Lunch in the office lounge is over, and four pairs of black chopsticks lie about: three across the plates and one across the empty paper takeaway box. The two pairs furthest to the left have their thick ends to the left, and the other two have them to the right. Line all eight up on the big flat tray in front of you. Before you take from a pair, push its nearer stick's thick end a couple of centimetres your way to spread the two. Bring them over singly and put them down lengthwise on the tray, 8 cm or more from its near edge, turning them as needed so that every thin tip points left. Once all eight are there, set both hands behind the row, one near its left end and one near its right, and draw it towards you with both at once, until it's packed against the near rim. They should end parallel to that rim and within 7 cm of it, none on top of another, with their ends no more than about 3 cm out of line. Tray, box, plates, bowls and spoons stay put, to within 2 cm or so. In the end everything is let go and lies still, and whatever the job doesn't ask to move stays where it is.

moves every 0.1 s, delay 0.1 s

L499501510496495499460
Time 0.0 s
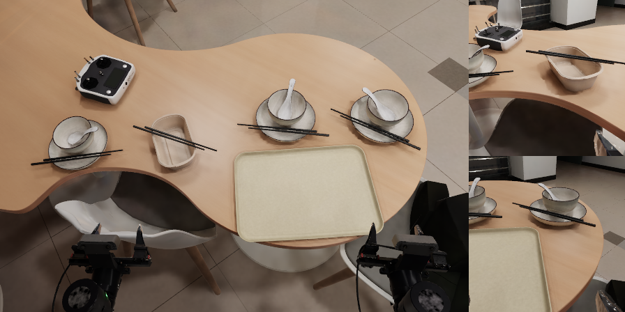C560 R581687312510516598599500490089 L427686315500516599600506499088

L498502521492490497460
L497496531491485495460
L495491536493483493468
L495493537493482492480
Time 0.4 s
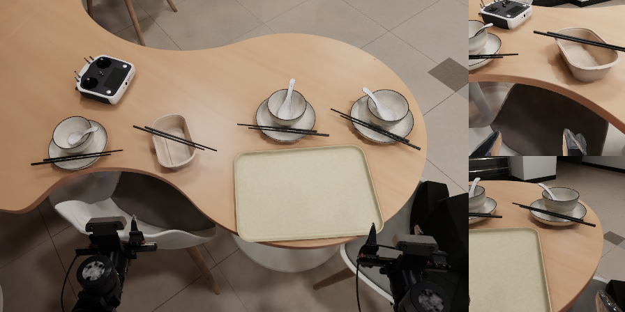C560 R581687312510516598599500490089 L427689323489532594599504510037

L496496537492482491493
L497498537491482490500
L496501536489482489500
L496504534488482489500
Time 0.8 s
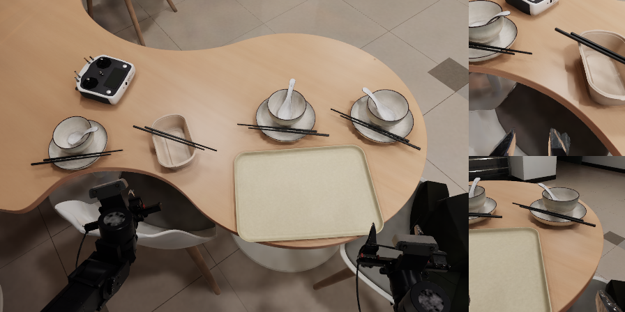C560 R581687312510516598599500490089 L426688338474545585595497531024

L496505533488482489500
L496506533489483488500
L496506533490483488500
L497506533490483487500
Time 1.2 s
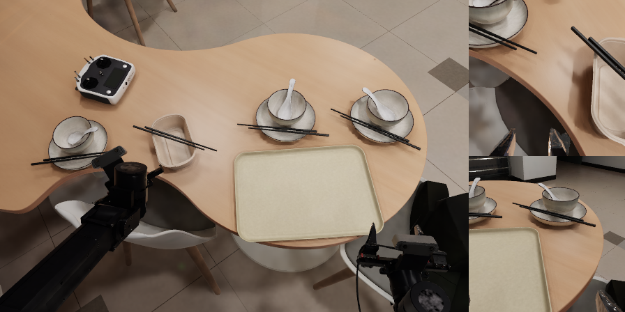C560 R581687312510516598599500490089 L426689352464561571585490551024

L498506533490484486500
L498507532491484485500
L499507531491485485500
L499507531492485485500
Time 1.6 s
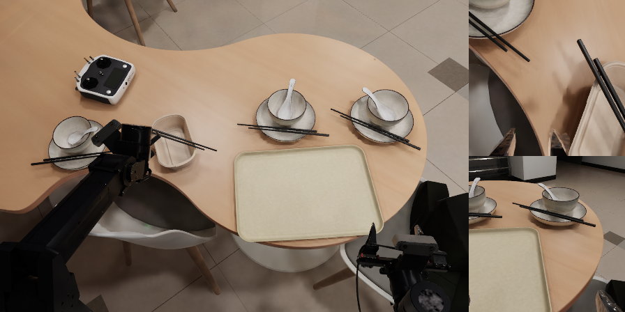C560 R581687312510516598599500490089 L425691367463574556571483569024

L499507531492485485500
L499507528493486486500
L499506523494488487500
L499505516496491490500
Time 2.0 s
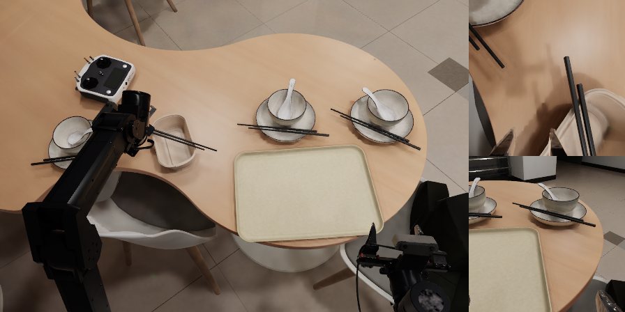C560 R581687312510516598599500490089 L425693381468584545554477581024

L500504513497492491500
L500503511497493493500
L501502510498495494500
L500502506498496495500
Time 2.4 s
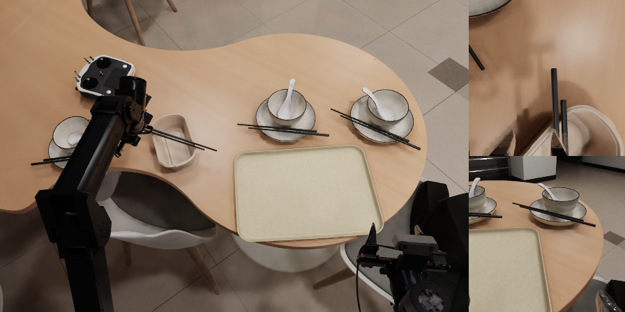C560 R581687312510516598599500490089 L424694388473588540543474586024

L500501504498497496500
L500501504498497497500
L500501504498497497500
L500501504498497497500
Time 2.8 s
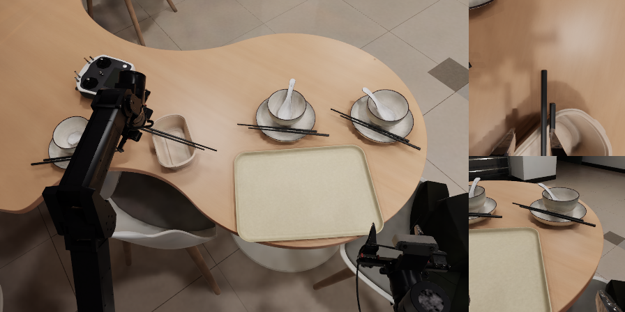C560 R581687312510516598599500490089 L424695392476589538538473588024

L500501504498497497500
L500501501499498498500
L500501498
L500500497
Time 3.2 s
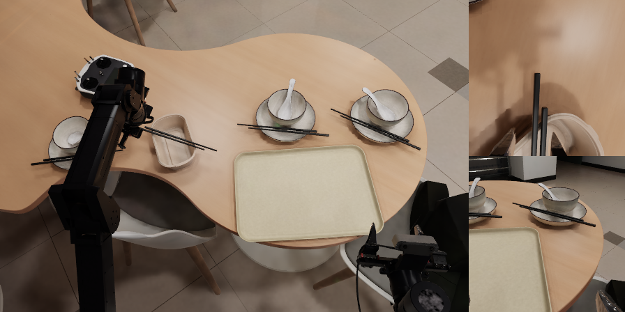C560 R581687312510516598599500490089 L424695394478590537535472589024

L500498498
L500498498
L500497499
L500497499
L500497498
L500497499
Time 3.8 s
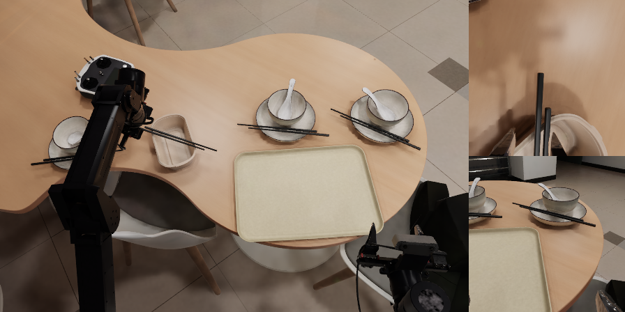C560 R581687312510516598599500490089 L424696393478591536535473590024

L500498499
hold
hold
hold
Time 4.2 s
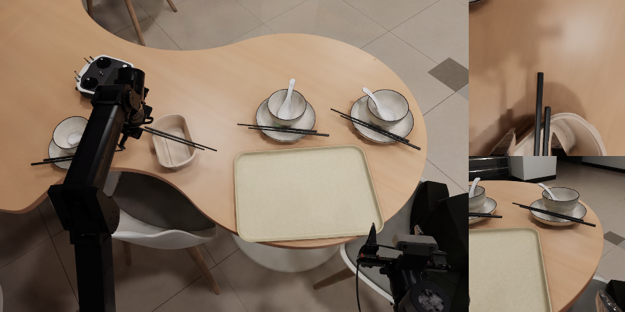C560 R581687312510516598599500490089 L424695393478590536535473590024

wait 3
L493505507501500499500
L487510513502500499500
L483516519503500499500
L483522520503501499500
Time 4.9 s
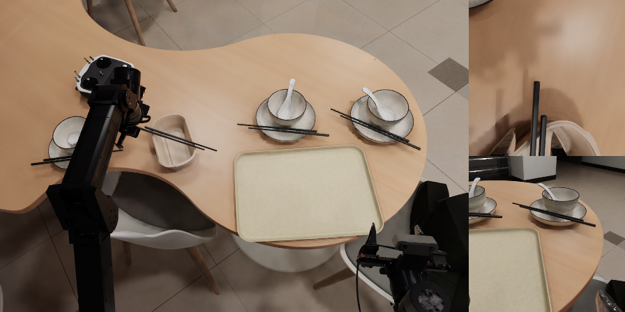C560 R581687312510516598599500490089 L421696395479590538533470590024

L491522516
L498519512
L503517508
L503516506
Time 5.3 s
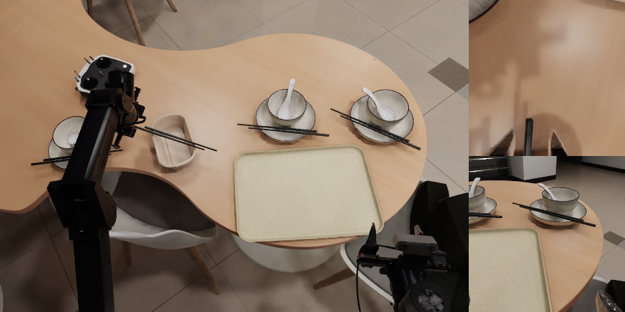C560 R581687312510516598599500490089 L417702400479589540533468589024

L502514505
L502513504
L502510502
L501507500
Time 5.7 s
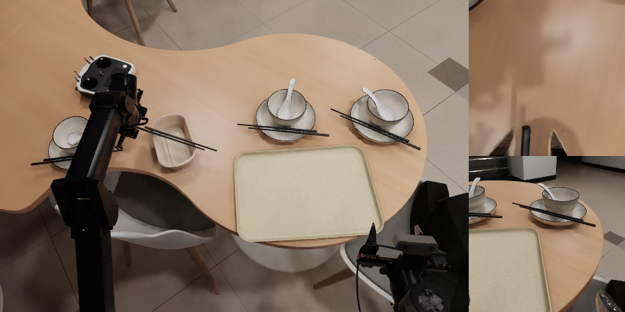C560 R581687312510516598599500490089 L417706401480589540533468589024

L499505495
L497502492
L495496491
L495494492
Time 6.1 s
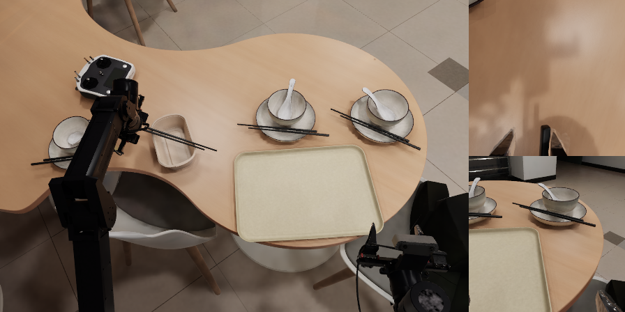C560 R581687312510516598599500490089 L417708398480590538533470589024

L494496492
L495498494
L498490496
L499481498
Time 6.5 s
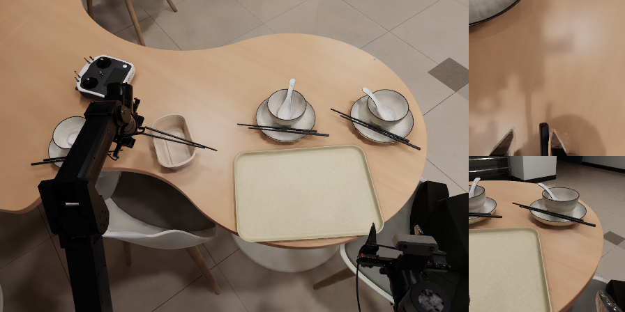C560 R581687312510516598599500490089 L415707394480590539533469589024

L505474496499499501500
L512471494497496502500
L511482493496495502500
L510497494495496502500
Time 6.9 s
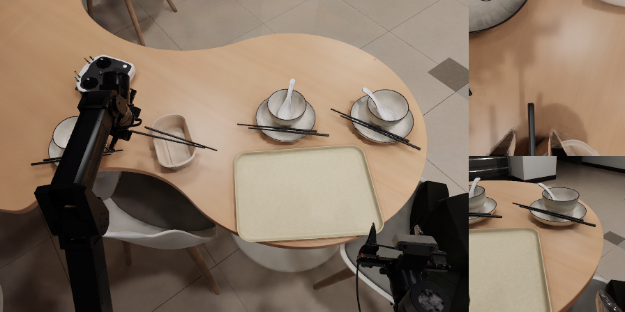C560 R581687312510516598599500490089 L417695393478589539531468589024

L506506495494496501500
L504504497495496502500
L503502498497496502500
L502504498498498502500
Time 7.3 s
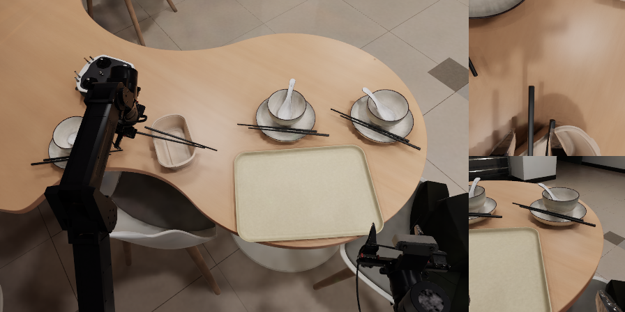C560 R581687312510516598599500490089 L420694392476591534528473592024

L500505499
L498505500
L498505500
L498505500
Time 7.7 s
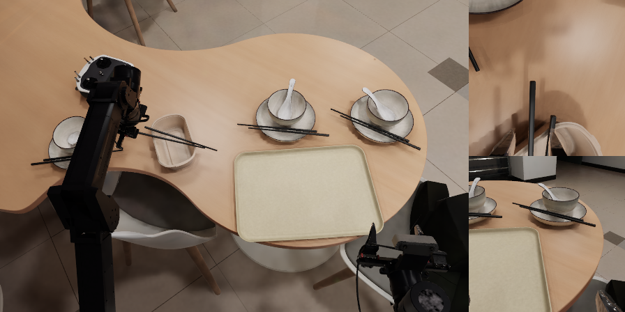C560 R581687312510516598599500490089 L421694392475591533527474593024

L498504500
L499502500
hold
hold
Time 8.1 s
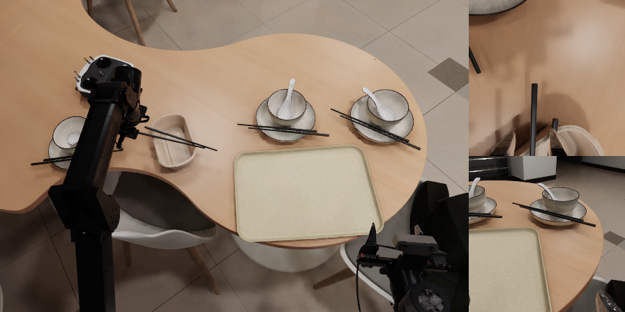C560 R581687312510516598599500490089 L421695392474591533527474593024

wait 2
L501509503498501500500
L502516505497502501500
L502517503496503501500
L502513502498502501500
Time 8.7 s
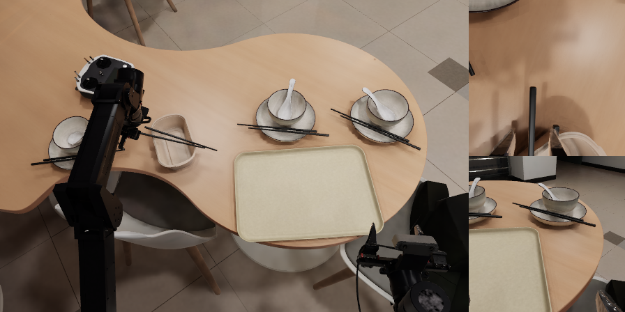C560 R581687312510516598599500490089 L421699393474592530527477593024

L502508503
L502508504
L502505503
L502506502
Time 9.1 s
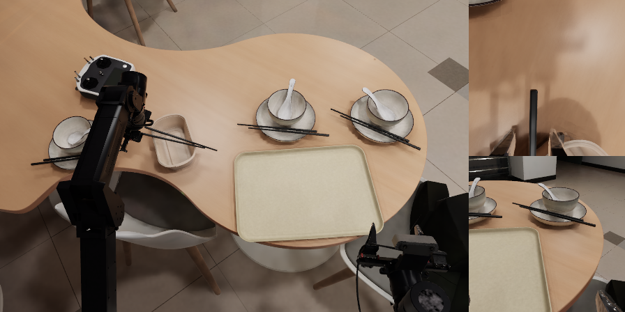C560 R581687312510516598599500490089 L421703394474592530528478593024

L502506502
L502504502
L501503502
L501505502
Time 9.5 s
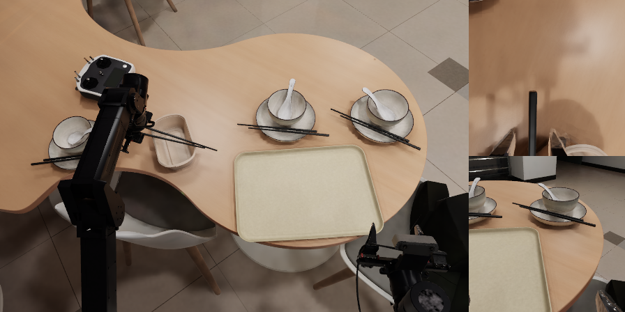C560 R581687312510516598599500490089 L421705394474592530528478593024

L502505502
L502504502
L501502501
hold
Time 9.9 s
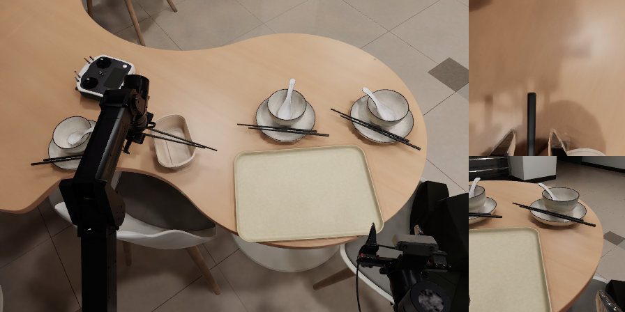C560 R581687312510516598599500490089 L421706395474592530529478593024

L501500500500501500477
L501500500500501500477
L501500501500501500489
hold
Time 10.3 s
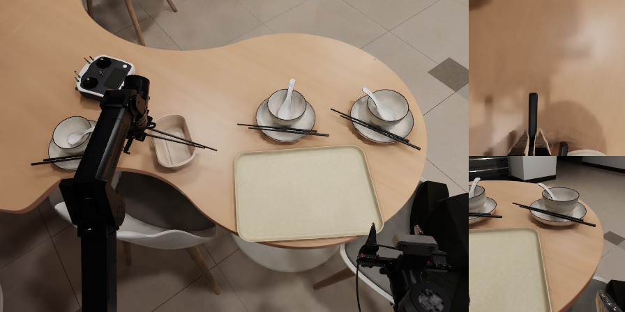C560 R581687312510516598599500490089 L421706395474592530529478593005

hold
hold
hold
hold
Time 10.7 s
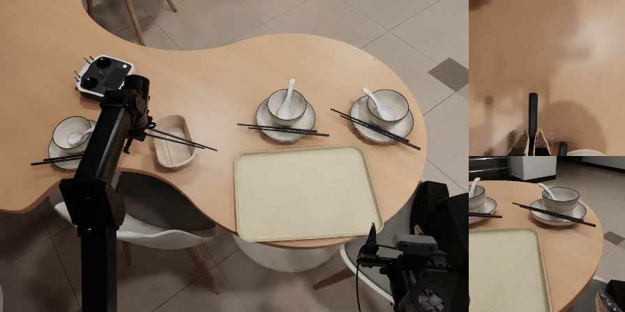C560 R581687312510516598599500490089 L421706395474592530529478593005

hold
hold
L501491498
L500483497
L501479497501503499496
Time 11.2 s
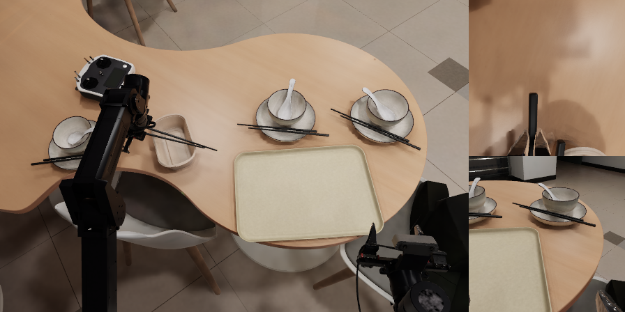C560 R581687312510516598599500490089 L421705395474592530529478593005

L501480497502506498496
L511476496502512498496
L521469498504517499496
L530477498502520500496
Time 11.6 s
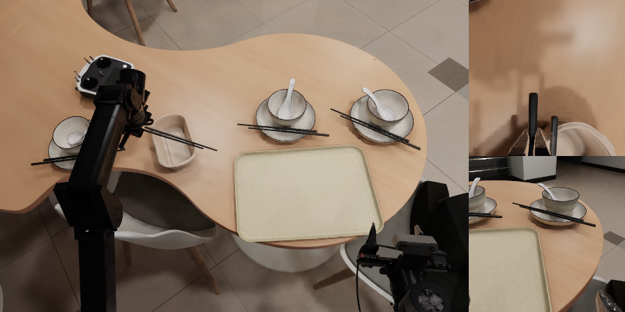C560 R581687312510516598599500490089 L424698393478592533538477589005

L539488498500522500496
L542496497498522500496
L539497497499522501496
L537497497499522502496
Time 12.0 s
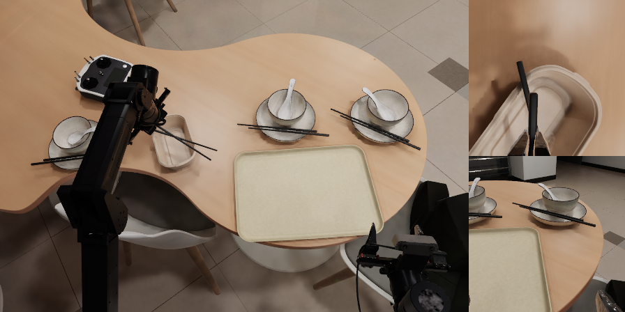C560 R581687312510516598599500490089 L438694393488592537561477576005

L538498497499522502496
L539497496499522501496
L538500493498522502496
L537501490498521502496
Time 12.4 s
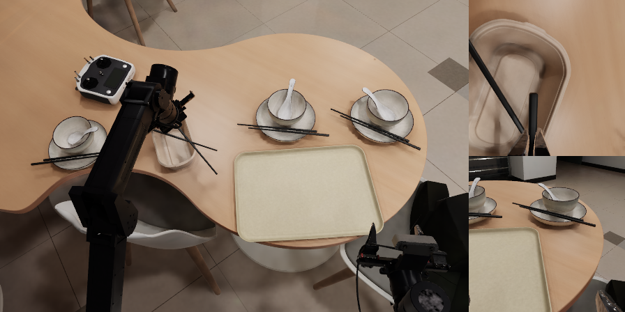C560 R581687312510516598599500490089 L452693391497592539580479557005

L537500489498521502496
L537500488499522502496
L535501487499522502496
L534501484499521503496
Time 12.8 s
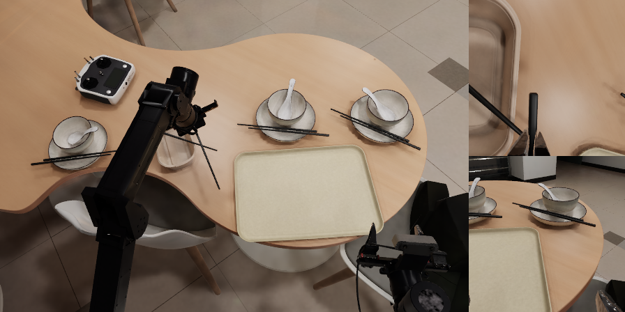C560 R581687312510516598599500490089 L466694387504593536593483534005

L534497483500521504496
L533497481500521506496
L532495479500520507496
L530495478500519507496
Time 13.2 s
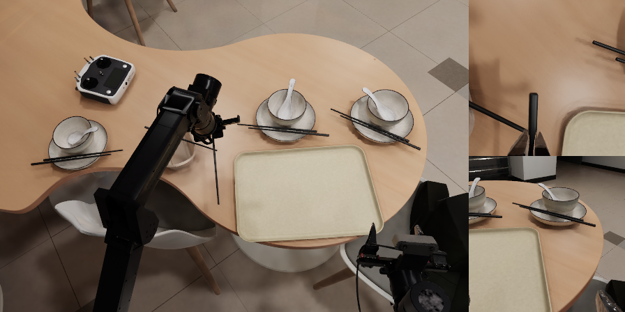C560 R581687312510516598599500490089 L479695381508594533599489508005

L528496479501519508496
L527497480502519508496
L528497480502519509496
L528496480503519508496
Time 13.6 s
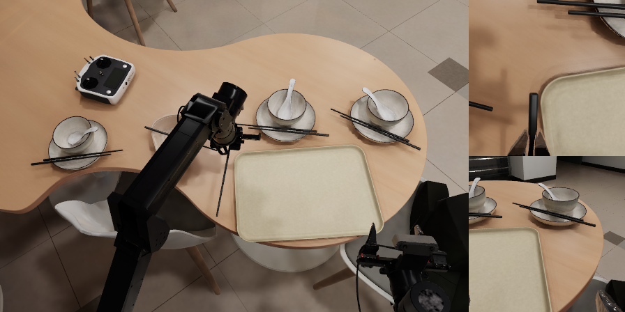C560 R581687312510516598599500490089 L491695373507595532599499483005

L528497481503519508496
L528500481503519508496
L528498482504519508496
L528501482504519508496
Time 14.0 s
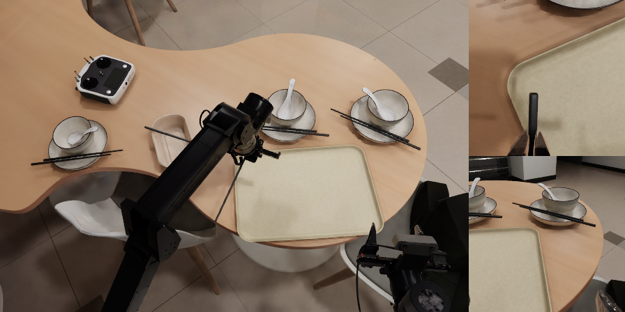C560 R581687312510516598599500490089 L502694365506594534591509460005

L528501483505519507496
L529502484506519507496
L530502485506519506496
L532501487507519506496
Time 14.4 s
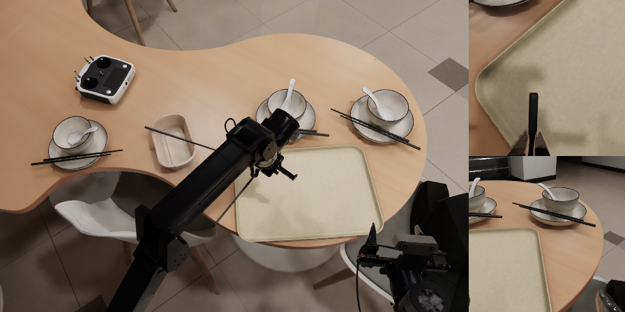C560 R581687312510516598599500490089 L514695358506593537577519439005

L532505488507519506496
L533508488507519506496
L534507489508519505496
L534508489508519504496
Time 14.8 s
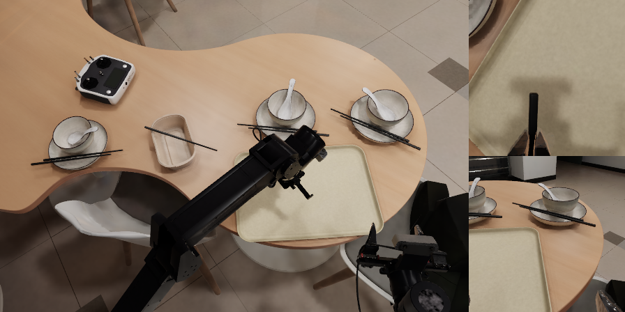C560 R581687312510516598599500490089 L526697352509590542558530424005

L535509490508519503496
L535510490508519503496
L536511490509519503496
L523506494506512502496
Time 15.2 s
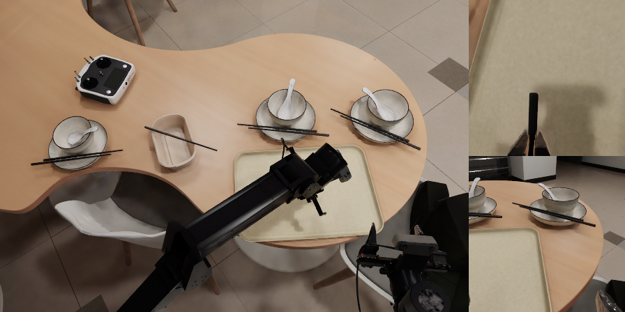C560 R581687312510516598599500490089 L539701347516587547536539415005

L523507496506512501496
L527510496507514501496
L522507498506511500496
L519512500505510500496
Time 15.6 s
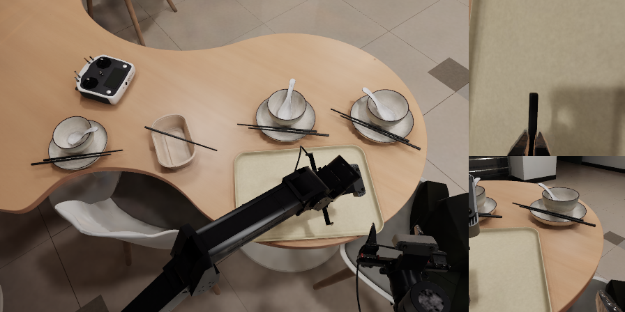C560 R581687312510516598599500490089 L548705344522584550520546413005

L515514506505509499496
L514516509504508499496
L512513506503507499496
L508510503502505499496
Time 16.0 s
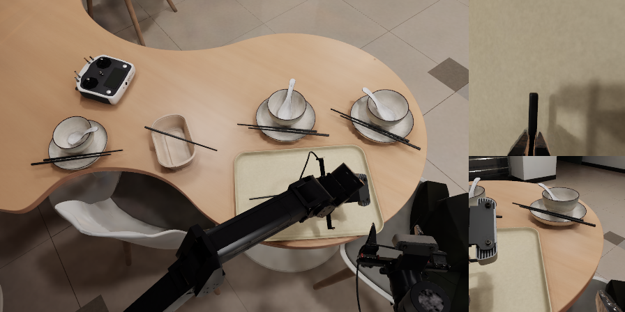C560 R581687312510516598599500490089 L552712345526582551510550414005

L505507503502504498496
L503507502501503498496
L502504502501502498496
L504498502502501497496
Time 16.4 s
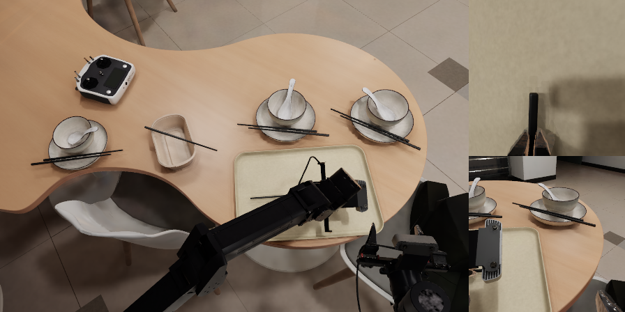C560 R581687312510516598599500490089 L553718346528582551505551414005

L503498502501501497496
L503495502501500497496
L503495501
L502497501
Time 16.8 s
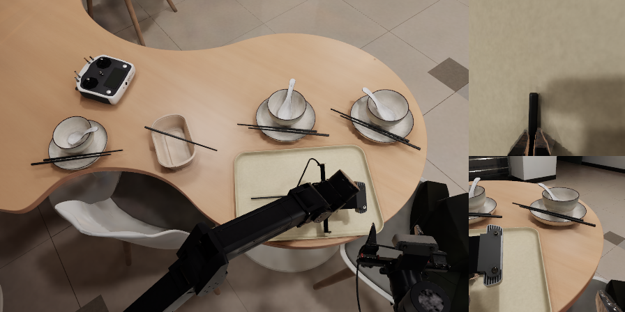C560 R581687312510516598599500490089 L553719346529581551505552415005

L502497501
L501496501
L501496500
L501496500
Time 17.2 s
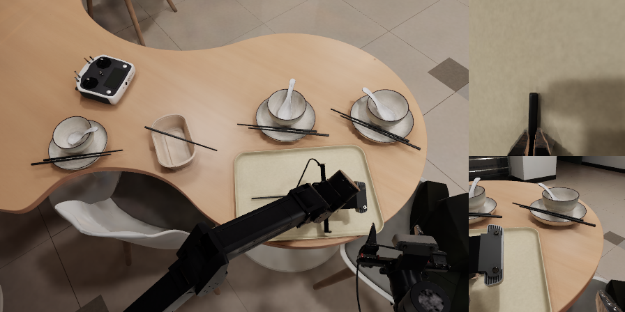C560 R581687312510516598599500490089 L554719346529581551505552415005

L501496500
L501496500
L501497500
L501497500
L501497501
L500497501
L500498501
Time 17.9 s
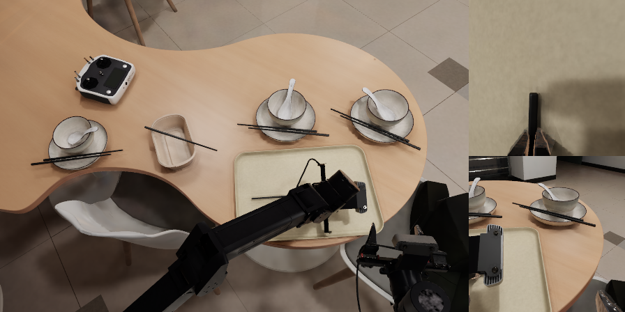C560 R581687312510516598599500490089 L554719346530581551505552415005

hold
hold
hold
hold
L500499500500500500514
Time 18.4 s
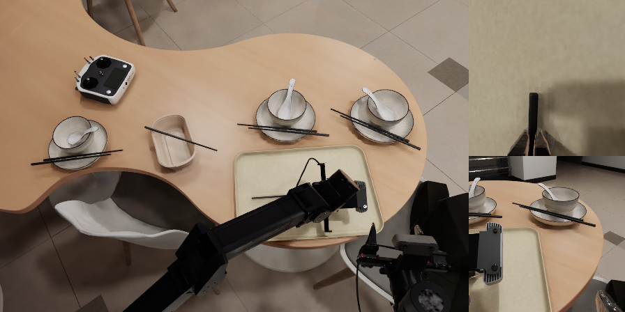C560 R581687312510516598599500490089 L554718346530580551506552415005

L500499500500500500509
L500490495499498500506
L500482489499496500500
L494474488497489500508
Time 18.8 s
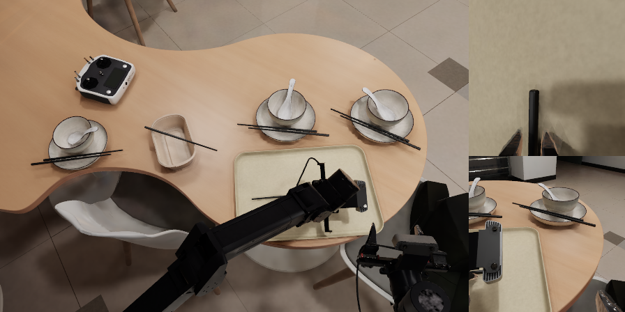C560 R581687312510516598599500490089 L554717345530581551507552415014

L487471490495483500508
L473477499493479500505
L463488505493477501500
L459493507492477501500
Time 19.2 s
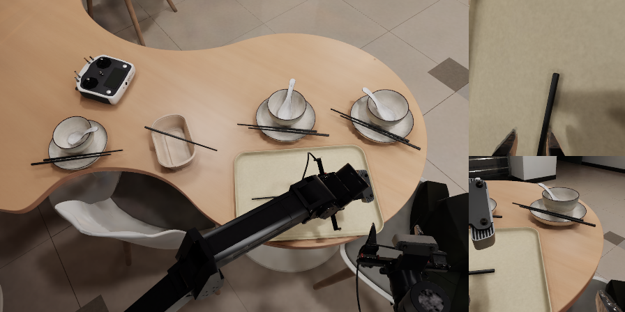C560 R581687312510516598599500490089 L550706343522583552525546415021

L460486509494477499500
L462483508495478497500
L463484506495478497500
L462488506494478498500
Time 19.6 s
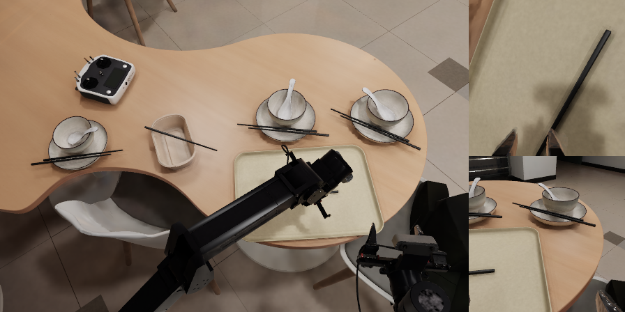C560 R581687312510516598599500490089 L536700347510586549549539422021

L462491506494477498500
L464491507494478497500
L466490507495478496500
L467492508495478496500
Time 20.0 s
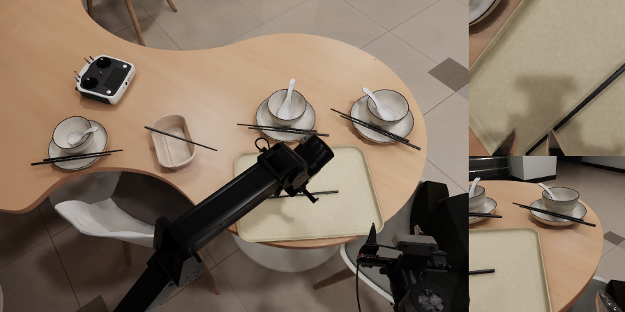C560 R581687312510516598599500490089 L523696350501589545571531437021

L467494508495478496500
L468497509496478495500
L470498510496478495500
L471499511497478495500
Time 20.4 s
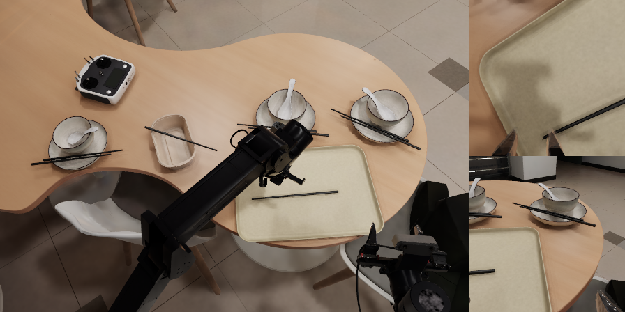C560 R581687312510516598599500490089 L512693354495591541588523458021

L471501511496479495500
L471503511497479495500
L471502512497479495500
L472501513498478494500
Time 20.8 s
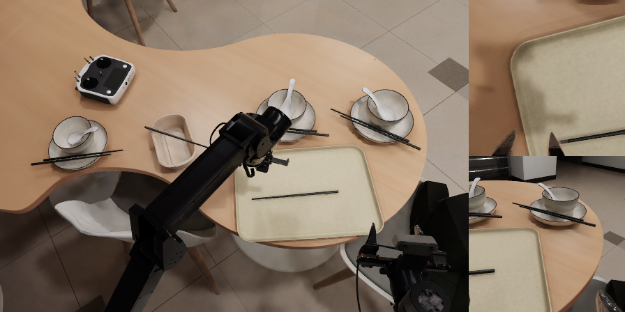C560 R581687312510516598599500490089 L501693360492593536597515483021

L472502514498478494500
L472503514499478495500
L472502513499479495500
L472503513499479495500
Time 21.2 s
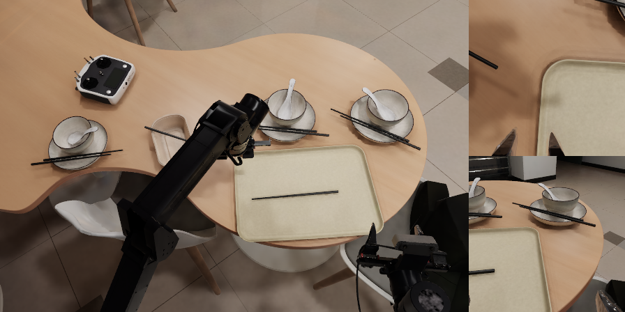C560 R581687312510516598599500490089 L491692366490594534599506511021

L471503514500479494500
L471503514501478495500
L471503515501478495500
L471501515502479494500
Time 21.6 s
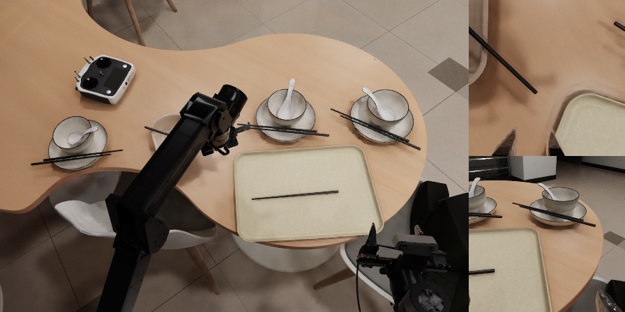C560 R581687312510516598599500490089 L480693372489594532593498537021

L471503515502479495500
L470504515502479495500
L471502515503479495500
L470505515503478496500
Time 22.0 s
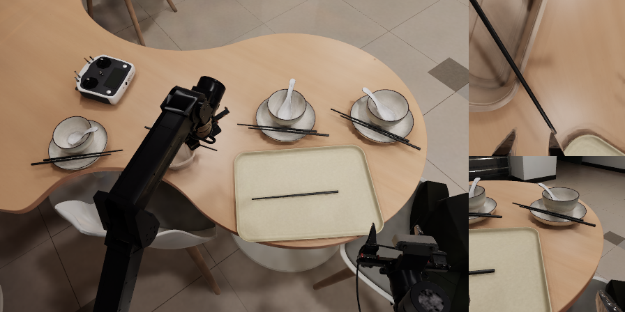C560 R581687312510516598599500490089 L469692379487594533579490560021

L470506514503478496500
L470507514504479497500
L472508513503481498500
L478507509502486499500
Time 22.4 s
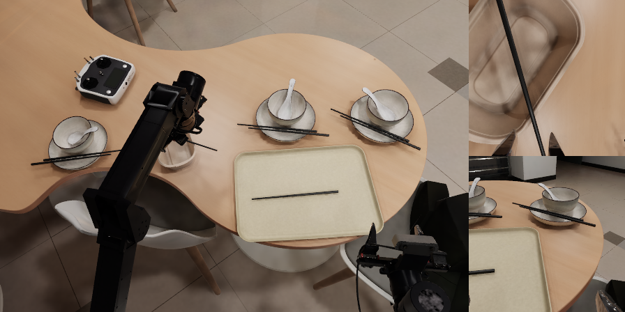C560 R581687312510516598599500490089 L458693384484593534559481578021

L483506507502488500500
L485507505501490500500
L485507504501491501500
L486508503500492501500
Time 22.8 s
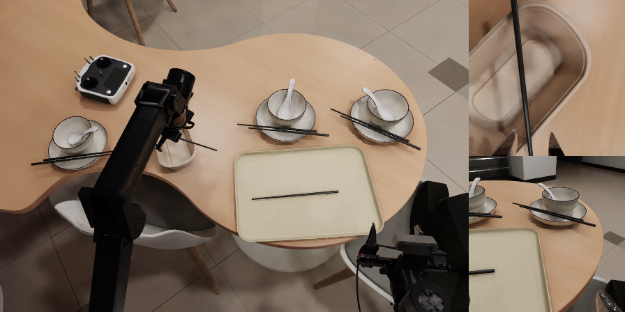C560 R581687312510516598599500490089 L453693387482592536546476585021

L489507502500494501500
L491506502500495501500
L491507502500495502500
L490506502500495502500
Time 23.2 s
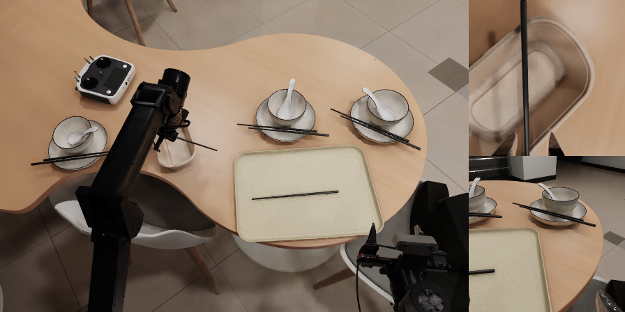C560 R581687312510516598599500490089 L449693388481591536540474588021

L489506502500495502500
L492507500499496502500
L495507499498498502500
L497506499
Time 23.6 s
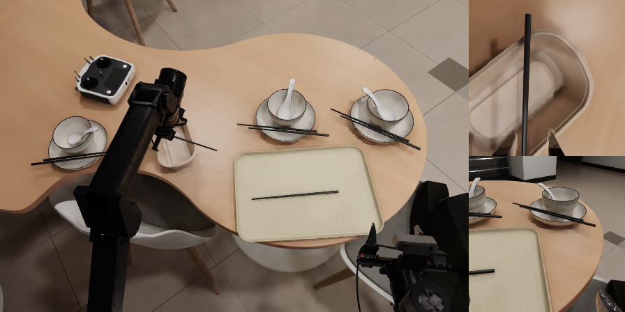C560 R581687312510516598599500490089 L447693389479591536535472589021

L497506498
L497506497498500502500
L497506498
L498504499
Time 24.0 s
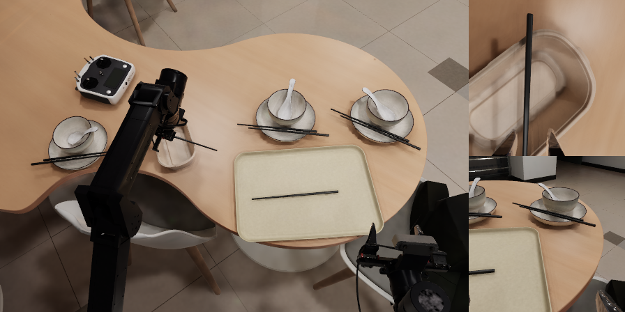C560 R581687312510516598599500490089 L447694389478591535535473590021

L498501500
L499502499
hold
hold
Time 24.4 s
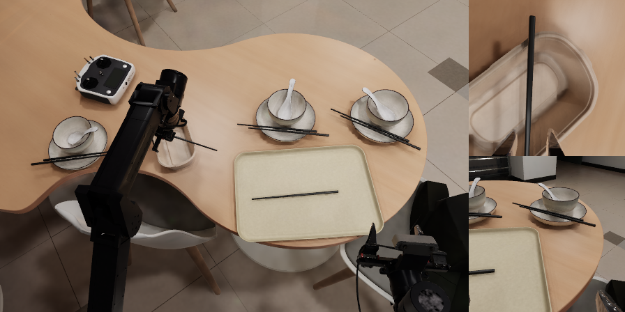C560 R581687312510516598599500490089 L446695389477591535535474590021

hold
hold
L507506498498500501500
L513512496496500502500
L515515494495500502500
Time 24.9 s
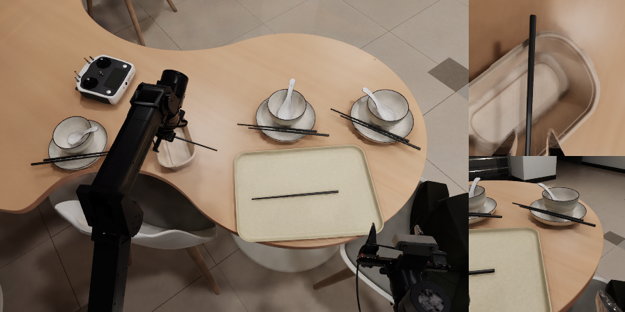C560 R581687312510516598599500490089 L447696389477591534535475590021

L511516495496500501500
L505512499
L502510501
L501509501
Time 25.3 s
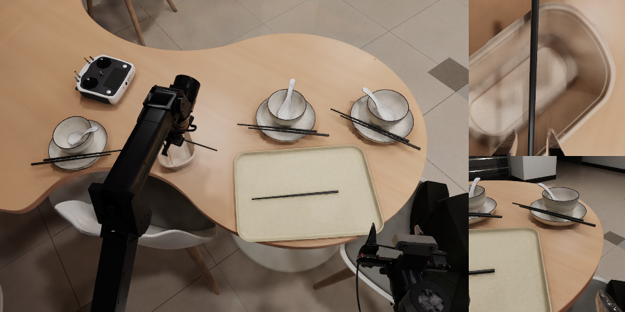C560 R581687312510516598599500490089 L451701388476592531536479591021

L502509501
L502508502
L501506501
L501506501
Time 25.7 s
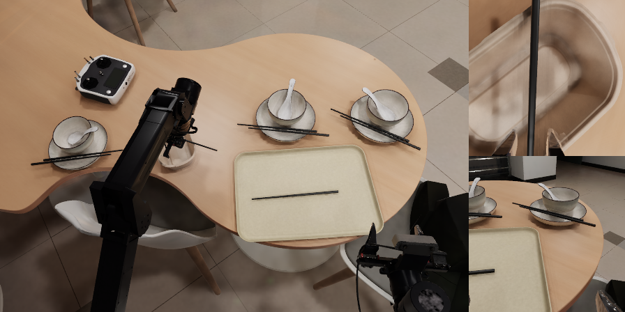C560 R581687312510516598599500490089 L451704388475592531536479591021

L501506501
L501505501
L501506500
L501505500
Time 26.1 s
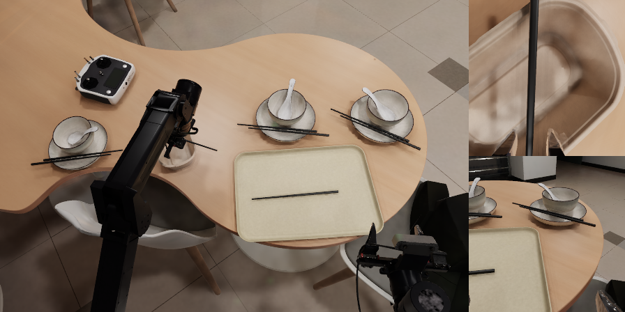C560 R581687312510516598599500490089 L451705389475592531536479591021

L501503500
L501502500499500500479
L501501499499500500479
L501502498499500500491
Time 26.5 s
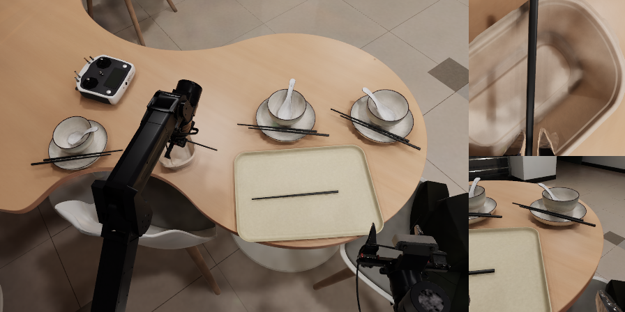C560 R581687312510516598599500490089 L451706389475592531536479591007

L501501498
L501501498
L501501498
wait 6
L500493497
L499484494
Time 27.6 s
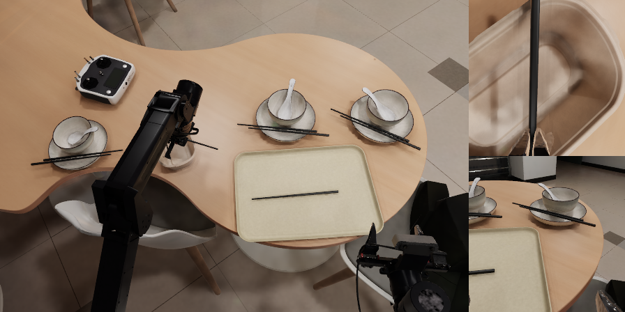C560 R581687312510516598599500490089 L451706389475592531536479591004

L500478498502503499497
L502473505506506498497
L511468506507512499497
L518467505506517499497
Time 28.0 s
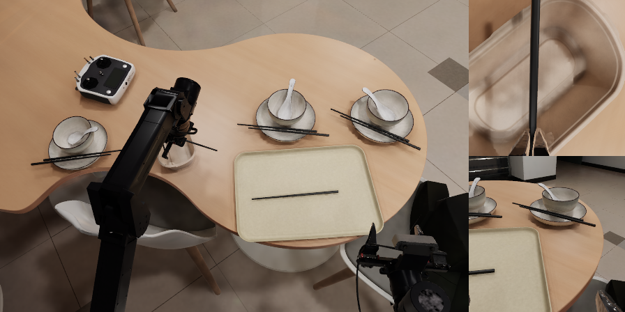C560 R581687312510516598599500490089 L452701386478593530540480590004

L521476502503517500497
L519484500502515501497
L520490497501516502497
L523493495500518503497
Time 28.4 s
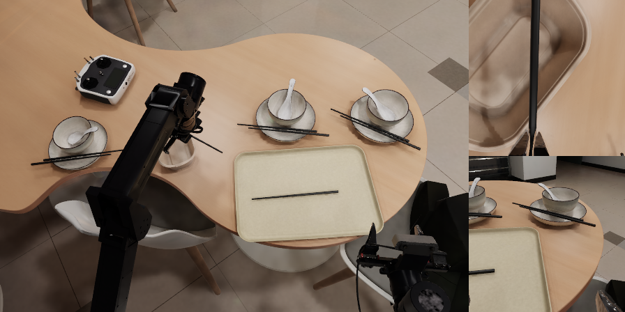C560 R581687312510516598599500490089 L460695385485593533556480580004

L529491494501520503497
L531491492500521504497
L529491494501522503497
L526492497501522503497
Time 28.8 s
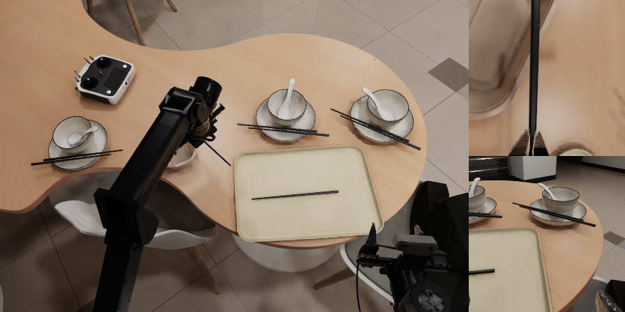C560 R581687312510516598599500490089 L471695380490594533575486565004

L523495498501522503497
L523495498502523503497
L524498496502523503497
L525496497502523502497
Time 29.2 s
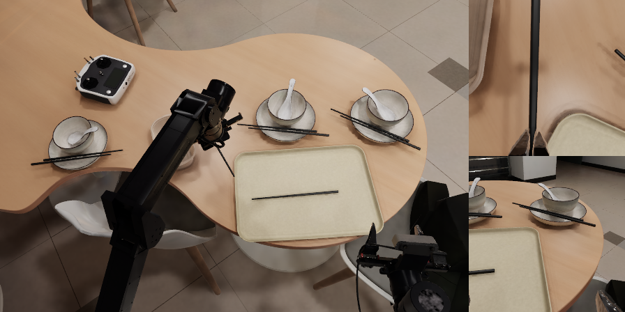C560 R581687312510516598599500490089 L480695376496595531590490542004

L526492497504523502497
L525492497504523502497
L525495495503524502497
L525493496504523502497
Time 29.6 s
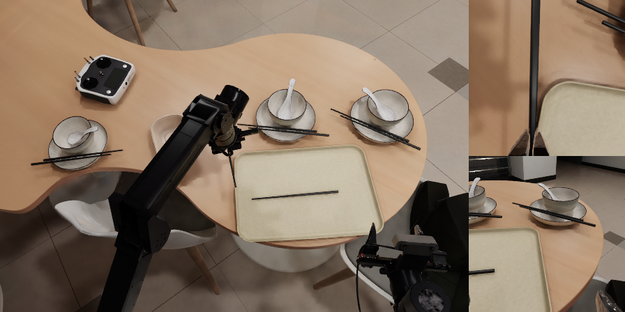C560 R581687312510516598599500490089 L489696372502595530599494515004

L525494496504523502497
L526494496505523502497
L526497495504523502497
L526499495504523502497
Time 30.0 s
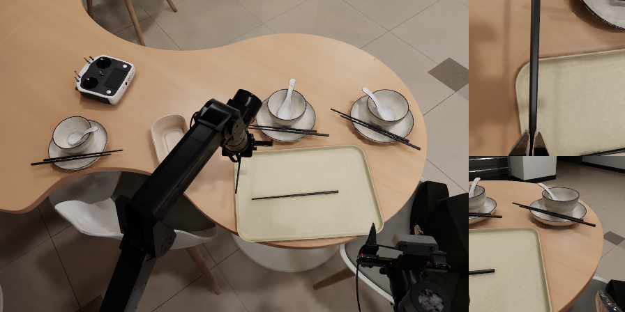C560 R581687312510516598599500490089 L498695367507595529599497486004

L526501495504523502497
L526501494505523502497
L526501495505523501497
L527501495505524501497
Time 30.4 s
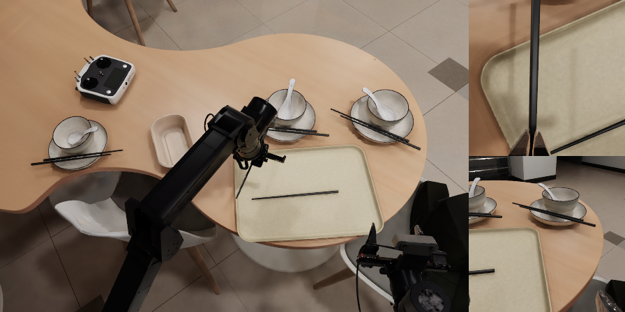C560 R581687312510516598599500490089 L506697362512596527591500459004

L527502495506524501497
L527503495506523501497
L527503494506523500497
L527503494506523500497
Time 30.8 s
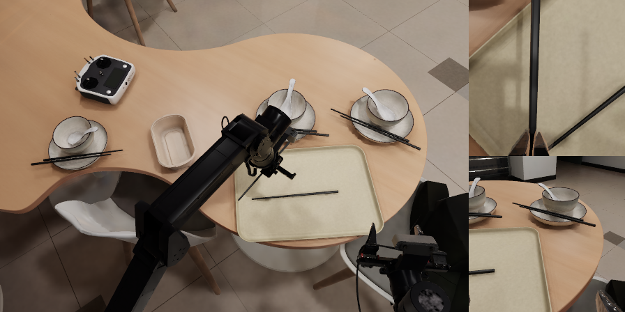C560 R581687312510516598599500490089 L515700357517595525576504435004

L527504494506523500497
L527504493506524500497
L527504493506524499497
L527502494506523498497
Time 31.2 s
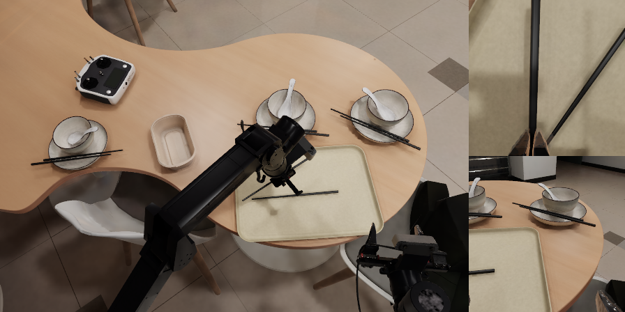C560 R581687312510516598599500490089 L523703352521595522554507416004

L527506495506523498497
L526510496506523498497
L520514500506523498497
L513515504506520497497
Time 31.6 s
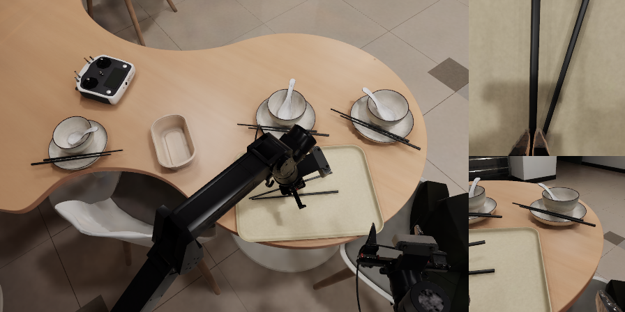C560 R581687312510516598599500490089 L530708348526595517528510405004

L508513507506515497497
L507508509505510497497
L508500510505507496497
L507500508504505496497
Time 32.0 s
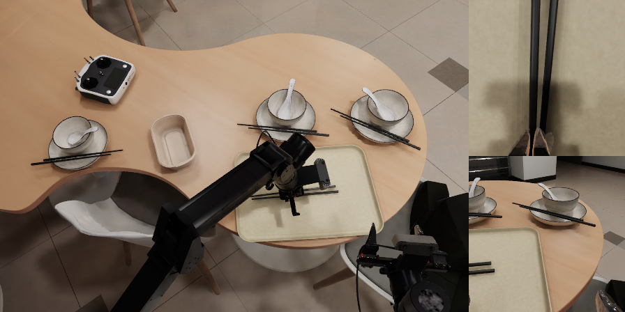C560 R581687312510516598599500490089 L532715347528595515512512401004

L506502507504504497497
L505502507503503497497
L506501508503502496497
L505500507503501497497
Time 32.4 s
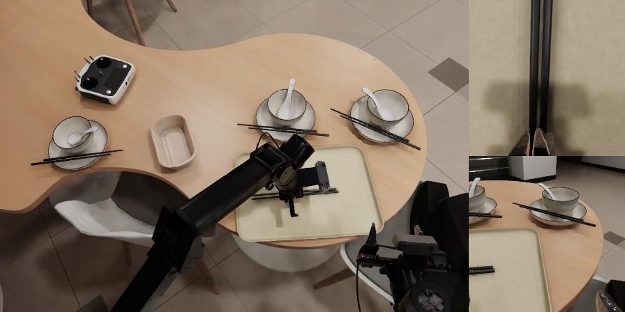C560 R581687312510516598599500490089 L532717347530594514508512401004

L504500506503500498497
L503500506503500498497
L502499506503500498497
L502497506503500499497
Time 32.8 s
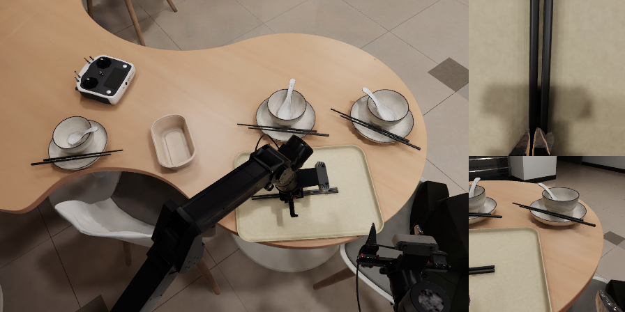C560 R581687312510516598599500490089 L532719348531594514507513401004

L503497506
L502497506
L503497506
L503497506
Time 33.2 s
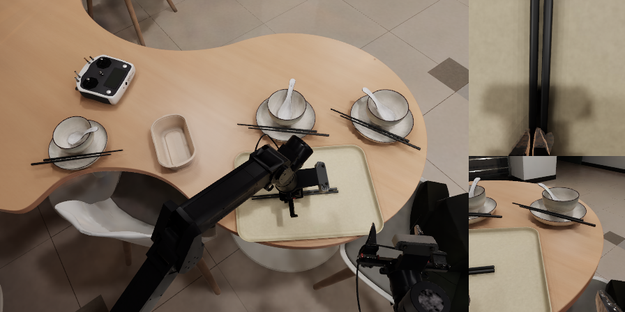C560 R581687312510516598599500490089 L532719348531594514507513401004

L503498505
L502498504
L502498502
hold
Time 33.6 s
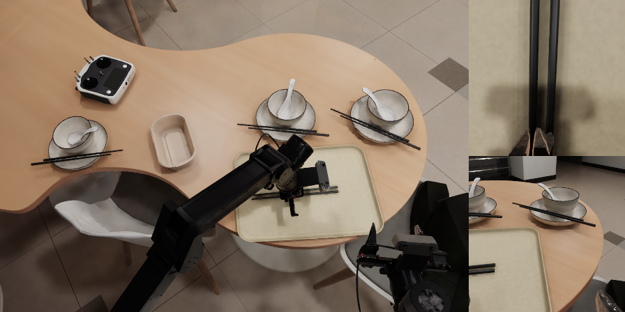C560 R581687312510516598599500490089 L533718349531594516507515401004

hold
hold
hold
L500499500500500500514
L500498500500500500510
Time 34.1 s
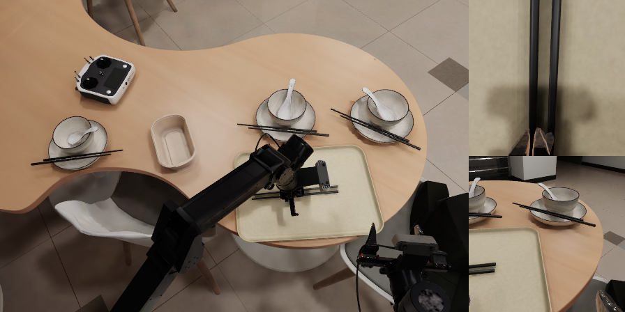C560 R581687312510516598599500490089 L533718349532593516507515401005

L500487498499498500507
L500476497499496500500
L489471497498489500511
L478470498497482500511
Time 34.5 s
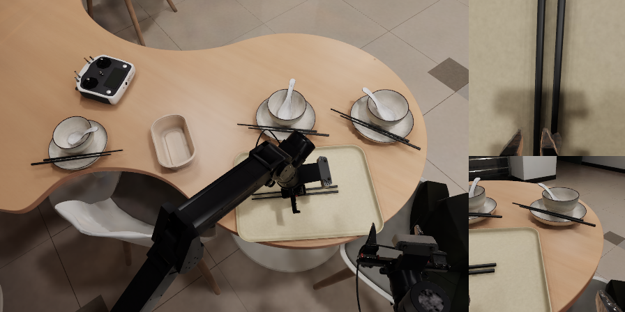C560 R581687312510516598599500490089 L533713349531593517510515402015

L468473503497478499506
L463478507497478499500
L462483508497479499500
L463485508498479499500
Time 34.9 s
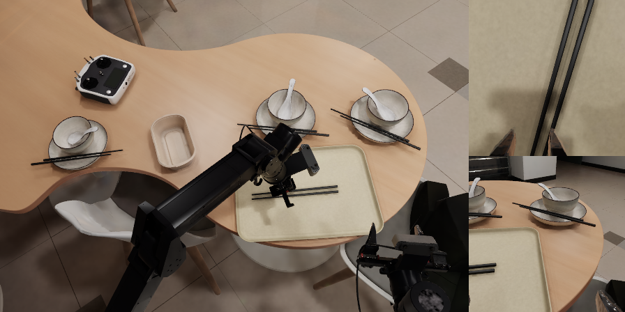C560 R581687312510516598599500490089 L522704349527594521533511406024

L464484507498479498500
L464485508498479498500
L463488508498479498500
L462490507498479498500
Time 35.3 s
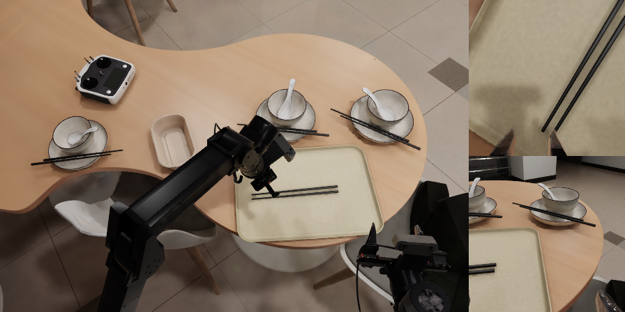C560 R581687312510516598599500490089 L508699352522594525556508417024

L461491507499479497500
L461492507499479497500
L461494507499479497500
L462497506499479498500
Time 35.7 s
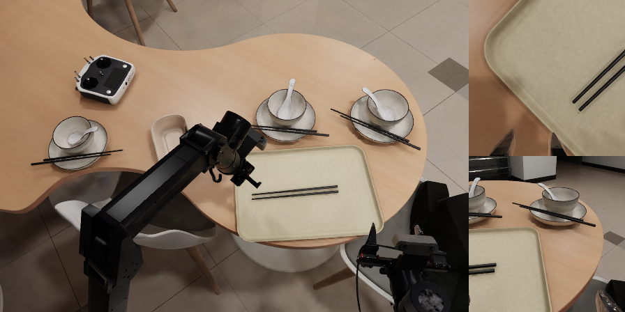C560 R581687312510516598599500490089 L493697354518594528575505434024

L462498506499479498500
L461498506499479497500
L460498506499479497500
L460498507500479497500
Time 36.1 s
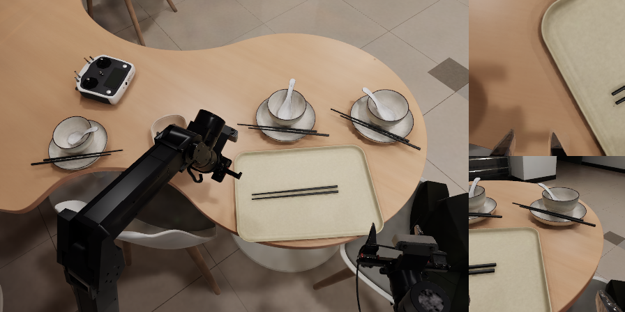C560 R581687312510516598599500490089 L479697356513595530589502455024

L461498506500479497500
L461498506500479497500
L461498506500480497500
L461498506500480497500
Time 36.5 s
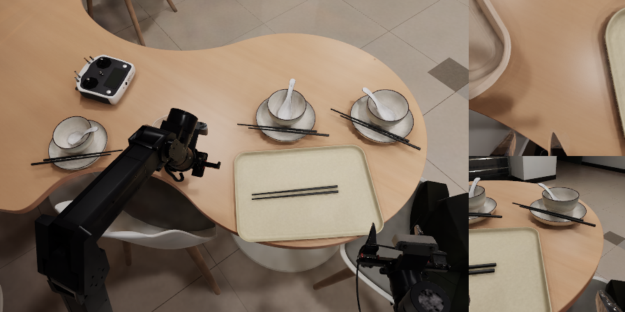C560 R581687312510516598599500490089 L464696358508594532598499479024

L461499505500480498500
L461499505500479498500
L461499505500479497500
L460499505501479497500
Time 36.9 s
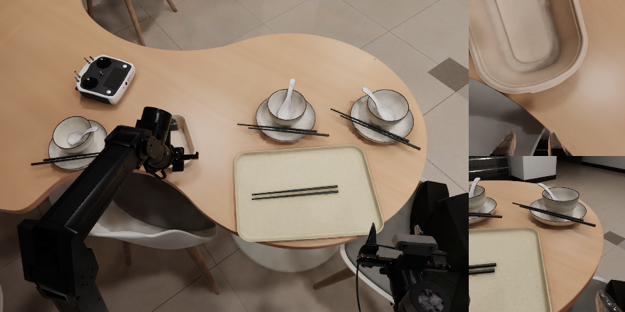C560 R581687312510516598599500490089 L450696360503594533600496503024

L460499505501480497500
L460499505501480497500
L461499505501480497500
L462499504501479497500
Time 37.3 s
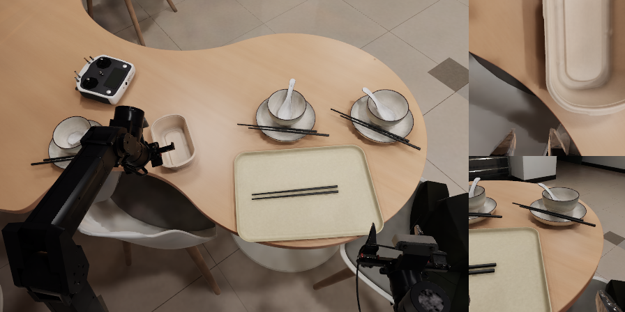C560 R581687312510516598599500490089 L434696362498594534596492528024

L461499505501479498500
L461499505501479498500
L460499506501480498500
L460501505501480498500
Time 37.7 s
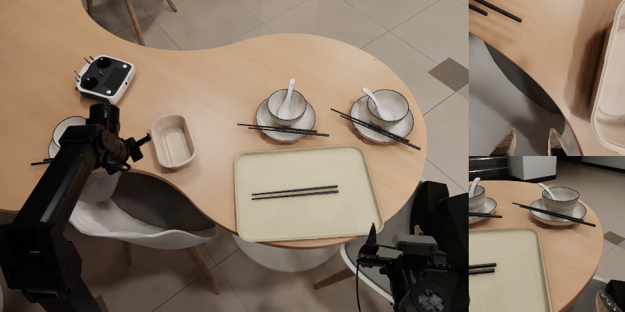C560 R581687312510516598599500490089 L420695364492594534586489551024

L460501504501479498500
L460501504501479498500
L460501504501479498500
L460502503501479498500
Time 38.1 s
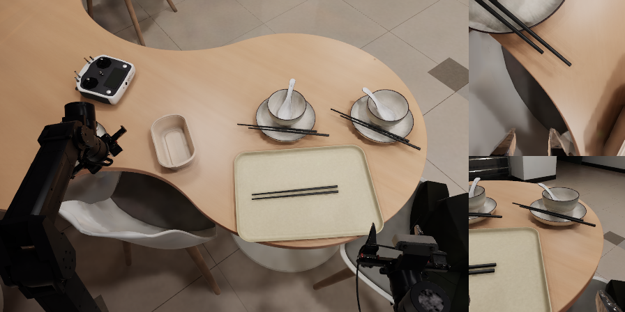C560 R581687312510516598599500490089 L406695367486593534570485570024

L460502503501479499500
L460502503501480499500
L460502503501480499500
L460502502501479499500
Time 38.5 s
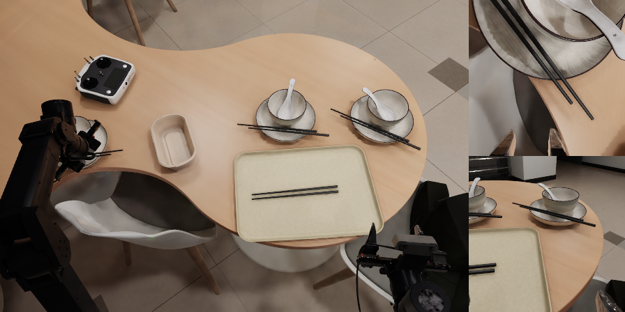C560 R581687312510516598599500490089 L391695369480593532551482584024

L460502502501479499500
L460502502502479499500
L459503502502479499500
L459504502501479499500
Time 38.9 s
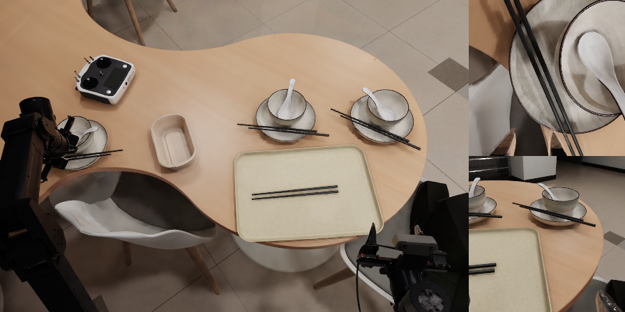C560 R581687312510516598599500490089 L376696371474592529528478594024

L462506501501480499500
L467506499501482500500
L475505499500486500500
L479504500500488500500
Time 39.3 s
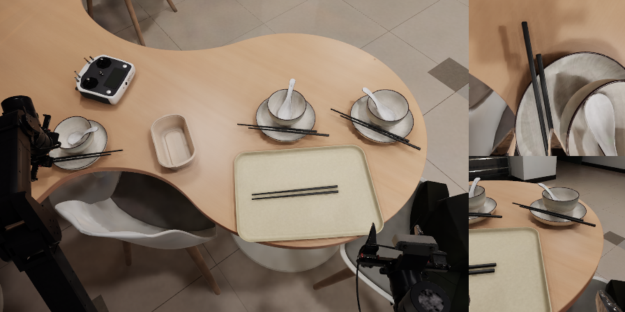C560 R581687312510516598599500490089 L363697372468591525506476597024

L483504499500490500500
L484505497500491500500
L486504497499492500500
L489503498499494500500
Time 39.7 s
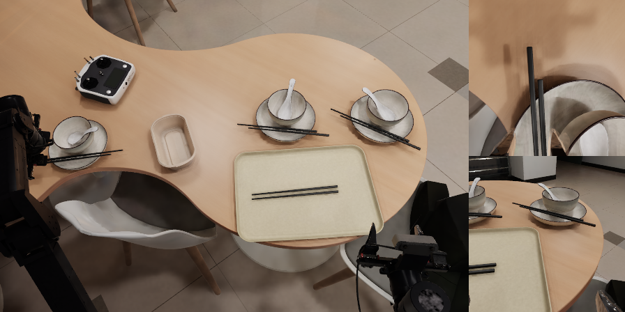C560 R581687312510516598599500490089 L357698373466591523496474597024

L491503497499495500500
L491503497499495500500
L490503498499494501500
L490503497499494501500
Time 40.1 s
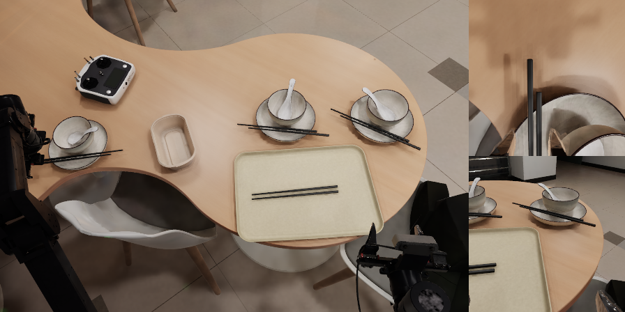C560 R581687312510516598599500490089 L354699374465591522491474596024

L493503497499495500500
L495502497499497500500
L497501496
L498501497
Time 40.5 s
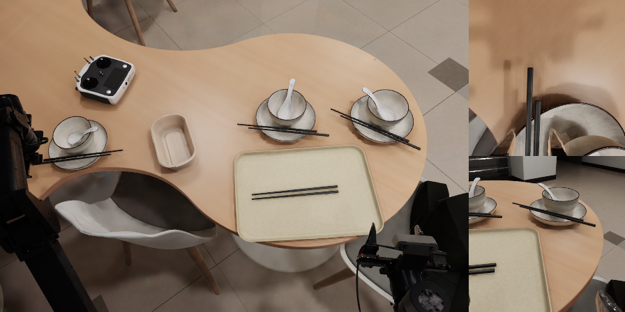C560 R581687312510516598599500490089 L352699374464591521488473596024

L498502497
L498501497
L498502497
L499501498
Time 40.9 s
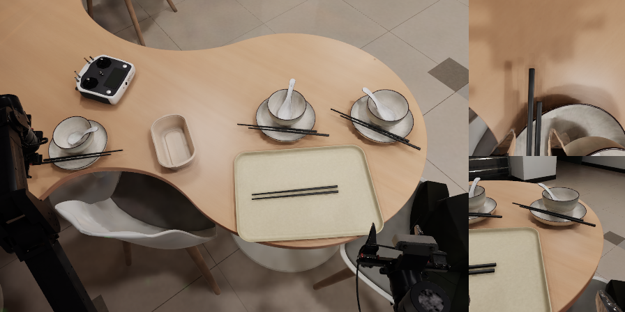C560 R581687312510516598599500490089 L352699374464591520487474596024

hold
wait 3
L491509501
L483517501
L477523502499500500500
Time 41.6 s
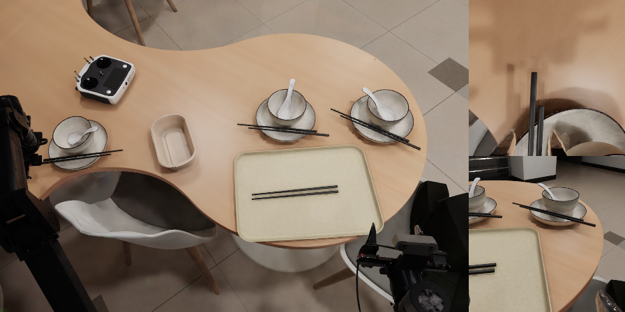C560 R581687312510516598599500490089 L350701373464591519486475596024

L476524504
L485521507
L493518508
L499512508
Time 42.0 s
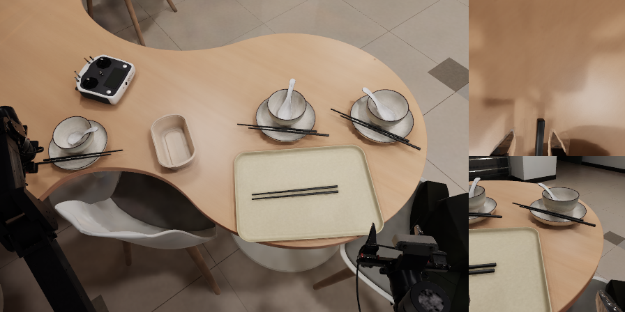C560 R581687312510516598599500490089 L342711373464592516485477596024

L500508508
L501507506
L501507505
L502504503
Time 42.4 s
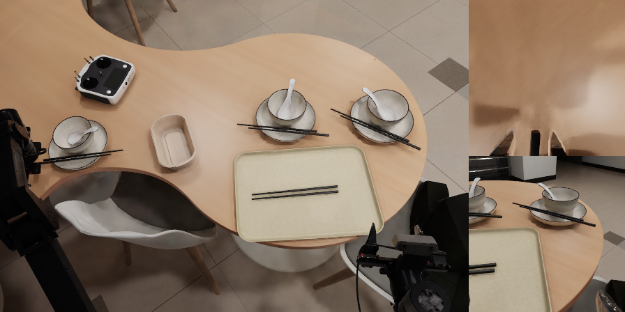C560 R581687312510516598599500490089 L342715375463591517485476596024

L502501501
L502499496
L502495493
L501491491
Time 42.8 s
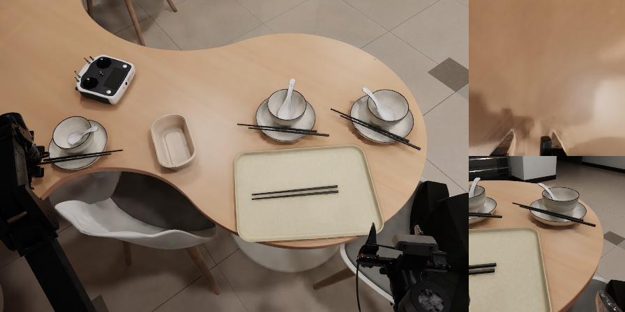C560 R581687312510516598599500490089 L343718373464592515485478596024

L500490490502502501500
L500491492
L500492494
L501483498503501500500
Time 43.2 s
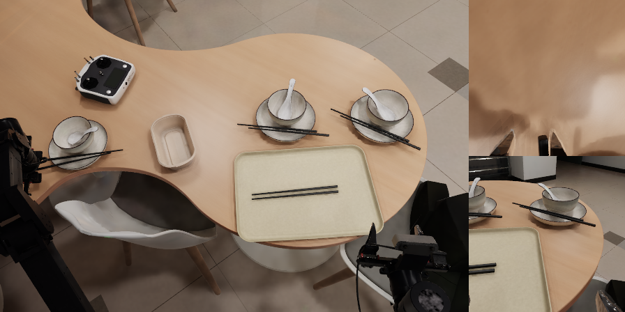C560 R581687312510516598599500490089 L343717368464592515486478597024

L501474500
L509468502500499500500
L517466504498496500500
L517476503497495500500
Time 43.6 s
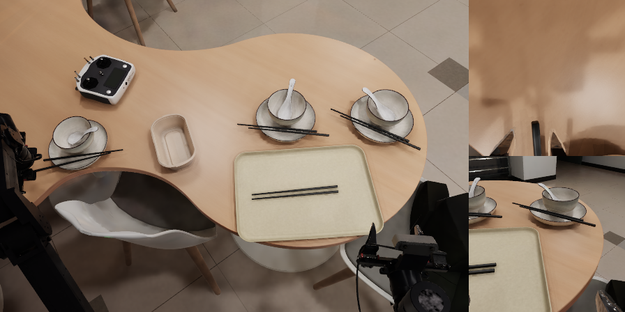C560 R581687312510516598599500490089 L344708368463592516484477596024

L515491502497496499500
L509501500496497498500
L505499499497496499500
L506496501498497500500
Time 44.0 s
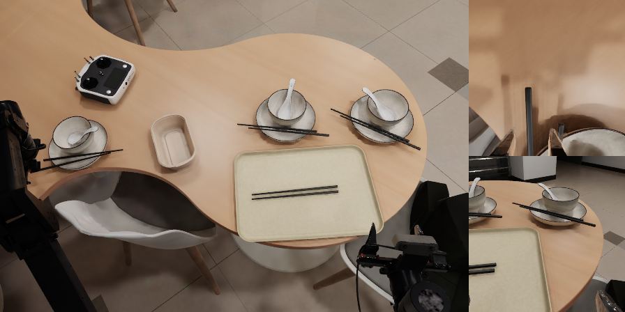C560 R581687312510516598599500490089 L348704369463592511480481596024

L505497501
L503500500
L501500500
hold
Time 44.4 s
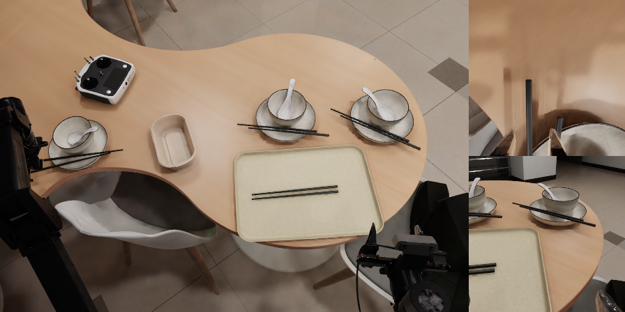C560 R581687312510516598599500490089 L350703370463592509478482596024

hold
L500509499497499499500
L500516499495499499500
L501517498495499498500
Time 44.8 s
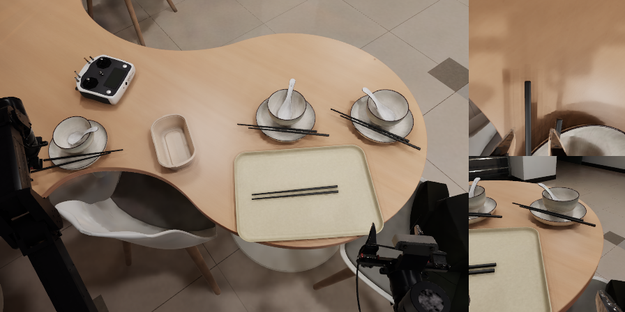C560 R581687312510516598599500490089 L350705370463593507478483596024

L502514499497499499500
L502509502
L501509502
L500506502
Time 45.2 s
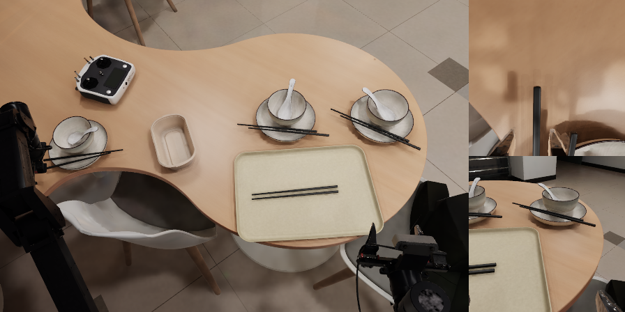C560 R581687312510516598599500490089 L350710369464593503476488596024

L500506502
L500505503
L501504503
L500504503
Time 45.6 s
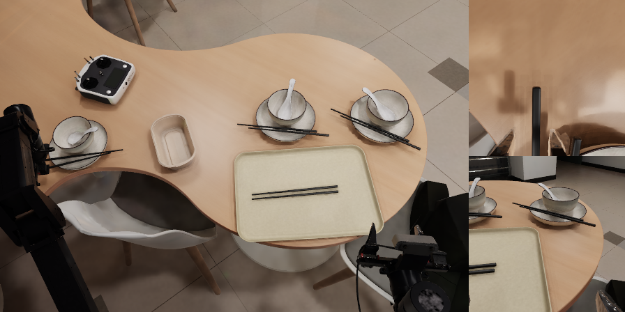C560 R581687312510516598599500490089 L350712370464593503476488596024

L500505502
L501506501
L501505501
L501502502
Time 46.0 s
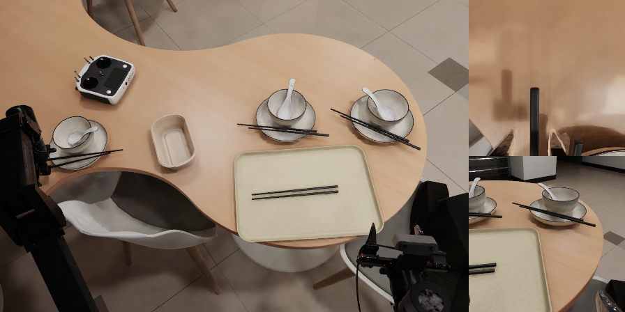C560 R581687312510516598599500490089 L350714370464593503476488596024

L500499502
L500499502501501500477
L500499502501501500477
L501499501500500500489
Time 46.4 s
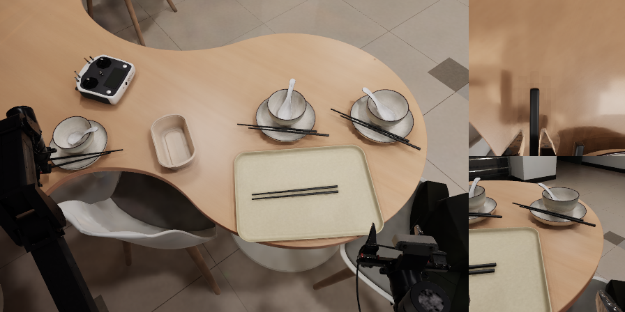C560 R581687312510516598599500490089 L350715370464593503476487596008

hold
hold
hold
hold
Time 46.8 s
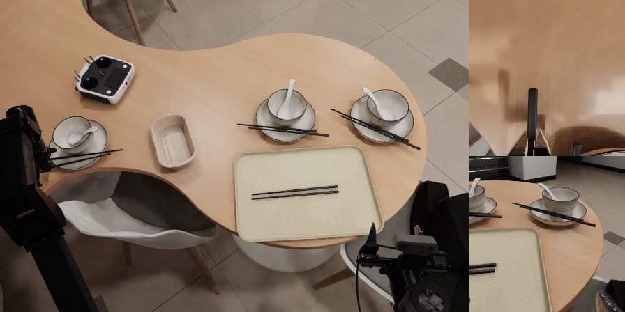C560 R581687312510516598599500490089 L350714370464593503476487596005

hold
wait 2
L500489500501501500496
L500478498
L502461498505506501496
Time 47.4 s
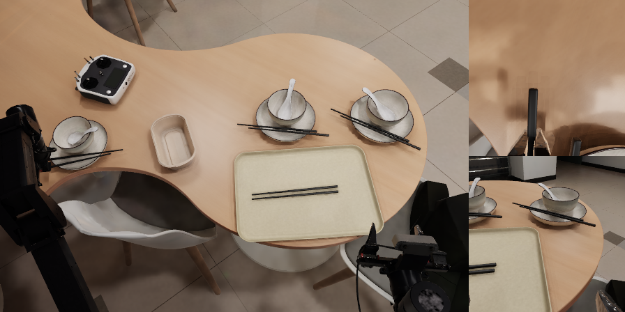C560 R581687312510516598599500490089 L350713370464593503476487596005

L504448498508510501496
L515452505509513501496
L525465510506514501496
L535485513502515500496
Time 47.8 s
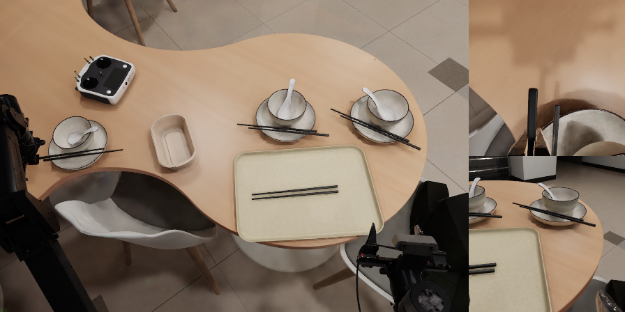C560 R581687312510516598599500490089 L353697369464592514487480597005

L540494516501516499496
L538496516501516499496
L536495515502516500496
L536495514502516500496
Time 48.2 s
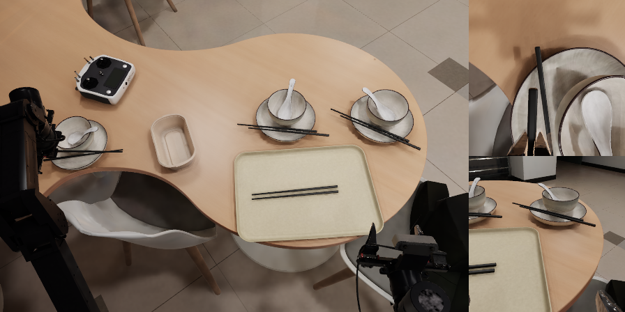C560 R581687312510516598599500490089 L368696374468593520506481598005

L536494515502516500496
L537494516502516500496
L538495515502515500496
L538496515502515500496
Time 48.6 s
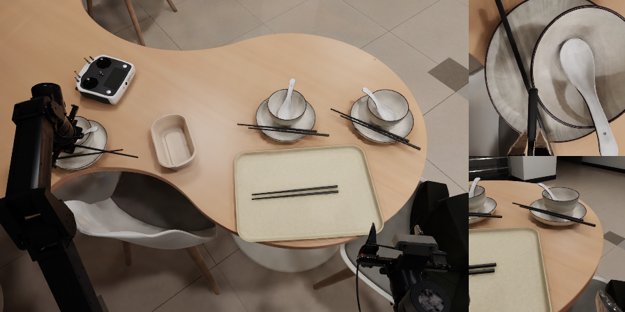C560 R581687312510516598599500490089 L381696379472593525524481595005

L537495515502515500496
L537495514502516500496
L538495514501516499496
L538495515502516499496
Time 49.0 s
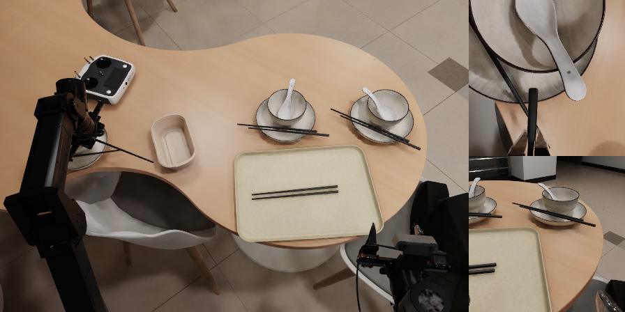C560 R581687312510516598599500490089 L395696384478593530541481589005

L537496515501516500496
L538500514500515500496
L538500512500515499496
L539500510500516499496
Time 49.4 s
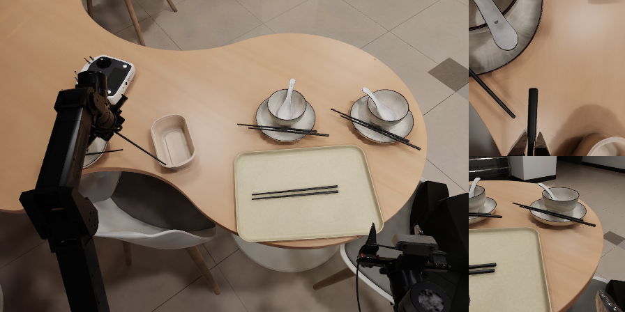C560 R581687312510516598599500490089 L409694389483592534558481579005

L538500510500516499496
L539500509500516500496
L540500507500516500496
L541500505499516500496
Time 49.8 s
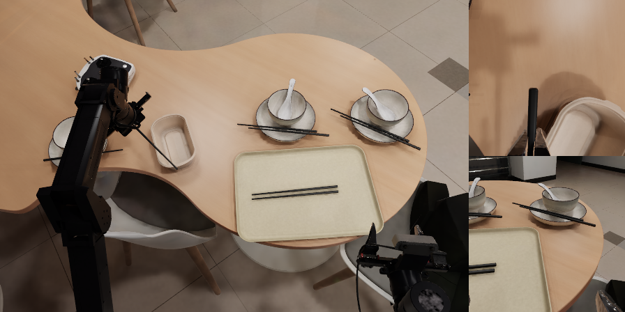C560 R581687312510516598599500490089 L423694392490593537572481567005

L541500504499515499496
L540501500499515499496
L540500498500515500496
L540499497500516500496
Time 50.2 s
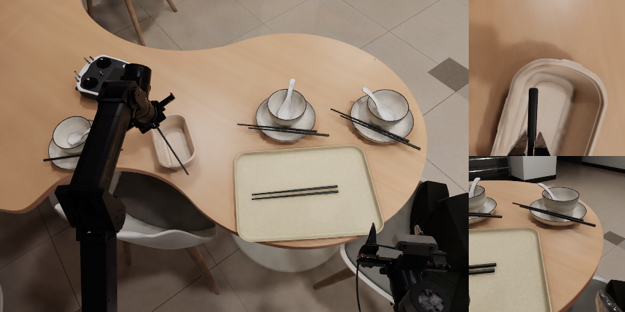C560 R581687312510516598599500490089 L438695393496593537583482553005

L540499496500516500496
L540500493500516500496
L539500492500516500496
L539499491500516499496
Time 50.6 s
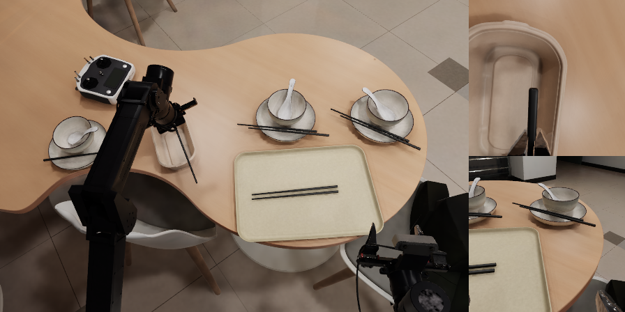C560 R581687312510516598599500490089 L452695391502593536592484536005

L539497491501515499496
L539497490501515500496
L539496489501516500496
L538496486501517501496
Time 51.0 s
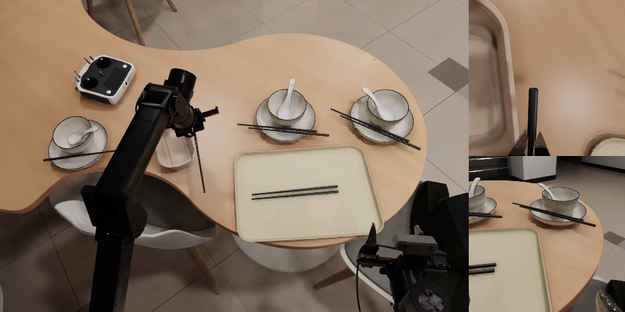C560 R581687312510516598599500490089 L466696387508594535597485519005

L536498484500517502496
L535498482500518504496
L535496481501518505496
L534499481501519506496
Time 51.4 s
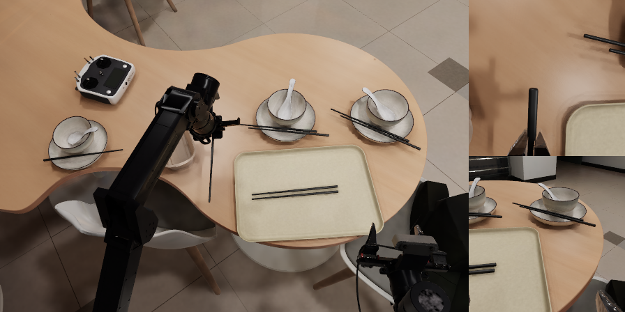C560 R581687312510516598599500490089 L480695381511594532599489498005

L533500480501519506496
L531500480502519506496
L531500480502518506496
L531499481503518506496
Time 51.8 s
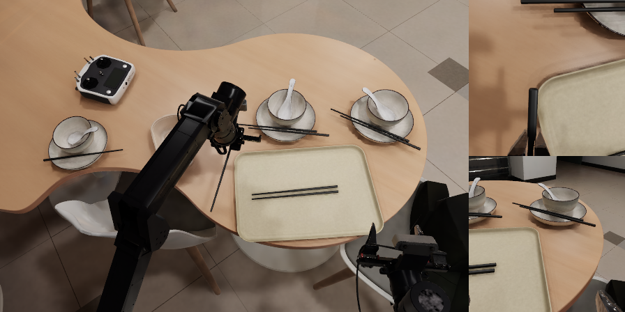C560 R581687312510516598599500490089 L492696373511595530597497474005

L532497481504518505496
L531499481504519506496
L531498480504519505496
L532497481504519505496
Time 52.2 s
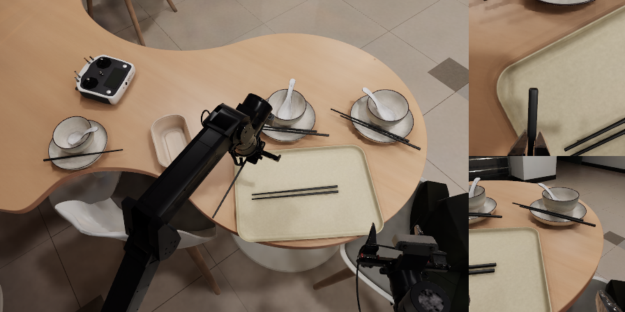C560 R581687312510516598599500490089 L504696365510595531588506453005

L532499481505518505496
L531501481505518505496
L532503481505518504496
L532503482505518504496
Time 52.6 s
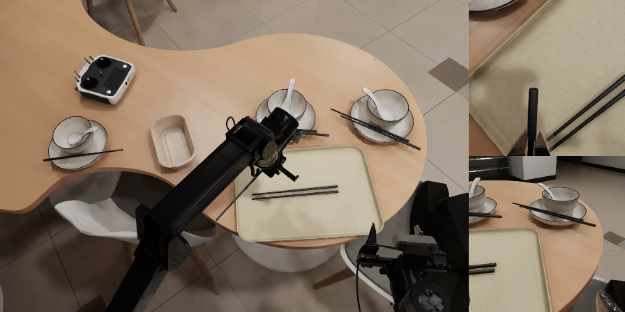C560 R581687312510516598599500490089 L516696357511594533574514435005

L533506483506519504496
L534508483506519504496
L535507484506519503496
L534509484506518502496
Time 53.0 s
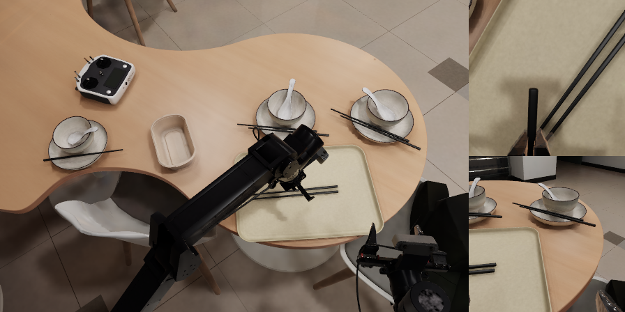C560 R581687312510516598599500490089 L528699350514592536556523420005

L534509485507518502496
L535509485507519501496
L536510485507519501496
L535512485507519501496
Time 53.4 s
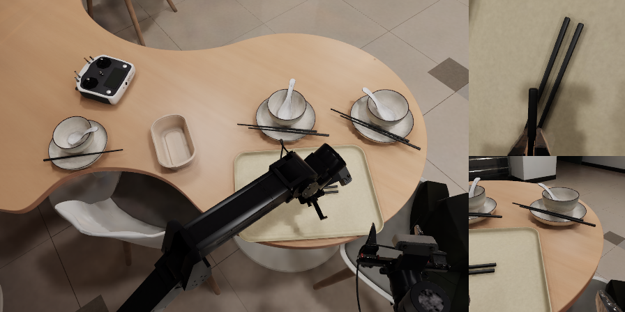C560 R581687312510516598599500490089 L540703343519590539536530412005

L535513486507518501496
L524507492505512500496
L517511500505510499496
L513513507505509498496
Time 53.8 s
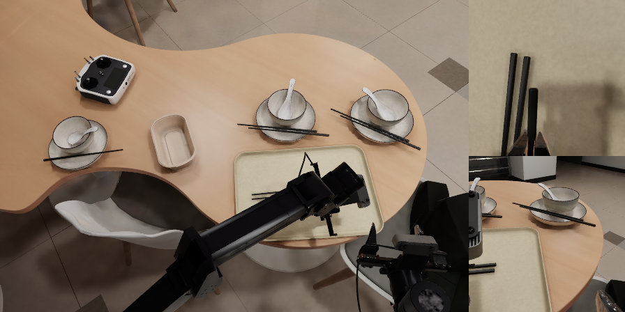C560 R581687312510516598599500490089 L550708338524588540517536408005

L514514507504509498496
L512508505503507498496
L508509502502505498496
L505508501501504498496
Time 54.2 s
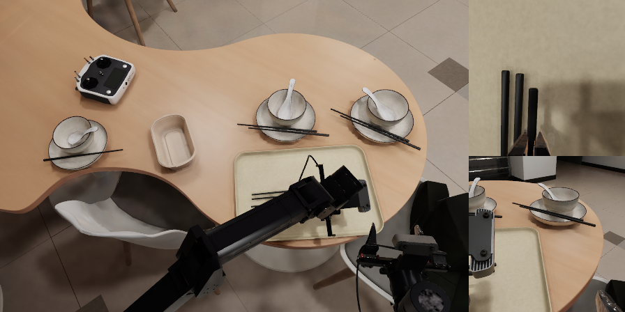C560 R581687312510516598599500490089 L552714340527587542509541409005

L505506500501504498496
L505501501502503497496
L505500501501502497496
L505499502501501496496
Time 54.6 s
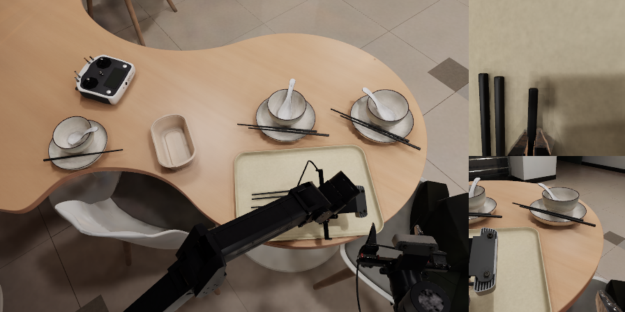C560 R581687312510516598599500490089 L552719339528587541506541409005

L504498501500501497496
L504499501
L503501500
L503501500
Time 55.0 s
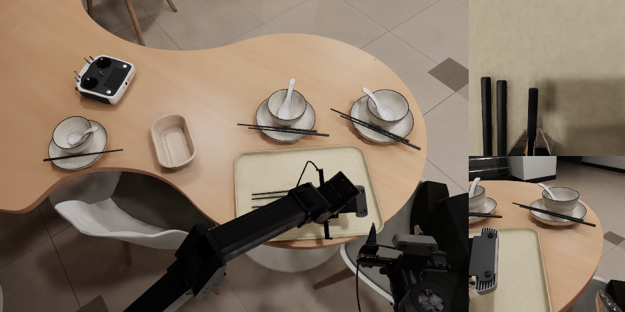C560 R581687312510516598599500490089 L553719340529586542506542409005

L503500499
L503500499
L503500500
L503500500
L503500499
L502500500
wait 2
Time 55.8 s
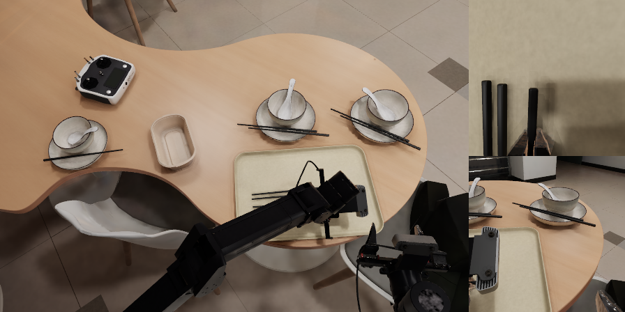C560 R581687312510516598599500490089 L553719340530586542506542409005

hold
L500499499500500500514
L500499499500500500509
L500489494499498500506
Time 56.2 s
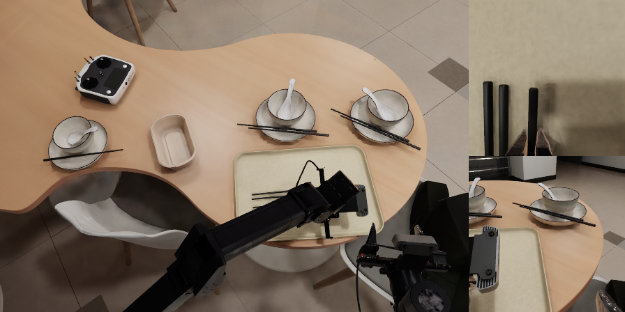C560 R581687312510516598599500490089 L553719341531585542507542410010

L499481488498497500500
L490471489497490500505
L484462496497483498505
L473465507497479497500
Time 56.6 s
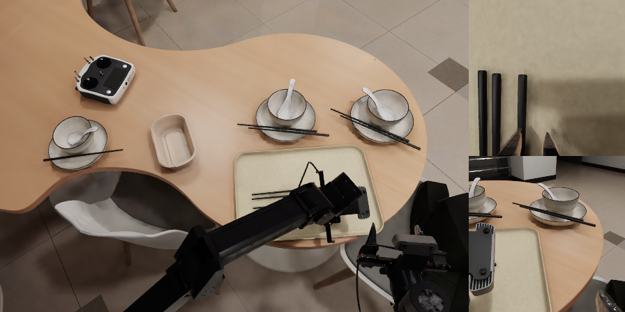C560 R581687312510516598599500490089 L552715336527588540511538408016

L466473513496478498500
L463480515496478498500
L462482515496478499500
L464481514497479498500
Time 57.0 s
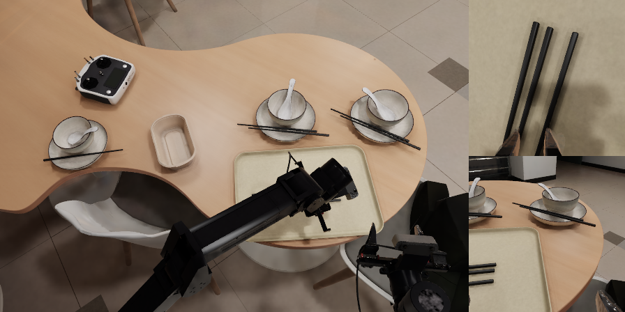C560 R581687312510516598599500490089 L540706340519590540535532412018

L465481512498480497500
L463483512498479497500
L462484513498479497500
L461487512498479497500
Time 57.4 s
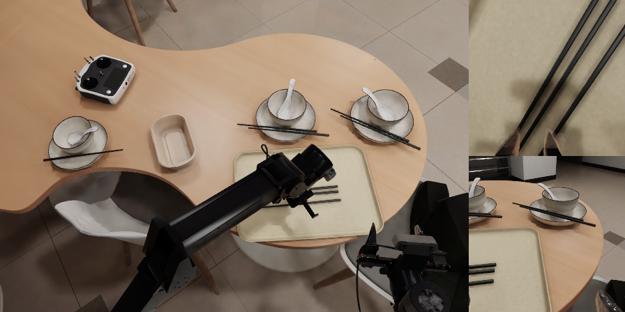C560 R581687312510516598599500490089 L527701344512591539556526421018

L461488511498479496500
L462490511498479496500
L463492511498480495500
L463494509498480495500
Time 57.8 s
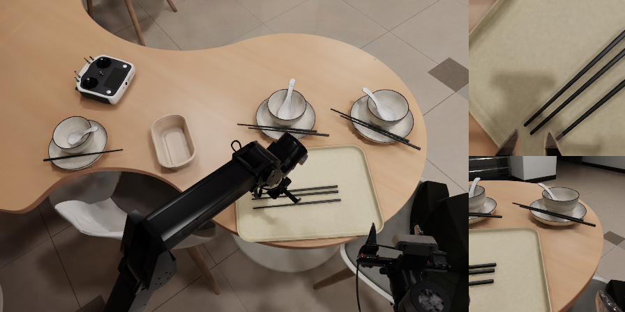C560 R581687312510516598599500490089 L513699347506593537575521437018

L463494509499480495500
L464494510500480495500
L464494510500480494500
L463495511500480494500
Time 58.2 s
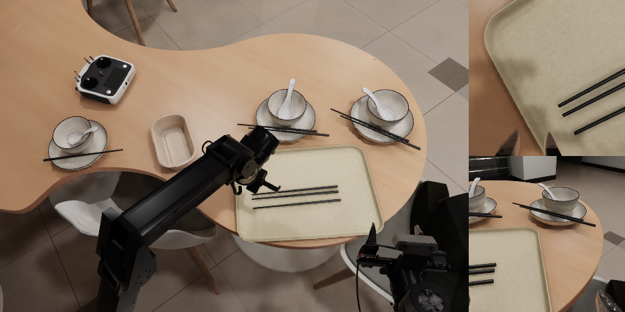C560 R581687312510516598599500490089 L498698350502594534589514456018

L463494511500479494500
L464495511501480495500
L464495510501480495500
L463495510501480494500
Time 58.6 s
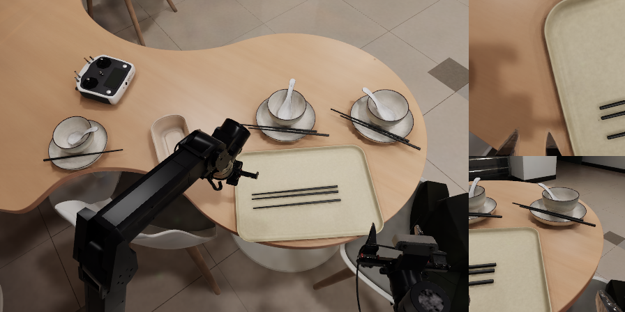C560 R581687312510516598599500490089 L484698353499595532597508479018

L463495510502480494500
L463495510502480495500
L464496511502480495500
L463496511502480495500
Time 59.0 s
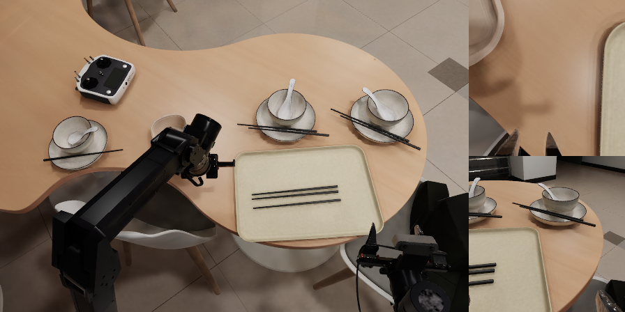C560 R581687312510516598599500490089 L470698356498595532600501503018

L462496510503480495500
L462495510503480495500
L463495510503480495500
L463496510504480495500
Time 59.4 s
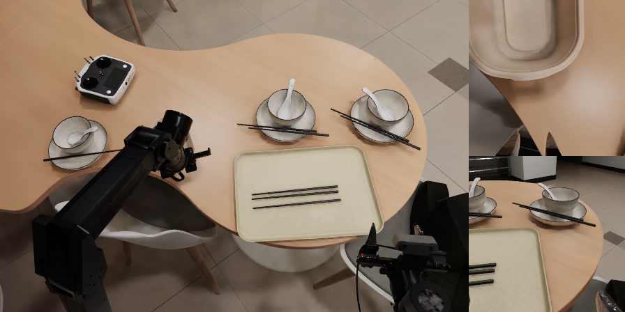C560 R581687312510516598599500490089 L456698359496595532596495527018

L463496510504480495500
L462496511504480496500
L462496511504480496500
L462496510504481496500
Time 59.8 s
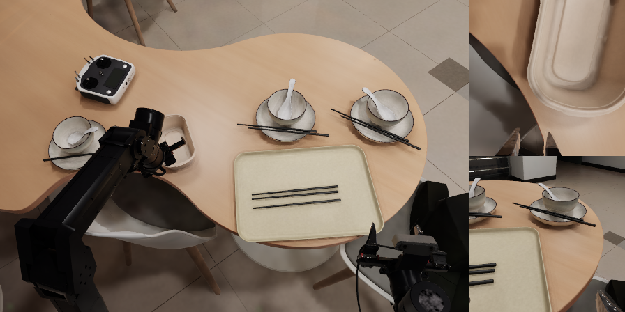C560 R581687312510516598599500490089 L442697362494594533586488550018

L462496509505481496500
L462496510505480497500
L462496510505480497500
L461496510506480497500
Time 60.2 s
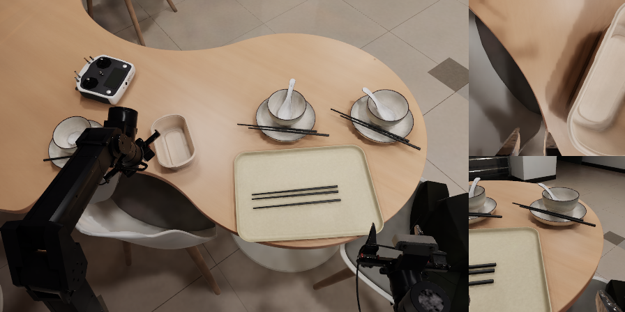C560 R581687312510516598599500490089 L428697364491593535571482568018

L461496511506480497500
L461497510506480498500
L461498510505480498500
L460498511505480498500
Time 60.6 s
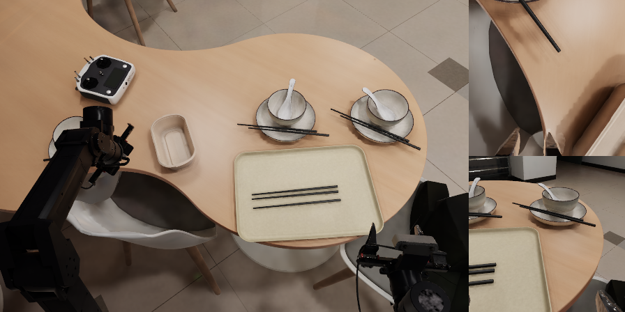C560 R581687312510516598599500490089 L414697367486592537552475582018

L459498511506480499500
L459499511506480500500
L459499511506480500500
L459501511506479500500
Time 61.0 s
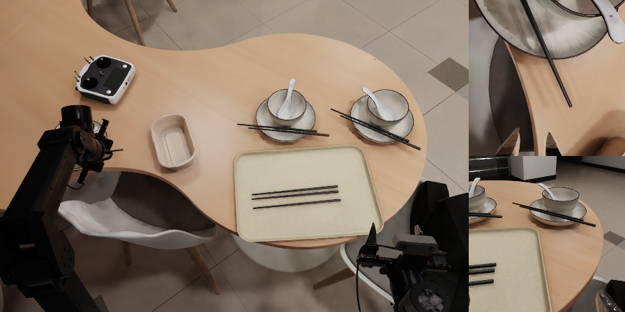C560 R581687312510516598599500490089 L400697370480590538531469590018

L459502510506479501500
L461504509506480501500
L465505508506482502500
L472504507505486502500
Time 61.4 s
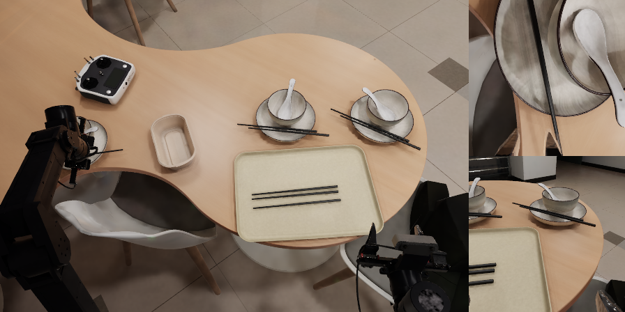C560 R581687312510516598599500490089 L387700373472588538509463593018

L477502507504489502500
L480501506504490502500
L482501505503491502500
L484501504502492502500
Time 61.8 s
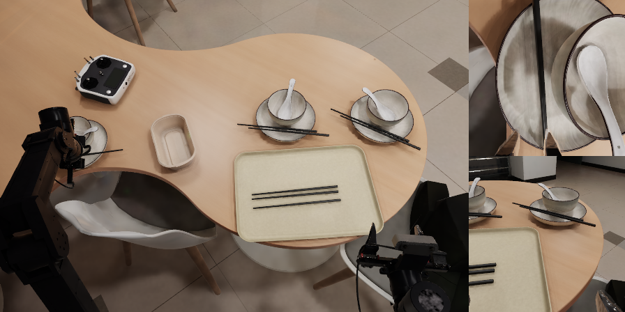C560 R581687312510516598599500490089 L380702374468587538497460591018

L487499503502494502500
L488499503502494503500
L488499503502494503500
L487500503502494503500
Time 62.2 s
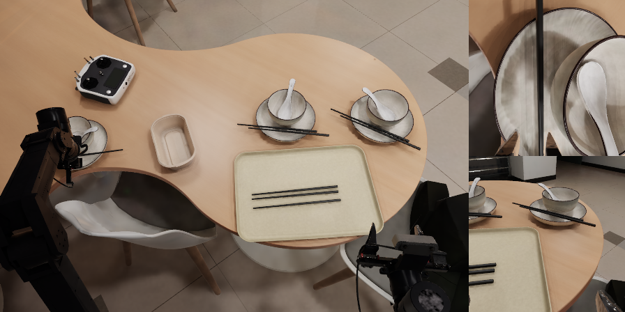C560 R581687312510516598599500490089 L377704375466586537492458591018

L487500502502494502500
L489498502502495502500
L492497502501497502500
L494497502501498503500
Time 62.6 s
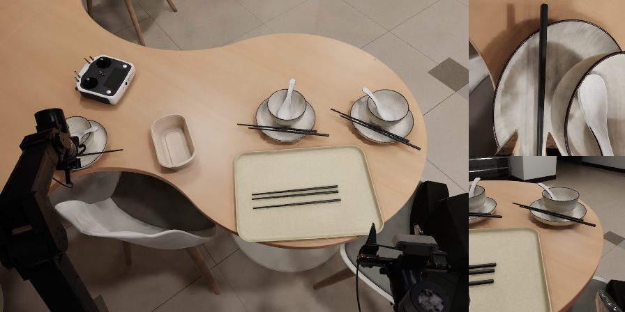C560 R581687312510516598599500490089 L375705375464586536488457590018

L495497501500498503500
L495498501500498502500
L495498500
L497498500
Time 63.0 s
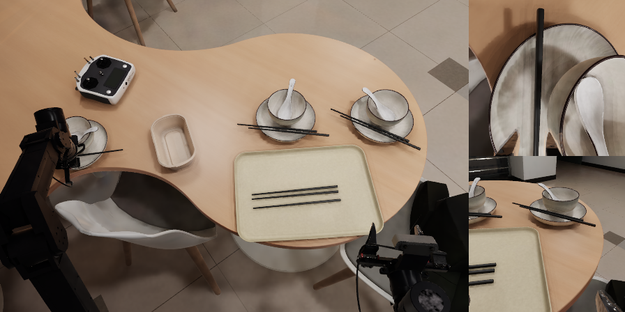C560 R581687312510516598599500490089 L374704376463585537488457589018

L498499500
hold
hold
hold
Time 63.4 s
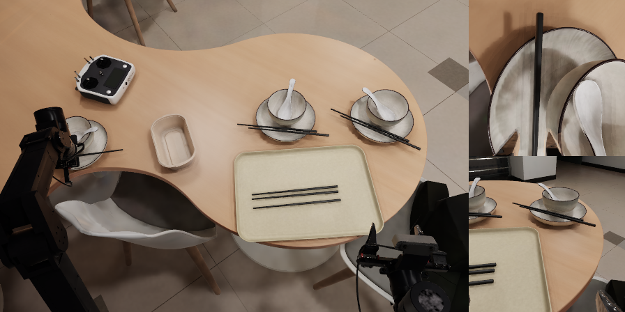C560 R581687312510516598599500490089 L373704376462585536488457589018

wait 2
L508504503
L517508506
L521511508
L520512509
L512510506
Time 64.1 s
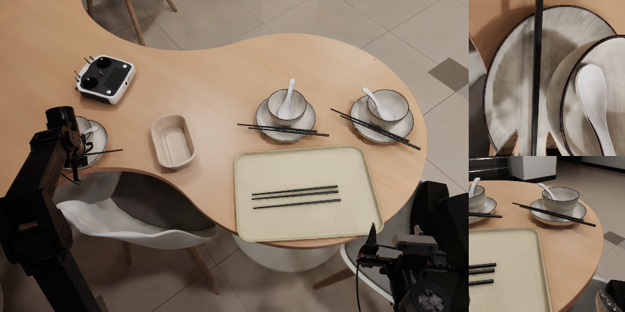C560 R581687312510516598599500490089 L379706378462585536488457589018

L505510505
L502510505
L501509505
L500507504
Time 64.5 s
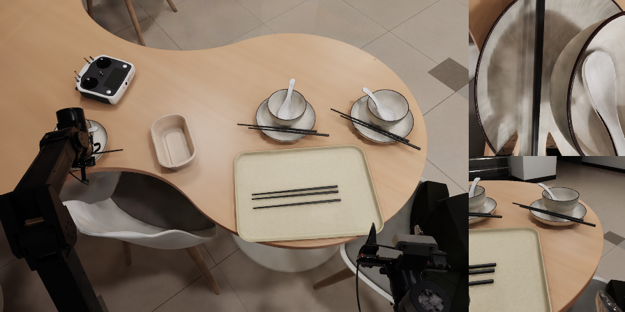C560 R581687312510516598599500490089 L381710380462585535487457590018

L500505505
L500503505
L501503504
L501503504
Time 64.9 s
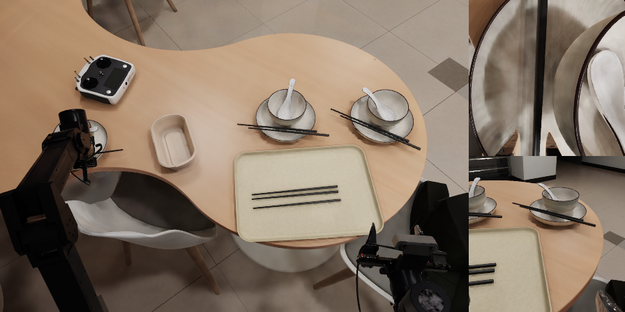C560 R581687312510516598599500490089 L381713380462585535487458590018

L500503504
L500503504
L500501503
L500499502
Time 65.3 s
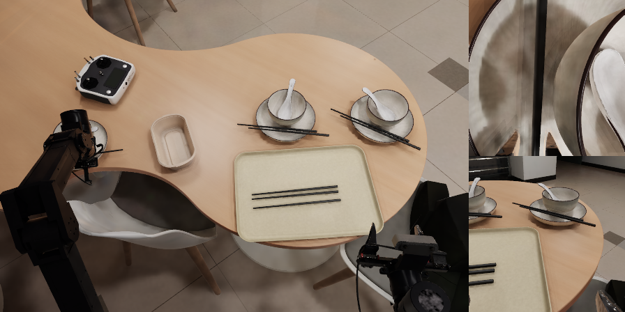C560 R581687312510516598599500490089 L381714381462585535487458590018

L500499502501500501482
L500499502501500501482
L501499501501500500494
hold
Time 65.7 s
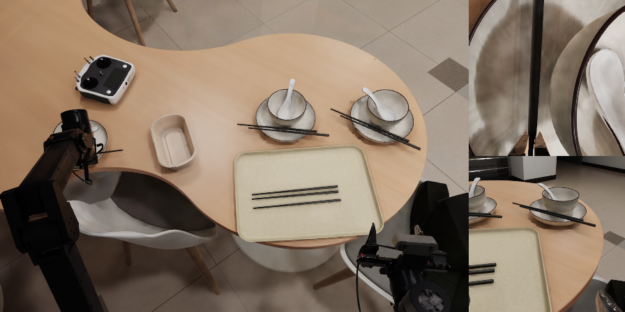C560 R581687312510516598599500490089 L381714382461585536487457589005

hold
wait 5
L501491495
L501482491
L501469488500503500496
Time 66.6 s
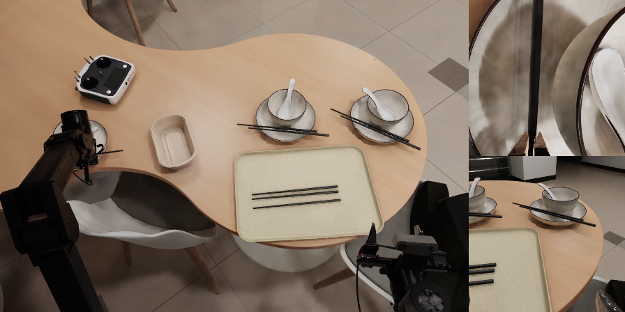C560 R581687312510516598599500490089 L381713381461585536487457589005

L502462486500507500496
L509461488499510500496
L516463491498512501496
L527477501496514501496
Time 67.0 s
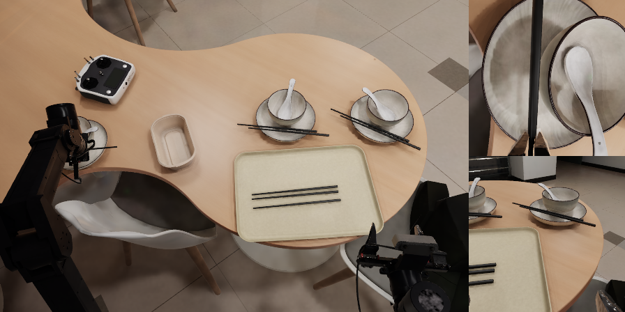C560 R581687312510516598599500490089 L383699377464585540494455589005

L534488510495516500496
L537497514494516500496
L536503514494516501496
L535505513494516501496
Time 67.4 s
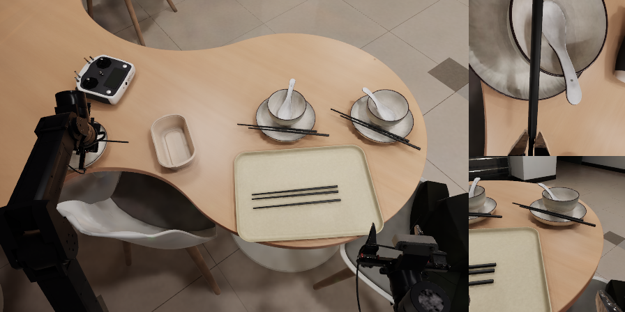C560 R581687312510516598599500490089 L395693381472586542511459590005

L535503515495516501496
L535502515495516502496
L535503514494516502496
L536503512494516502496
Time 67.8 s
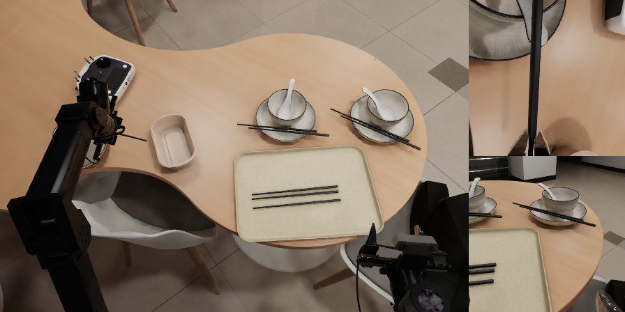C560 R581687312510516598599500490089 L409693387479588543529463589005

L536504510494516502496
L537504509495516502496
L538504507495516502496
L538503505495516503496
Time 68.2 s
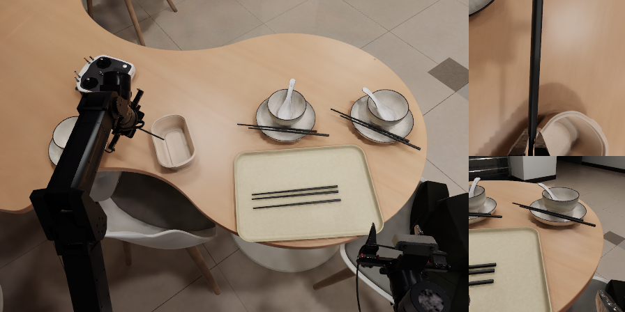C560 R581687312510516598599500490089 L423694392485590542546469583005

L538503503495516503496
L538503501496516503496
L538503499496516503496
L538503498496515503496
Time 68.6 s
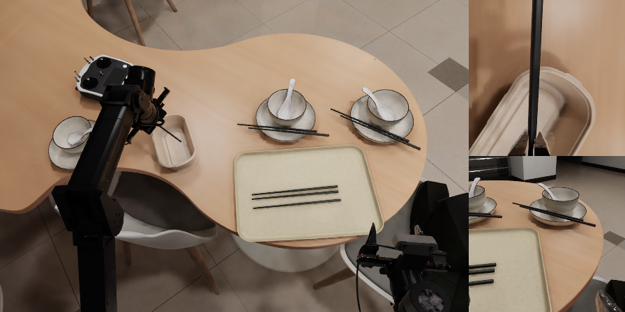C560 R581687312510516598599500490089 L438694394491591541562473573005

L538503496496515503496
L537504491496515503496
L536503488497516503496
L536502487497516503496
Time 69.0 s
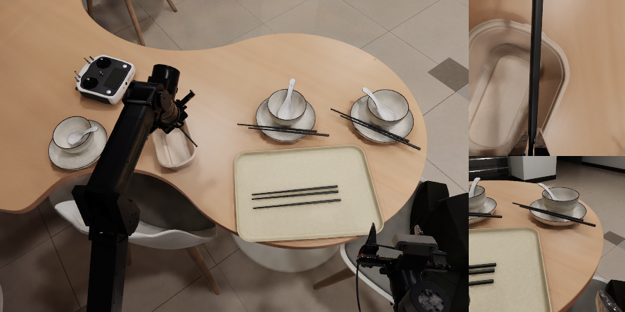C560 R581687312510516598599500490089 L453694392495592539576478561005

L536501486498516503496
L535500485498515503496
L535501485498515503496
L532498486499517503496
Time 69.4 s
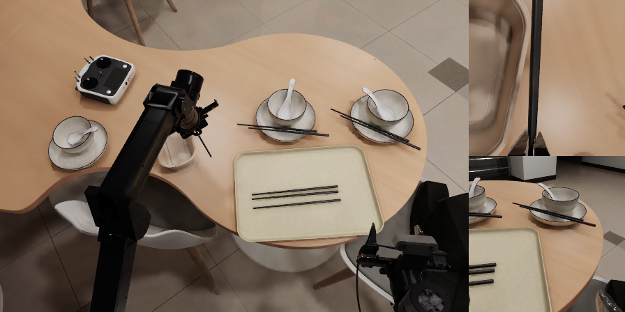C560 R581687312510516598599500490089 L467695387500593537587482546005

L530499486499519504496
L527500486499521504496
L526500486499523504496
L526499486499524504496
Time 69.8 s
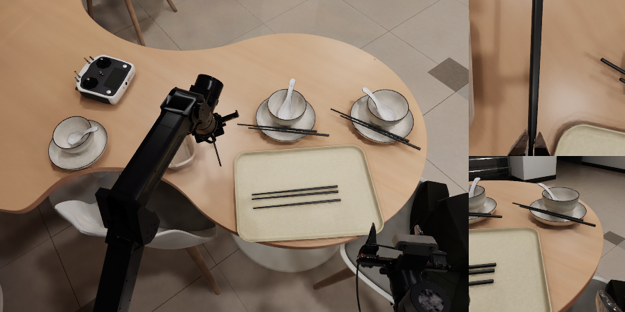C560 R581687312510516598599500490089 L478696382504593535596486525005

L526498486500524504496
L526499485500524504496
L526501484500524504496
L525501484500524504496
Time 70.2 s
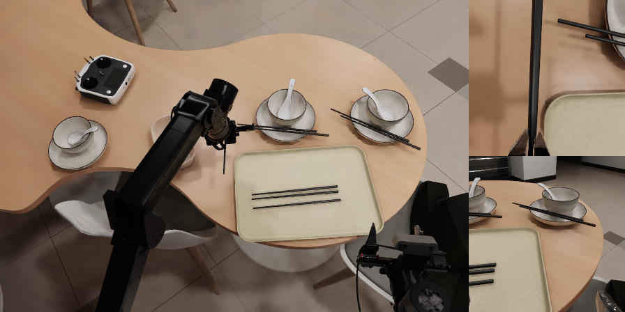C560 R581687312510516598599500490089 L488695377510594533600491496005

L525502485500524504496
L526502485501524504496
L526505484501524504496
L526508484501524504496
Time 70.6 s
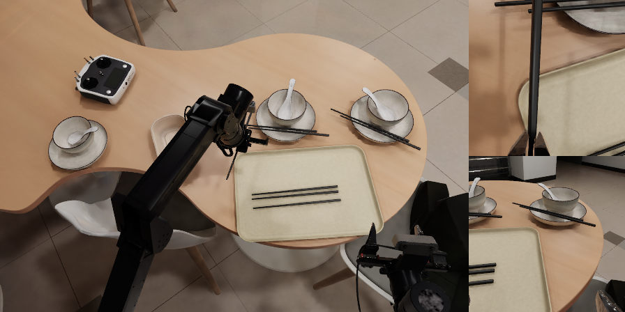C560 R581687312510516598599500490089 L497695372515594531595496468005

L526509485501524503496
L526509486501524503496
L526510485501524503496
L526511484502525503496
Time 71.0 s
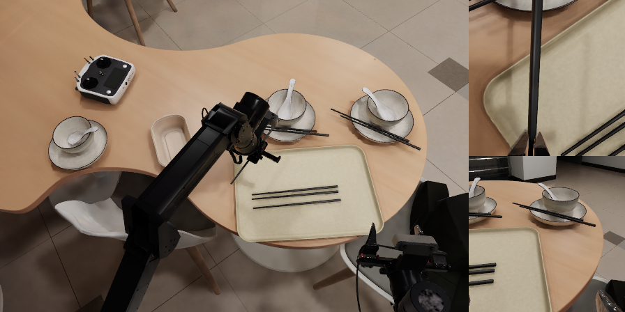C560 R581687312510516598599500490089 L507698366519594527582500443005

L527510484502525502496
L527510485503525502496
L526510485503524502496
L526510485503524502496
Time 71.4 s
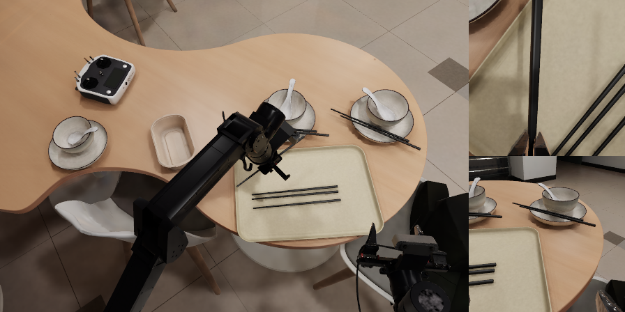C560 R581687312510516598599500490089 L516701360523594524561504421005

L526512484502524502496
L525514485503524501496
L524515485503525501496
L517520491503524500496
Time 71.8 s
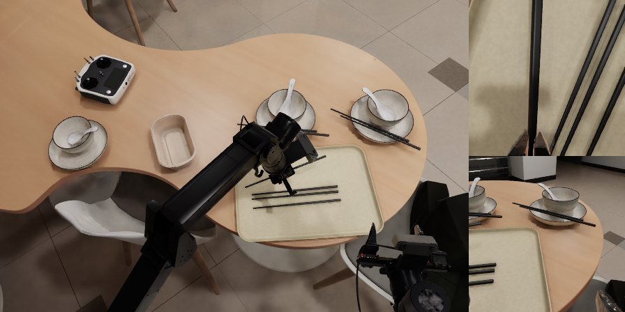C560 R581687312510516598599500490089 L525706355527594520536509407005

L510521496502521500496
L505520500502516500496
L503515501502511499496
L503514499501508499496
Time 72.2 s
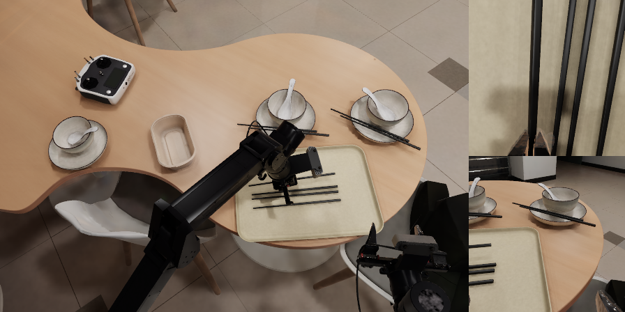C560 R581687312510516598599500490089 L528713353530594516514512402005

L503510499500506499496
L503505500500505498496
L502507500500503498496
L501509499
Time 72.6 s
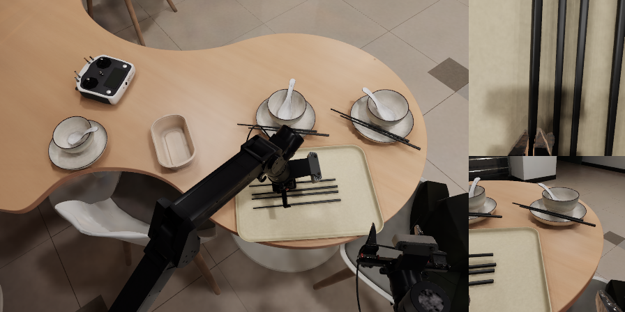C560 R581687312510516598599500490089 L528717353531594515508513401005

L502504500
L503500501
L502501500
hold
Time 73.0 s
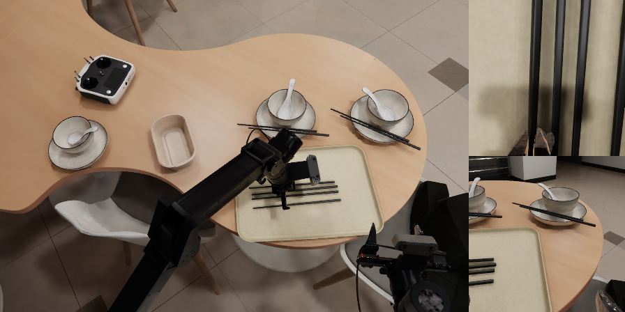C560 R581687312510516598599500490089 L528719353531594515508513401005

hold
hold
hold
R497502509496495499460 L500499499499501500514
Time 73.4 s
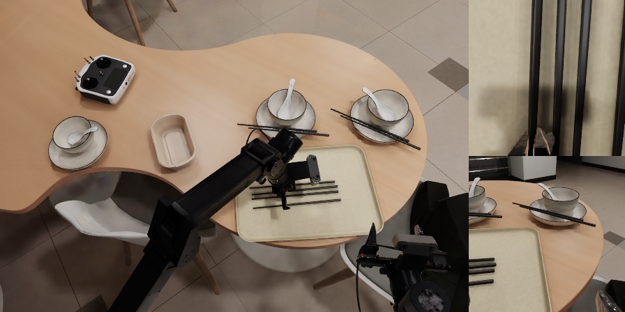C560 R581687312510516598599500490089 L528719353532594515508513401005

R494503518492490498460 L500498499499501500509
R490499526492484498460 L500488497500500499506
R488495529493482497468 L500479497
R487495528493482496480 L492470495500500497510
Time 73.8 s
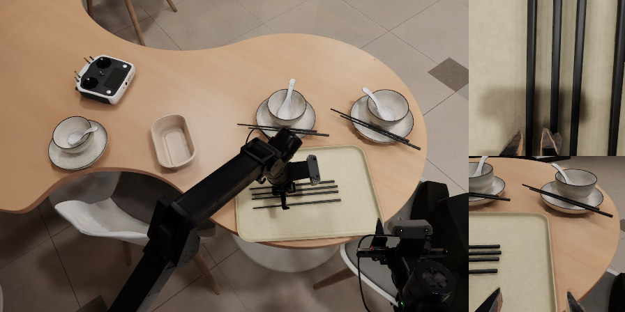C560 R580690318500530595600498501038 L528718352532594514507512401014

R488497526493484495492 L485463494501501495510
R491498520495487496500 L485468496501501494506
R493499518495488496500 L481473498502501494500
R492500519494488496500 L475478496502501495500
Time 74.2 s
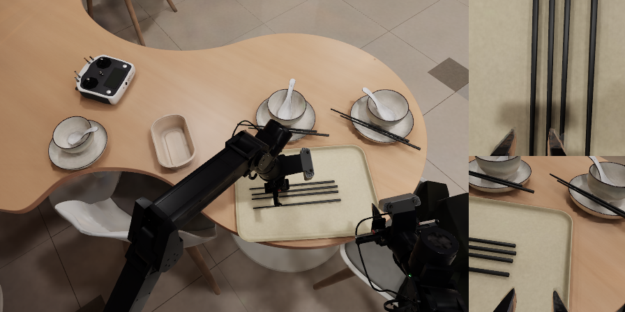C560 R576691328484540590598495519025 L522706350537592514507512401023

R492501519494488496500 L474477495502501494500
R491504521492486494500 L473476497502501493500
R490505525490484493500 L472477496502501493500
R492504516493488495500 L482485497502501496500
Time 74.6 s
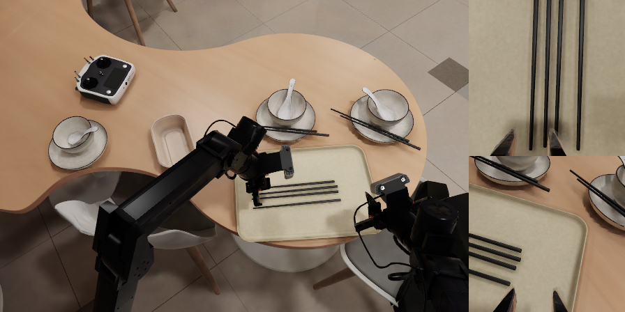C560 R574691337474550583594492534025 L511699348543589515508512401023

R491505515493488494500 L485489497502501496500
R489505521491485493500 L482493495501502496500
R489505527491483491500 L480494495501501496500
R488507526490482490500 L483494499502501496500
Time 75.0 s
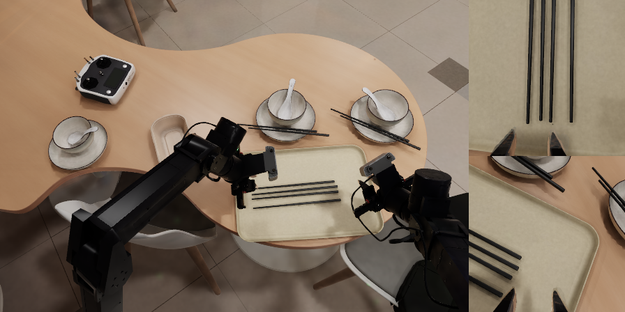C560 R572693346467560572586488550025 L503695346547587515507513401023

R488508524490482489500 L486496497501501496500
R488508525491482489500 L486497496501501496500
R490508524491482488500 L478498495501501495500
R490508525492483488500 L472499494502502494500
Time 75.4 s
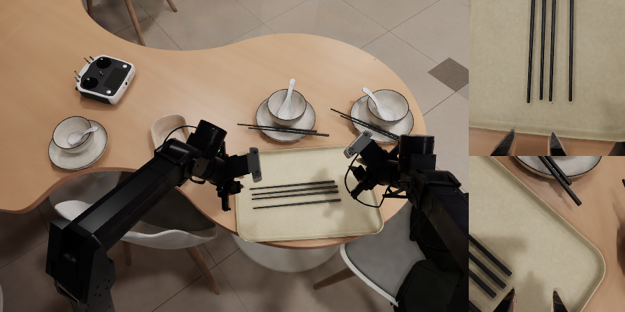C560 R568695358461572557571484568025 L496695344550585516508513401023

R491508524492483487500 L468500493502502494500
R491508524493483486500 L468500493502502494500
R491508524494483486500 L473500493502502494500
R491509525494483486500 L476500494502502495500
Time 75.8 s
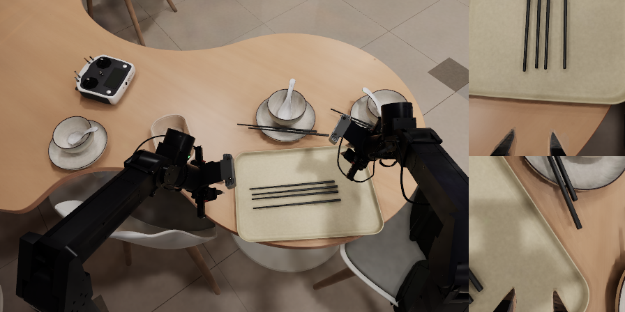C560 R564697370464582544552479583025 L483695341556581516508514401023

R491509523495484486500 L483500496502502496500
R493508519496486487500 L488499497501502496500
R495505512497489490500 L493499498501501497500
R496504509497491492500 L497499499
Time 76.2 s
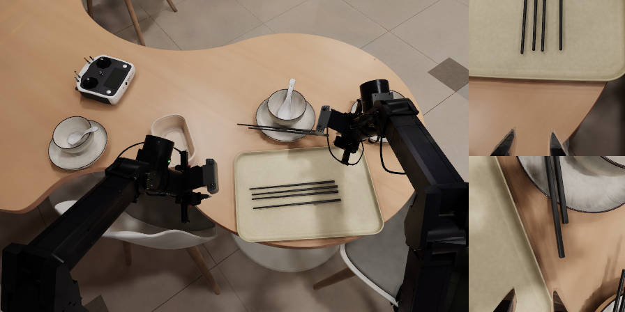C560 R561701381471589534532475591025 L476696339559579517508515401023

R497503508498493494500
R496504506498494495500 L502499500
R497503504498495495500 L502499500
R498502502498496496500 L502499500
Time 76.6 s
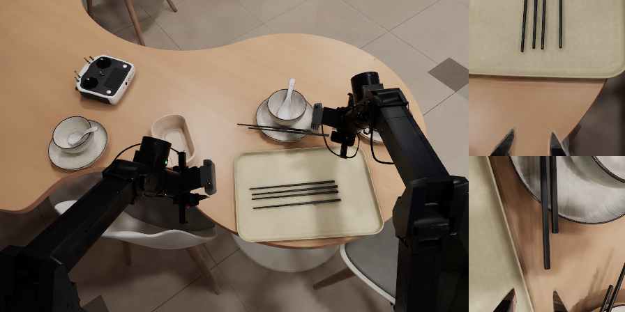C560 R560702386475592532522474594025 L475696339560578517508516402023

R498501502498496497500
R498501502498496497500
R497502502498496497500
R497502502498496497500
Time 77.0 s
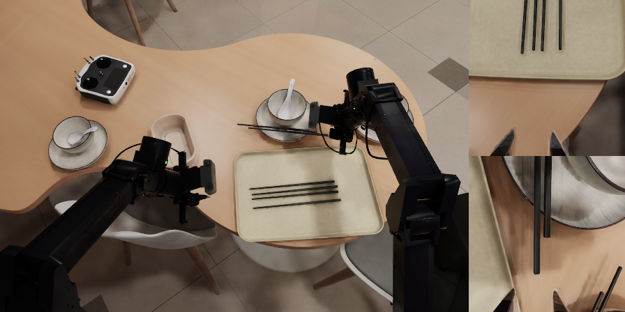C560 R559703388478593530517473595025 L476696339560578517508516402023

R498501499498497498500
R499501496
R499500496
R499499496
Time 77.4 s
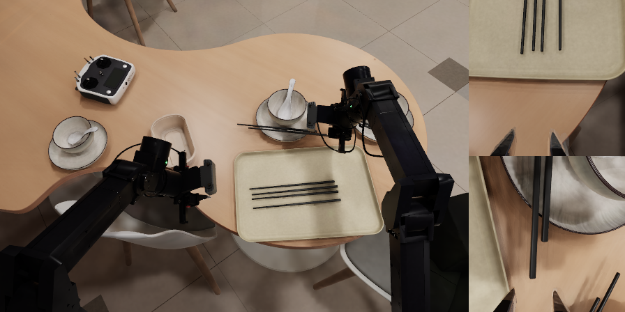C560 R559703389479593529514473595025 L476696339560578517508516402023

R499499496
R499500496
R499499497
R500499498
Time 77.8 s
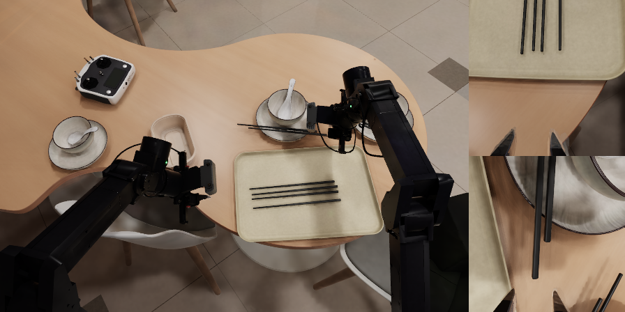C560 R558703389479594528513474596025 L476695339560578517508516402023

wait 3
R496509504
R492520508499500501500
R492525509
R496525507
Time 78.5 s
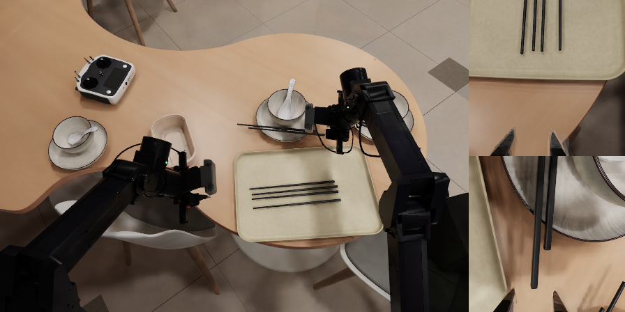C560 R557707390479594527512475596025 L476695339560578517508516402023

R499517507
R500514506
R500512504
R501510503
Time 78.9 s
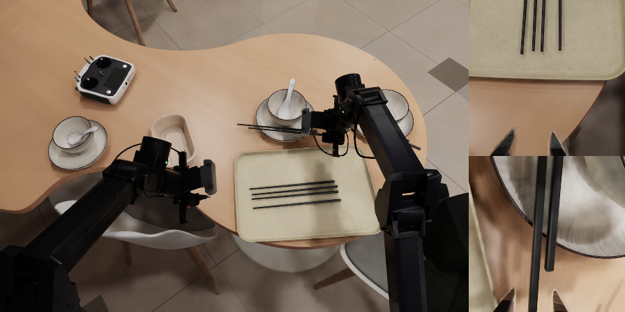C560 R556713391479594527512475596025 L476695339560578517508516402023

R500507501
R500505499
R499503494
R499499491
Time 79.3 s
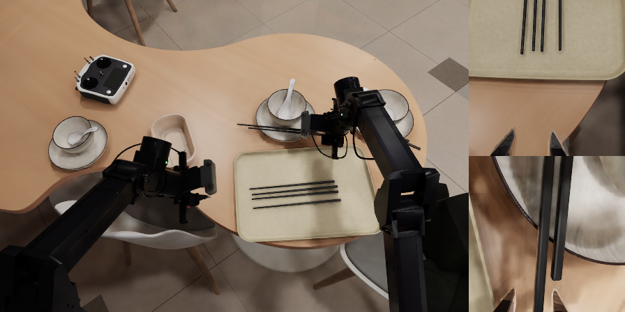C560 R556716390479594526512477596025 L476695339560578517508516402023

R498494490
R497494490
R496496491
R497497493
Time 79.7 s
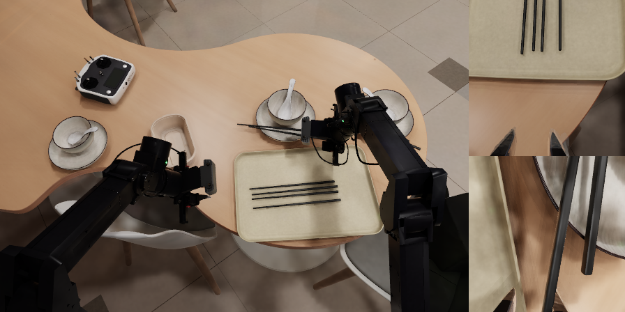C560 R556716386478594526512477596025 L476695339560578517508516402023

R499487496
R499478499
R492471502499504502500
R484470504497506505500
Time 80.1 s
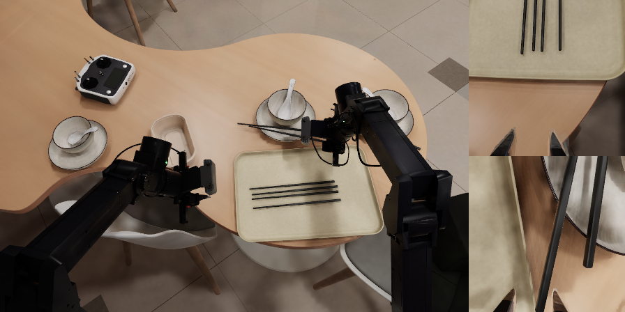C560 R555710384478594527513476596025 L476695339560578517508516402023

R484483502496505505500
R488499498495504504500
R493503499495504503500
R494500503497503503500
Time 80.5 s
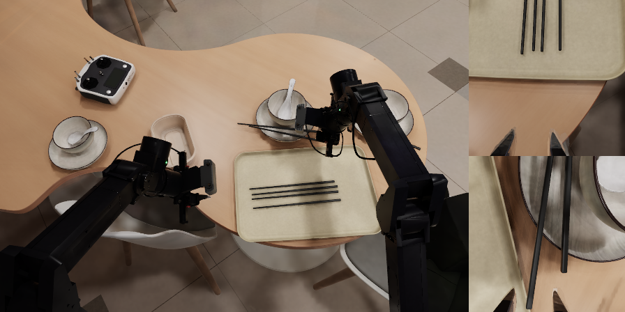C560 R550703386475593526519478596025 L476695339560578517508516402023

R493499503498503504500
R495502500498502503500
R497503499
R498502500
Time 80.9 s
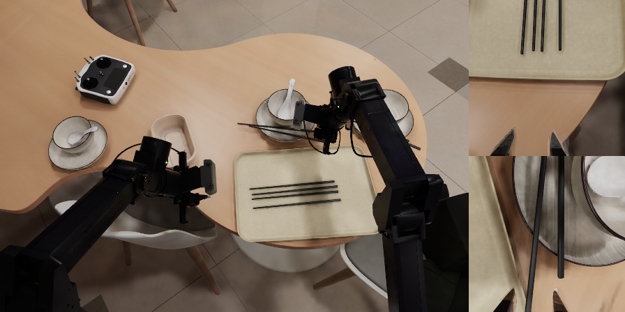C560 R549702387474593525522480596025 L476695339560578517508516402023

R498502500
R498503500
R498503500
R498502500
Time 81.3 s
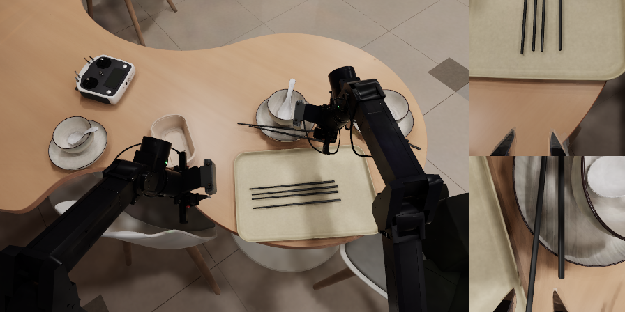C560 R548702387473593525522481596025 L476695339560578517508516402023

hold
hold
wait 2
R501509501498501501500
R502517502495501502500
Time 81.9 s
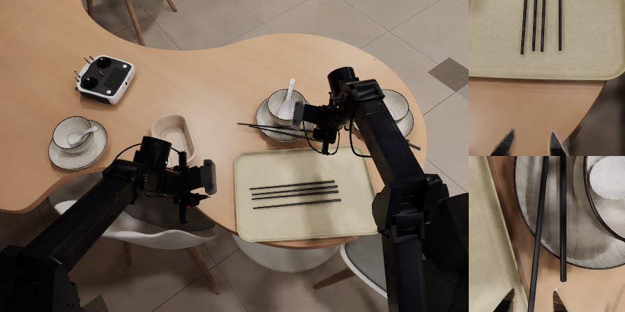C560 R548703387473593524522482596025 L476695339560578517508516402023

R502517501495501502500
R502514499497501501500
R502510500
R502509502
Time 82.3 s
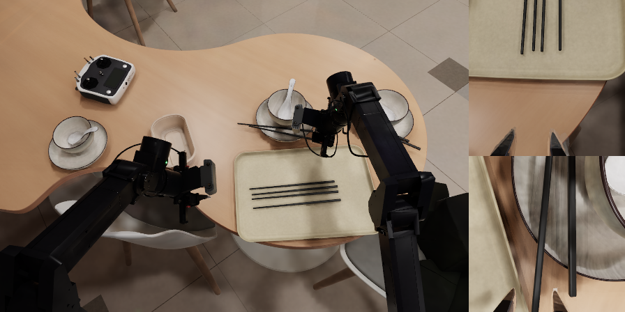C560 R548710387471594520524487596025 L476695339560578517508516402023

R501502503
R501500503
R502504501
R502504501
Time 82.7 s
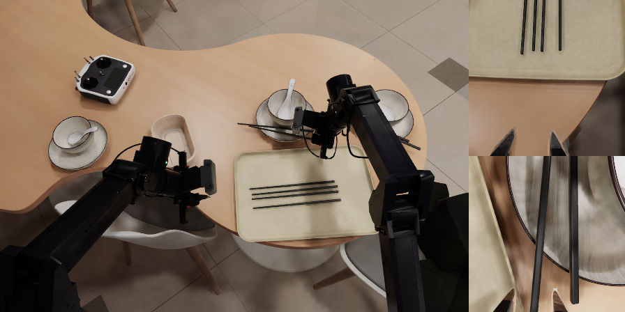C560 R548712388471594520524487596025 L476695339560578517508516402023

R502503501
R501502502
R501503501
R502503501
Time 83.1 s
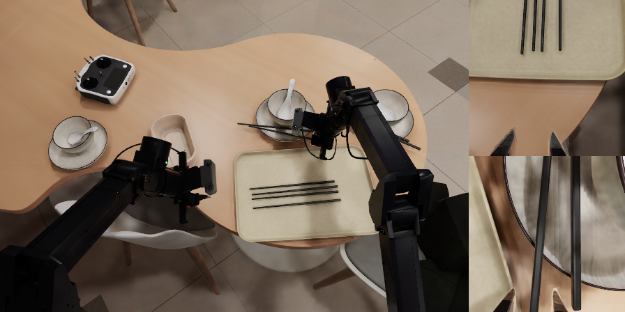C560 R548714388471594521524486596025 L476695339560578517508516402023

R502502501
hold
R501501500500500500476
R501500500500500500476
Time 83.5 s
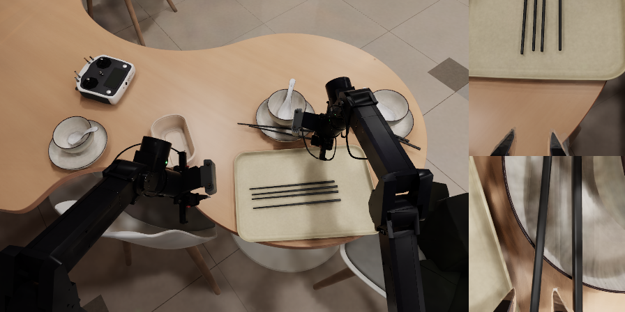C560 R548714388471594520524486596018 L476695339560578517508516402023

R501500500500500500489
hold
hold
hold
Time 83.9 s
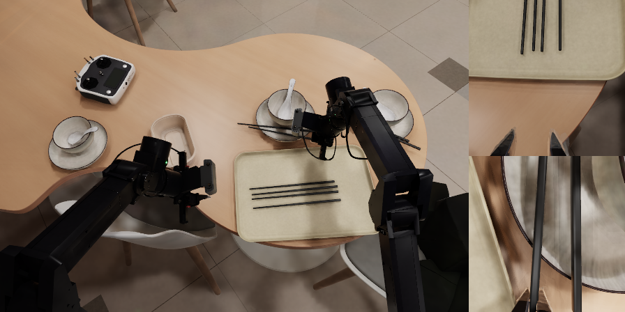C560 R548714388471593521524486596005 L476695339560578517508516402023

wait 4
R500490496499499500496
R500479493
R500475485498495500496
R500474479497492501496
R501482471497490501496
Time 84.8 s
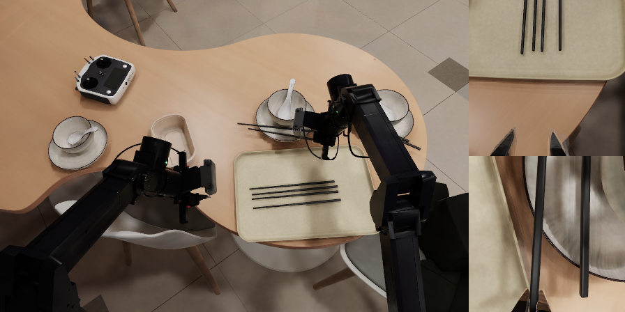C560 R548709384471594517521489597005 L476695339560578517508516402023

R503493465496490501496
R503499464496490501496
R502499466498490502496
R502499467498490501496
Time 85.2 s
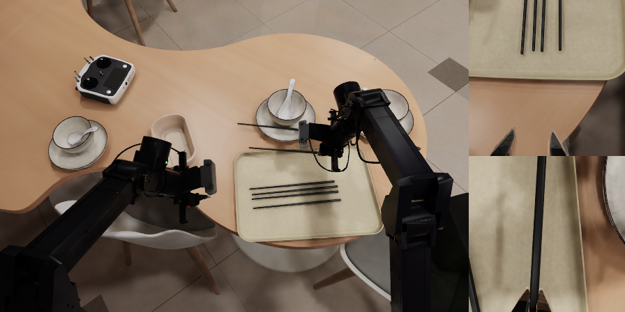C560 R550708370468595506509497600005 L476695339560578517508516402023

R502500470498491501496
R501500482499494501496
R500507492500495501496
R500513496500495501496
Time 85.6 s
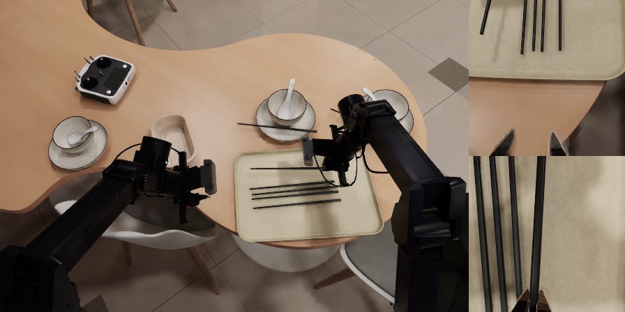C560 R550709361467594499500501600005 L476695339560578517508516402023

R500514496499495501496
R499513498499496501496
R499512500499497500496
R499510500
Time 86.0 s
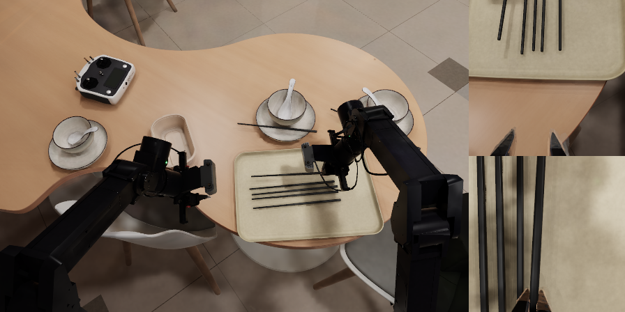C560 R551714359467594497495501600005 L476695339560578517508516402023

R499508500
R500508500
R500509500
R500507500
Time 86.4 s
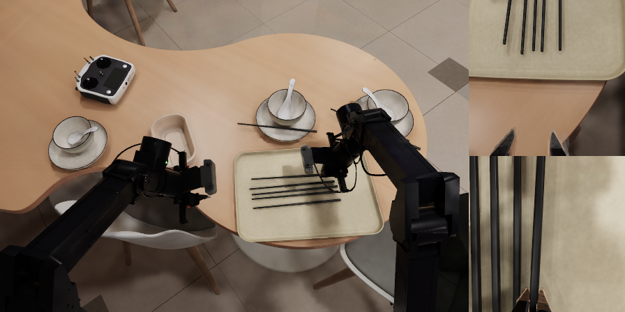C560 R551717359467594497495502600005 L476695339560578517508516402023

R500505500
R500505499
R500504499
R500502499
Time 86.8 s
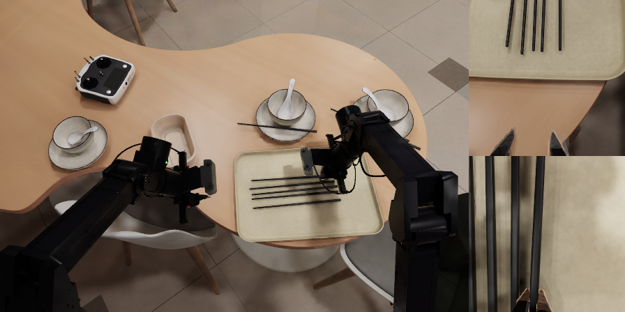C560 R551719359467594497495502600005 L476695339560578517508516402023

hold
hold
R500500500499499500514
R500499500499499500509
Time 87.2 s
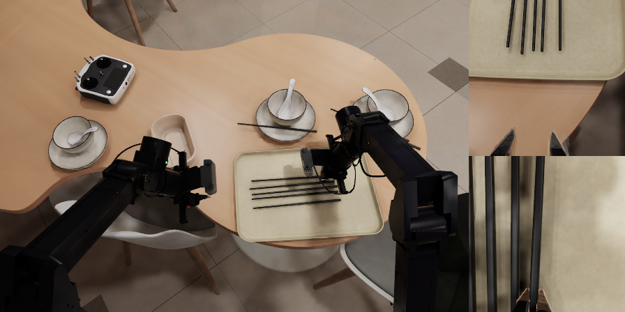C560 R551719359467594497494502600006 L476695339560578517508516402023

R500488500501500500506
R500477500503501500500
R495470510508503500506
R492469520512505499506
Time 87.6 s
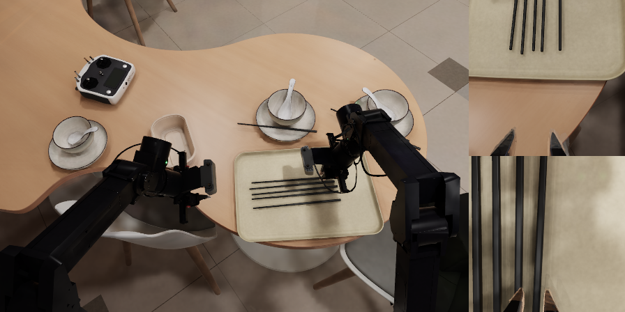C560 R551717359467594497494501600014 L476695339560578517508516402023

R487478530514507498500
R485486535514507497500
R485490538514507497500
R486493539514507497500
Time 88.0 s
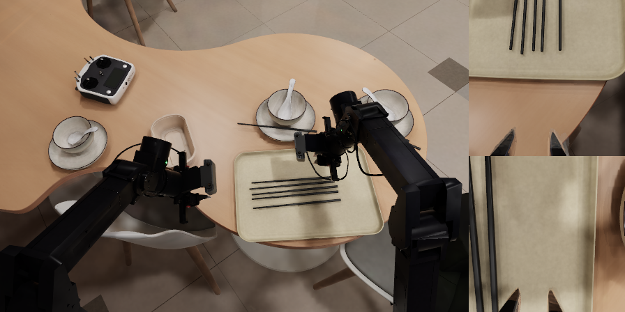C560 R546707370469594516500484599019 L476695339560578517508516402023

R487494536513508497500
R488493533512507498500
R491494527510506498500
R493495522508505498500
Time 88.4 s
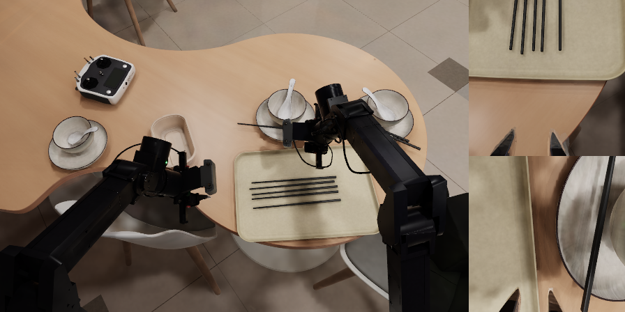C560 R540706382473591531506469595019 L476695339560578517508516402023

R495495519507504498500
R495495517506504499500
R496495514505503499500
R497496511504503499500
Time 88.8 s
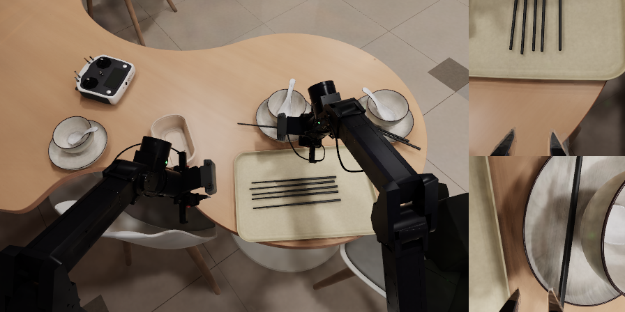C560 R538705387476589538509463592019 L476695339560578517508516402023

R497496510504502499500
R497496511504502499500
R496496512505503499500
R496496511505503499500
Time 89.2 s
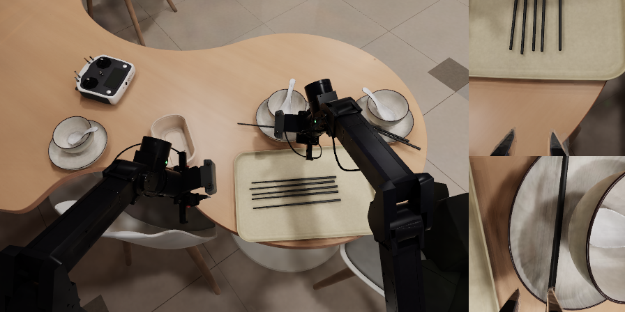C560 R537705390478588541510460591019 L476695339560578517508516402023

R497496509504502499500
R499496506503501500500
R501496505
R501497504
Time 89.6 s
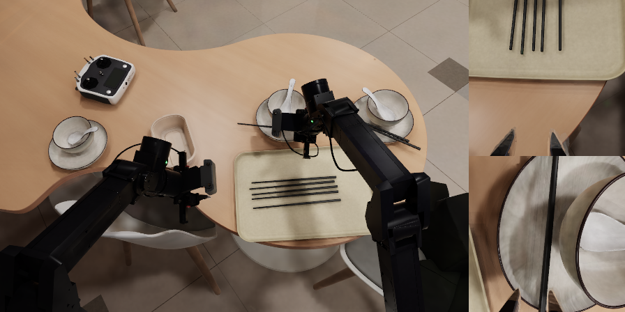C560 R536705391479588543511458590019 L476695339560578517508516402023

R501497503
R500497503
R500498503
R501498502
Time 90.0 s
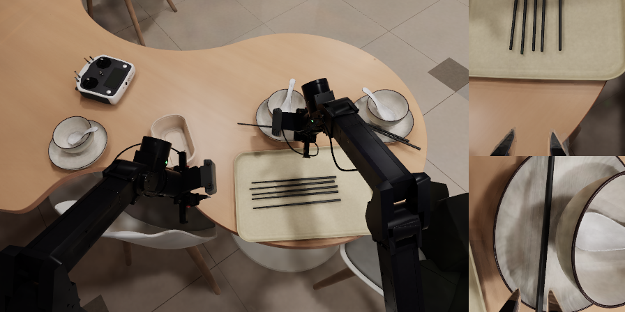C560 R536705392479587544511457590019 L476695339560578517508516402023

R501498501
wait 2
R500507505500502500500
R501513509
R501515509500502501500
R501515506
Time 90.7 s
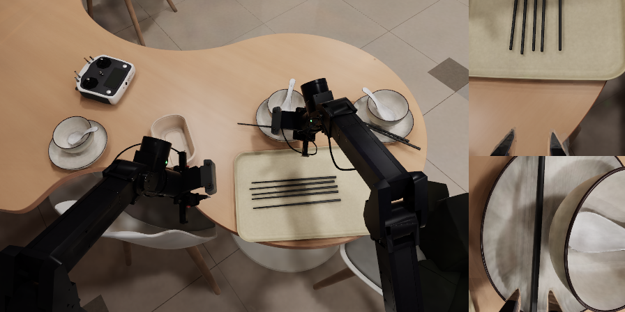C560 R536707394480587545513456589019 L476695339560578517508516402023

R500511506
R500510505
R500507503
R499506503
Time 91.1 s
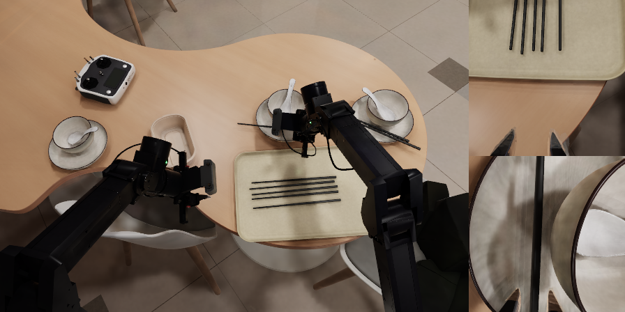C560 R537711396480587546514457589019 L476695339560578517508516402023

R499507503
R499506502
R499506501
R499506502
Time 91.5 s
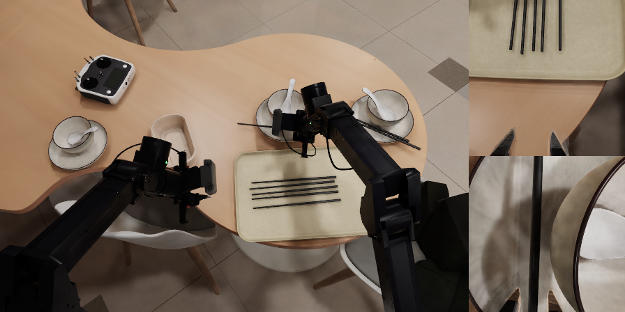C560 R538713397480587546514456589019 L476695339560578517508516402023

R499506502
R499505501
R499503501
R498502501
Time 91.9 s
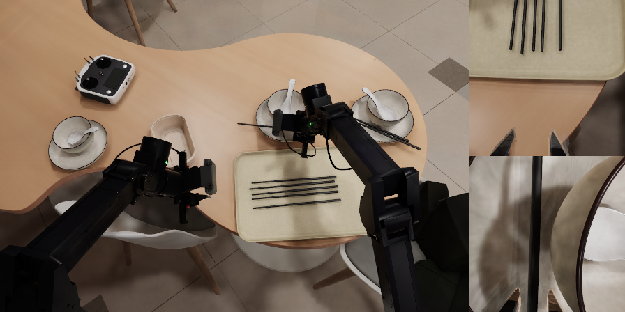C560 R538714398480587546515456589019 L476695339560578517508516402023

R498502500500499500482
R499502499499499500482
R499502499499499500492
R499502499
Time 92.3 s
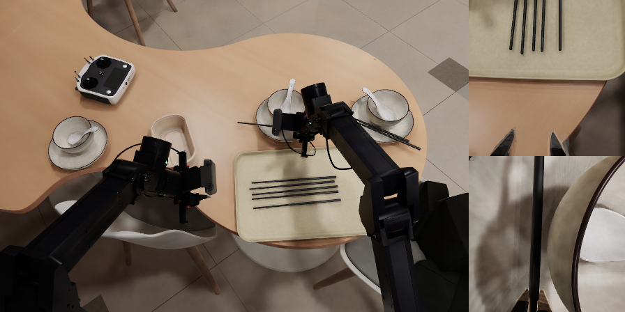C560 R538714398480587546515456589006 L476695339560578517508516402023

R499502498
R499502498
R499502499
R499502499
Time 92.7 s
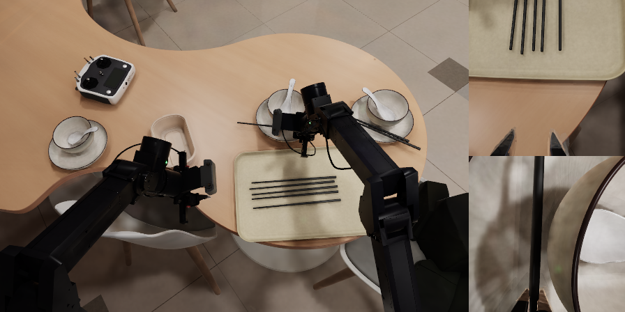C560 R538714398480587546514456589006 L476695339560578517508516402023

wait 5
R499492495
R498484490498499501496
R500478479493497501496
R503472473491495502496
R508477470491495502496
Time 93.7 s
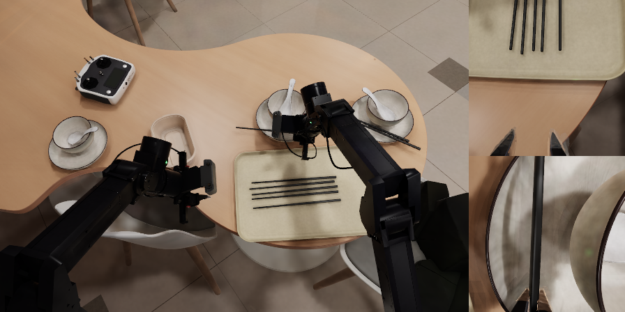C560 R537712392478590538512464593006 L476695339560578517508516402023

R511486468491495501496
R514495467490495500496
R514497467490494500496
R513495467490494501496
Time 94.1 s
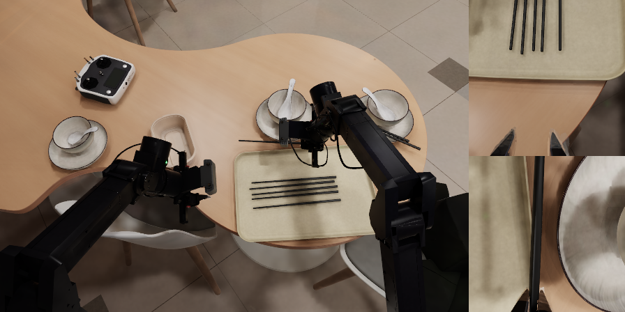C560 R540709380473594523507478597006 L476695339560578517508516402023

R513495467491494501496
R512498469491494500496
R511500471491494500496
R507499482495497500496
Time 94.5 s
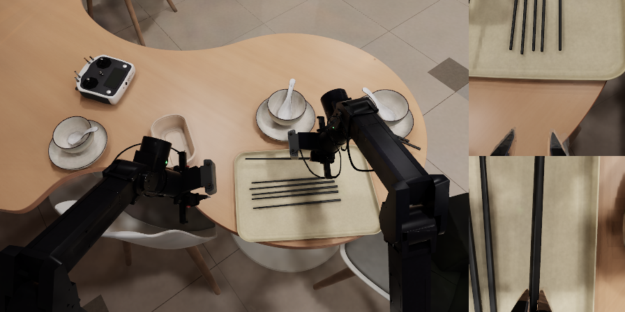C560 R544709368471595507500492600006 L476695339560578517508516402023

R504504491496497500496
R503509498497497500496
R503513498496497500496
R503513498496498499496
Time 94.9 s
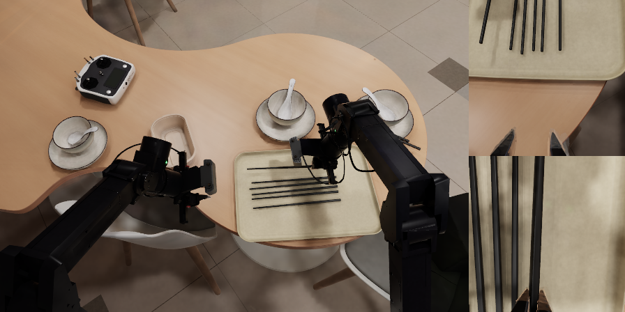C560 R545713364470596500496499600006 L476695339560578517508516402023

R502508500
R502506501
R502505502
R503506502
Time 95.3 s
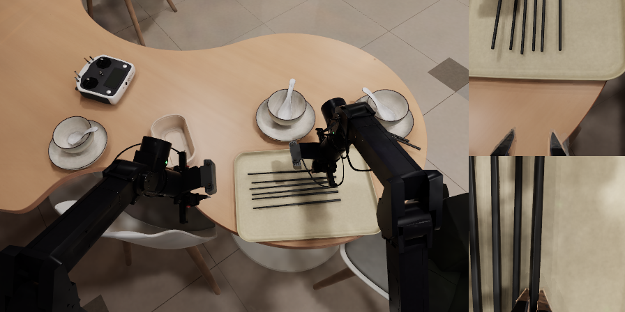C560 R545716363471596496495502600006 L476695339560578517508516402023

R502506501
R502504501
R502503502
R503503502
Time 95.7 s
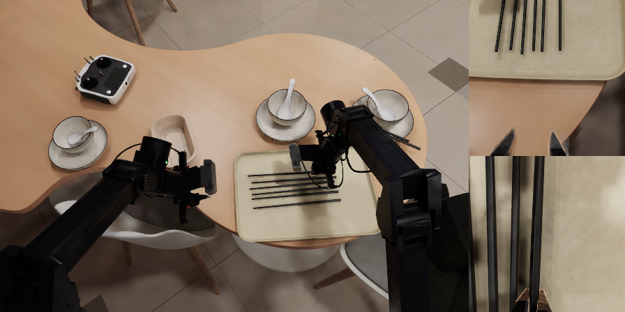C560 R545719363471596496494502600006 L476695339560578517508516402023

R503502501
R503501501
R502499501
R502499501
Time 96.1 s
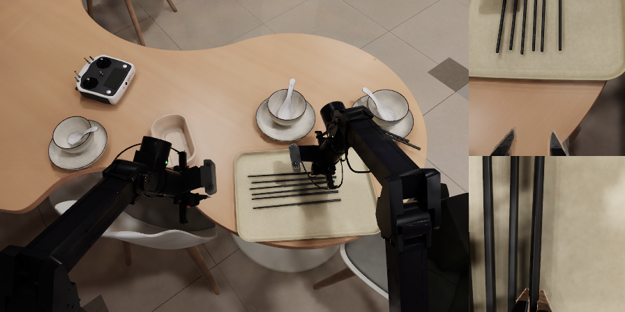C560 R545719363471596496494502600006 L476695339560578517508516402023

R502499502
R503499502
R502499501
R502500501
R502500501
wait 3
R501499501500499499514
R501498500499499499509
R500488500499501500506
R499479498
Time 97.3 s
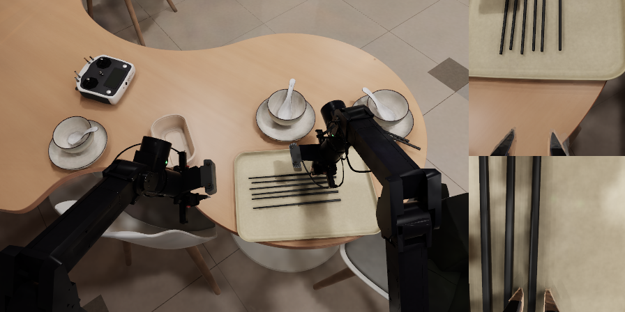C560 R545719364472596497494501600015 L476695339560578517508516402023

R508471499500505501510
R517465500502508500510
R526469503503510500506
R530477504503509500500
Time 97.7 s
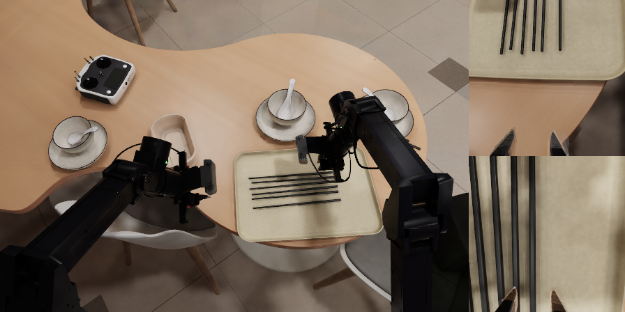C560 R550709365472596501500499600023 L476695339560578517508516402023

R531483503502509500500
R532484503501508500500
R531483503502508500500
R531484503502508500500
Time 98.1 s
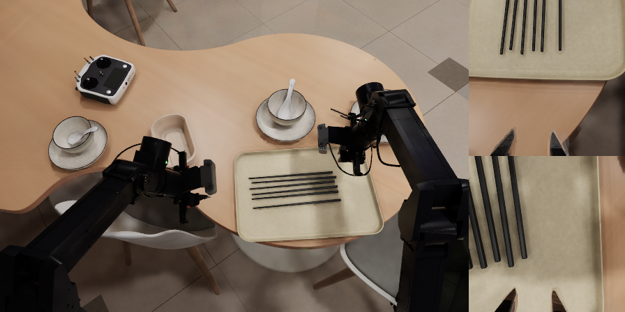C560 R563703367474596507511496599023 L476695339560578517508516402023

R532485504502508499500
R532487504502508499500
R532489504502508500500
R533491504502508500500
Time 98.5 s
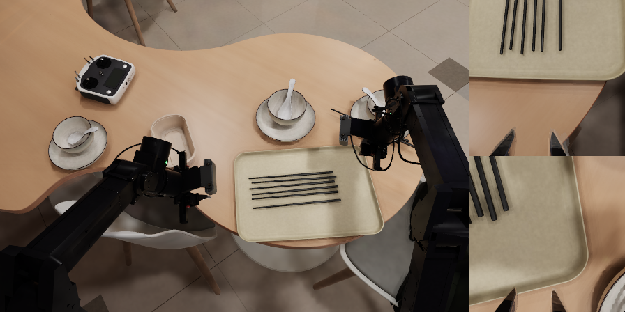C560 R577699369477596513521492597023 L476695339560578517508516402023

R534494504503508500500
R533497504502507499500
R533499506502507499500
R533500506502507499500
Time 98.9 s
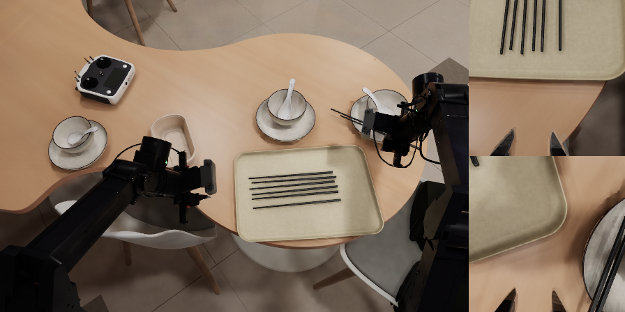C560 R591697371480596519532488594023 L476695339560578517508516402023

R534502505502508499500
R534502506502508499500
R532502507503507499500
R527503506502506500500
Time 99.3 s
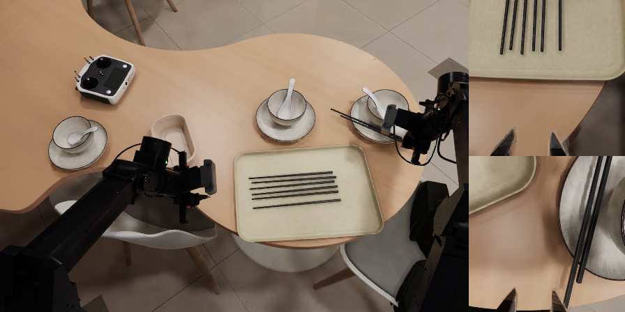C560 R604697373485596523541485590023 L476695339560578517508516402023

R520502505502505500500
R515502504501504500500
R513501504501504500500
R511501504501503500500
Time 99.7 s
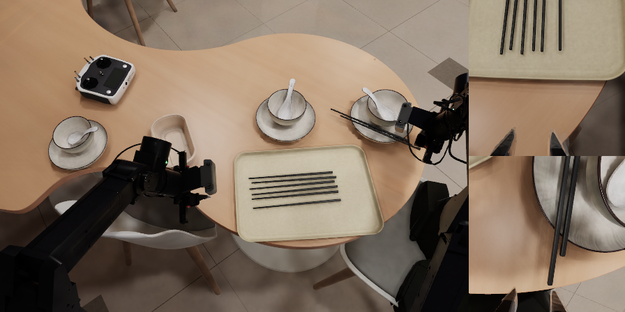C560 R613698374488596526546482587023 L476695339560578517508516402023

R509502502500503500500
R505501502
R504501502500502501500
R505501501
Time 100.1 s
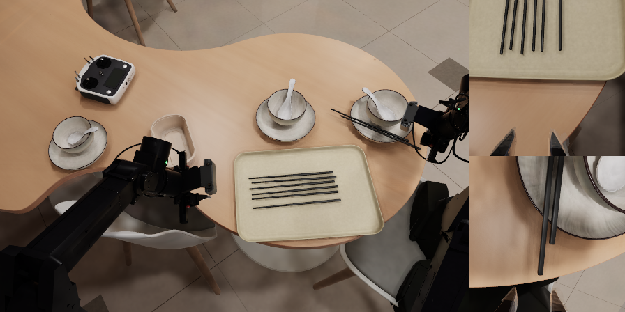C560 R617698375490596527548481586023 L476695339560578517508516402023

R506502501500502501500
R506502501500502501500
R502501501
hold
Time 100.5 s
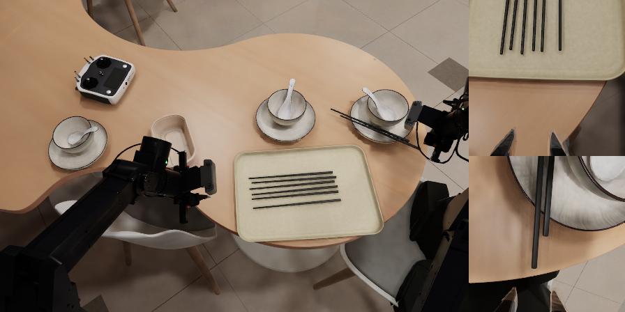C560 R620699375491596528550480585023 L476695339560578517508516402023

R498500500
R498500500
R498500500
R498500501
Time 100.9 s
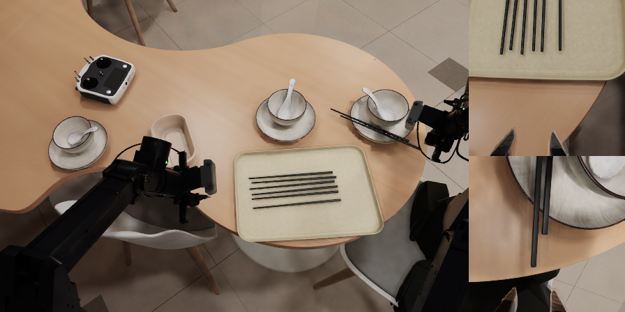C560 R620699375491596528550481584023 L476695339560578517508516402023

R498500501
R498500501
hold
hold
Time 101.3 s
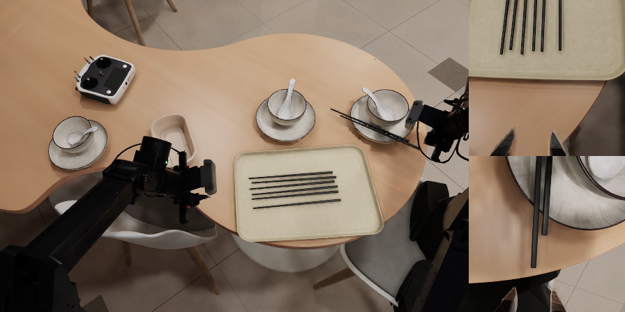C560 R620699375490596528550481584023 L476695339560578517508516402023

hold
R498510503499500501500
R497519505497501502500
R497527506496501503500
R496529506496500503500
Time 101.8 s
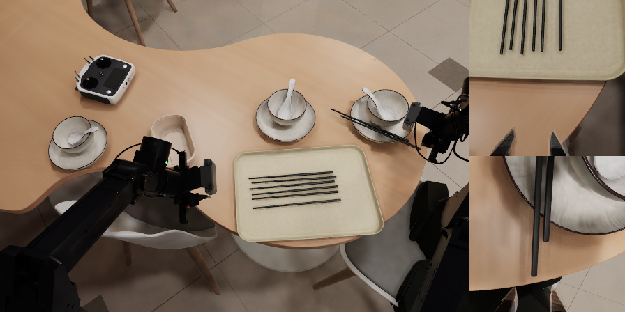C560 R619704376488596525551484584023 L476695339560578517508516402023

R498524505498500502500
R500519505
R502513505
R502511503
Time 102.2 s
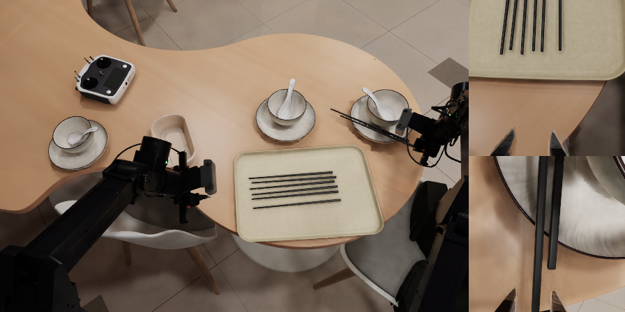C560 R618712378486596522551488585023 L476695339560578517508516402023

R501510501
R501508502
R501504500
R500502499
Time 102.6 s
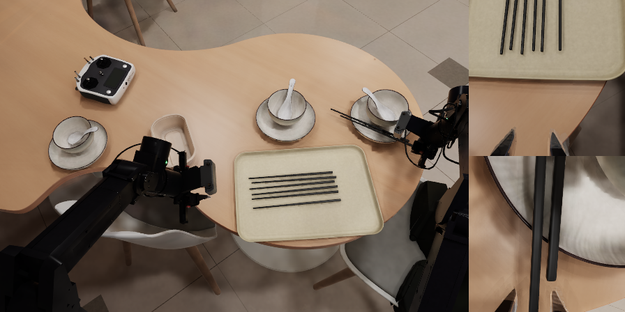C560 R618716378486596522551488585023 L476695339560578517508516402023

R497499495
R495495493
R494492491
R494493491
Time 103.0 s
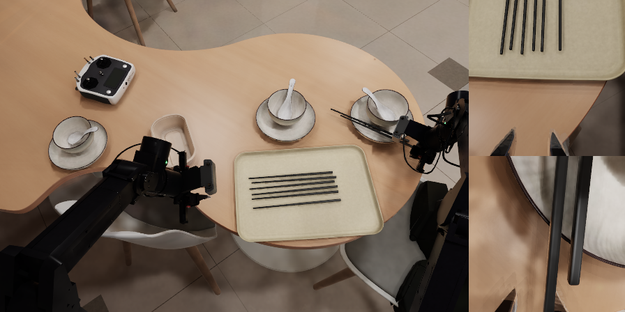C560 R617717375485597521552489585023 L476695339560578517508516402023

R495494493
R496495495
R498486497
R500476500
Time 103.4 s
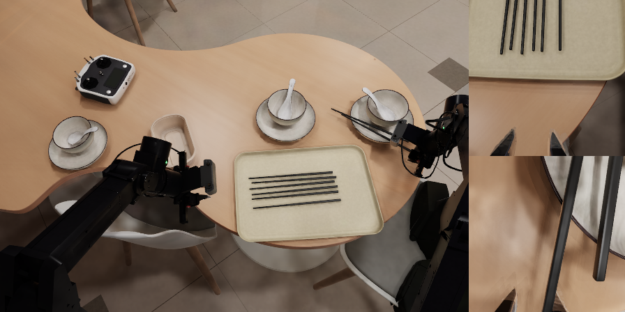C560 R615716372485597522552489585023 L476695339560578517508516402023

R494469506502503501500
R488467509502505503500
R487477508502505504500
R490489505501503504500
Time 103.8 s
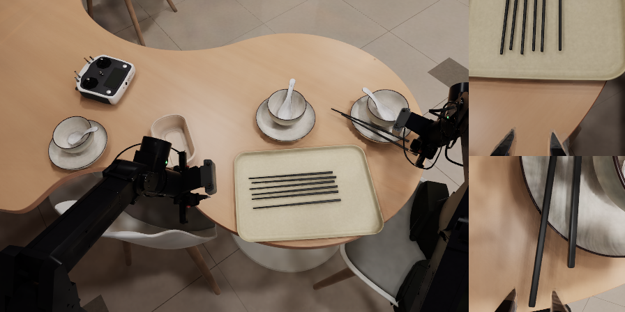C560 R612706375485596525555487583023 L476695339560578517508516402023

R493497503500503503500
R496497504501503502500
R496497504501503502500
R497498504
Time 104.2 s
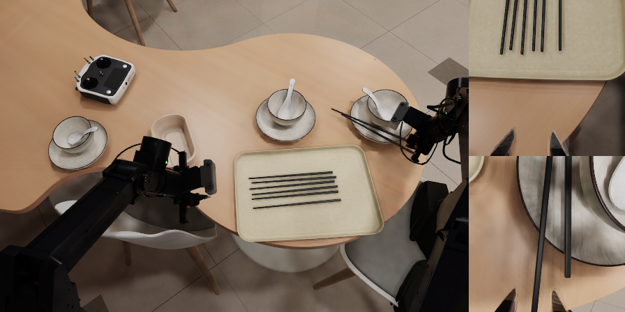C560 R610704377483595526559488580023 L476695339560578517508516402023

R498499502
hold
hold
hold
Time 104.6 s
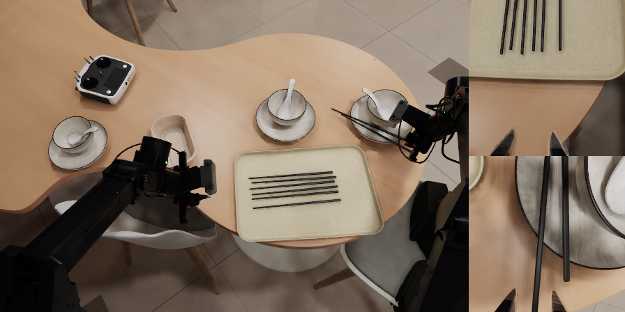C560 R609704377482595527560489580023 L476695339560578517508516402023

hold
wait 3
R501508501
R502515501
R502515502
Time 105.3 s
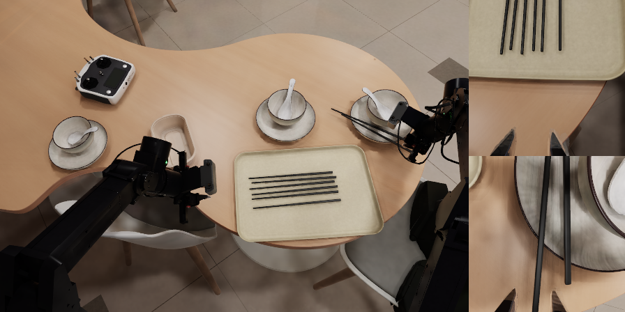C560 R609706377482595527559489580023 L476695339560578517508516402023

R502513503
R502512502
R502513501
R502509501
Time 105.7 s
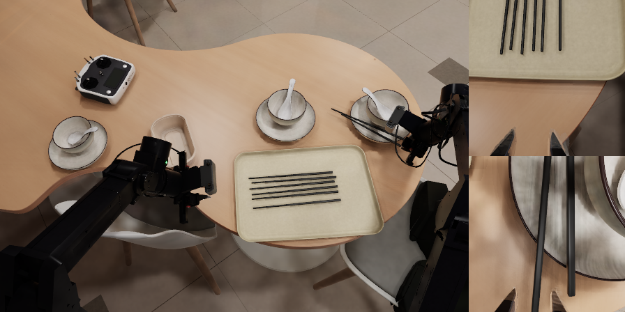C560 R609710378482594528559488580023 L476695339560578517508516402023

R502507501
R501508500
R501508500
R502507500
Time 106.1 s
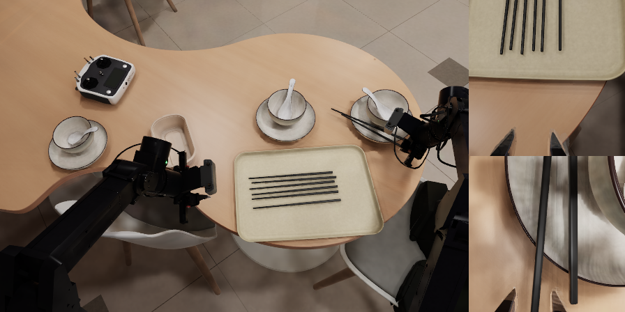C560 R609712378482594528559488580023 L476695339560578517508516402023

R502507501
R502507500
R501507500
R501504500
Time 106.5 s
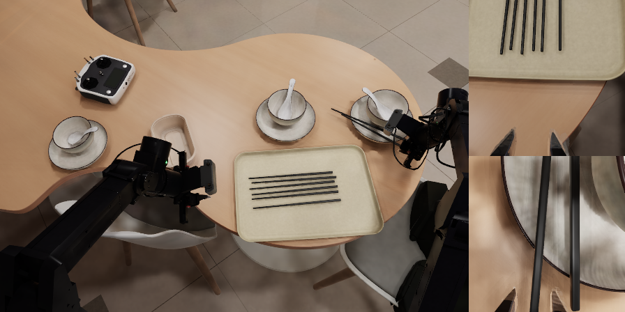C560 R610714378482594528559488580023 L476695339560578517508516402023

R501503500
R501503499499500500477
R501502499499500500477
R501502499499500500489
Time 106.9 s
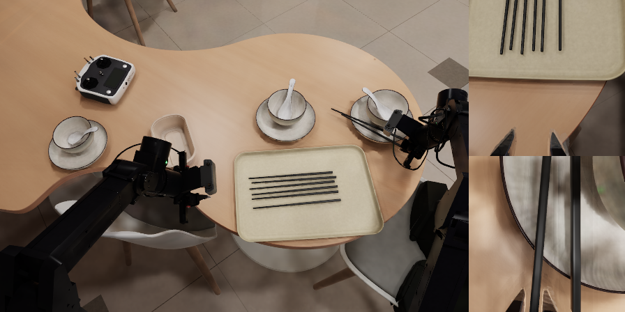C560 R610714378482594528559488580009 L476695339560578517508516402023

R501502499
hold
hold
hold
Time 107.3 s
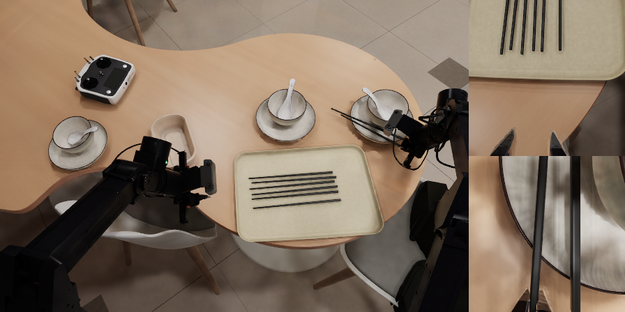C560 R610715378482594527559488580005 L476695339560578517508516402023

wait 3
R500491498500499499496
R499481497
R493474490500495500496
R487470486501491500496
R485477486502491501496
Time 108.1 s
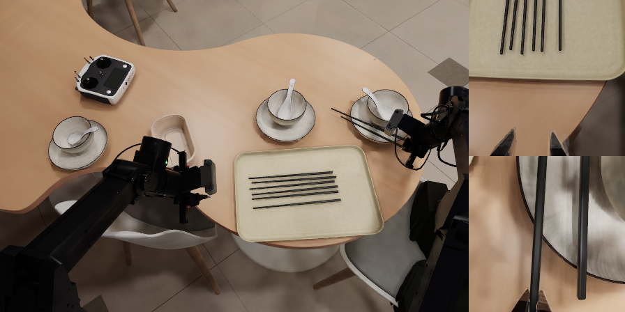C560 R609711375482595524557490582005 L476695339560578517508516402023

R485487488502493501496
R478494488501492501496
R472494489502490501496
R465492495503489501496
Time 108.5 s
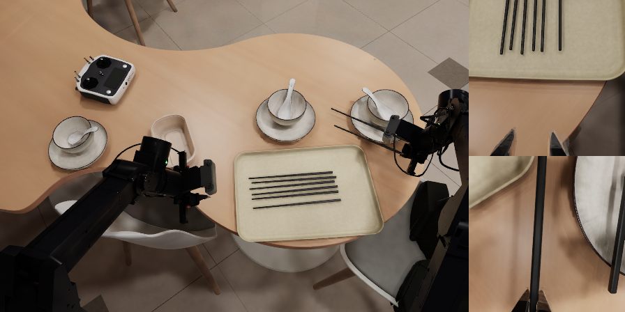C560 R603708369479596521550492587005 L476695339560578517508516402023

R463493501503489502496
R461494504503489502496
R460495503502489502496
R461494503502489501496
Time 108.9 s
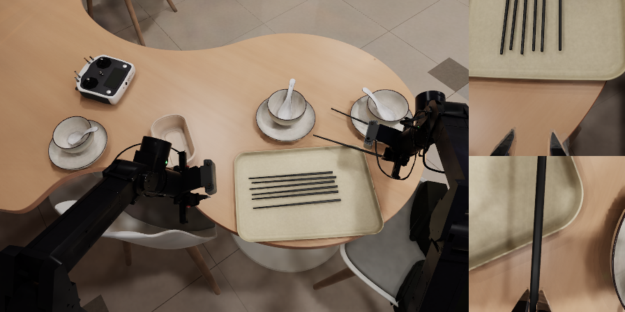C560 R590708368475595517538493592005 L476695339560578517508516402023

R460494503502489501496
R461494502501489502496
R462494501501489502496
R462495502501489502496
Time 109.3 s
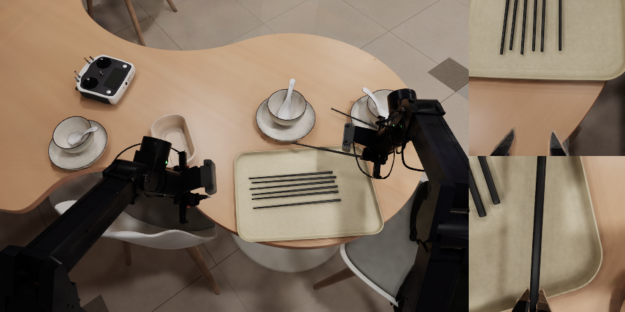C560 R576708368473595514525493597005 L476695339560578517508516402023

R461498501500489502496
R460498501500489502496
R460498501500489502496
R462499501500489502496
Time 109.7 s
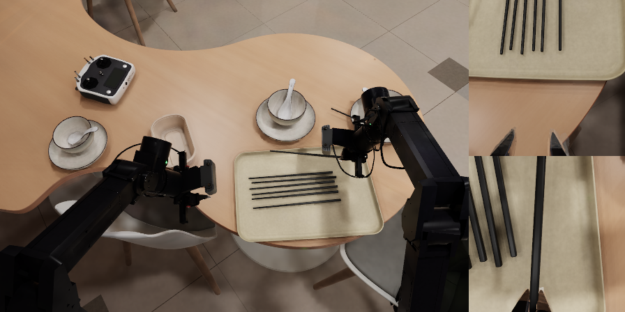C560 R562708368471595509511494599005 L476695339560578517508516402023

R465501501500490501496
R477500500500494501496
R488506500500495501496
R494512501500494501496
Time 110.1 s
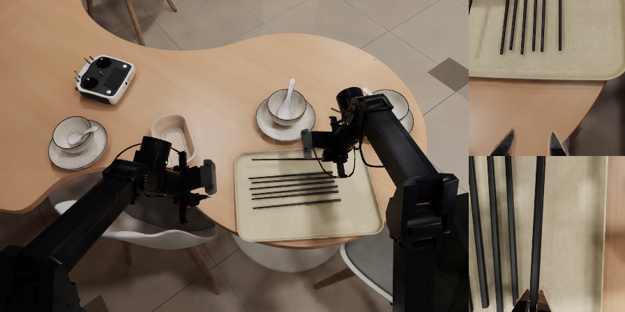C560 R551710368470595504500495600005 L476695339560578517508516402023

R496514502501494502496
R496511502501496502496
R496507502502497502496
R496506501501498502496
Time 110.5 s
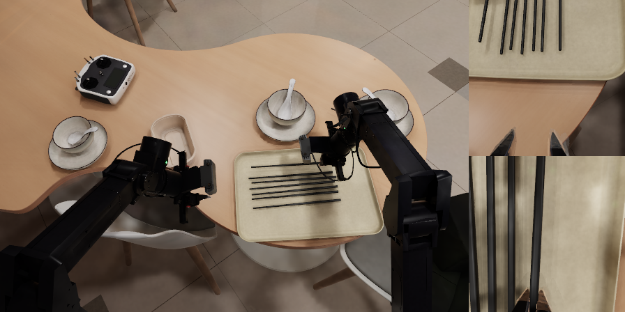C560 R551715368470595502495496600005 L476695339560578517508516402023

R496505501
R496505502
R496505501
R496503501
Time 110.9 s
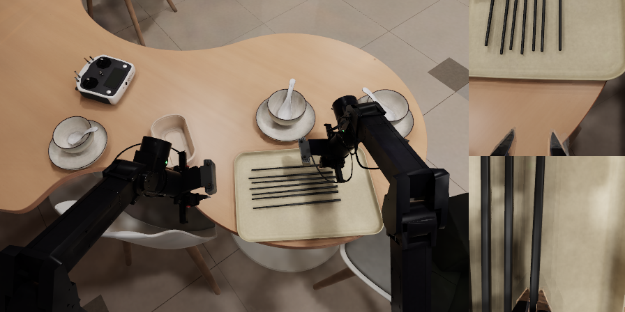C560 R551718368470595502494497600005 L476695339560578517508516402023

R496501501
R496501502
R497500501
R497499501
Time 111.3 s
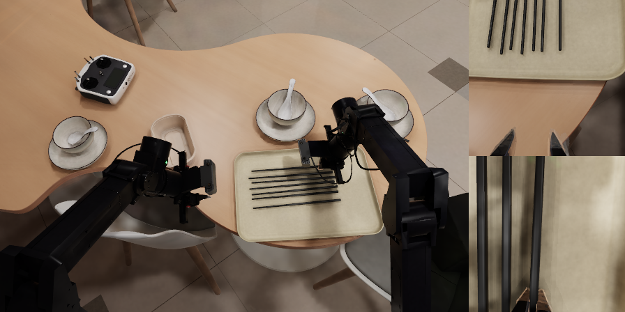C560 R551720368470595502495496600005 L476695339560578517508516402023

R497500501
R498499501
R498499501
R498500501
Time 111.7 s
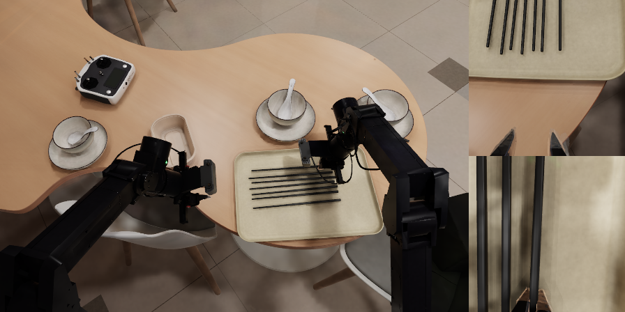C560 R551719368469595502495496600005 L476695339560578517508516402023

R498500501
R498499501
hold
R499499500500499500514
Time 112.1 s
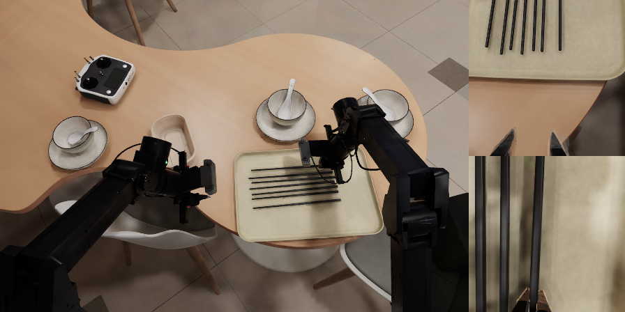C560 R551719368469595502495496600005 L476695339560578517508516402023

R499498500500499500509
R500487499501501500506
R501476499502503500500
R511465503505508499505
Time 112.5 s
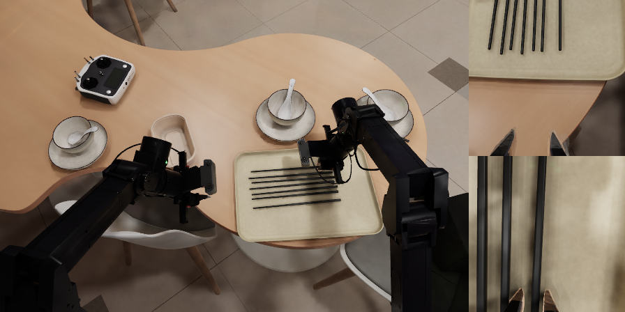C560 R550718368469595503494495600014 L476695339560578517508516402023

R521459506507512499505
R530466510508514498500
R535475513507514498500
R535480513507513497500
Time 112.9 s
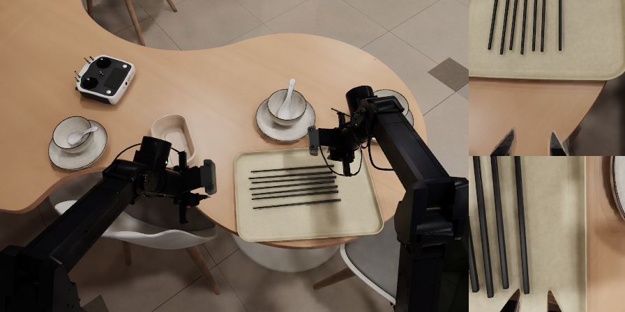C560 R557706371470594515506487599017 L476695339560578517508516402023

R534479513507512497500
R534479514508512497500
R533483514508512497500
R528488512507510498500
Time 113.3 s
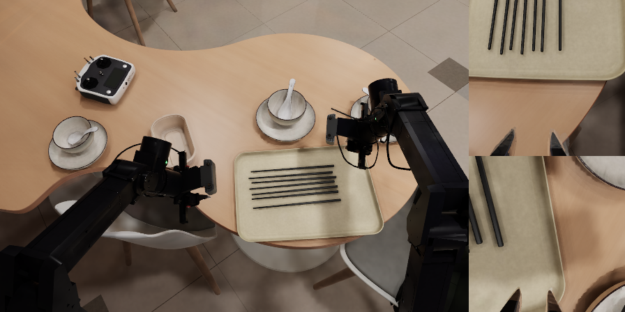C560 R569701375476594526519479596017 L476695339560578517508516402023

R523491509505508498500
R520494507504507498500
R519495507504506498500
R526497510506509497500
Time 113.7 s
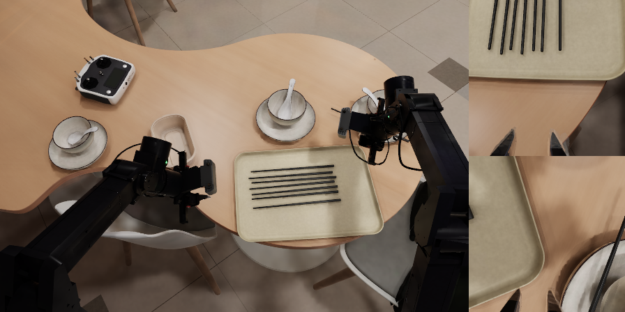C560 R577699378481593532527473592017 L476695339560578517508516402023

R534499513507511496500
R538502514508513496500
R534502513507511496500
R525502510505509497500
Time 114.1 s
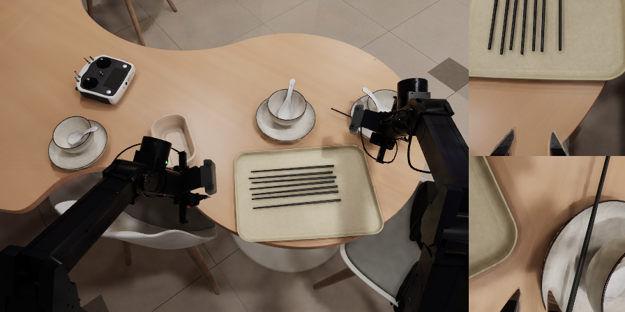C560 R588701382489591540537466587017 L476695339560578517508516402023

R520501510505507497500
R517504507504506498500
R516504506503506498500
R515502506503506498500
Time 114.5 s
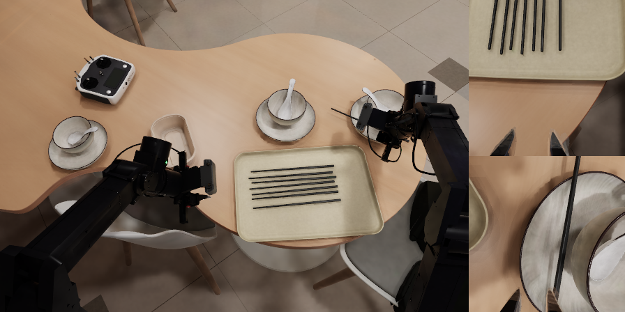C560 R594703385494589545541461582017 L476695339560578517508516402023

R512501505502505498500
R510501504502504499500
R511501503502504499500
R512501504502504498500
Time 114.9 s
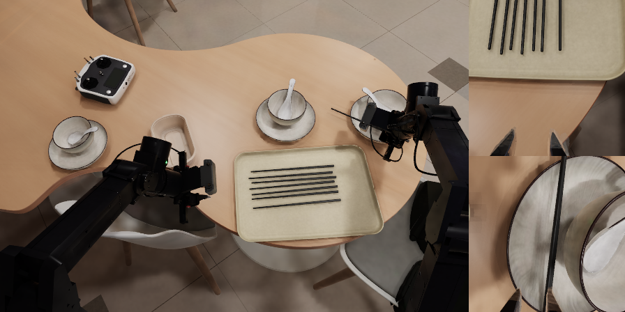C560 R597704386497588547544459580017 L476695339560578517508516402023

R512501504502504498500
R508500503501503499500
R506499502
R505498502
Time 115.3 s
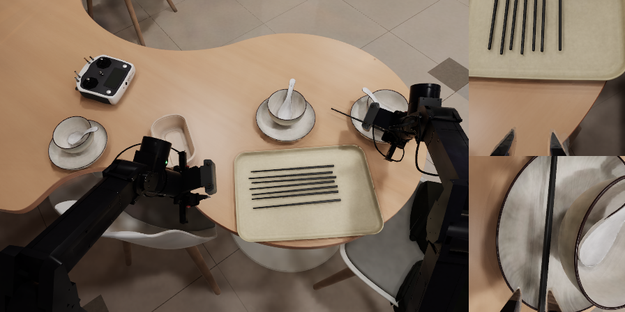C560 R599705386499588548545458578017 L476695339560578517508516402023

R504497502
R504497501
R504497501
R503497501
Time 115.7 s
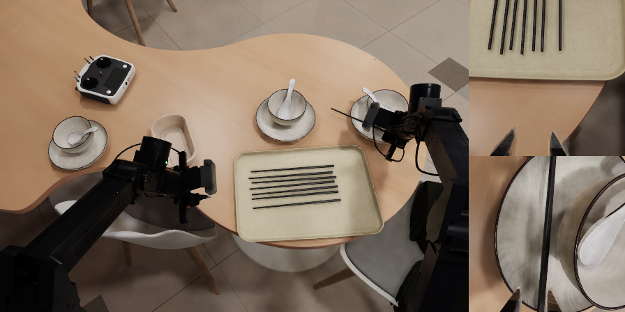C560 R600705387499588548546458578017 L476695339560578517508516402023

R502498501
hold
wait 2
R503508504501501500500
R505514508
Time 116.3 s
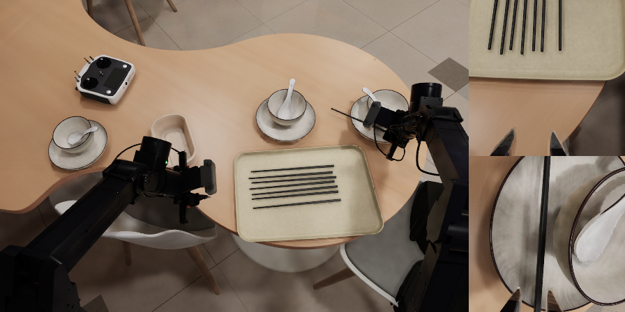C560 R601705387500587549547457577017 L476695339560578517508516402023

R505515508
R504513506
R503508507
R503508507
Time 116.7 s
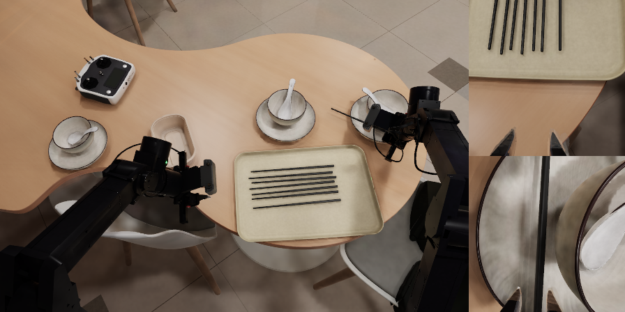C560 R602710389500588548547457577017 L476695339560578517508516402023

R501506504
R501505503
R501505504
R501505503
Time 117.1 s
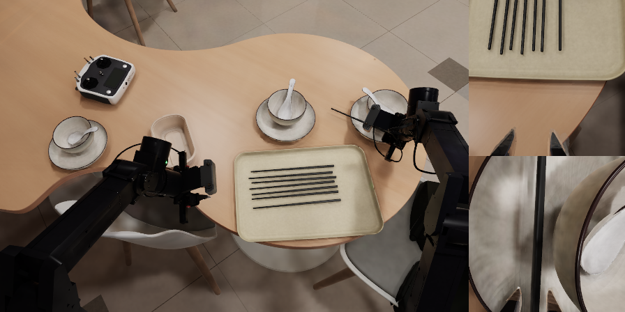C560 R603712390501587549548457577017 L476695339560578517508516402023

R501505503
R501504504
R500504503
R500504502
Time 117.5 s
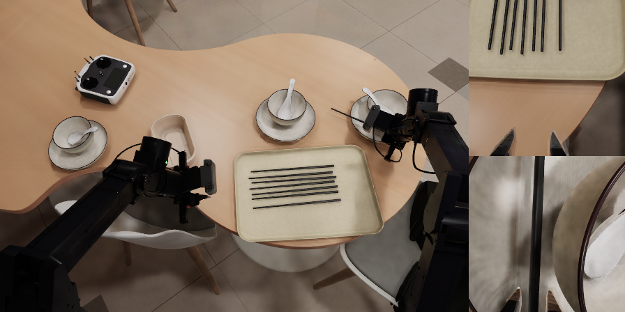C560 R604714391501587549548457577017 L476695339560578517508516402023

R500502502
R500502501
R499501501500500500483
R499500501500500500483
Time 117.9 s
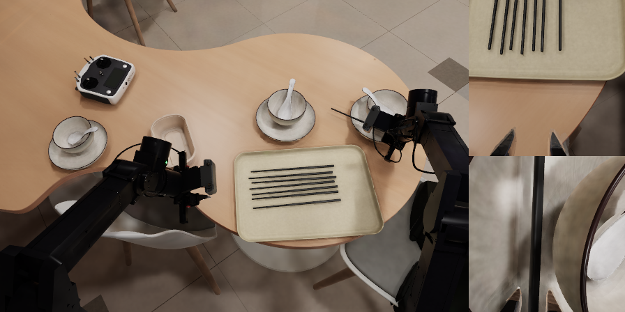C560 R604715391501587549548457576013 L476695339560578517508516402023

R499500501500500500493
R499501500500500501496
hold
hold
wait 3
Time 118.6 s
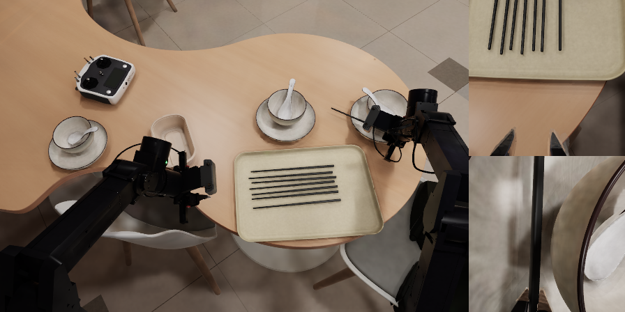C560 R604715391501587549548457576006 L476695339560578517508516402023

hold
R497491496500499500496
R494481491499497500496
R488475482497494502496
R484472476496491503496
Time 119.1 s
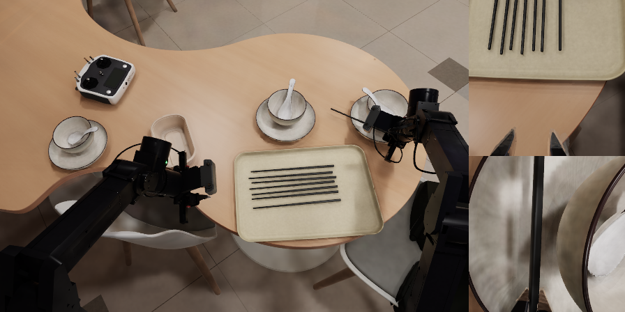C560 R603712389499588548548459577006 L476695339560578517508516402023

R484482477496491502496
R486492481496493501496
R479497482496492501496
R472497481495490502496
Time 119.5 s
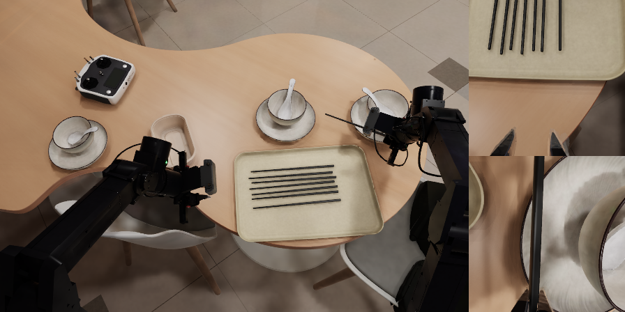C560 R597706382492590543542464583006 L476695339560578517508516402023

R464496486495489503496
R461497491495489503496
R460498493494489502496
R461498494494489502496
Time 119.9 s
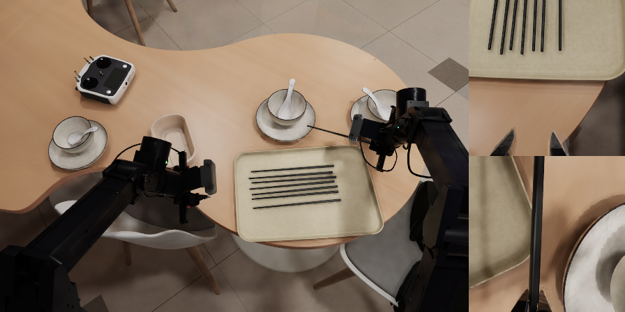C560 R584706378484592536532471590006 L476695339560578517508516402023

R462502493493489502496
R462503492493489502496
R462502492493489501496
R461501493493489501496
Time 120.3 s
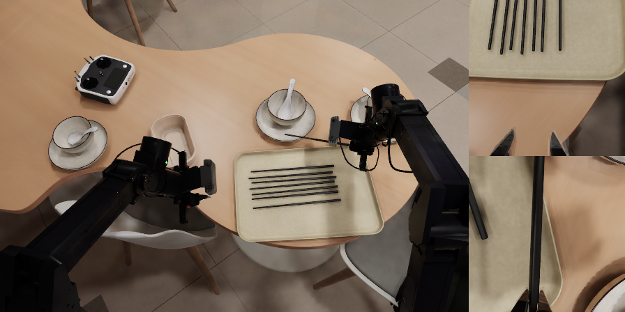C560 R571706377479594527522477595006 L476695339560578517508516402023

R461502492493490501496
R462503491493490501496
R463503492493490501496
R466503492493490500496
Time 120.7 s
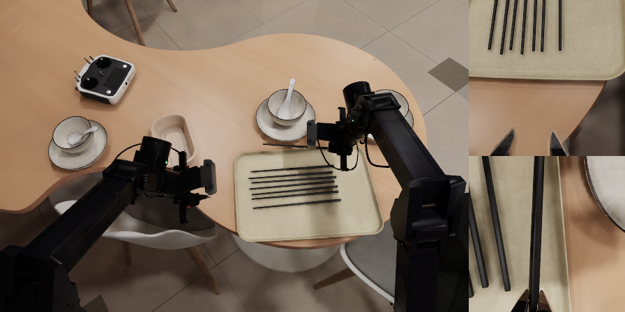C560 R554707375474595516508485599006 L476695339560578517508516402023

R479503493494493500496
R489510494495494500496
R496516496496494500496
R497518497496494500496
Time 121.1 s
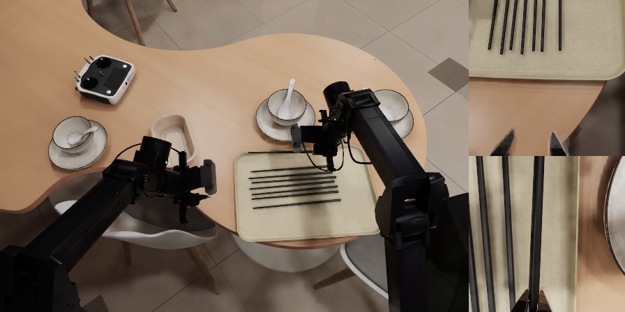C560 R546710374473596508500491600006 L476695339560578517508516402023

R498514497497495500496
R499510497498497500496
R500508498
R500509498
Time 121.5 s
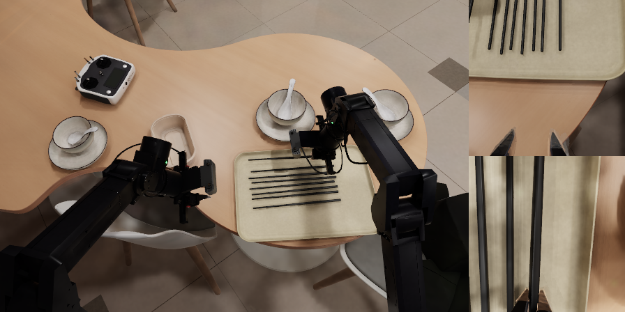C560 R546715373473596504496494600006 L476695339560578517508516402023

R500509498
R500508499
R500506499
R500505498
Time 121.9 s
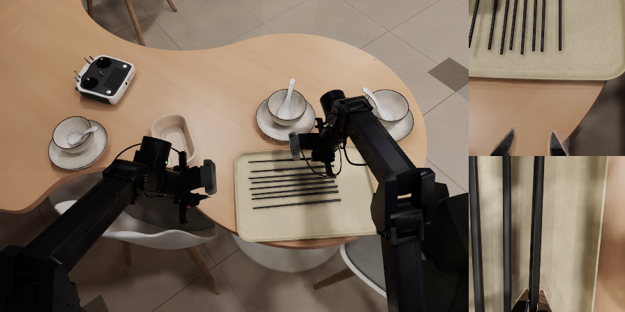C560 R546718373473596504496495600006 L476695339560578517508516402023

R500505498
R500503498
R500502498
R500501498
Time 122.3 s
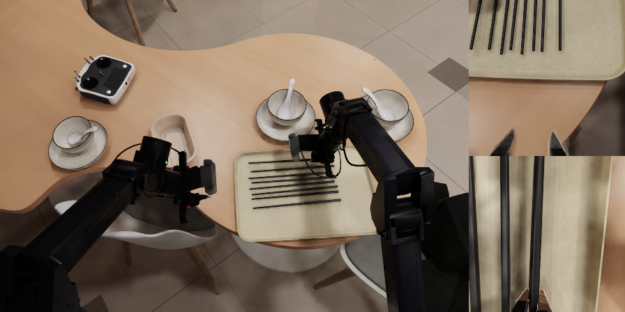C560 R546719373473596504496495600006 L476695339560578517508516402023

hold
R500501498
hold
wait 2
R500499498499499500514 L507502507500500500477
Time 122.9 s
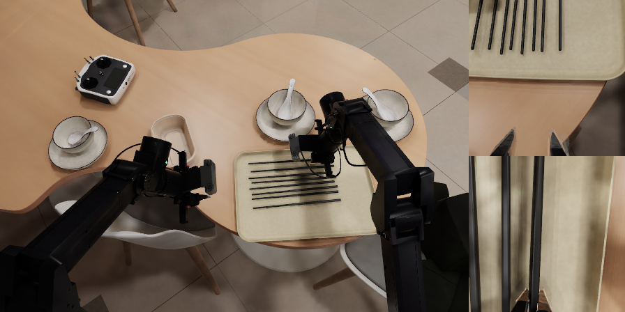C560 R546719373473596504495495600006 L476695339560578517508516402023

R500499499499499500509 L514505515500500500477
R500494500500499500505 L521508522500500500489
R500489500 L523509525
R500483499501500504500 L524509527
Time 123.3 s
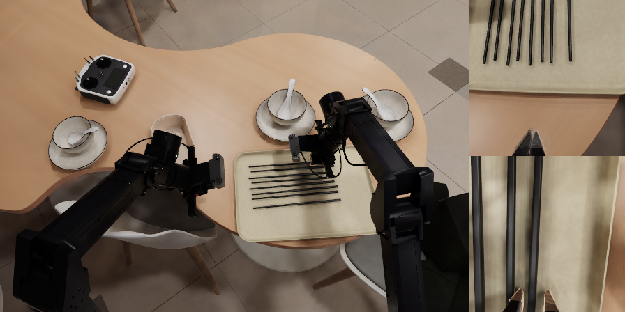C560 R546719372473596502494496600014 L482697344561578516506516401000

R500477499502500507500 L524509527
R502475502503499510500 L524509527
R506477504503499511500 L524509527
R510484507503499512486 L525510527
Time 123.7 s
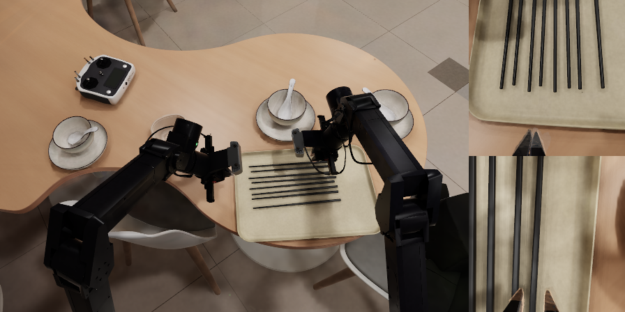C560 R546713372464593504494494600014 L491701355561578516506516401000

R512487510504498512486 L524510526
R512492511504498512500 L524510525
R511499509503498511500 L523510525
R506508506502498510500 L523510525
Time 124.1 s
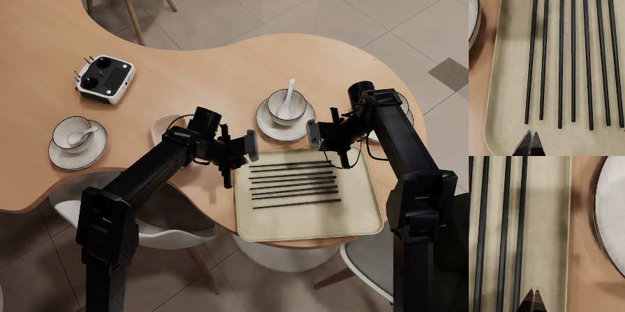C560 R551709376451587507495489599000 L501705365561577517506516402000

R502510504503497510500 L522511523
R499507503502498507500 L513508514
R498508502502498506500 L507513507
R498508502502499506500 L503516505
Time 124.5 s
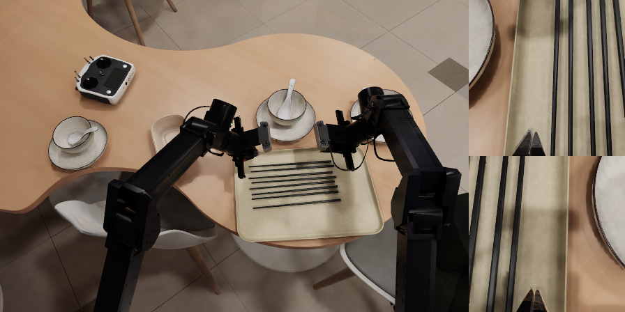C560 R553712377442581507494487599000 L508708372561578516506516401000

R498508501502499506500 L503517505
R500506502502499504500 L503515504
R500505502 L502511503
R499504501 L501510502
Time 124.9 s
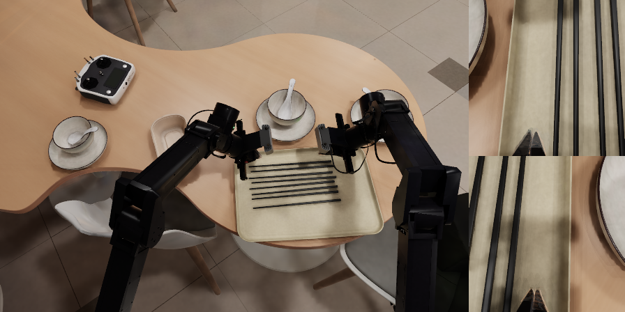C560 R552715377438578508494485599000 L509714373560578516507515401000

R499503500 L499510501
R499504501 L500509501
R499506501 L500509501
R499506501 L499508501
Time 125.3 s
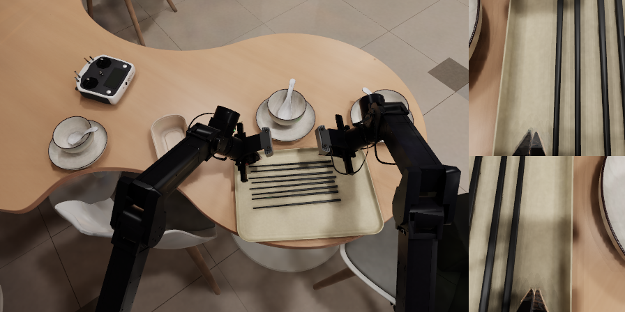C560 R553717377438578508493484599000 L509717374561578516507515401000

R499505501 L499507501
R499504501 L499507501
R499503500 L499505501
L500504501
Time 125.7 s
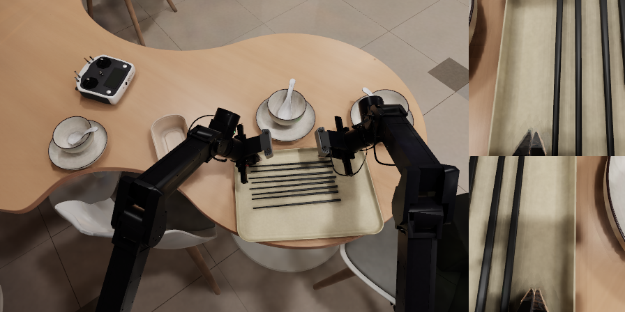C560 R552719377437578508493484599000 L509719373561578516507515401000

L499502501
L499502501
hold
hold
hold
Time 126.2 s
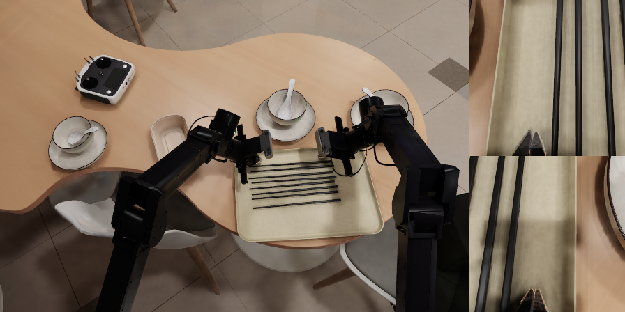C560 R552719377437577508494484599000 L509719374560578516507516401000

hold
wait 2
R501501497 L500500497
R501501494 L501500493
R502501486 L501500484
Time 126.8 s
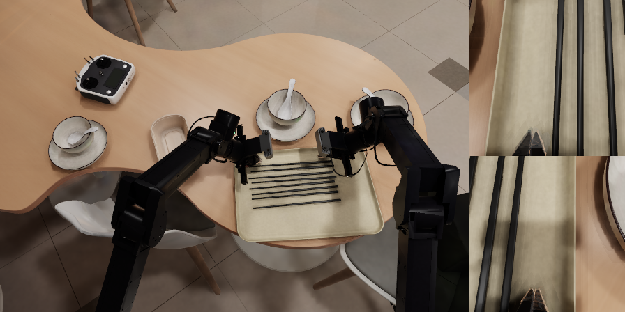C560 R552719377436576509494483598000 L509719374561578517507516402000

R502501479 L501500476
R503501473 L502500470
R504501471 L502500469
R504501470 L502500467
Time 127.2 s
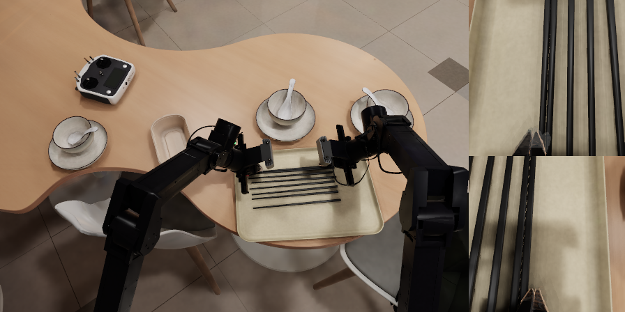C560 R552719369436576509494484598000 L510719365561578517507516402000

R504501471 L501501467
R504501470 L501501467
R504501470 L501501467
R503500471 L502501467
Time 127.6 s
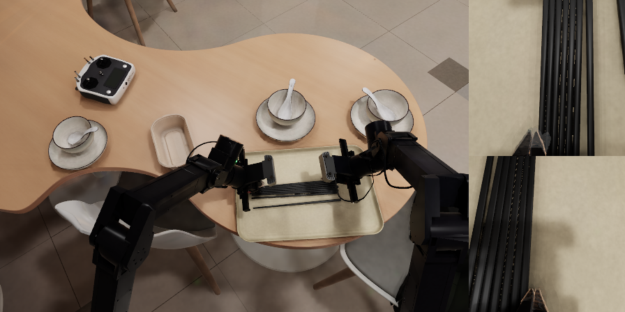C560 R552719357436576509494484598000 L510719353561578517507516402000

R503500471 L502501467
R503500470 L501501467
R504500470 L501500467
R503500473 L501501469
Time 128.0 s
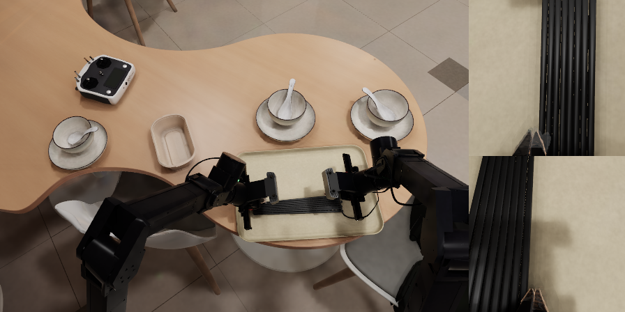C560 R553719345436577508494484598000 L511719341561578518507517402000

R503500477 L501500474
R502500482 L500500479
R502500490 L499501487
R502500492 L500501489
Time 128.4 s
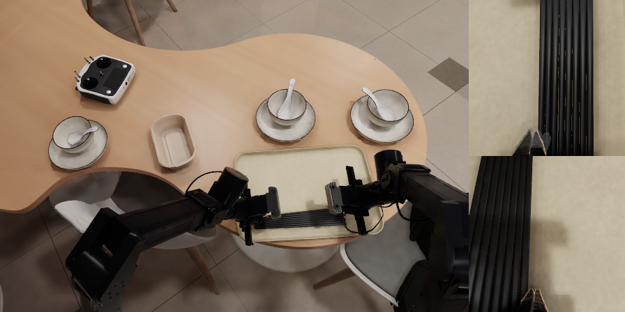C560 R554719337436577509493484598000 L511719332561578518507517402000

R502500491 L500500489
R502500490 L500500487
R501499491 L499501488
R501499492 L499501490
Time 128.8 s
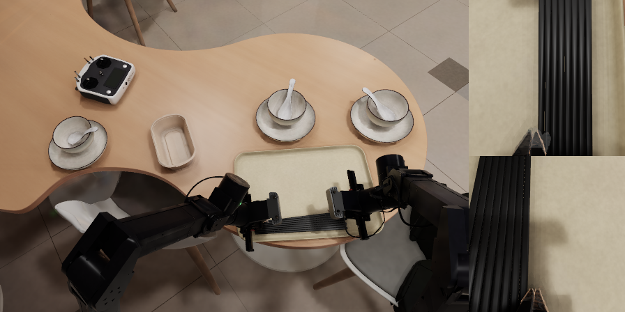C560 R554719334436577509493483598000 L512719329561578518507517402000

R501500492 L499501491
R502500493 L499501490
R502499494 L500501491
R501499496 L500500494
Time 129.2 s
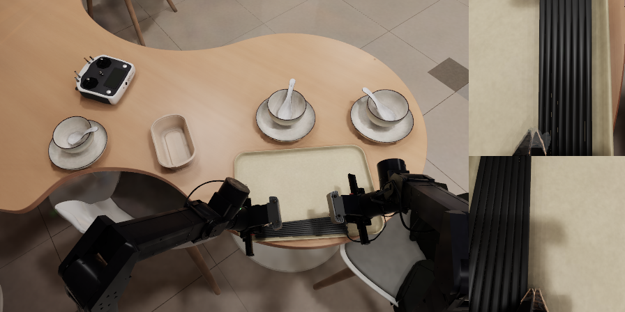C560 R554719332437577509493483598000 L512719326561577518508517402000

R501499498 L499500496
L499501497
L499501497
L499500497
L499500497
L499501497
L500501497
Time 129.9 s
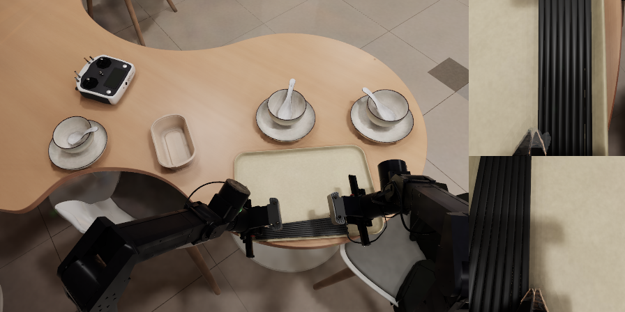C560 R554719331437577509493483598000 L512719326560578518508517402000

L500500498
hold
hold
hold
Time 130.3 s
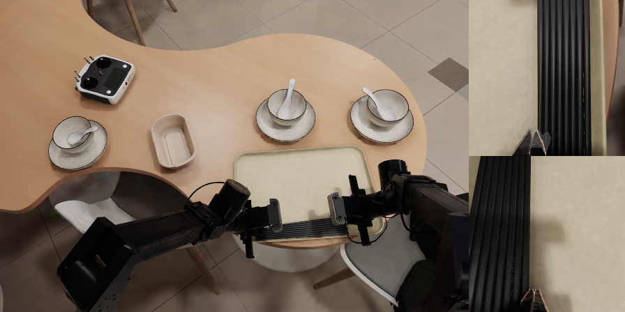C560 R554719331437577509493483598000 L512719325560578518507517402000

hold
R500492502 L500492502
R500484504 L500484504
R503469505 L496468504
R507459504 L493455505
R519462501500500501540 L482458503501500498540
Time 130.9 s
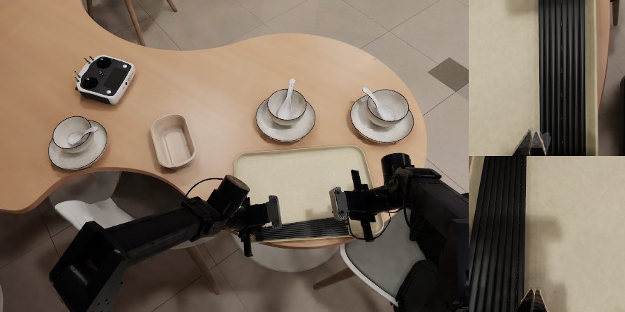C560 R555711332438578509493484598000 L510713325559579516508515401000

R527470499499500501540 L473468501501501499540
R531477498499500501540 L467478499501501500540
R528481499500499501540 L469482499501501500540
R518489499500499502540 L481487500502501499540
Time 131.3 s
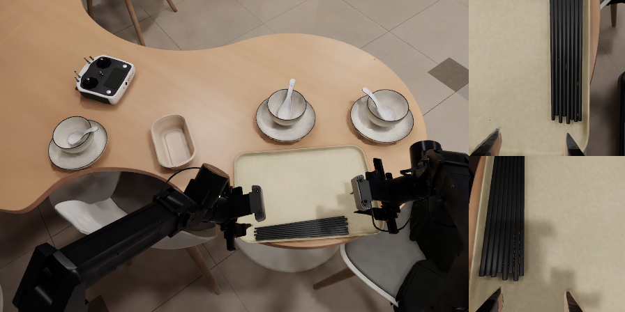C560 R566700332439578509495484599050 L500701325559579517508514401051

R513491499500498502530 L485489500502501499529
R513490500500499502514 L485489501502501499513
R513490501 L485488502
R511492501 L489491502
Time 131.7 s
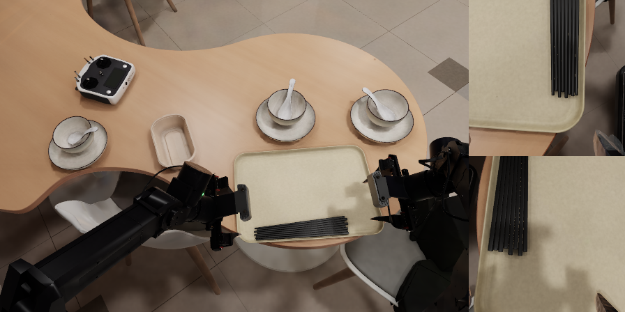C560 R573696332438578509494484599087 L493697324559579517508515401087

R507494501 L492493501
R506495502 L494494501
R505496502 L494494502
R506496502 L494493503
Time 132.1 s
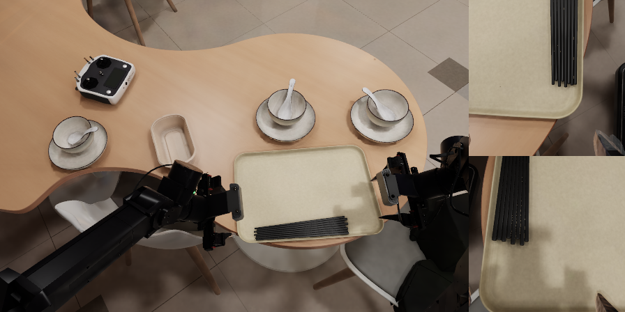C560 R577694332438578509494484599087 L489695323559579517508515401087

R506496501 L494493503
R506496501 L494493502
R503497501 L497494503
R501498502 L499496503
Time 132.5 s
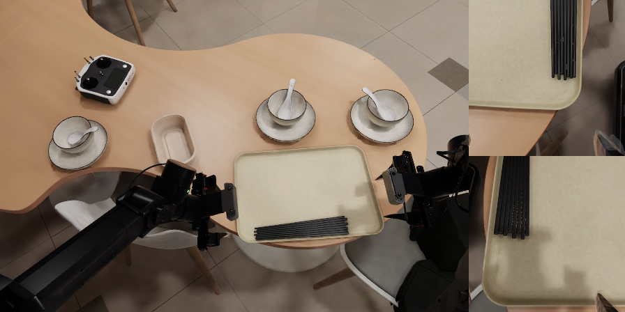C560 R579693332438578509494484599087 L487694323559579516508514401087

R500499502 L501497503
R500500502 L501497504
L501497503
L501497504
L501497503
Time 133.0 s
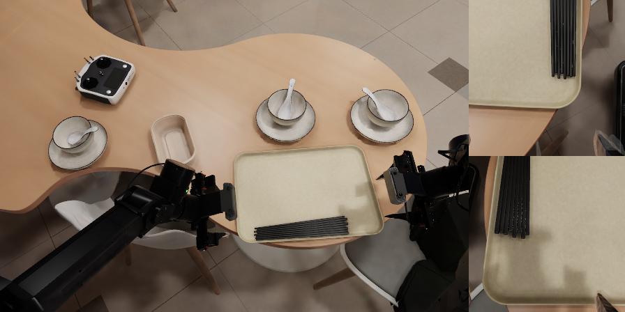C560 R579693332437578508494484599087 L487694323559579516508515401087

L501498503
L501498502
L501499501
hold
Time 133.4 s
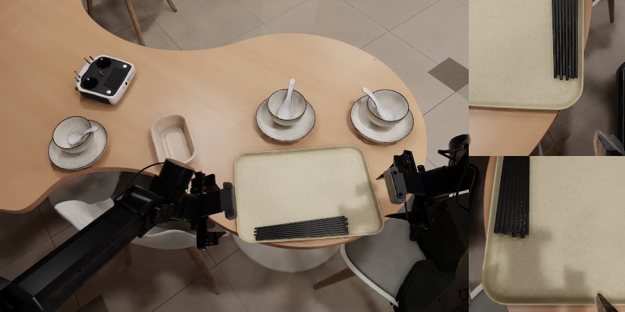C560 R579693332437577508494484599087 L487693324560578517508516402087

hold
hold
hold
hold
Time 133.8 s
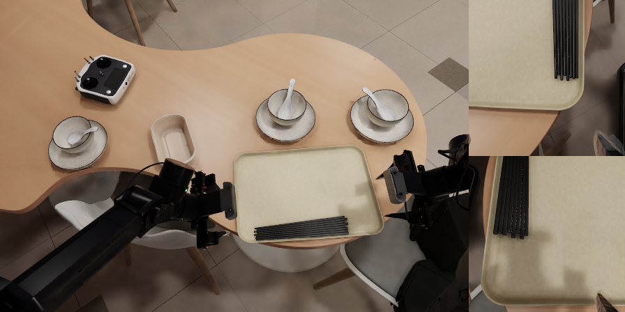C560 R579693332437577509494484599087 L487693324560578517508516402087

hold
hold
hold
hold
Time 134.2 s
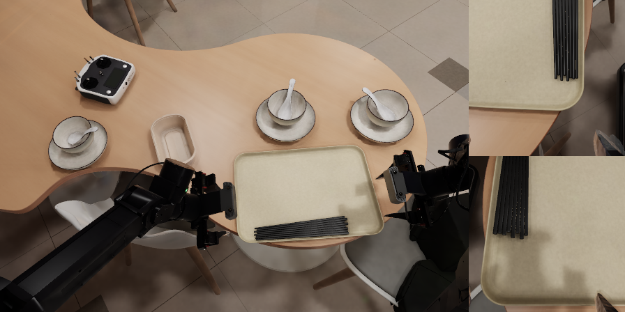C560 R579693332437577509494484598087 L487693324560578517508516402087

hold
hold
hold
hold
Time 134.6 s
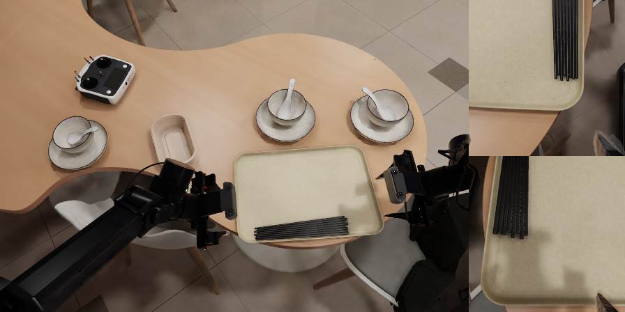C560 R579693332437577509494484598087 L487693324560578517508516402087

hold
hold
hold
hold
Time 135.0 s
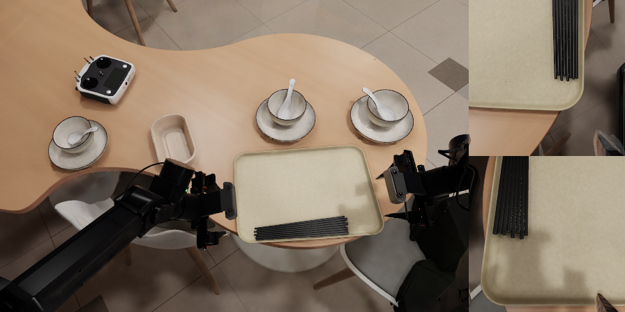C560 R579693332437577509494484598087 L487693324560578517508516402087

done
